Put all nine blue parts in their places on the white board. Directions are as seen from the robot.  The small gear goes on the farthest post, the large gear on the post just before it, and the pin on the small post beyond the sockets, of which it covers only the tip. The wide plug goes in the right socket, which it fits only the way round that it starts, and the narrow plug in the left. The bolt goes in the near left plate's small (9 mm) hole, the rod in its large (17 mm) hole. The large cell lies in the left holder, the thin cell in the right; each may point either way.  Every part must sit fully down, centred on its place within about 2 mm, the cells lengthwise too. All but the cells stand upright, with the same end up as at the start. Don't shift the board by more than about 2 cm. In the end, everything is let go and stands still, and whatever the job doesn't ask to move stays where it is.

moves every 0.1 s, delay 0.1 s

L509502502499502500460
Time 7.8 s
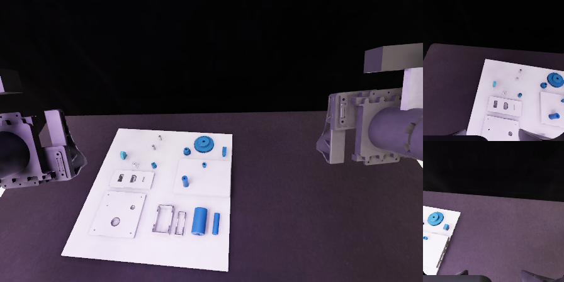C553 R553582305491565576599500512075 L429584296493567574599499511073

L518504505499504500460
L537514510497509501475
L552523515494513501500
L563534519492515501508
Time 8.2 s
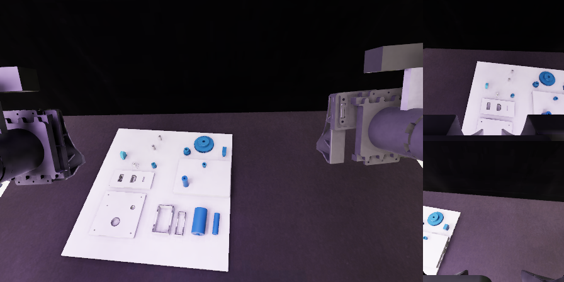C553 R553582305491565576599500512075 L439585299501566575600500499036

L566539523491515501500
L566542522492515501500
L565546522492515501500
L557554515490515502500
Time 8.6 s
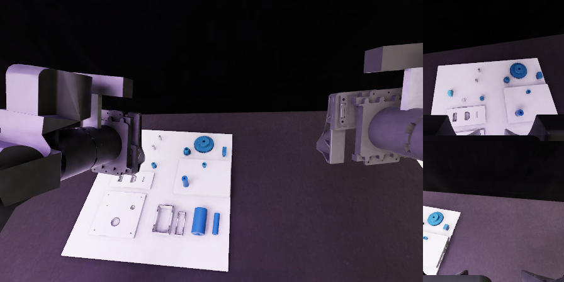C553 R553582305491565576599500512075 L462596307515571569598500479033

L550561510489514503500
L535560503489512503500
L524556499491510503500
L512545495493507502500
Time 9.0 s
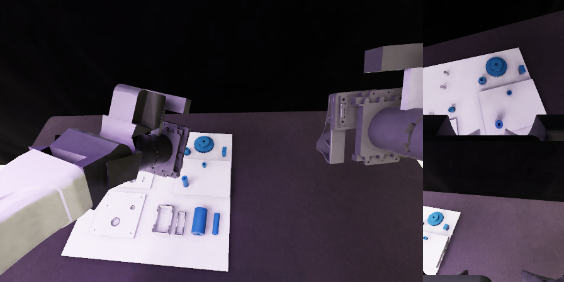C553 R553582305491565576599500512075 L475611312521575563595500467033

L505541490493505502500
L501537486491503503500
L501534486491503503500
L501530487492502503500
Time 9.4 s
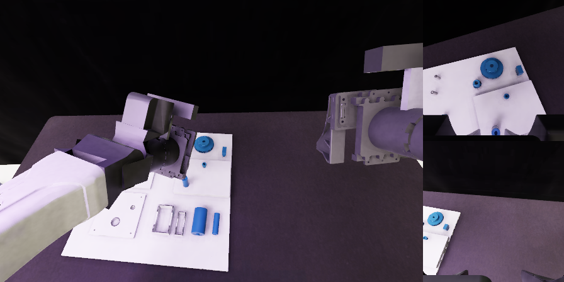C553 R553582305491565576599500512075 L477614313523575563594501465033

L501528487492502502500
L501528487492502502500
L501528487492502502500
L500524488493502502500
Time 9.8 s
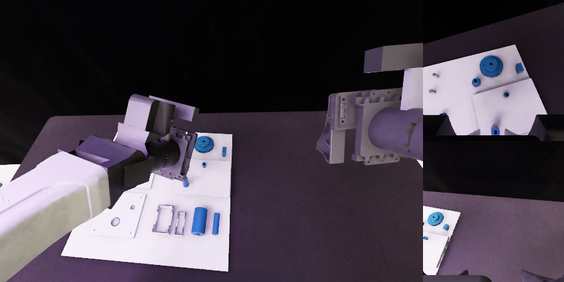C553 R553582305491565576599500512075 L477617311522577560594500465033

L500514492496502501500
L500504497
hold
hold
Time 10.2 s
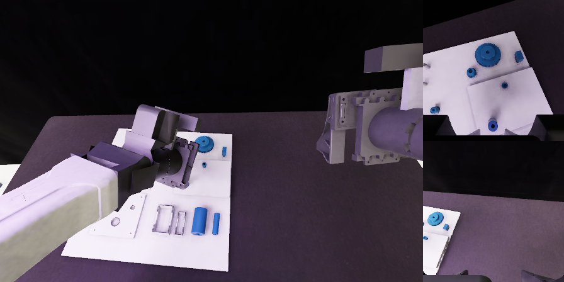C553 R553582305491565576599500512075 L477621309523579557593500463033

hold
L500506502498500501500
L501513503496500502500
L502520504495500502500
L503521506496500502500
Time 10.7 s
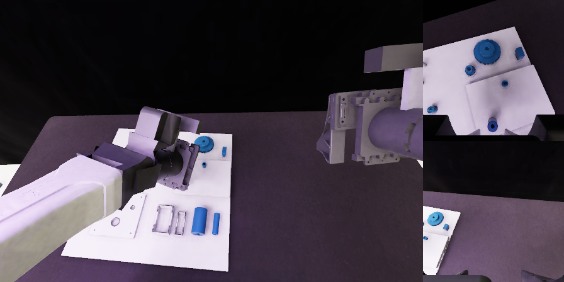C553 R553582305491565576599500512075 L477626308521582553593500463033

L504515508
L504511509
L503506508
L502505503
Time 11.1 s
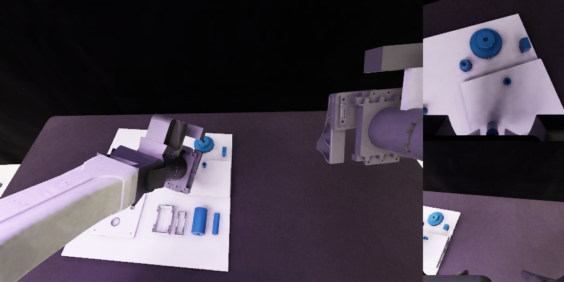C553 R553582305491565576599500512075 L477631310521583552593500463033

L500505500
L500505500
L500504500
L500503500
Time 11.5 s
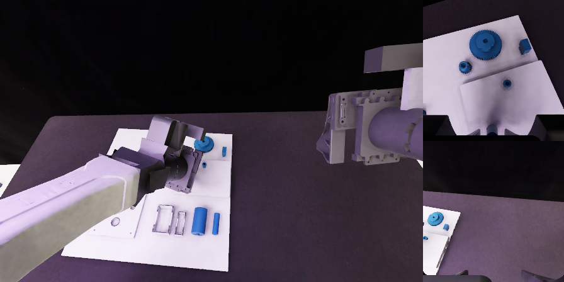C553 R553582305491565576599500512075 L477632310521583552593500463033

L500502500
hold
hold
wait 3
L499500501499500501466
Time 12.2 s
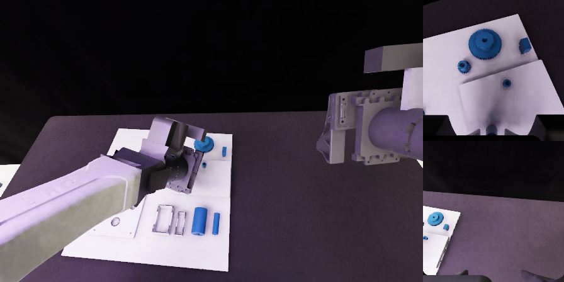C553 R553582305491565576599500512075 L478632310521583552593500463033

L499500501499500501466
L500499501500500501481
L501498501500500500487
L501498501500500500487
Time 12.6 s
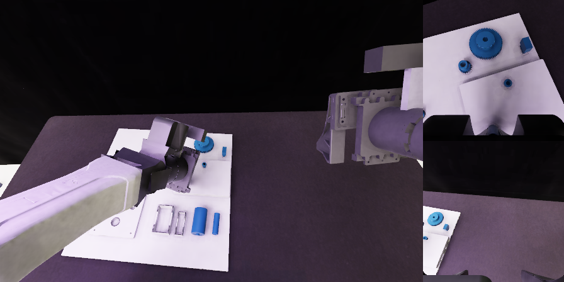C553 R553582305491565576599500512075 L477633310520583552593501463013

L501498501500500500487
L502487503503500498490
L503475506506500497490
L504468507508500496490
L504461507510500495490
L489456499508496496490
L474454491506492497490
L453461478504486497490
L436471470502481498490
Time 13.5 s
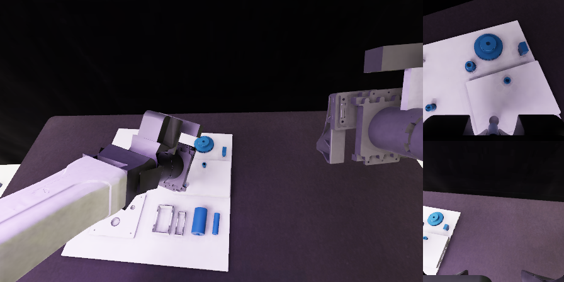C553 R553582305491565576599500512075 L473623307520581555594500466013

L426484462499479499490
L427490461499479500490
L432498463499480500490
L438505466499482500490
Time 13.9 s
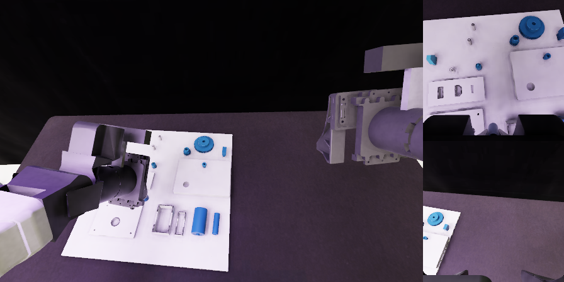C553 R553582305491565576599500512075 L449621294507584554599500488013

L454513473499486500490
L467518478499490501490
L482515488501495501490
L490510496503497500490
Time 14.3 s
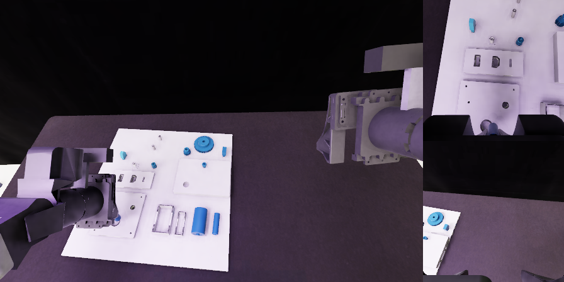C553 R553582305491565576599500512075 L437628286499587549600500501013

L494502500504499500490
L494500499503499500490
L495499498
L495498499
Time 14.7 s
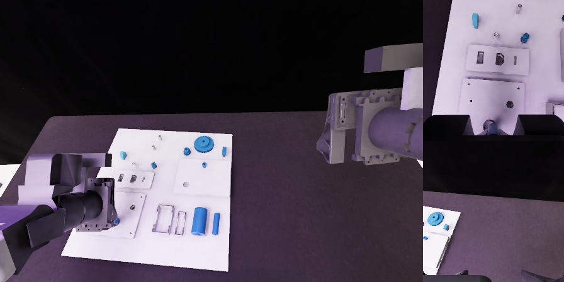C553 R553582305491565576599500512075 L436629286499586550600500501013

L496498499
L496498499
L497497499
L499496500
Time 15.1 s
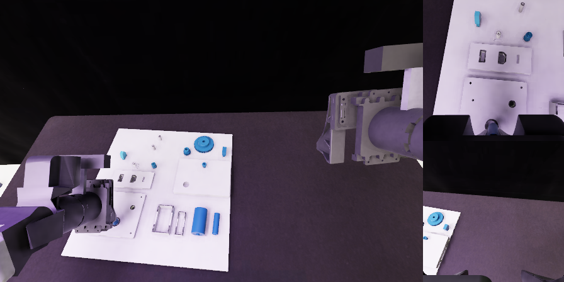C553 R553582305491565576599500512075 L435630285498586550600501502013

L500495502
L500497501
hold
hold
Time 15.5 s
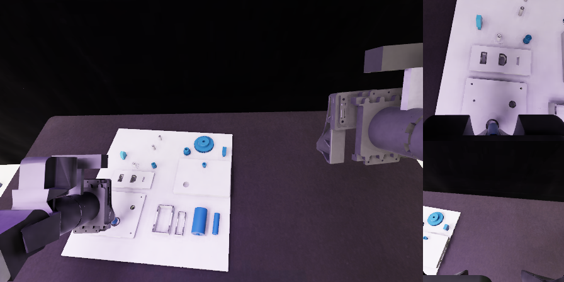C553 R553582305491565576599500512075 L435628286499585552600500502013

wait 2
L500503500499500500490
L501506500
L501508500497500500490
L501510498496500500490
L501511497495500500490
L501513497494500500490
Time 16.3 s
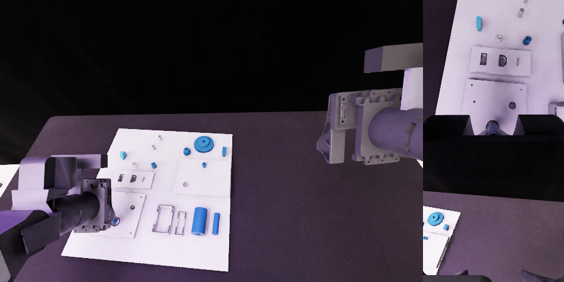C553 R553582305491565576599500512075 L435629286499585553600500502013

L501514496494500500490
L501514496494500500490
L501513497494500500490
L500514496494500500490
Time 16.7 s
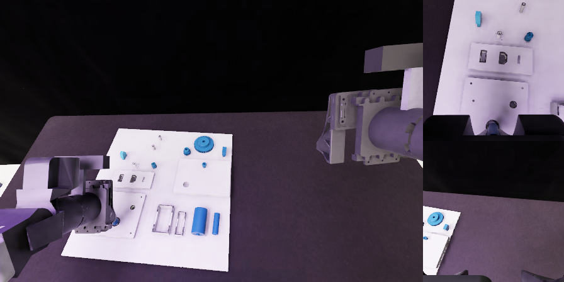C553 R553582305491565576599500512075 L435631286499586550600500502013

L501510499496500500490
L501509502497500500490
L500506502498500500490
L500503502499500500490
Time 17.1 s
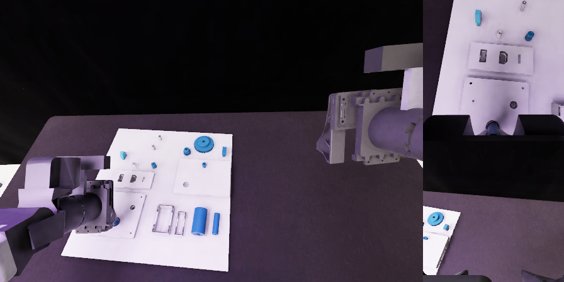C553 R553582305491565576599500512075 L435631286499586551600500502013

L501502501
L501503501
L501502501
L501502501
L501502501
L501503501
L501502501
L501503501
L501502501
L500502501
hold
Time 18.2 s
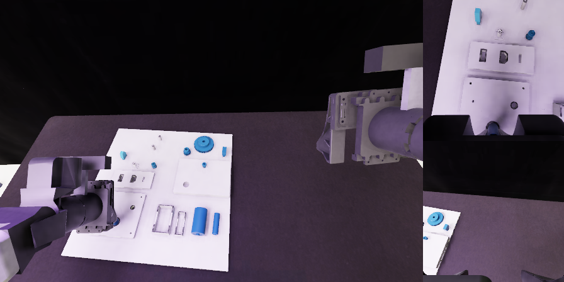C553 R553582305491565576599500512075 L435632286499587550600500502013

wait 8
L500498501
L500498501
L500498501
L500498501
hold
L500498502501500500516
L500498503501500500516
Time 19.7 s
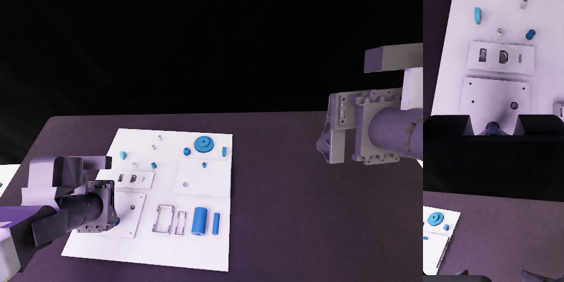C553 R553582305491565576599500512075 L435632286499587550600500502013

L500498503501500500516
L500499502
L500490501504500500500
L499480502508500500500
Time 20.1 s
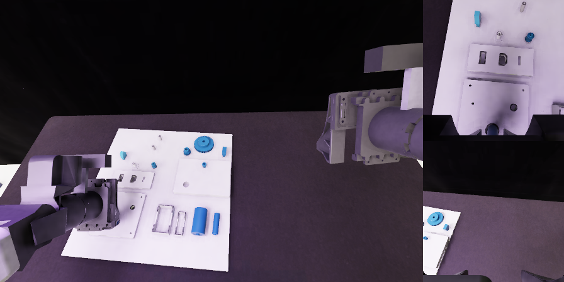C553 R553582305491565576599500512075 L435631287499586550600500502030

L503464508512500500500
L507451513515501500500
L526459510506502500516
L545471504497503499516
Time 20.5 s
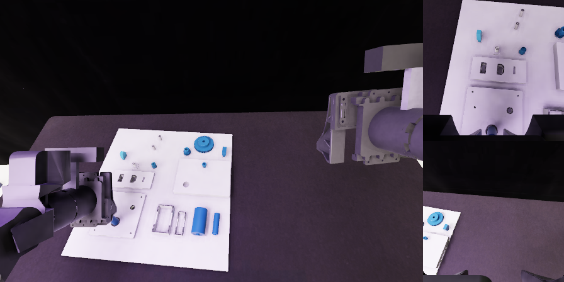C553 R553582305491565576599500512075 L438620290500581558600500500038

L564484498490502499508
L571493498487500499500
L574500497486498500500
L575502498487497499500
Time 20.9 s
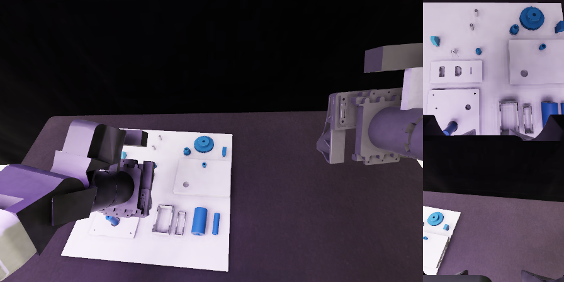C553 R553582305491565576599500512075 L463616288507590544599497488046

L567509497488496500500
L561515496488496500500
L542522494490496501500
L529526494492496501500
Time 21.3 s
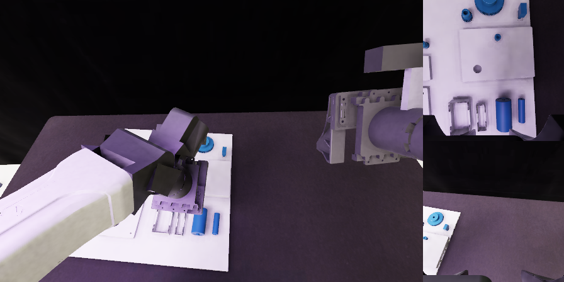C553 R553582305491565576599500512075 L485620287508595530599496487046

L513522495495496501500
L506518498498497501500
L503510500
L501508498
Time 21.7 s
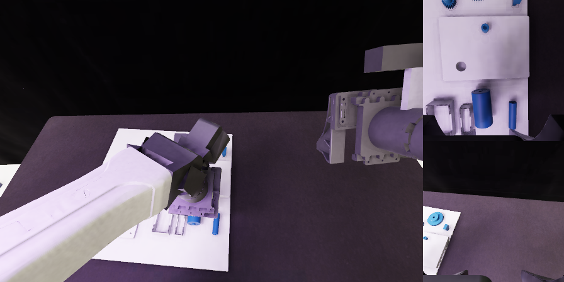C553 R553582305491565576599500512075 L488624286507596527599496489046

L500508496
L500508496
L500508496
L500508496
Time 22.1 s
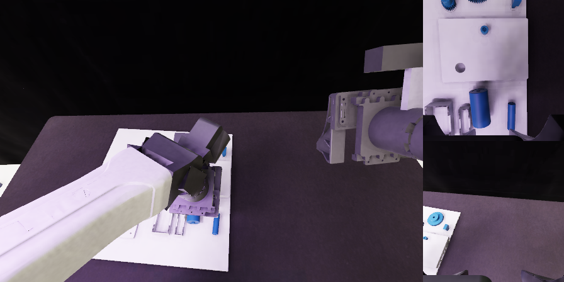C553 R553582305491565576599500512075 L488625286507596527599495489046

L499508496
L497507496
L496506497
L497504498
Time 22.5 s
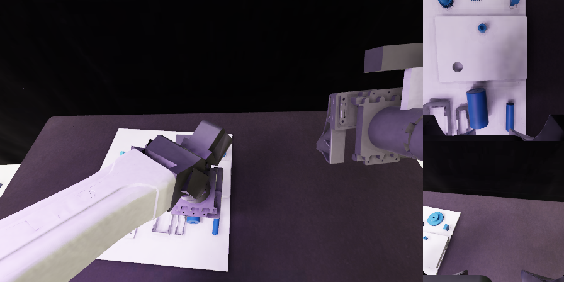C553 R553582305491565576599500512075 L488626286507596526599496490046

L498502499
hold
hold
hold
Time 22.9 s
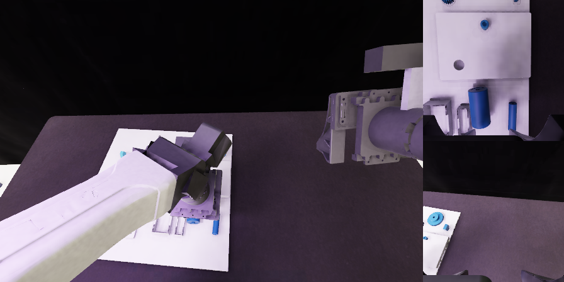C553 R553582305491565576599500512075 L488627285506596526599497490046

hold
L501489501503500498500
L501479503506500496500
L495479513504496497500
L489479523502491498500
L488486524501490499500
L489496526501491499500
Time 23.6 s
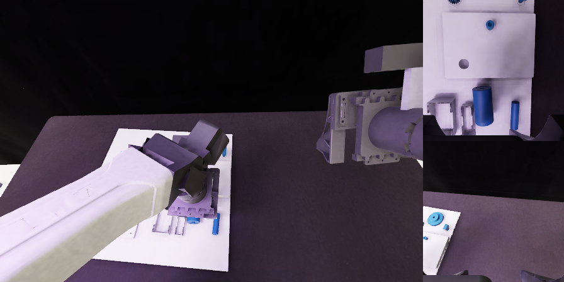C553 R553582305491565576599500512075 L486624288505596526600496495046

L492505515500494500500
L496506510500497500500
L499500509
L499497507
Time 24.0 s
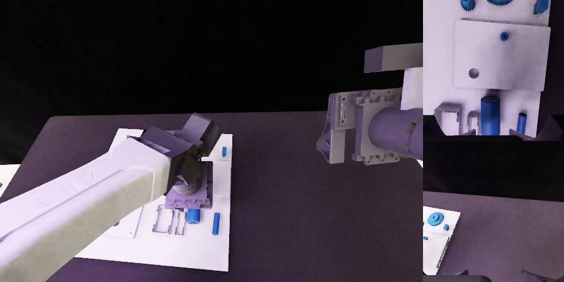C553 R553582305491565576599500512075 L484627290503597525600497499046

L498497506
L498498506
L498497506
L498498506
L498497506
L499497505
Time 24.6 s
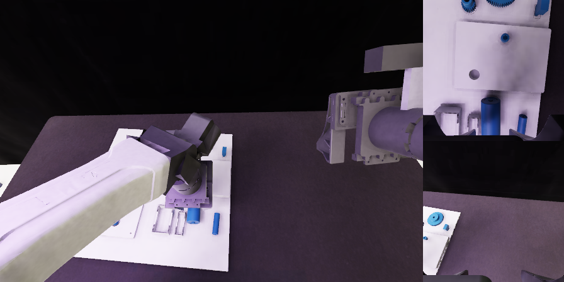C553 R553582305491565576599500512075 L484627291502597525600498500046

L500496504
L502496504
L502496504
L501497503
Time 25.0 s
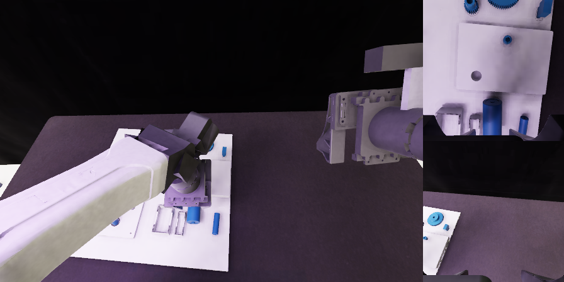C553 R553582305491565576599500512075 L484627292503597526600497500046

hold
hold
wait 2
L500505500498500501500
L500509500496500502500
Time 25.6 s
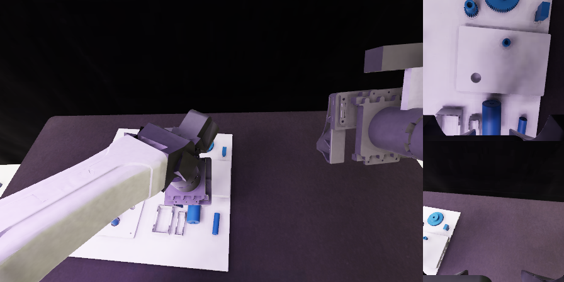C553 R553582305491565576599500512075 L484626292503597526600497500046

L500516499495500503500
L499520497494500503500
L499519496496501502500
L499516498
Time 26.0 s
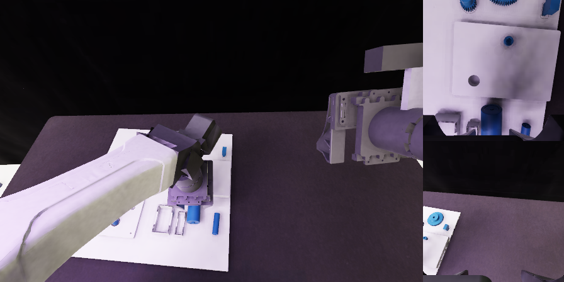C553 R553582305491565576599500512075 L484632292500598521600500500046

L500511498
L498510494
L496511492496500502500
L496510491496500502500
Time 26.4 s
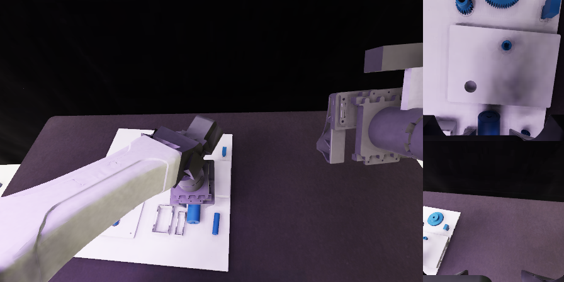C553 R553582305491565576599500512075 L485633294501597523600499500046

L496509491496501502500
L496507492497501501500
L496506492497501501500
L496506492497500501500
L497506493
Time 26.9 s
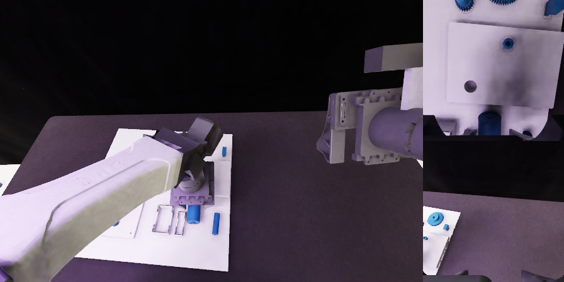C553 R553581305491565576599500512075 L484634293500598522600499500046

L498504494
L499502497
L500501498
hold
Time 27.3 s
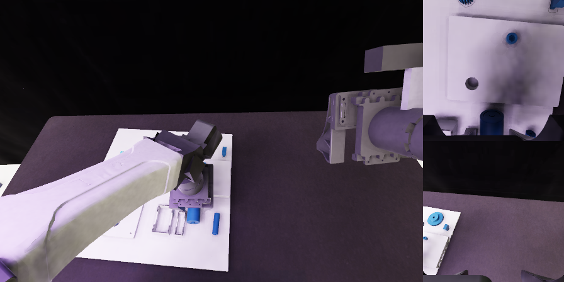C553 R553581305491565576599500512075 L484635292500598521600500500046

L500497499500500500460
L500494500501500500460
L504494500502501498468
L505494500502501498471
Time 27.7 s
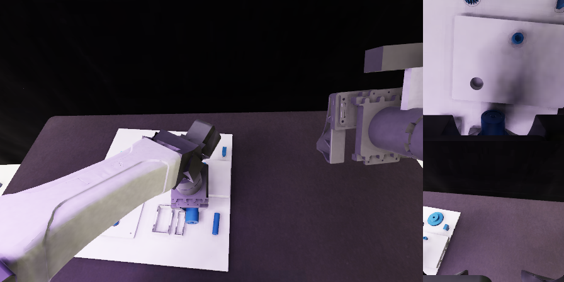C553 R553581305491565576599500512075 L482635292498598520600502501029

L504494500502501498471
L504494500502501498471
L507478506506501496490
L509462513510501493490
L495453508508502494490
L482445502506504495490
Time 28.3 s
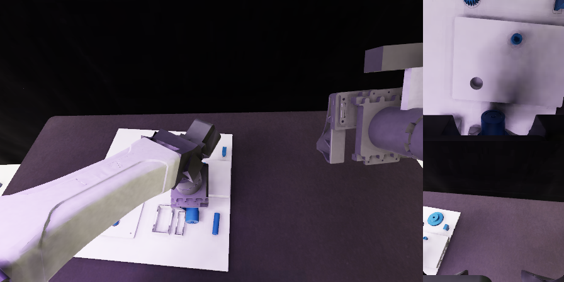C553 R553581305491565576599500512075 L482632292499598521600500501029

L465457494501505498490
L455472490499506499490
L462491489498507500490
L472505488497507501490
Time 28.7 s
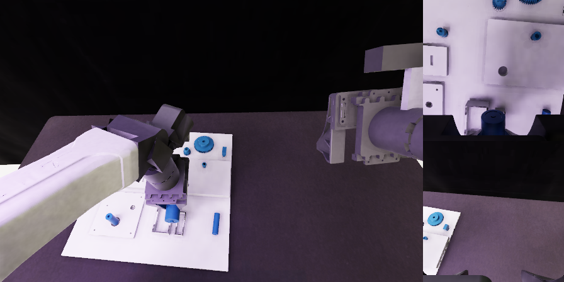C553 R553581305491565576599500512075 L468625288499598517600501499029

L488509494498506500490
L497509500500505499490
L501503504502503498490
L501501503
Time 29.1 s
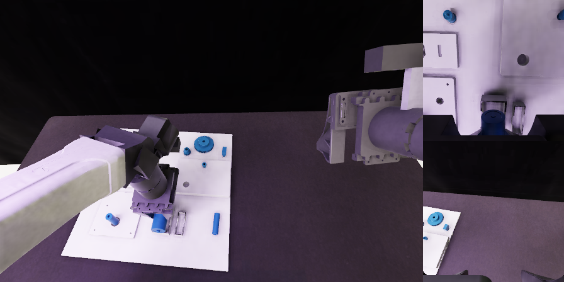C553 R553581305491565576599500512075 L465629286499599514600502495029

L501499503
L501498504
L501497504
L501497504
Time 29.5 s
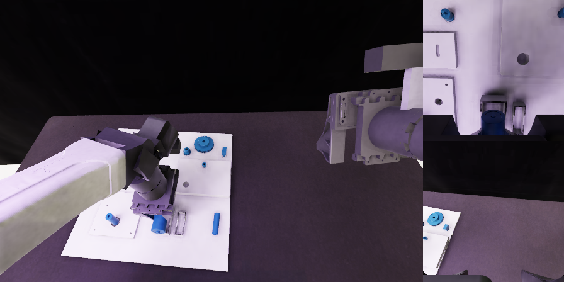C553 R553581305491565576599500512075 L465629286500599514600501494029

L501498504
L501498503
L501498503
L501497502
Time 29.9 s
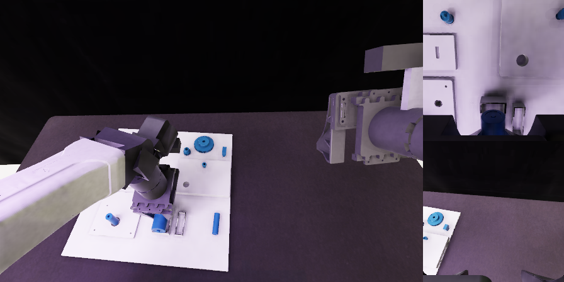C553 R553581305491565576599500512075 L465629286500599514600501494029

L501498502
L501498502
L500498502
L500498502
L501498502
L501498502
L501498502
L501498502
L501498502
L501498502
L501498502
L501498502
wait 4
L499503500
L499506500499500501490
L499507500
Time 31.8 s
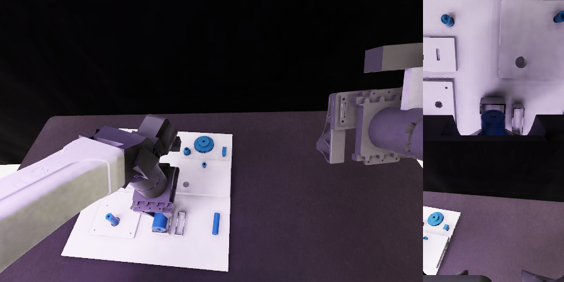C553 R553581305491565576599500512075 L465629287501599515600500494029

L498509498497500502490
L498511498496500502490
L498513497496500502490
L497514496495500502490
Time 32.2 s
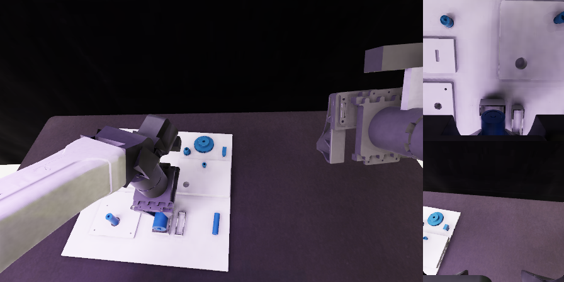C553 R553581305491565576599500512075 L465630287500599514600501494029

L497513496495500502490
L497514496495500502490
L497513496495500502490
L497514495495500502490
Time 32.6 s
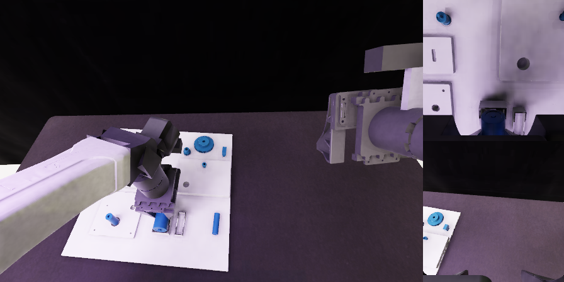C553 R553581305491565576599500512075 L465631287500599512600501494029

L497515494495500503490
L500500500500500500490
L500500500
hold
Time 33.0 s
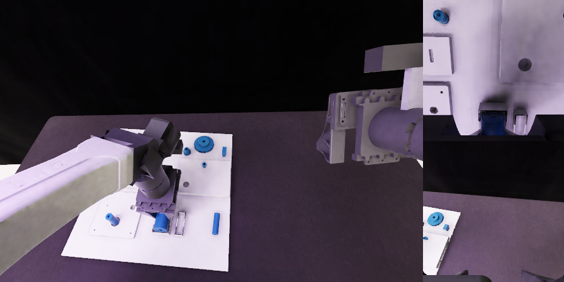C553 R553581305491565576599500512075 L465632287499599512600501494029

hold
L499501501
L499501502500500501490
L499503505501500501490
L499505508502500501490
L499507509502500501490
L500508510503499501490
L500511510
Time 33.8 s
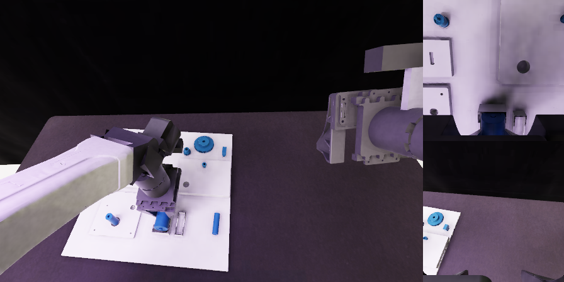C553 R553581305491565576599500512075 L465632288500599513600501493029

L500513509501499501490
L499513506500499502490
L499512503499499502490
L499511502
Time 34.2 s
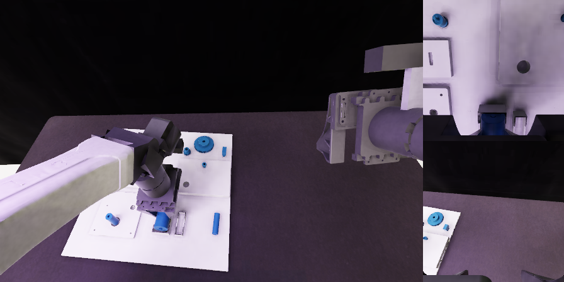C553 R553581305491565576599500512075 L465633288499599512600501493029

L499507501
L499503499
L499503499
L499504500
L499504500
L499504500
L499504499
L499504499
L499504500
L498504500
L498503500
L498503499
L499502499499500500514
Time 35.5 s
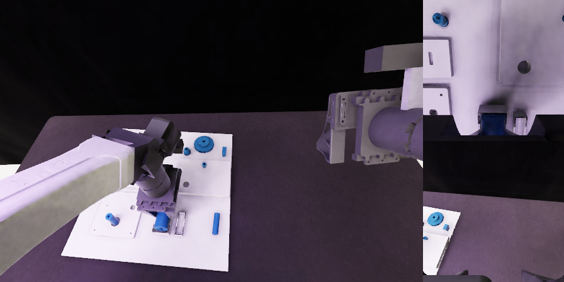C553 R553581305491565576599500512075 L465633288499599512600501494029

L500500499500500500513
L500500499500500500512
L499500496
L500489498502501499500
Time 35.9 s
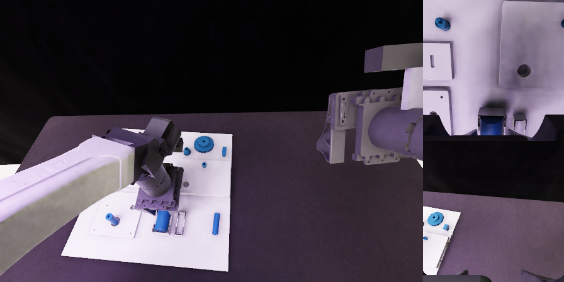C553 R553581305491565576599500512075 L465633289499599514600502495041

L501478500506501498500
L516466502508502496500
L530456504510503495500
L554464498508504495500
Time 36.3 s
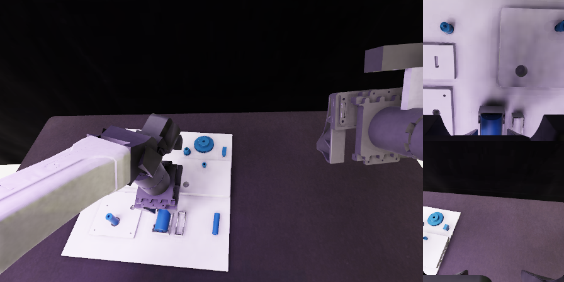C553 R553581305491565576599500512075 L468628289500598518600501494041

L569475493506504496500
L568490486503502497490
L561503484501500498490
L540518486498499500500
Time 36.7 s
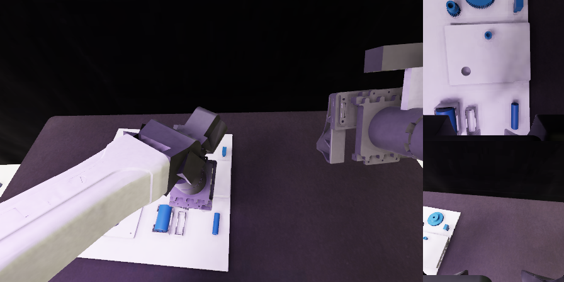C553 R553581305491565576599500512075 L491622287506597525599497487028

L527525490
L513520495
L504518495
L498514492497500503500
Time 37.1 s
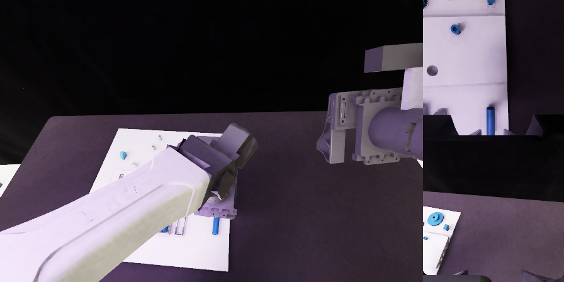C553 R553581305491565576599500512075 L498627287507596527599496489031

L496513490496501503500
L496512489496501503500
L497510489496501503500
L497510490496501503500
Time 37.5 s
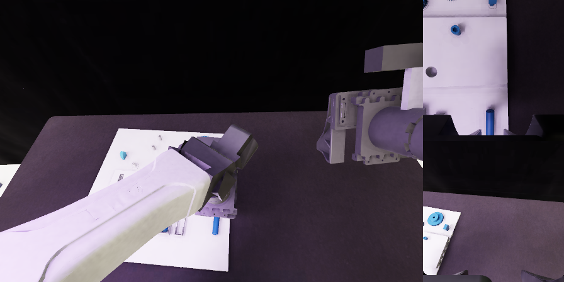C553 R553581305491565576599500512075 L498628287506596527599496490031

L497509490496502503500
L497509491496502502500
L497506493497501502500
L498502496
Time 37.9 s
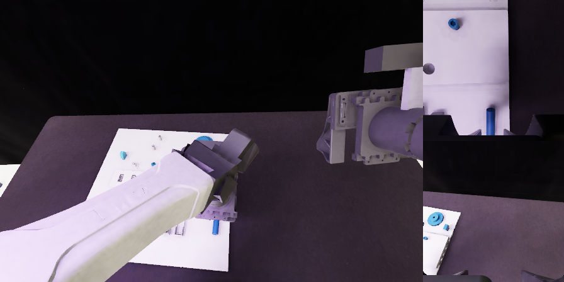C553 R553581305491565576599500512075 L498631285504597524599498490031

L500500498
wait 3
L501504500499501500500
L501510501497501501500
L500515501497501502500
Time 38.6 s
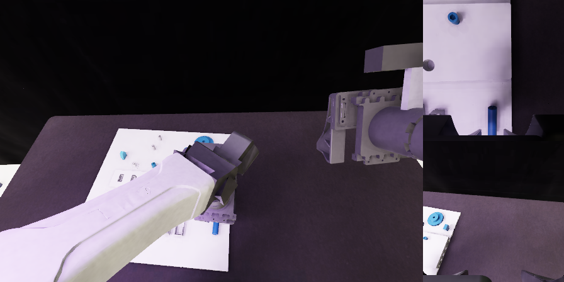C553 R553581305491565576599500512075 L497632284503597522599500489031

L501515502497501501500
L502509504
L503504505
L504501505
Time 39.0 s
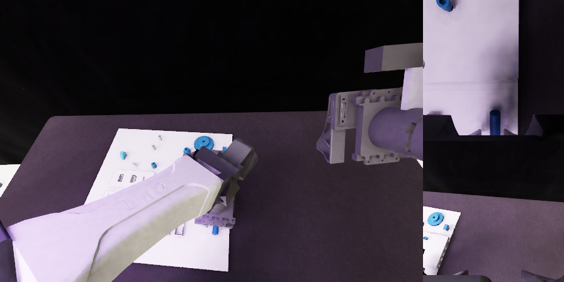C553 R553581305491565576599500512075 L496637283500598518599502489031

L503500504
L502500504
L502500504
L502500504
L502500504
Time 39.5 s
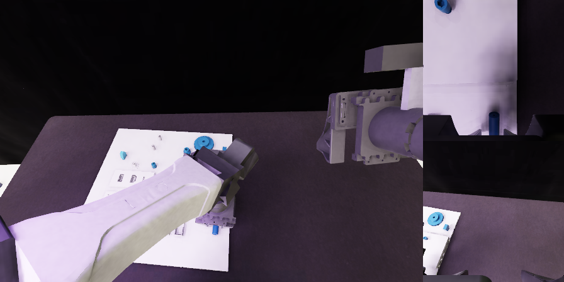C553 R553581305491565576599500512075 L497637284501598519599501488031

L501500503
hold
hold
hold
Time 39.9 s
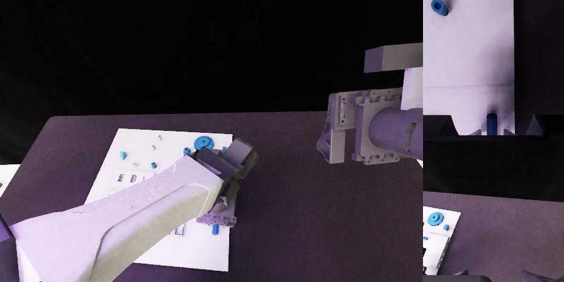C553 R553581305491565576599500512075 L497637284502598519599500488031

hold
L500499500501499500469
L500499501501499500469
L500499500500499500484
L499499500500500500489
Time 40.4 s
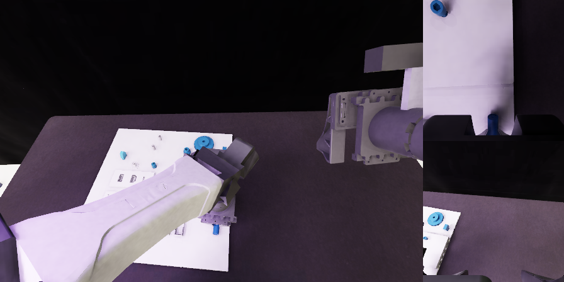C553 R553581305491565576599500512075 L498637284502598520599500488011

L500499500500500500489
L500499500500500500489
L503484505503500497490
L505469510506500495490
L488463506503499496490
L471458503500498497490
L455463504499497498490
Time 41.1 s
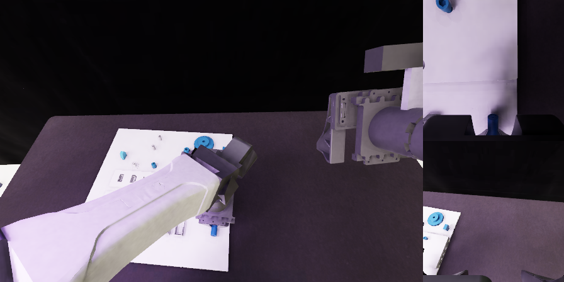C553 R553581305491565576599500512075 L493634283501599516599501490011

L446474502497498499490
L454492497496500500490
L465506493495501501490
L483508494497502500490
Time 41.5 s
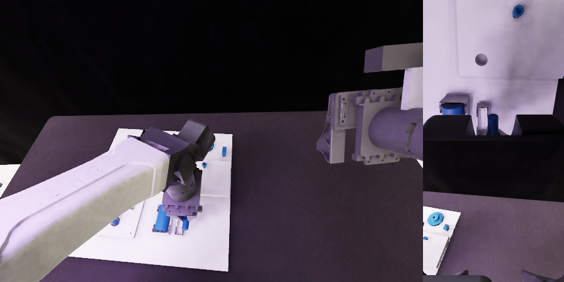C553 R553581305491565576599500512075 L477631284498599511600502496011

L496506498500503498490
L501501500502503498490
hold
L499497498
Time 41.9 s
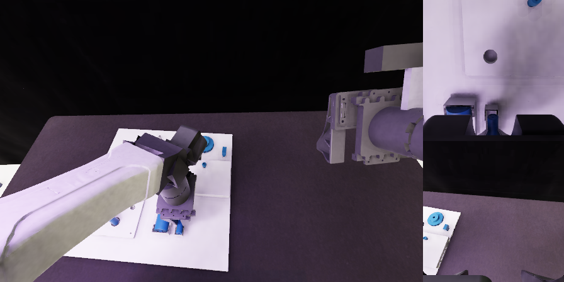C553 R553581305491565576599500512075 L476634283499599510600501493011

L500496500
L500496500
L500496500
L500496500
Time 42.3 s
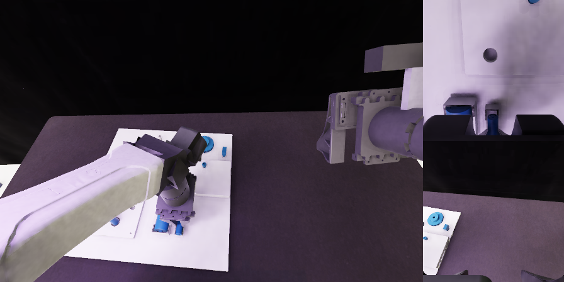C553 R553581305491565576599500512075 L476634283499600510600501493011

L500495501
L501495501
L501495501
L500497501
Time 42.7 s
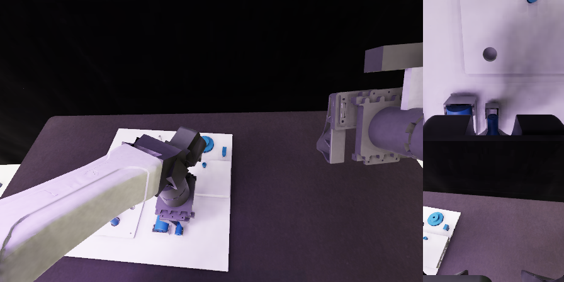C553 R553581305491565576599500512075 L476633283500599511600501492011

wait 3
L499503501
L499506501499500501490
L499507501
L498509500498500502490
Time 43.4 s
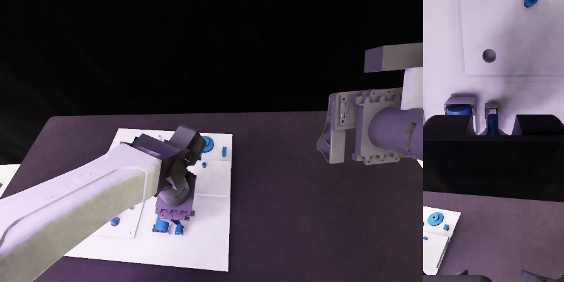C553 R553581305491565576599500512075 L476633283500599512600501492011

L498511499497500503490
L497513498497500503490
L497515498496500503490
L497517497495500503490
L496518496495500504490
L496520495494500504490
L496520495494500504490
L496521495494500504490
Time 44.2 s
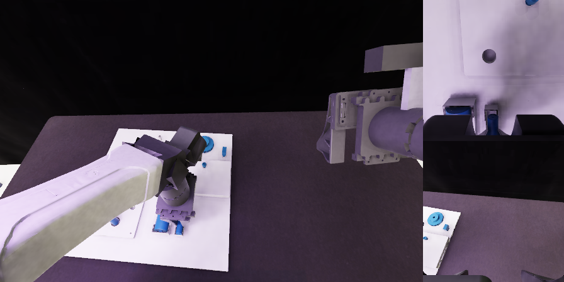C553 R553581305491565576599500512075 L476634283500599511600501492011

L496521495494500504490
L500500500500500500490
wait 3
L499504500499500501490
L499507501
L499511503499500502490
L499515506
L499516508500499503490
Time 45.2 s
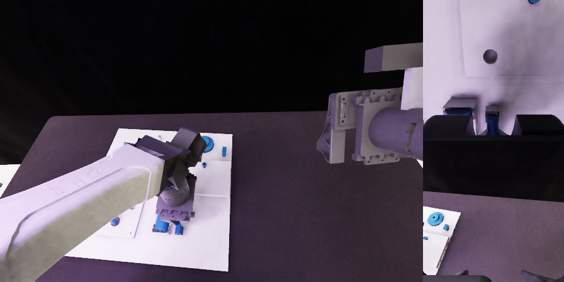C553 R553581305491565576599500512075 L476635284499599511600502492011

L500517510501499503490
L499518507
L500518506
L499517502498500502490
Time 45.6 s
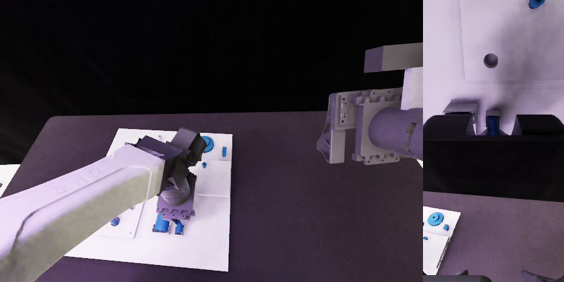C553 R553581305491565576599500512075 L475636285499599512600502492011

L499515499496500503490
L499506499498500502490
L500498499500500500490
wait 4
L500499500500500501514
L500499500500500501512
L500499501500500501511
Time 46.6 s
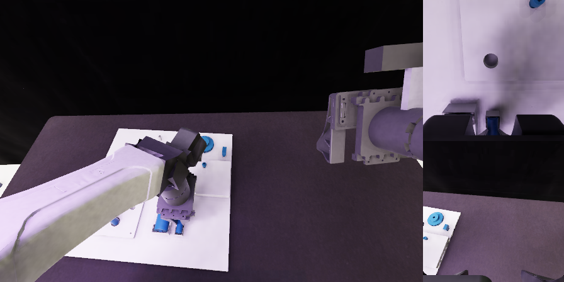C553 R553581305491565576599500512075 L475636285499599512600502492026

hold
L504484509506500498500
L508469518511501495500
L512464532515505494507
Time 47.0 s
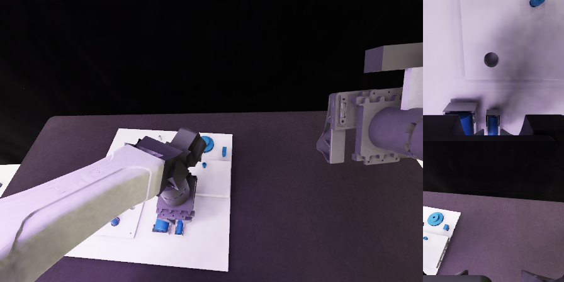C553 R553581305491565576599500512075 L476634285500599514600501492023

L516466545518510495507
L521472560521515495500
L524475571524519496500
L523485571523520497500
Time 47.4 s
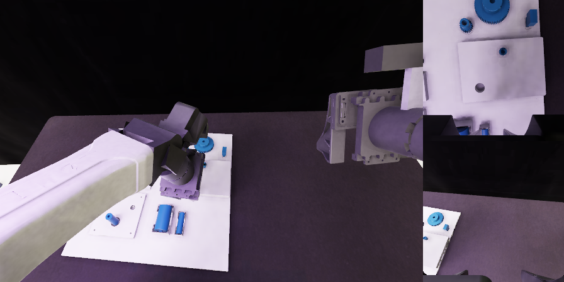C553 R553581305491565576599500512075 L483621302512592537598496480029

L519501565519520499500
L511521545511516502500
L507531532506513503500
L504531518501509503500
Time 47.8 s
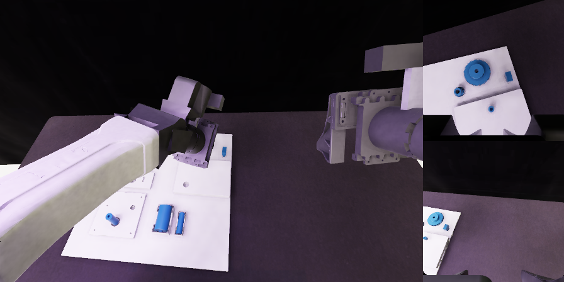C553 R553581305491565576599500512075 L488619320521582554593500464029

L502530509499506502500
L500526504497503501500
L499523502496502501500
L498525499495501502500
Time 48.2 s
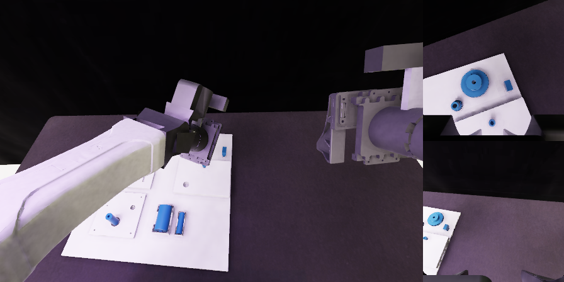C553 R553581305491565576599500512075 L489620323523580555592501460029

L498524499495501502500
L498524499495501502500
L498524499495501502500
L499520499496501501500
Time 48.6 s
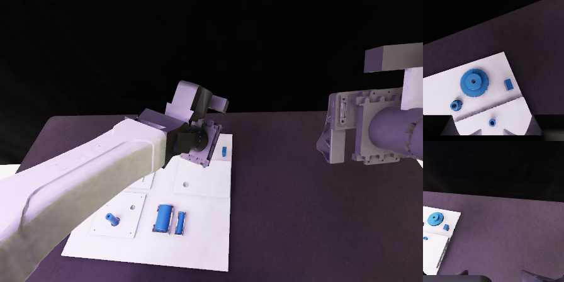C553 R553581305491565576599500512075 L489624322523582553591501459029

L499511499
L500503500
hold
hold
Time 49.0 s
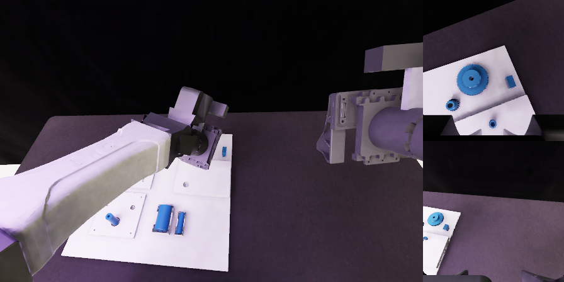C553 R553581305491565576599500512075 L489626322523583552591501459029

hold
hold
hold
hold
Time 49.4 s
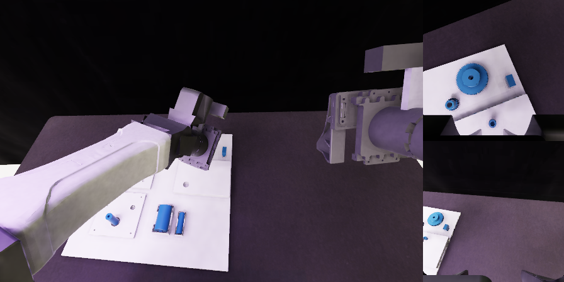C553 R553581305491565576599500512075 L489627322523583552591501459029

hold
L501502502
L502505504
L502510505499499501500
L502516505
L502515505
L503510506
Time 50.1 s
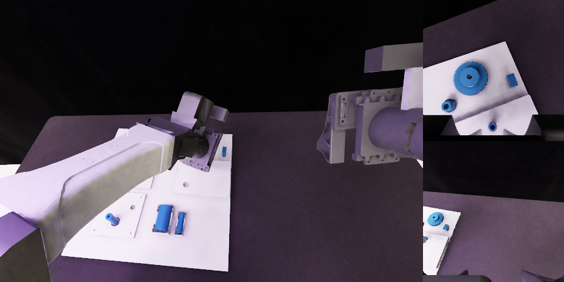C553 R553581305491565576599500512075 L489632323522584550591501459029

L502505504
L501505503
L500505501
L500505500
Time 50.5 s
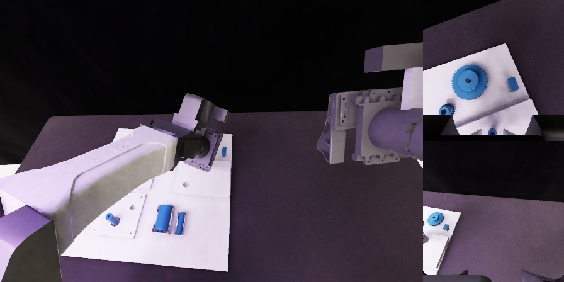C553 R553581305491565576599500512075 L489632324523583551591501459029

L500504500
L500504500
L500504500
L500503500
hold
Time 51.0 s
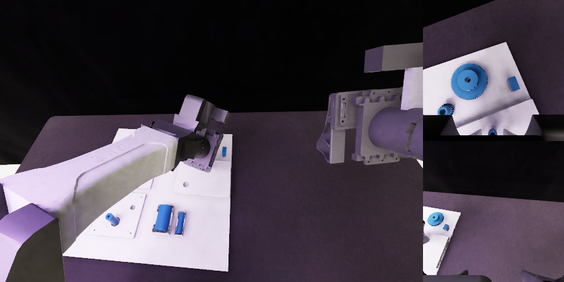C553 R553581305491565576599500512075 L489633324522583551591501459029

hold
hold
hold
L500499500500500500470
L500499500500500500470
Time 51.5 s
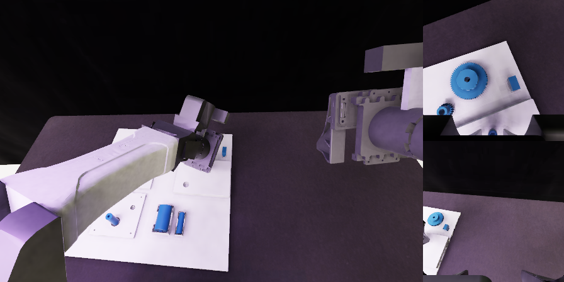C553 R553581305491565576599500512075 L489633324522583551591501459015

L500499500500500500485
L500499500500500500491
L500499500500500500491
L500498500500500500491
L501488502502500499491
L501478503505499498491
L501470504506499498491
L500463504508499497491
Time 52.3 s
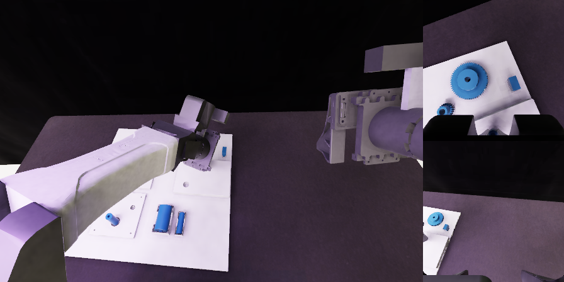C553 R553581305491565576599500512075 L489633324522583551591501459009

L485457494507496497491
L470452484505493498491
L449457469503489499491
L432467462501485500491
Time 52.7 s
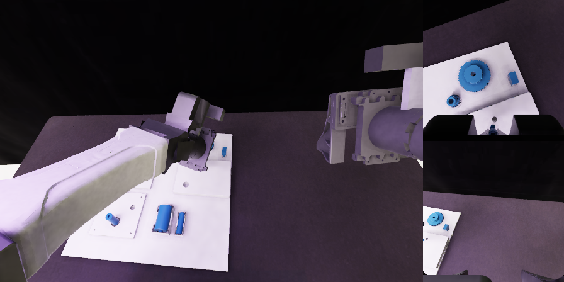C553 R553581305491565576599500512075 L483625319521582553593500463009

L425479457500483500491
L427486455499484500491
L433495457499485500491
L438501459499487501491
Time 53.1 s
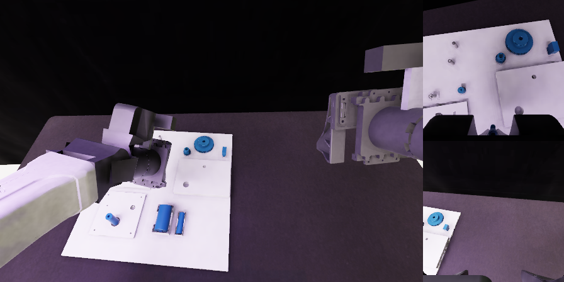C553 R553581305491565576599500512075 L458623304509585552598500482009

L453509468499490501491
L467513477499494500491
L484510489
L493507495
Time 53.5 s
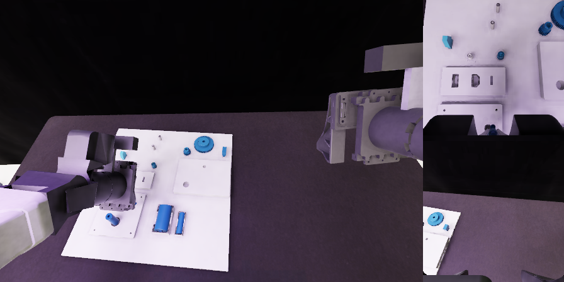C553 R553581305491565576599500512075 L444630294502588548600501494009

L499499500504502500491
L500496499503502500491
L500495498503502500491
L500494499503502500491
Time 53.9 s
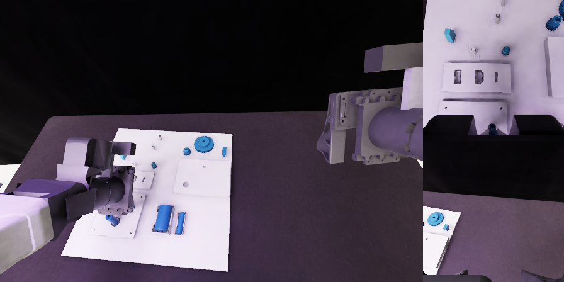C553 R553581305491565576599500512075 L444631295502587549600501494009

L500494499503502500491
L500494499
L500494499
L500494500
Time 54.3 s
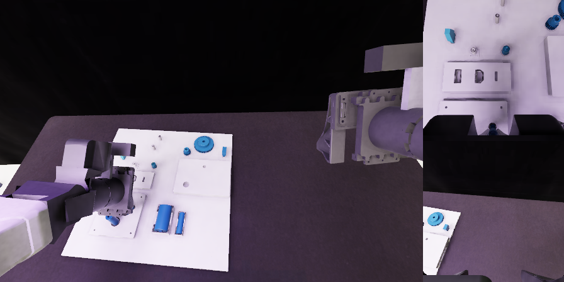C553 R553581305491565576599500512075 L444631294502586550600502493009

L500495501
L500498501
L500500501
hold
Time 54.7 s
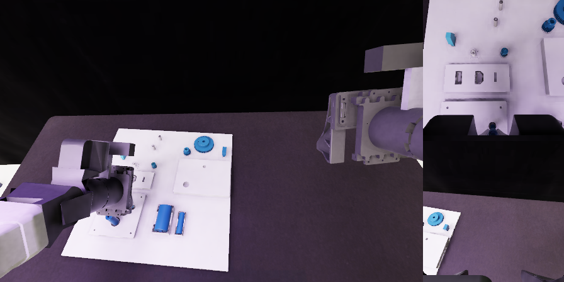C553 R553581305491565576599500512075 L444630294503586552600501492009

hold
L499503499499499501491
L498505498498499502491
L498507498497499502491
L498509497497499502491
L499511497496499501491
L499513496495499501491
L499515496495499502491
L499517496494499502491
L499517495494499502491
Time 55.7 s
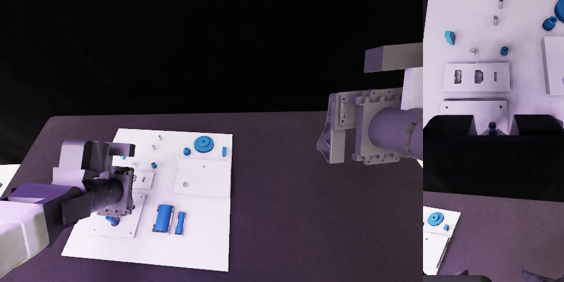C553 R553581305491565576599500512075 L444631294503586550600501492009

L499516496494500502491
L499514498495500501491
L499513501497499501491
L499510501
L499506500498499501491
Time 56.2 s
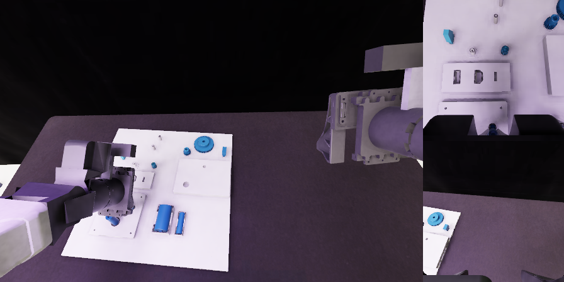C553 R553581305491565576599500512075 L444632294503586550600501492009

L499505500
L499505500
L499505500
L499505500
L499505500
L499505500
L499505500
L500503500
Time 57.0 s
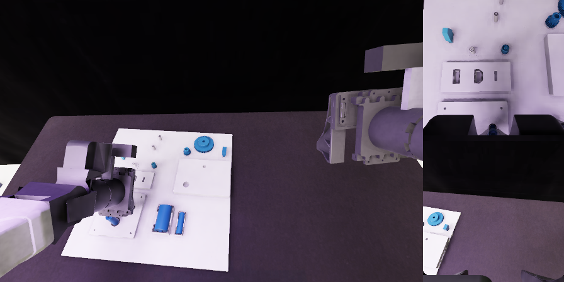C553 R553581305491565576599500512075 L444633294503587549600502492009

hold
hold
hold
L500498502500500501516
L500496503501499500516
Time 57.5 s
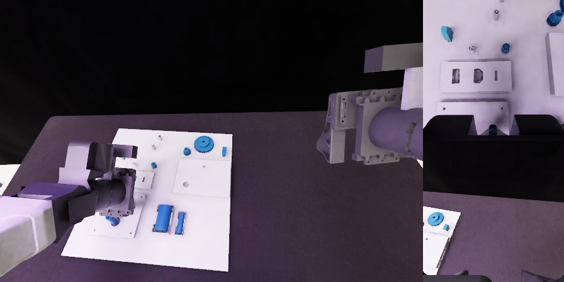C553 R553581305491565576599500512075 L444633294502587549600502492009

L500496503501499500514
L500496503
L501484507506500500500
L501472510510500499500
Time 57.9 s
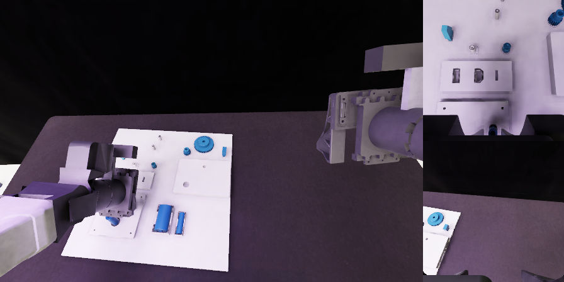C553 R553581305491565576599500512075 L443634294502587549600502492024

L515468519510500499513
L529465529509501498513
L548466539508501498507
L558473543507500497500
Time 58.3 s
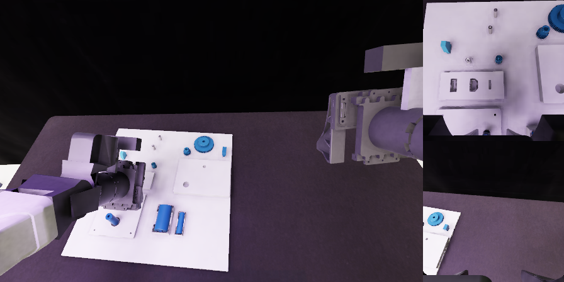C553 R553581305491565576599500512075 L451626301504584555600502490039

L563482541505499497500
L563485540504497497500
L563485542504497497500
L563484543505497497500
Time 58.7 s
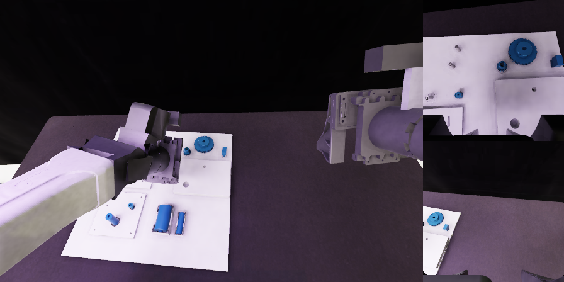C553 R553581305491565576599500512075 L472623314506582556599501488038

L563486544506497496500
L563488543506497496500
L557494536504497497500
L551498531503498498500
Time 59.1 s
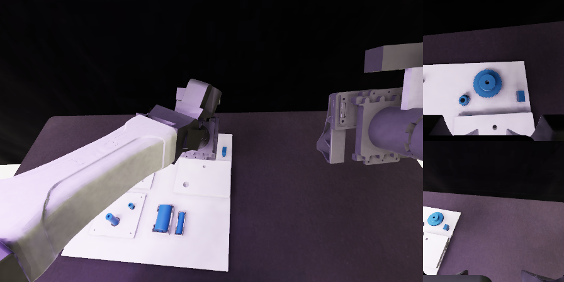C553 R553581305491565576599500512075 L493622328508580559599499488038

L537505521
L527509515501498499500
L514510508
L509508506
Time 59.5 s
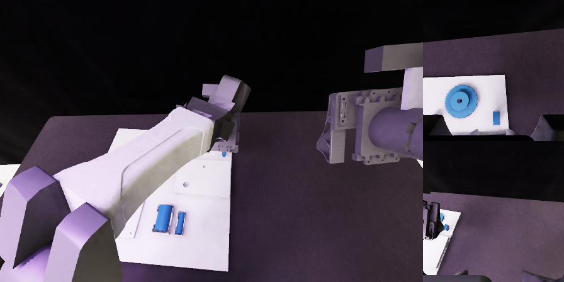C553 R553581305491565576599500512075 L502627333507581559599499489038

L506502504
L506497504
L506496503
L506496503
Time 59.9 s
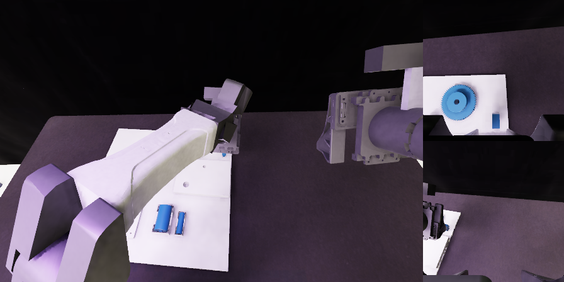C553 R553581305491565576599500512075 L502628334506581559600499490038

L506497503
L506497502
L505497502
L503498501
L501498501
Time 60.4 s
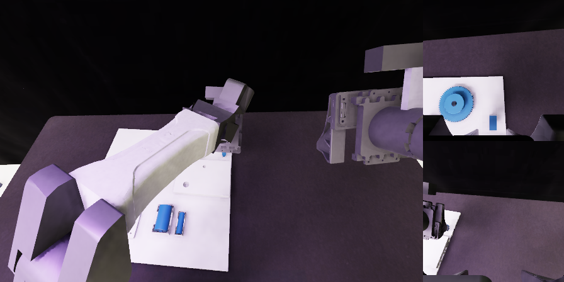C553 R553581305491565576599500512075 L503627334507580560599499490038

hold
hold
L500504503
L500508505500499501500
L499513507
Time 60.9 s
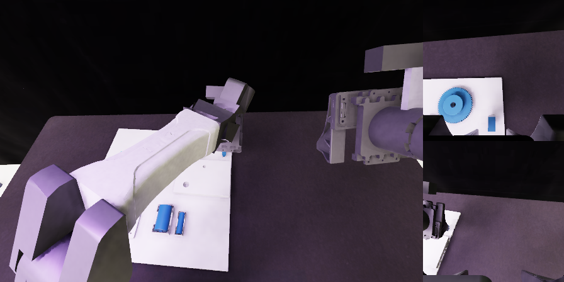C553 R553581305491565576599500512074 L504628335507579560599498490038

L498517507500499502500
L498516505
L497514503
L497508502
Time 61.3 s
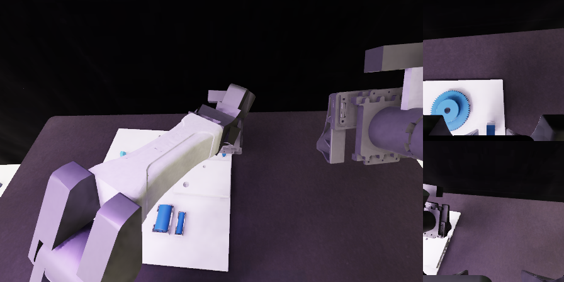C553 R553581305491565576599500512074 L504633337506579561600499491038

L496507500
L495508498
L495508498
L495508497
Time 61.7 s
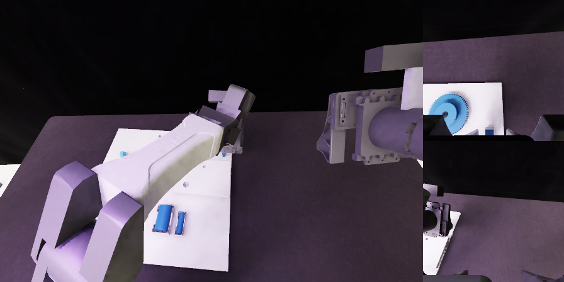C553 R553581305491565576599500512074 L505632338507578562600499491038

L495508497
L495508497
L495508497
L495507497
L495507497
L496506496
L497506496
L498504497
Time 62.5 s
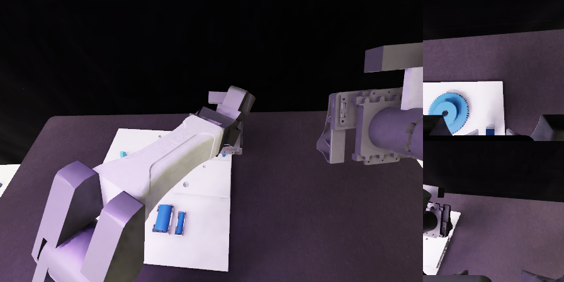C553 R553581305491565576599500512074 L504634337506579561600500491038

L499501499
hold
hold
hold
L499500500500500500461
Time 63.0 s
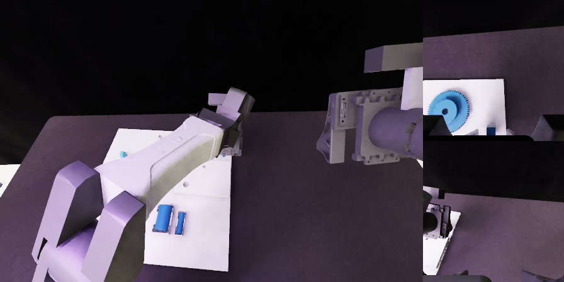C553 R553581305491565576599500512074 L504634337506580560600500491038

L500500500500500500461
L500499500500500500477
L500499500500500500491
L500499500500500500491
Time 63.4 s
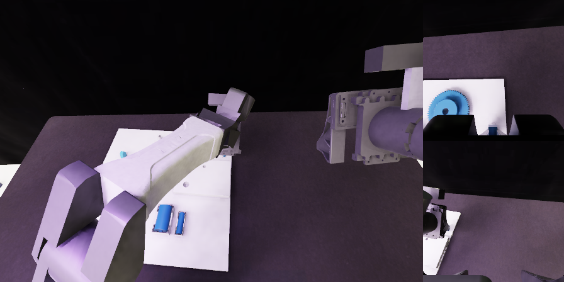C553 R553581305491565576599500512074 L504634337505580560600500491009

L500499500500500500491
L499486501502500499491
L498473503504499498491
L486461498503499497491
L473450493503499497491
L453441487503499496491
L442434486504500494491
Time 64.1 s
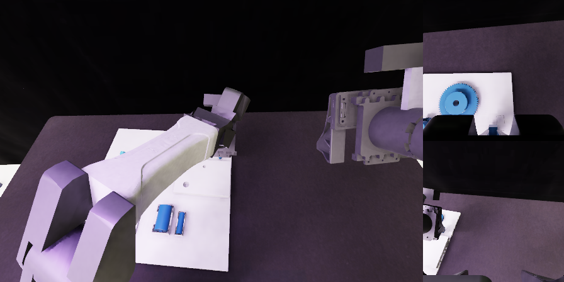C553 R553581305491565576599500512074 L496631333503582558600502492009

L435440483504500493491
L434451481504501494491
L435467477502503494491
L437477476501504495491
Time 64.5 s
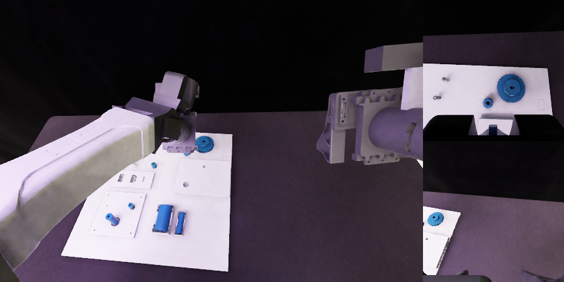C553 R553581305491565576599500512074 L471620326503582558600499497009

L438486476502504495491
L438490478503505495491
L446500480502505495491
L454508483502505496491
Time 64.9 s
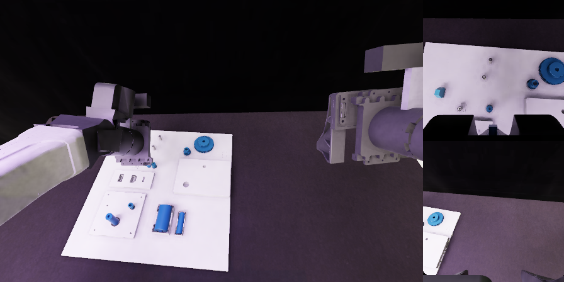C553 R553581305491565576599500512074 L447623318504584555600496499009

L473513488502506496491
L486514491502506496491
L497506498504505497491
L502503501504504497491
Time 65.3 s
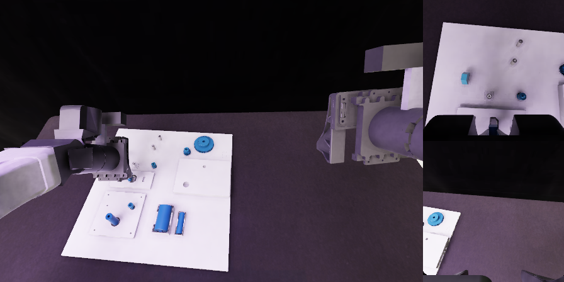C553 R553581305491565576599500512074 L438631314507584553600494497009

L503499501503503498491
L503496501502502498491
L502495501
L502494502
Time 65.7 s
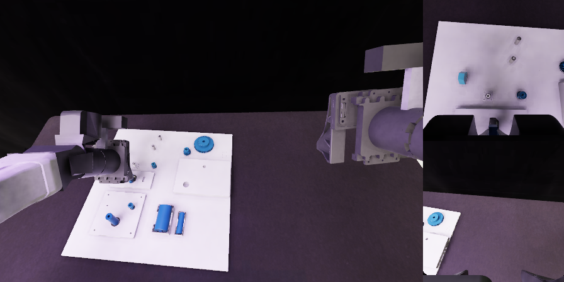C553 R553581305491565576599500512074 L439632314508584554600494495009

L502494502
L502494502
L501495502
L500495502
L500495501
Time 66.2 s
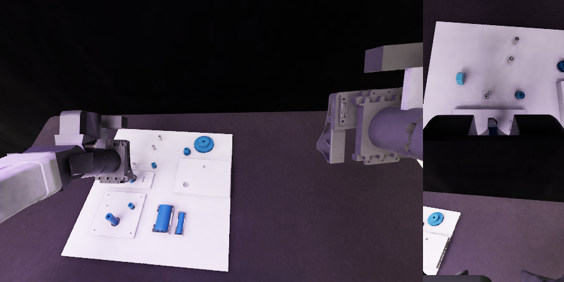C553 R553581305491565576599500512074 L439632314509584554600492494009

L500495501
L500496501
L500496501
L500496501
L500496500
L500496500
L500497500
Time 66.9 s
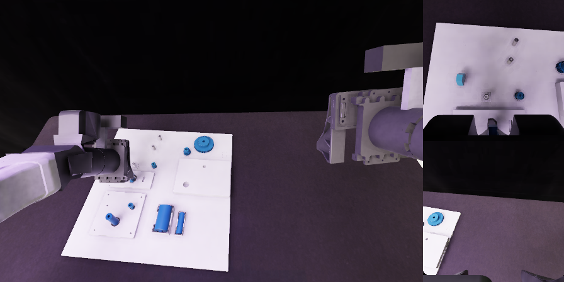C553 R553581305491565576599500512074 L439631314510583555600492494009

hold
hold
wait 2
L499503500
L499506500499500501491
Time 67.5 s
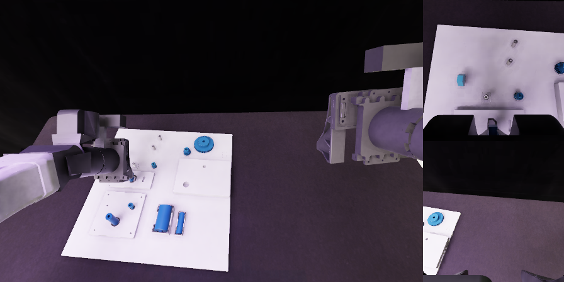C553 R553581305491565576599500512074 L439631314510583555600492494009

L499508500498500501491
L499510499497500501491
L499513499496500501491
L499515498496500501491
L499518498495500501491
L499520497494500501491
L499523496494500501491
L499524496493500501491
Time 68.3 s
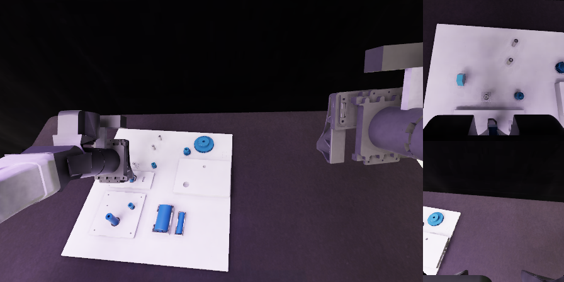C553 R553581305491565576599500512074 L439632314510583555600492494009

L499524496493500501491
L499524496493500501491
L500500500500500500491
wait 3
L496509496497499502491
L491517492494498504491
L490521492493497504491
L489524493493497504491
L489525496494498504491
L490526499495498504491
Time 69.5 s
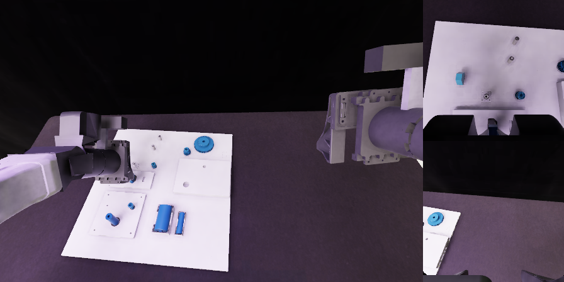C553 R553581305491565576599500512074 L439633314509583555600492494009

L492527499494498503491
L494528497494499502491
L497526496493499501491
L500522495494500500491
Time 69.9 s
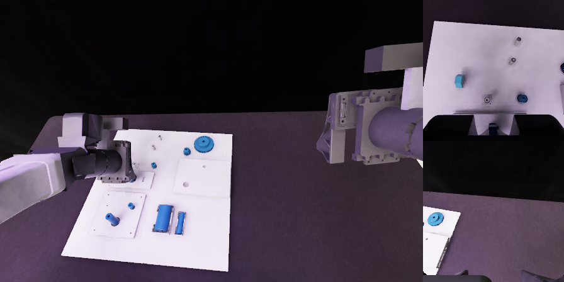C553 R553581305491565576599500512074 L439635315510583554599492494009

L500509498497500500491
L501499500500500500491
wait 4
L500500500500500501516
L500500500500500501516
L499500500500500501515
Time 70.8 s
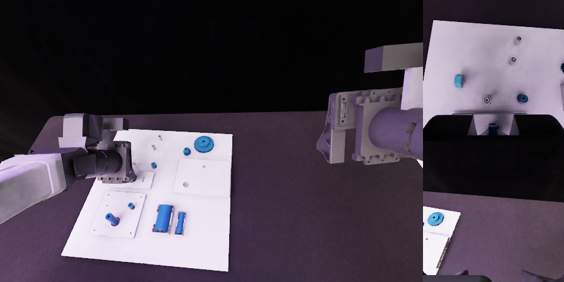C553 R553581305491565576599500512074 L439635315510583554599492494027

hold
L500487503504500500500
L500474505507500500500
L494465517506501502508
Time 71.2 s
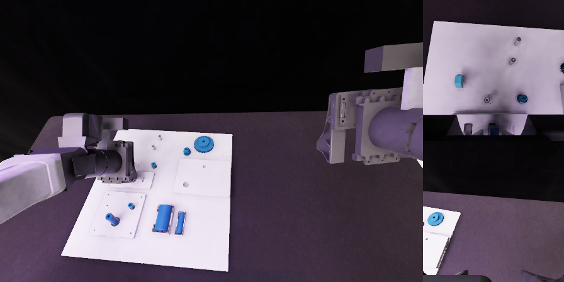C553 R553581305491565576599500512074 L439632316510582556599492494025

L488462528503502504508
L478470543500504507505
L467480554498505509500
L468505543494505508500
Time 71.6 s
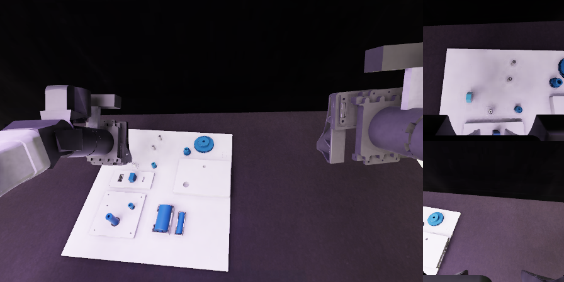C553 R553581305491565576599500512074 L435619326508582557600497491033

L473523531492505507500
L485528517494504505500
L493525511497503503500
L496516508
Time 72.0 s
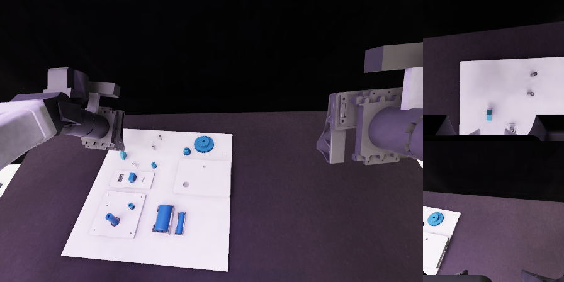C553 R553581305491565576599500512074 L429624331506585552599501487033

L497512507
L497513505
L497513505
L497513505
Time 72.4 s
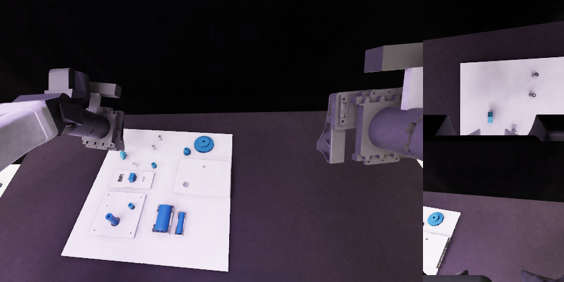C553 R553581305491565576599500512074 L429624332505585552599502487033

L498510504
L498504505
L498497505
L498495505
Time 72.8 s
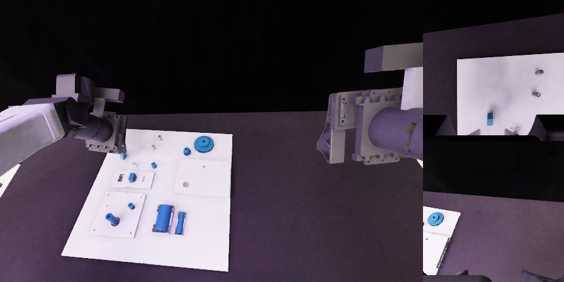C553 R553581305491565576599500512074 L428628332505586550599502486033

L499498502
hold
hold
hold
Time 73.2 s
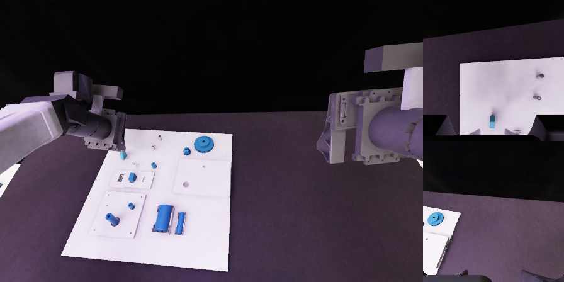C553 R553581305491565576599500512074 L428627333505586551599502487033

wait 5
L500505501
L500509502498500500500
L500515502497500499500
L500518503497500499500
L500516503
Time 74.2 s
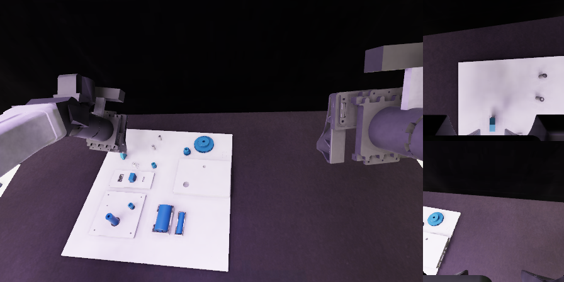C553 R553581305491565576599500512074 L428631333505587549599501487033

L500511504
L500507503
L500507499
L500507497
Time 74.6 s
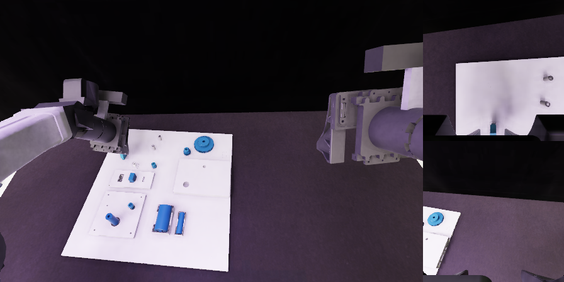C553 R553581305491565576599500512074 L428633335505586550599502487033

L500507496
L500507496
L500507496
L500507496
L500505496
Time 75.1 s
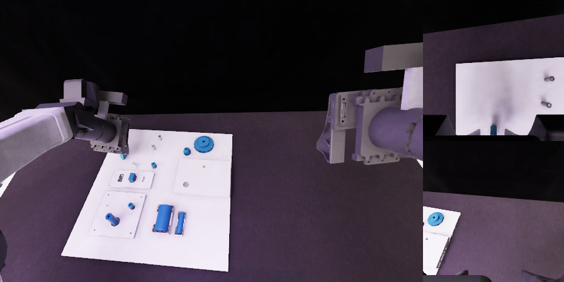C553 R553581305491565576599500512074 L428634335505586550599502487033

L500504496
L501503497
L501502498
hold
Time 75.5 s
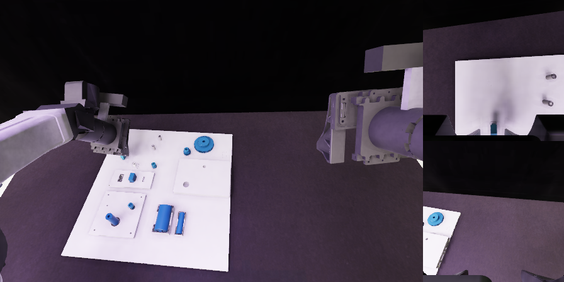C553 R553581305491565576599500512074 L427635335505587549599502487033

hold
L500500499499500500466
L500500500499500500466
L500500500499500500482
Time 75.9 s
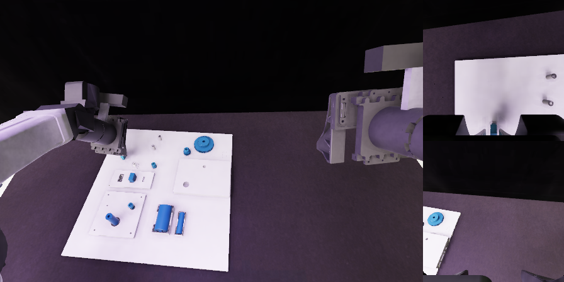C553 R553581305491565576599500512074 L427635334505587549599502487006

L500499500500500500494
L500499500500500500494
L500499500500500500494
L500481505504500500494
L499464511508499501494
L501461493504498499494
L503457477501497497494
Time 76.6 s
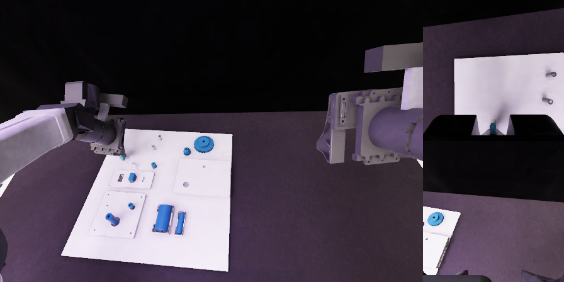C553 R553581305491565576599500512074 L428635333505588546599501487006

L506459463501495494494
L507466455501494493494
L508485462500495493494
L508500472500496493494
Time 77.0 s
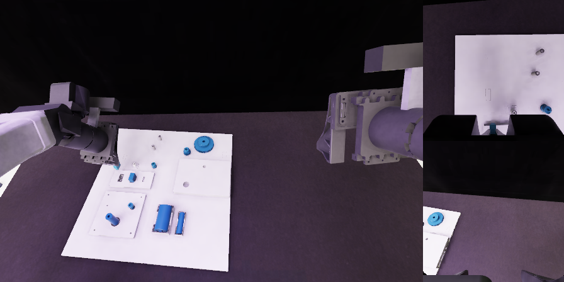C553 R553581305491565576599500512074 L429629319507591542600497491006

L507505486501497495494
L505501495503498496494
L503493501505499498494
L503493500504499498494
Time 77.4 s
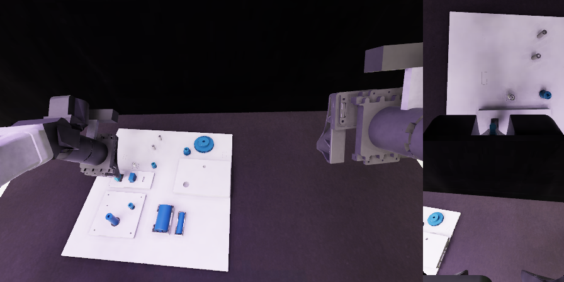C553 R553581305491565576599500512074 L429633315508591541600494493006

L503493499503499498494
L503493499503499498494
L503493499503499498494
L503493499503499498494
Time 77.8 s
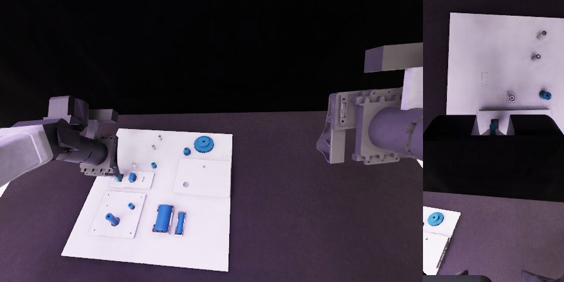C553 R553581305491565576599500512074 L429633315508591541600494493006

L503493499502500498494
L503493500
L502494501
L501493501
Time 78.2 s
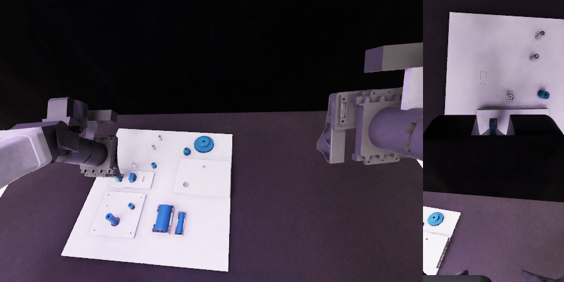C553 R553581305491565576599500512074 L430633315510590542599492494006

L500494502
L500494502
L499497501
L499498501
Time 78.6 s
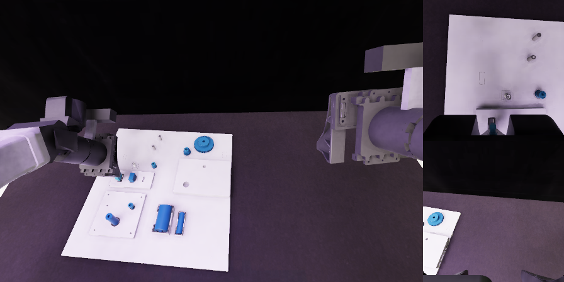C553 R553581305491565576599500512074 L430632315510590543599492493006

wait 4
L499501501
L499504501499500501494
L499506500
L499509500498500501494
L499511499497500501494
L499514498496500501494
L499516498496500501494
L499519497495500500494
L499521497494500500494
L499524496494500500494
L500526495493500500494
L499526495493500500494
L499527495493500500494
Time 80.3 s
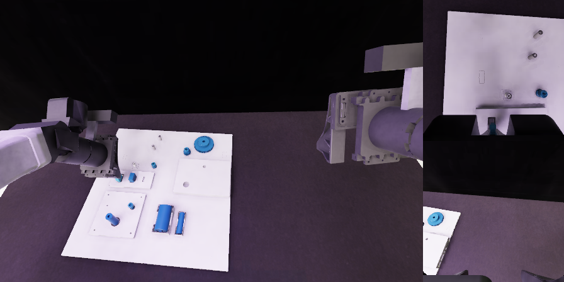C553 R553581305491565576599500512074 L430633315510590541599491494006

L500529494492500500494
L500500500500500500494
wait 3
L496509497497499502494
L491516494495498504494
L489520494494498504494
L489524494493498504494
L489525497495498504494
L490526501496498504494
L492527500495499503494
L495528498494499502494
L498528498494500501494
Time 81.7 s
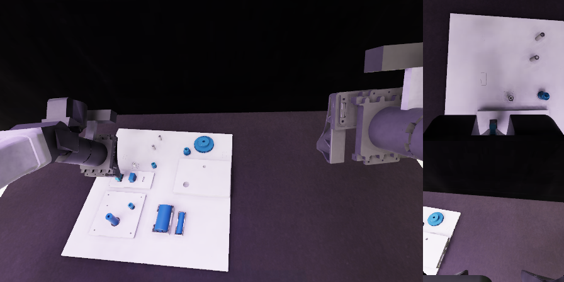C553 R553581305491565576599500512074 L430633316510590543599492494006

L501528498494500499494
L502518500497500499494
L501508502499500500494
L501508502
L501509501
L501509501
L501509501
L501509501
L501509501
L500509501
L500509501
L500508501
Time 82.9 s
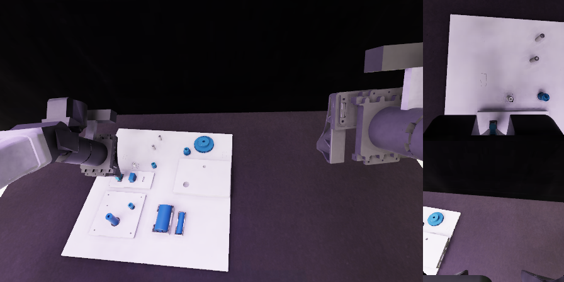C553 R553581305491565576599500512074 L430634316510590543599492494006

L499506500
hold
hold
hold
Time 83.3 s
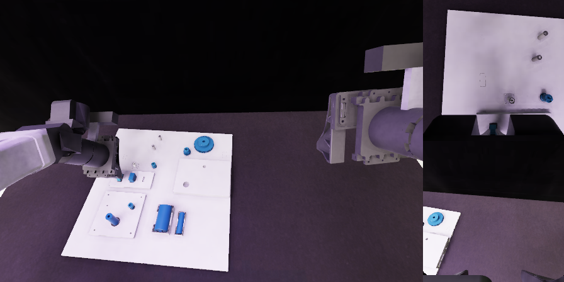C553 R553581305491565576599500512074 L430635316510590542599491494006

L499499500500500500516
L499499500500500500516
L499499501500500500514
hold
L500486503504501501500
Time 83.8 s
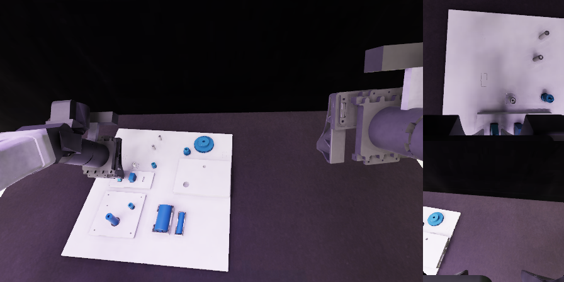C553 R553581305491565576599500512074 L430636316510591541600492495022

L500471506508501501500
L512457515510502502510
L525443523512503503510
L546450528510505505506
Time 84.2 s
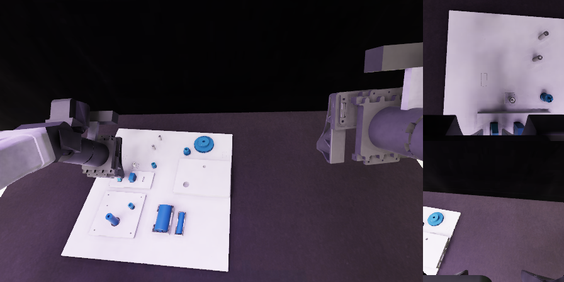C553 R553581305491565576599500512074 L431632318508590542600494493033

L561464526507506505500
L555486516503504505500
L541506509499501504500
L518520501497498503500
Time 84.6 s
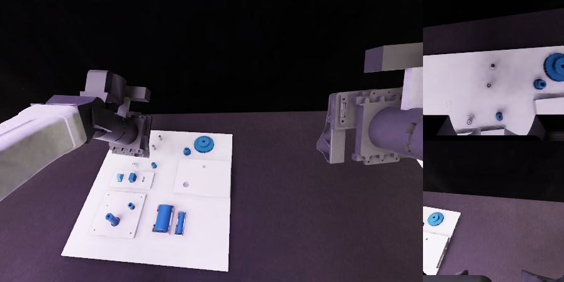C553 R553581305491565576599500512074 L452623325509587548599499483033

L503520499498497502500
L498510500500497501500
L498506497
L498507494
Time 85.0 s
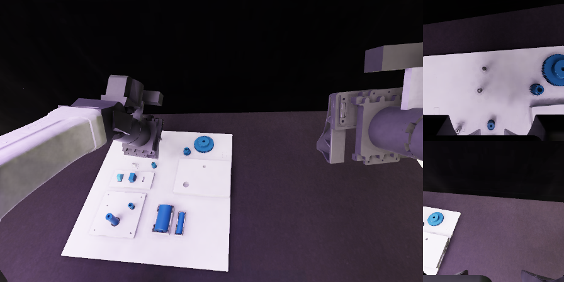C553 R553581305491565576599500512074 L453627327506588548599501485033

L499507494
L500507494
L500507494
L500507494
L499504496
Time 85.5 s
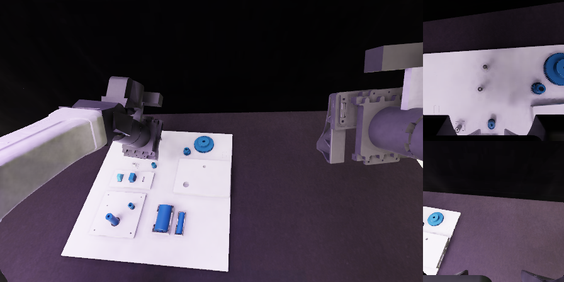C553 R553581305491565576599500512074 L452628326506588546599501486033

L500501498
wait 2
L499504501499500500500
L498508503
L498514504498500500500
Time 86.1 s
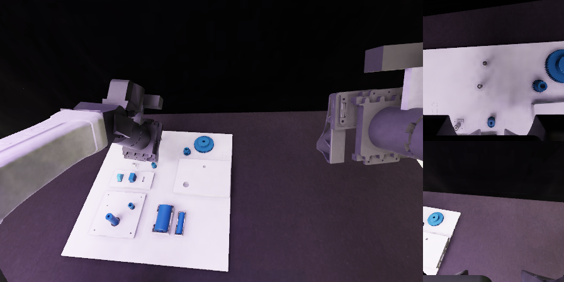C553 R553581305491565576599500512074 L452629325506589546599501486033

L498519504497499500500
L498519503497499500500
L498515503
L498509503
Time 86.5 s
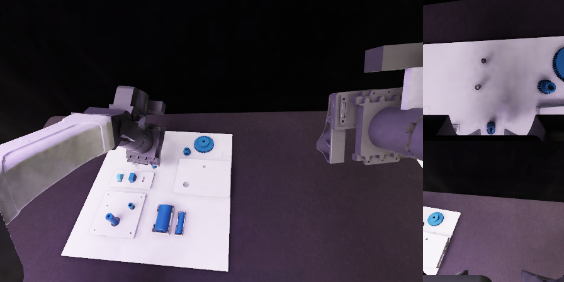C553 R553581305491565576599500512074 L453635326505590543599501486033

L498507502
L497507500
L497506499
L497505499
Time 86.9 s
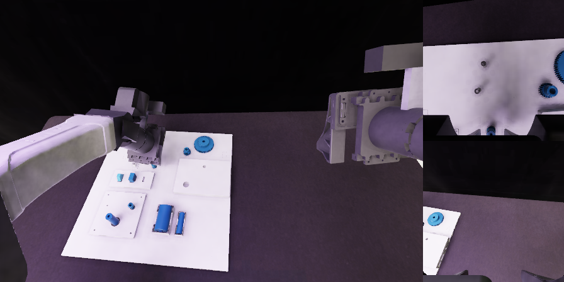C553 R553581305491565576599500512074 L453636326506590544599500486033

L497505499
L497505499
L498504499
L499502500
hold
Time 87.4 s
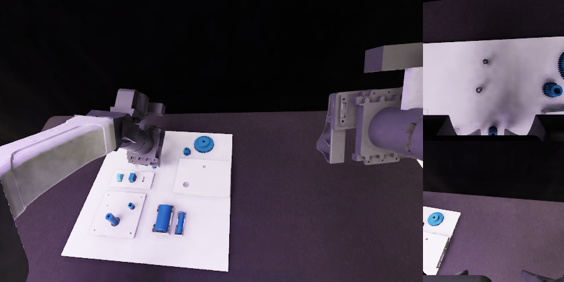C553 R553581305491565576599500512074 L452637326505590543599500487033

hold
hold
hold
L500499500500500500467
L500499500500500500467
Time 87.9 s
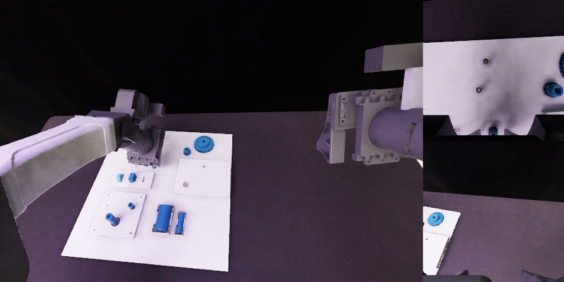C553 R553581305491565576599500512074 L452637326505590543599500487017

L500499500500500500482
L500499500500500500491
L500499501500500500491
L500499501500500500491
L500487503503500500491
L499476505506500500491
L490466504510497499491
L482455502513495499491
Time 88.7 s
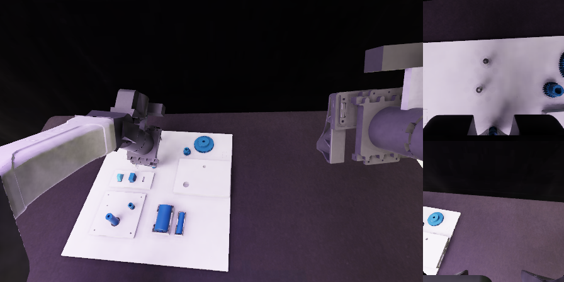C553 R553581305491565576599500512074 L451637326505590543599500487009

L468456500516492499491
L460461500517491499491
L467482497513493499491
L478501495507495500491
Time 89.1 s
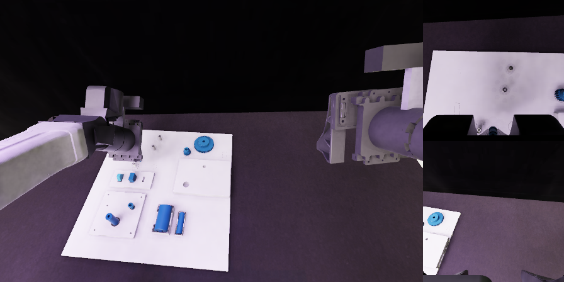C553 R553581305491565576599500512074 L439629327501582557600500498009

L493507495504499500491
L500503496
L502497499
L503494499
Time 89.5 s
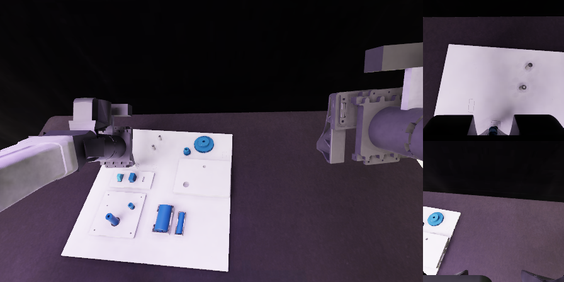C553 R553581305491565576599500512074 L437633326500581558600500500009

L503494498
L503494498
L503494498
L503494498
L502494498
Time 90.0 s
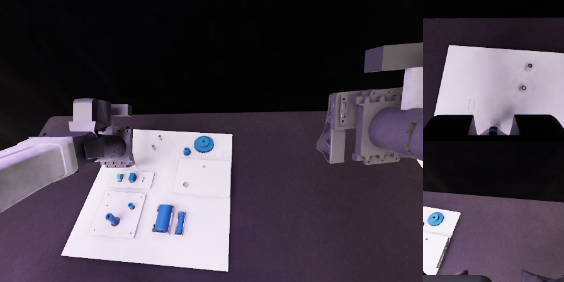C553 R553581305491565576599500512074 L437633326500581559600500500009

L501494499
L501494500
L501494501
L501494501
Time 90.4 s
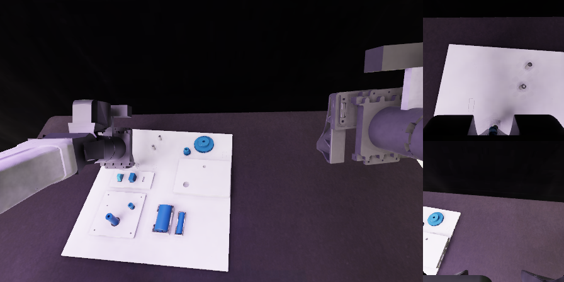C553 R553581305491565576599500512074 L437633325500581559600500500009

L501495501
L501496501
L501498501
hold
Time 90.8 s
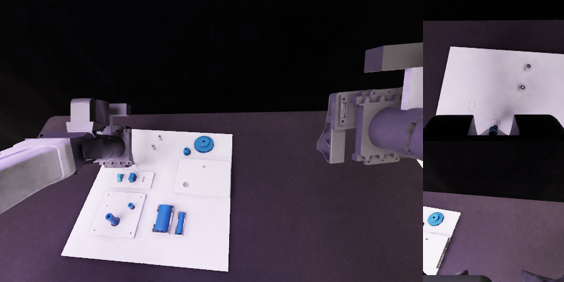C553 R553581305491565576599500512074 L437631326500580560600500500009

hold
L502502501
L503504501500502499491
L503507501499501498491
L502510500498501499491
L502513500497501499491
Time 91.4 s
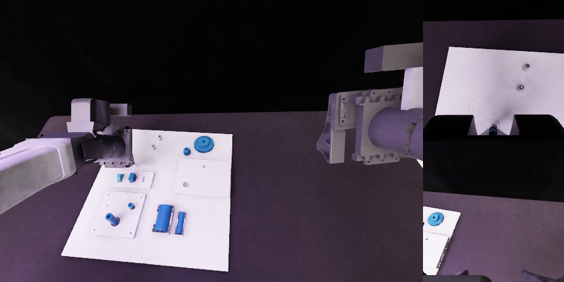C553 R553581305491565576599500512074 L437631326500580560600501499009

L502515499497501499491
L502518499496501499491
L502521498495501499491
L502524497494500498491
L502527497494500498491
L502528496493500498491
L501528496493500499491
L500500500500500500491
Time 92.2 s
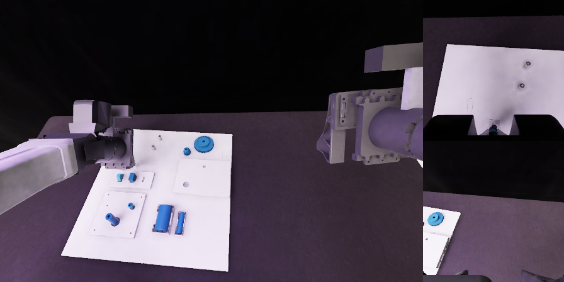C553 R553581305491565576599500512074 L437633325500581559600501499009

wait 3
L502506499498500499491
L504511498497501498491
L504518498496501498491
L504525497495501498491
L503526499495501499491
L501528501496500499491
L501527502496500499491
L501526500495500499491
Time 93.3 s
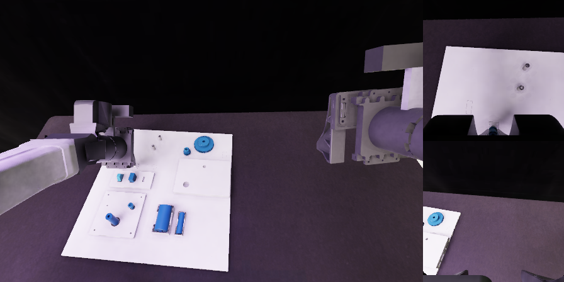C553 R553581305491565576599500512074 L437634326501580560600500498009

L500522498495500500491
L500520497495500500491
L500509499498500500491
L500499500500500500491
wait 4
L500499501500500500516
L500498501500500499516
L500498502500500499515
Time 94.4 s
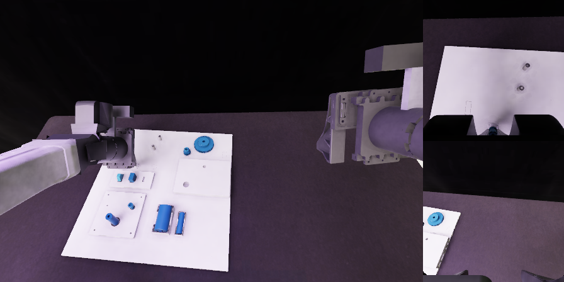C553 R553581305491565576599500512074 L438634326501581559600500498027

L500498503
L500485505505500499500
L500473507508500499500
L507460513510501499525
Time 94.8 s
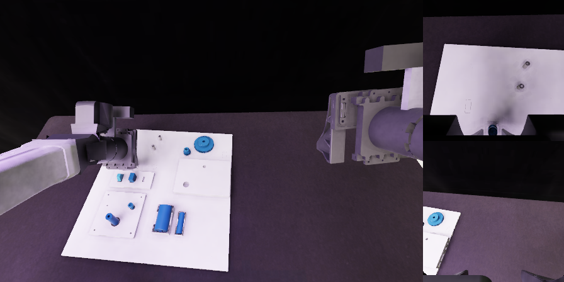C553 R553581305491565576599500512074 L438632326501580560600500498025

L514453519511503499525
L534464523506507499513
L550473528503510500500
L564481531502512500500
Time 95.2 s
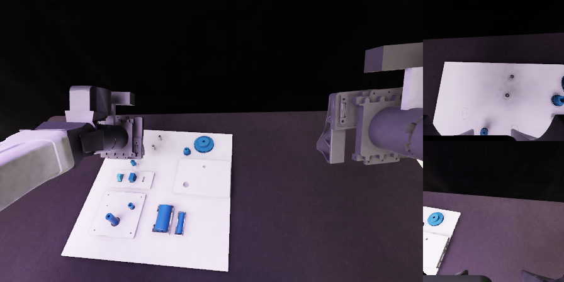C553 R553581305491565576599500512074 L446619330506576565600500491050

L569494532500512500500
L569509529497511500500
L568514529497510500500
L562519527497509500500
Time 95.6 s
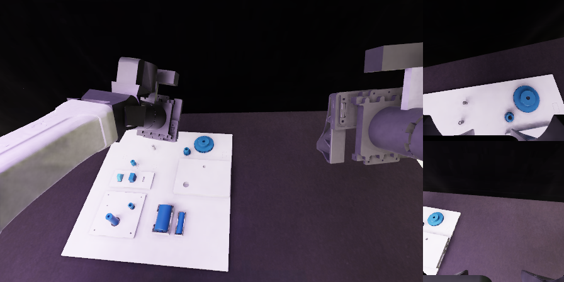C553 R553581305491565576599500512074 L471616338517576563596500473050

L555524524497508500500
L538532517497505501500
L525538512496503501500
L511536508497501501500
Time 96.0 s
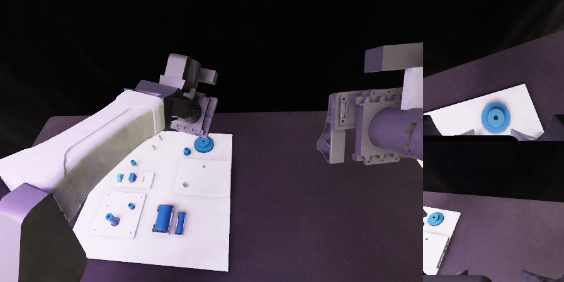C553 R553581305491565576599500512074 L487621342523578559593500464050

L505530509
L502521508
L501519505
L500521503
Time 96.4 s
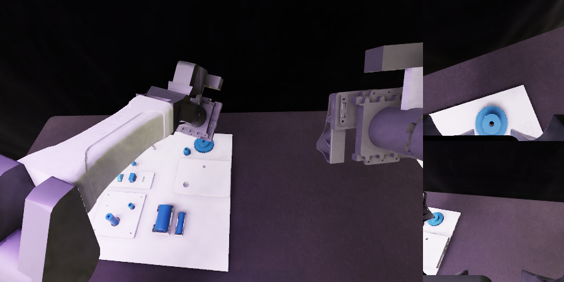C553 R553581305491565576599500512074 L488623344523577559593500464050

L500521503497499501500
L500521503497499501500
L500521503
L500517503
L500508504
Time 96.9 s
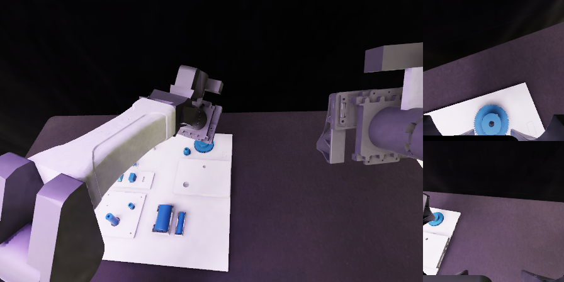C553 R553581305491565576599500512074 L488629343522580556593500464050

L500498504
L501493505
L500493504
L500496503
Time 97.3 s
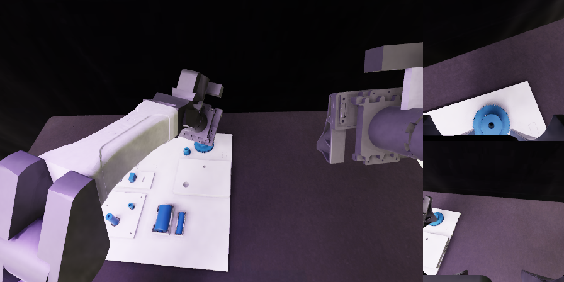C553 R553581305491565576599500512074 L488629344522579557593500464050

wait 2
L500504502
L500510503
L500515504
L499520502498499501500
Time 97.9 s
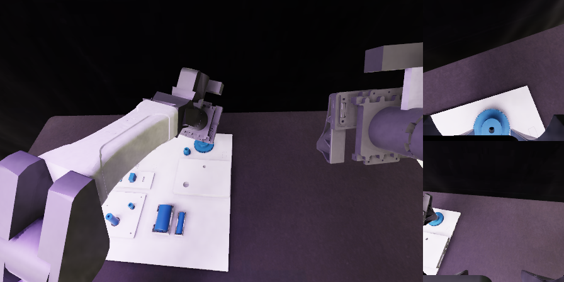C553 R553581305491565576599500512074 L489629346522578559593500464050

L498519499497499501500
L498516499
L499509500
L498506499
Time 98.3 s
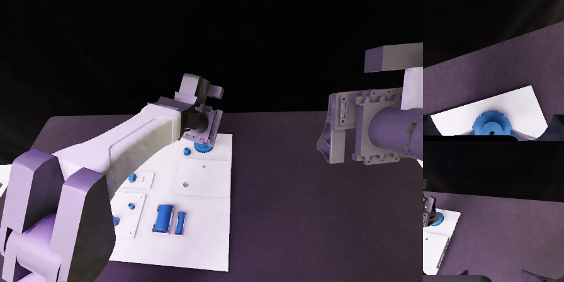C553 R553581305491565576599500512074 L489633346522579558594500465050

L498506499
L498506498
L498506498
L498506498
L498506498
L499506498
L499506498
L499505498
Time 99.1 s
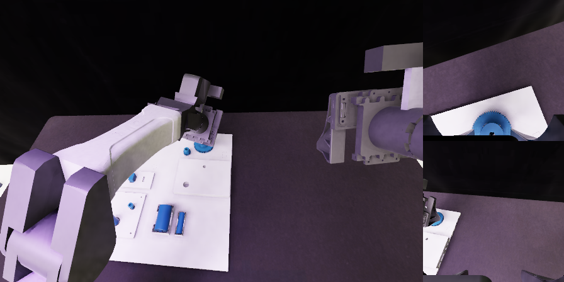C553 R553581305491565576599500512074 L489634346522579557594500465050

L499503498
L499502498
L500502498
L500502498
L499502498
L499502498
L499502498
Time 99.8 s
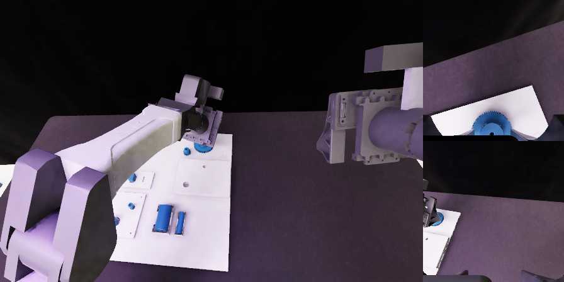C553 R553581305491565576599500512074 L489634346522579557594500465050

hold
hold
hold
hold
L500499500500500500460
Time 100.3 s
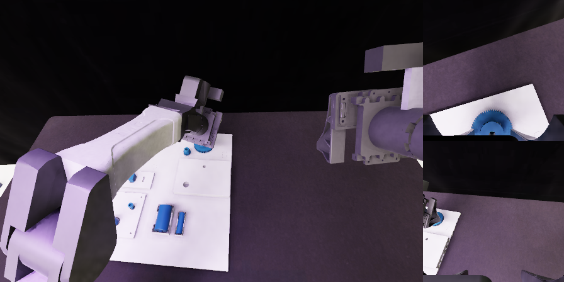C553 R553581305491565576599500512074 L488635345521580557594500465050

L500499500500500500460
L500499500500500500465
L500499500500500500470
L501499500500500500470
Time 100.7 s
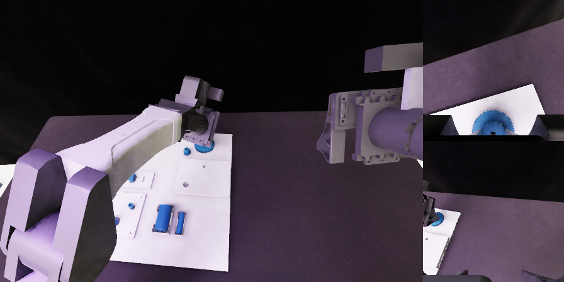C553 R553581305491565576599500512074 L488635345521579557594500465030

L501498500500500500470
L501479505504500498490
L501460510508499497490
L492445508507496497490
L482430506507494497490
L461423503508490497490
L444420504510488497490
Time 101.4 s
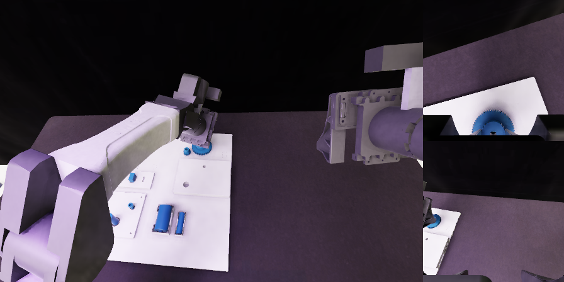C553 R553581305491565576599500512074 L484630343519582554595499468030

L429432502510486498490
L421455496507487499490
L431490493504489500490
L443514493502491500490
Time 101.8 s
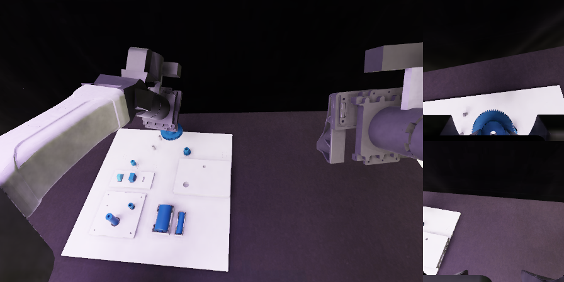C553 R553581305491565576599500512074 L459617344510578562599499485030

L465524493500495501490
L481522494500497501490
L494509500503500500490
L498505501503501500490
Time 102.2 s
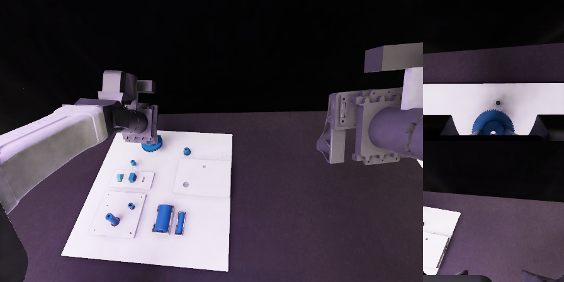C553 R553581305491565576599500512074 L449628341505579561600499492030

hold
L500496501
L500494501
L500494502
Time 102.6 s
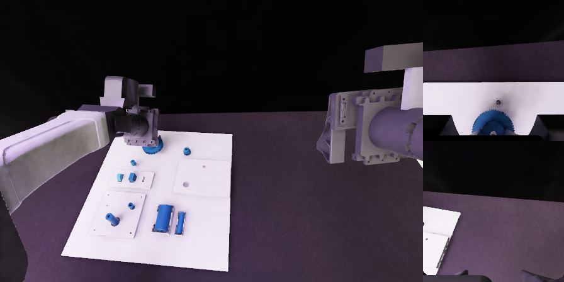C553 R553581305491565576599500512074 L449630341505579561600499492030

L500494502
L500494502
L500494501
L500495501
L500495501
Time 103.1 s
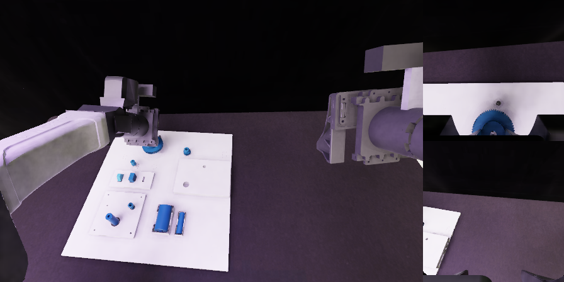C553 R553581305491565576599500512074 L449630341505578562600500491030

L501494501
L501495501
L500495501
L501495500
L501495500
L500495500
L500495501
L500495501
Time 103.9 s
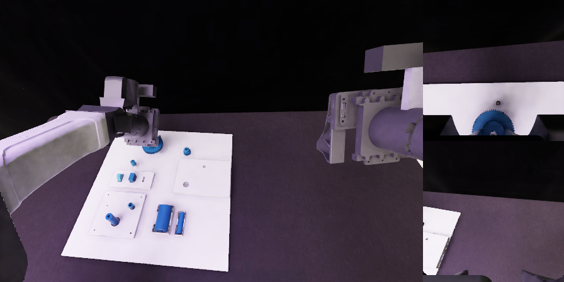C553 R553581305491565576599500512074 L449629341506578562600500491030

L500497501
hold
hold
hold
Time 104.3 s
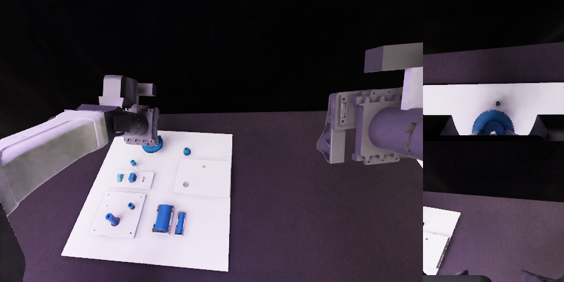C553 R553581305491565576599500512074 L450628342506578563600500491030

L499502500
L498505501499499501490
L498506500
L498509500
L498512499498499501490
L498515498497499501490
L497518497496499501490
L497521497495499501490
L497523496495499501490
L497526496494499501490
L497529495493499501490
L497530495493499501490
L497533495493499502490
L497536494492499502490
L497538493491499502490
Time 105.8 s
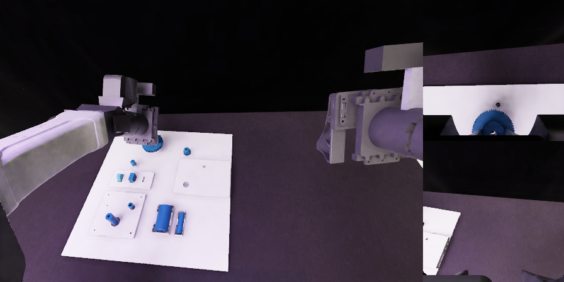C553 R553581305491565576599500512074 L449629342506578563600500491030

L497540493491499502490
L497539493491499502490
L497538493491499502490
L498539492491499501490
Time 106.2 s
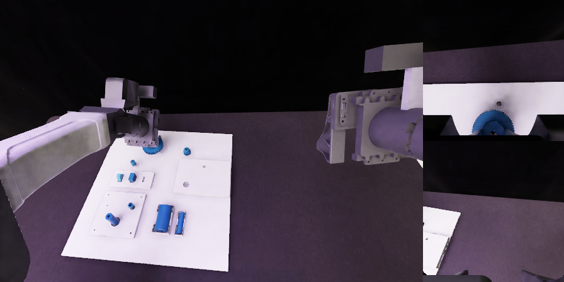C553 R553581305491565576599500512074 L449631342505578562600500491030

L498542492490499501490
L499541491490499501490
L499541490490500502490
L500500500500500500490
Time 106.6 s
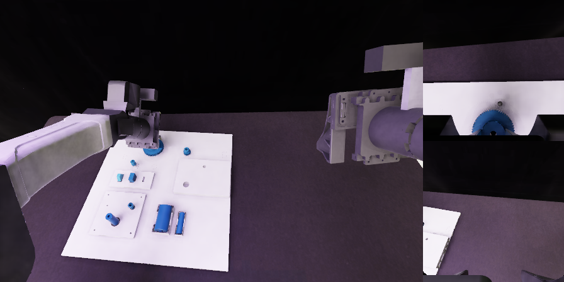C553 R553581305491565576599500512074 L449634342505579561600500491030

L500500500
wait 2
L500500501500500500515
L500498502500500500515
L500498502500500500515
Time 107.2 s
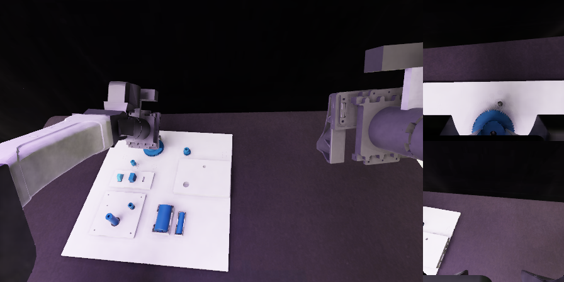C553 R553581305491565576599500512074 L449634342505579561600500491044

L500498502
L503480506504500500500
L506463510507501499500
L524456506506505500500
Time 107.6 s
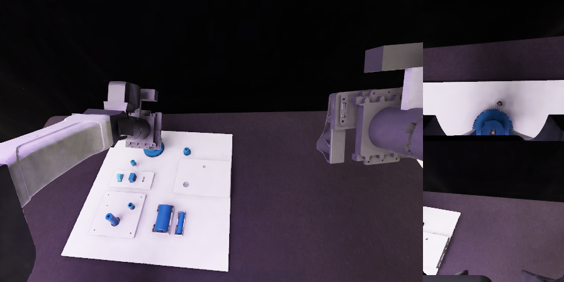C553 R553581305491565576599500512074 L449632341505579561600500491045

L541454503504509500500
L559472495499513501500
L571493488495515501500
L559510487493513502488
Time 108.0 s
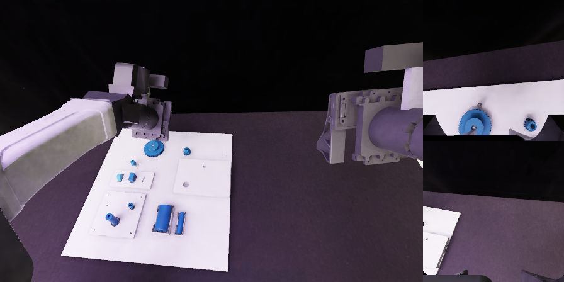C553 R553581305491565576599500512074 L464621339512580559598500480045

L544521490494509502488
L523529497495505502500
L509536500494502502500
L503533502495500502500
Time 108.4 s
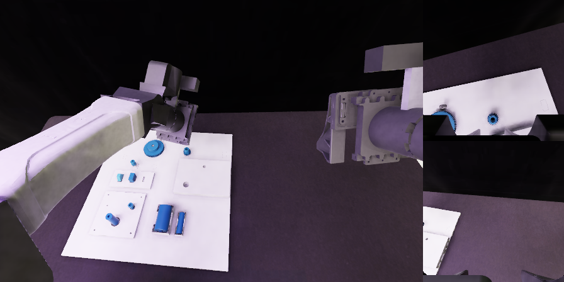C553 R553581305491565576599500512074 L475622336517581556596500472033

L502529501496500502500
L501525501496500501500
L501525499495500502500
L501526498495500502500
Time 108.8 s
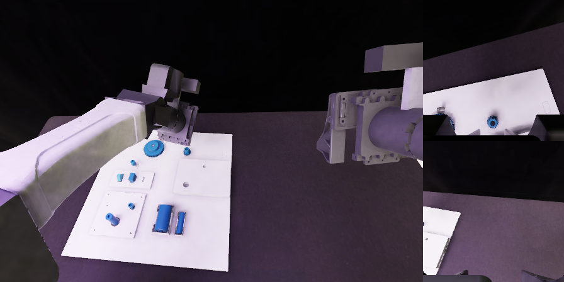C553 R553581305491565576599500512074 L475622337517580557596500472033

L501525498495500502500
L500522498496500502500
L500514499497500501500
L500505500
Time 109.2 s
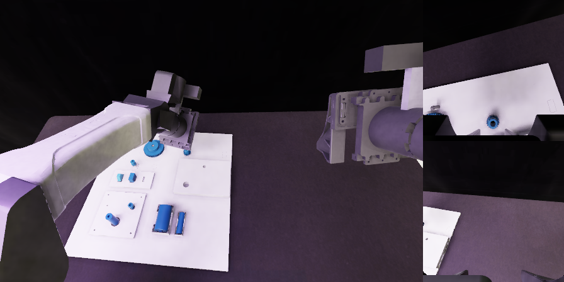C553 R553581305491565576599500512074 L475629336516583553596500472033

hold
hold
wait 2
L501504504
L502509506
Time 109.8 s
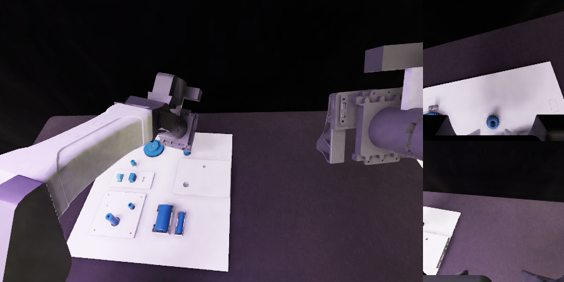C553 R553581305491565576599500512074 L475629336516583553596500472033

L503513507
L503512508
L503506507
L502502505
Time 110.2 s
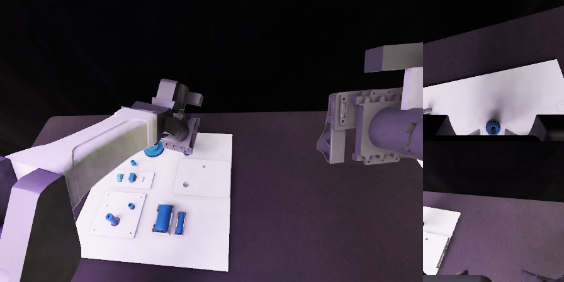C553 R553581305491565576599500512074 L475635337515584552596500472033

L502499504
L502498503
L502498502
L501499502
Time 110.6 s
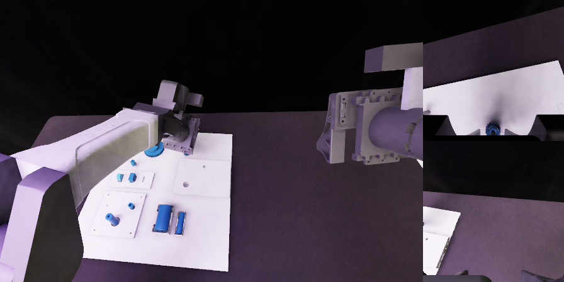C553 R553581305491565576599500512074 L475635338516584552596500472033

L501499502
hold
hold
hold
L501499501501500500466
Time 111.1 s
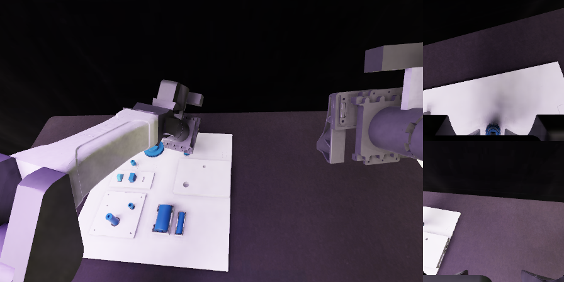C553 R553581305491565576599500512074 L475635338516583553596500472033

L501499501501500500466
L501499500500500500481
L500500499500500501488
L501499499500500500488
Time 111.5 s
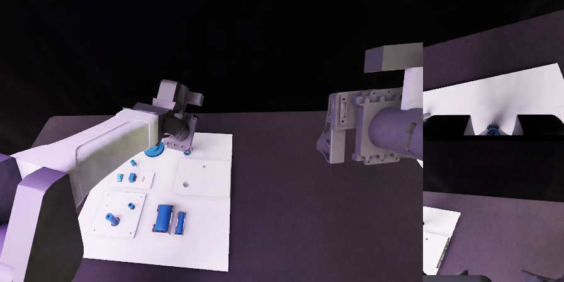C553 R553581305491565576599500512074 L475635339516583554596500472012

L501500499500500500488
L500480505503500499490
L499461512507499498490
L483457518505495498490
L467458521502491499490
L448468523500488500490
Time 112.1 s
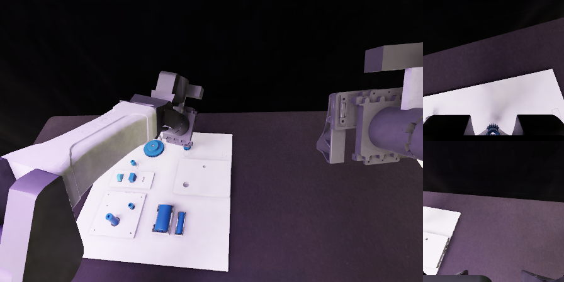C553 R553581305491565576599500512074 L474626341515583554596500473012

L434481527499486500490
L442506518496488501490
L456523510494491501490
L477526503495495501490
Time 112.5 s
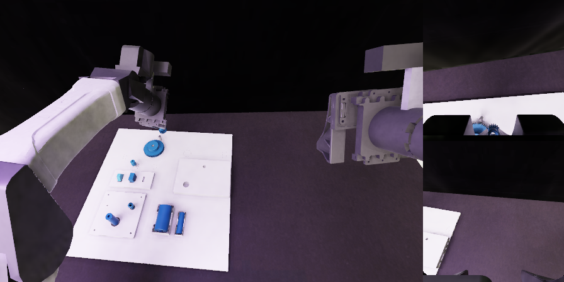C553 R553581305491565576599500512074 L454623349507583555599500488012

L492520500497499501490
L497508500
L497503500
L497504498
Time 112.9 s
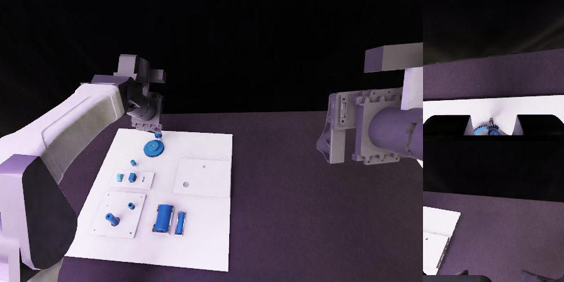C553 R553581305491565576599500512074 L453627349506584553599500489012

L497504498
L497504498
L497504498
L497504497
L497504497
L497504497
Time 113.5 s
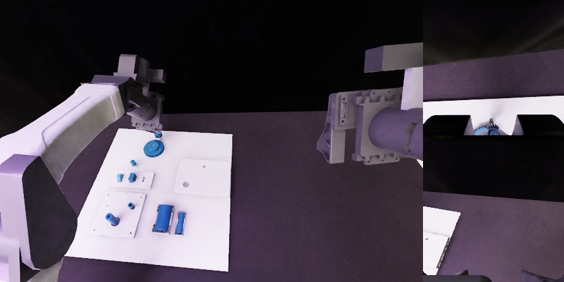C553 R553581305491565576599500512074 L453628349506584553599500489012

L498502498
hold
hold
hold
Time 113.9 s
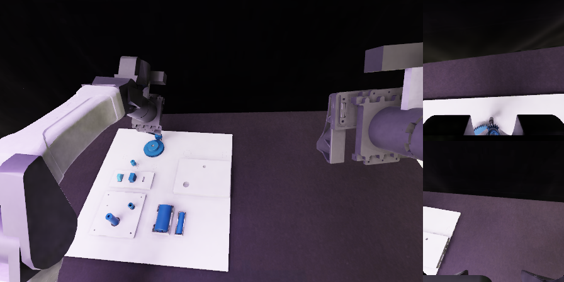C553 R553581305491565576599500512074 L453628349506585553599500488012

L500497503502499500490
L500496505
L500494507504499500490
L500493509505500500490
L500493507504500500490
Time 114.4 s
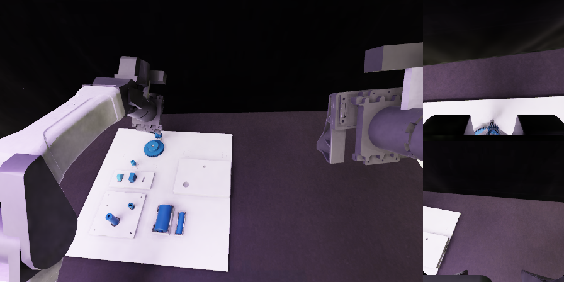C553 R553581305491565576599500512074 L453628351506583556599501489012

L499499502
L500502500500500500490
L500505499499500500490
L500506499498500500490
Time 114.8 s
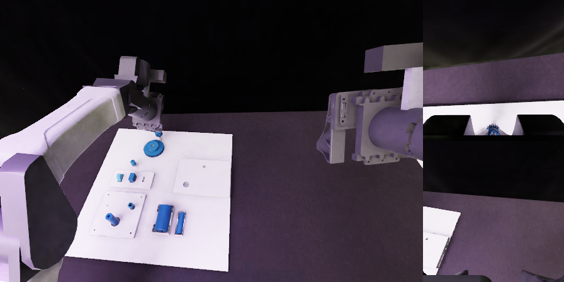C553 R553581305491565576599500512074 L453628351506582556599501489012

L500508499
L500511499497500500490
L500514498497500500490
L500515498496500500490
L500514498497500500490
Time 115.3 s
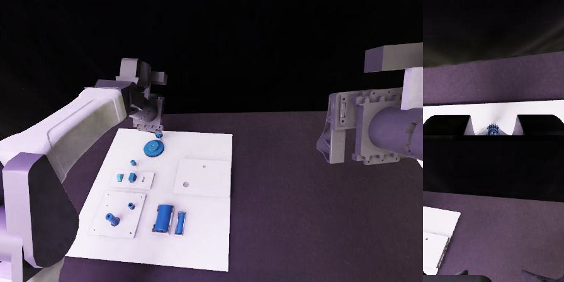C553 R553581305491565576599500512074 L453630351505583555599501489012

L500514499497500500490
L500516498496500500490
L500518497496500501490
L500520496495500500490
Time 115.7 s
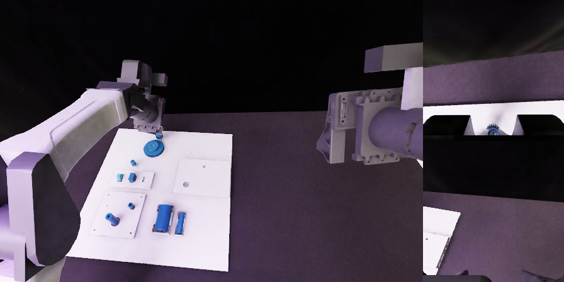C553 R553581305491565576599500512074 L453631351505583555599501489012

L500521496495500500490
L500519495495500500490
L500518495495500500490
L500519494494500500490
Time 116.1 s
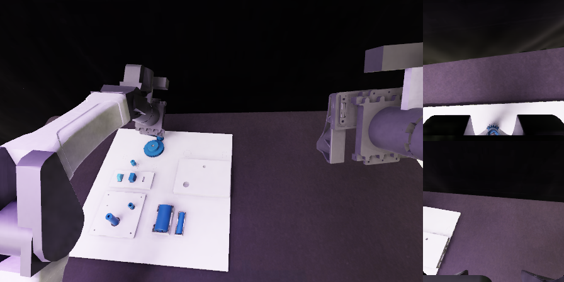C553 R553581305491565576599500512074 L453634351505584554599502489012

L500520493494500500490
L500500500500500500490
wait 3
L501498501500500500517
L501495504501500500517
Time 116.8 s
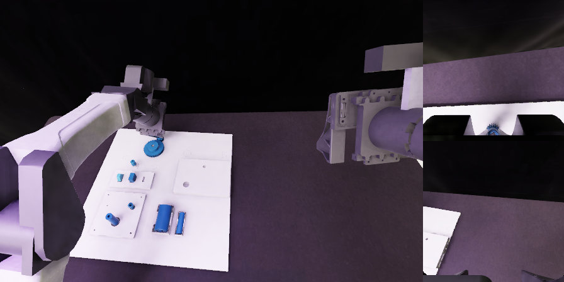C553 R553581305491565576599500512074 L453635351505584553599502489012

L500495504502500500515
L500495504
L500483503503500499500
L500470503506500499500
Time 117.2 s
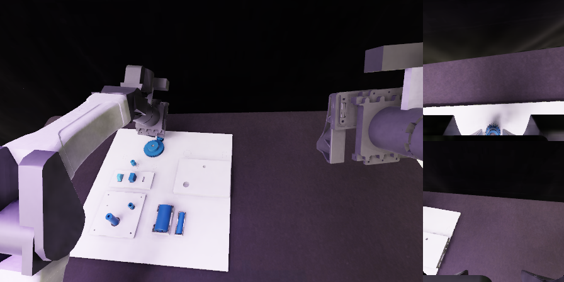C553 R553581305491565576599500512074 L453635351505584553599502489028

L498458490505500499500
L494447476503501499500
L490433458504501499500
L486424448505502499500
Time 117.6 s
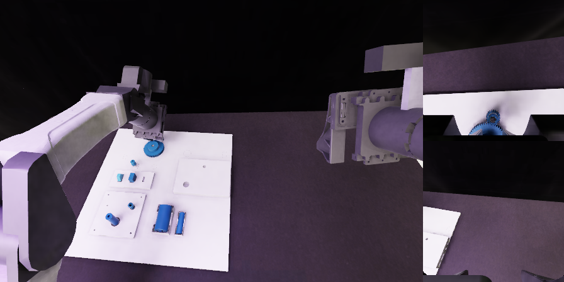C553 R553581305491565576599500512074 L451629343504586551599502488028

L482429437504502499500
L481437434504502498500
L482449429502502498500
L483457426501503498500
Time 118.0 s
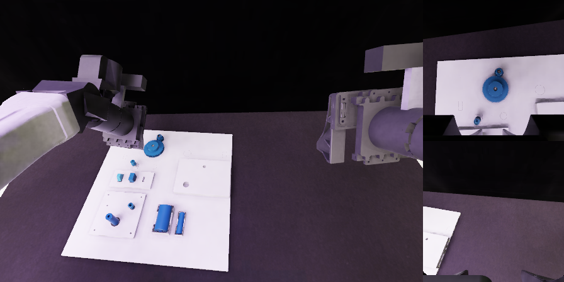C553 R553581305491565576599500512074 L444612320504586550599503488028

L484462426501503498500
L484464426502503498500
L485470430501503498500
L487476434501504498500
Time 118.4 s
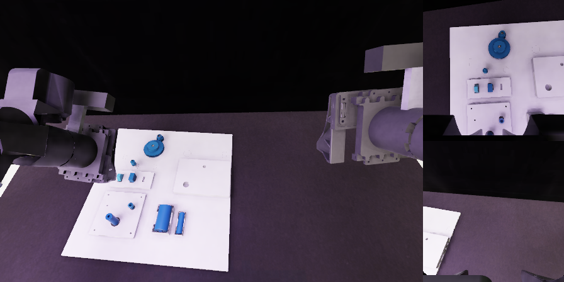C553 R553581305491565576599500512074 L438603293504588547599503487028

L490485448501504498500
L493491458500504497500
L496494472501503497500
L499496479501503498500
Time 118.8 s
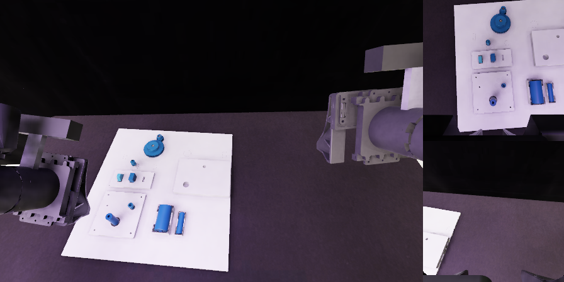C553 R553581305491565576599500512074 L434601278505590544599502485028

L501494488502502498500
L502493493502502498500
L502493497503501498500
L503493497503501498500
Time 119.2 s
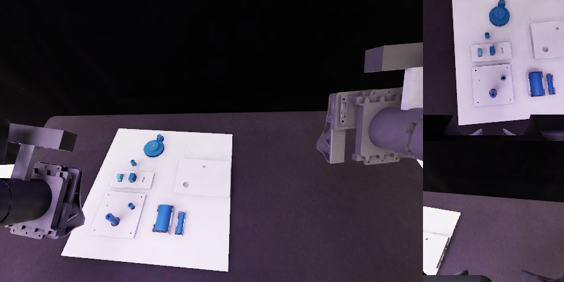C553 R553581305491565576599500512074 L434601276506590544599502484028

L503493497503501498500
L503493497503500498500
L502494498
L502497498
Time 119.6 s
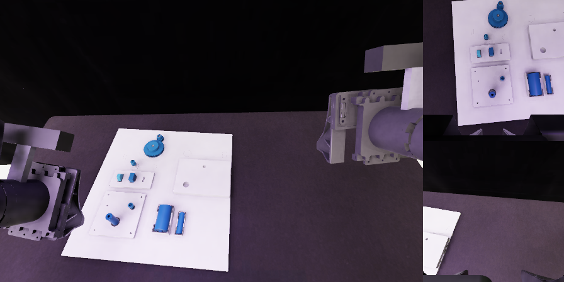C553 R553581305491565576599500512074 L434599275507589546599501483028

hold
hold
hold
hold
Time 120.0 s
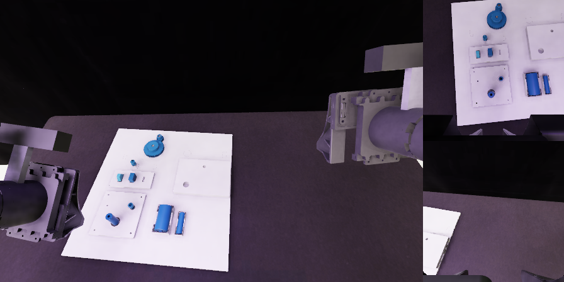C553 R553581305491565576599500512074 L434599275508588546599501483028

hold
hold
hold
hold
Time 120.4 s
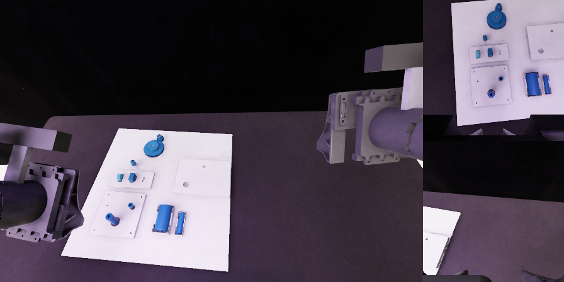C553 R553581305491565576599500512074 L434599275508588546599500483028

hold
hold
hold
hold
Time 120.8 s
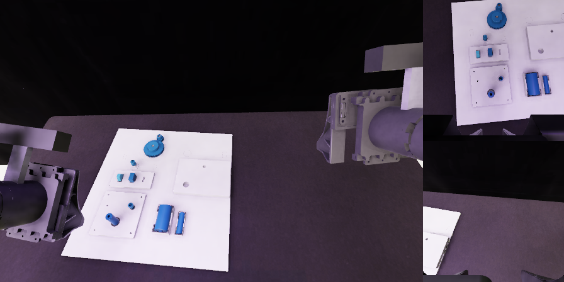C553 R553581305491565576599500512074 L434599275508588546599500483028

hold
hold
hold
hold
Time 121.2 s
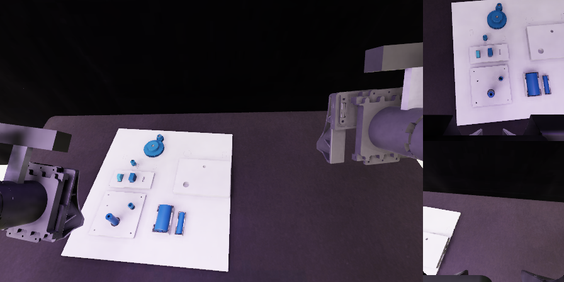C553 R553581305491565576599500512074 L434599275508588546599500483028

done
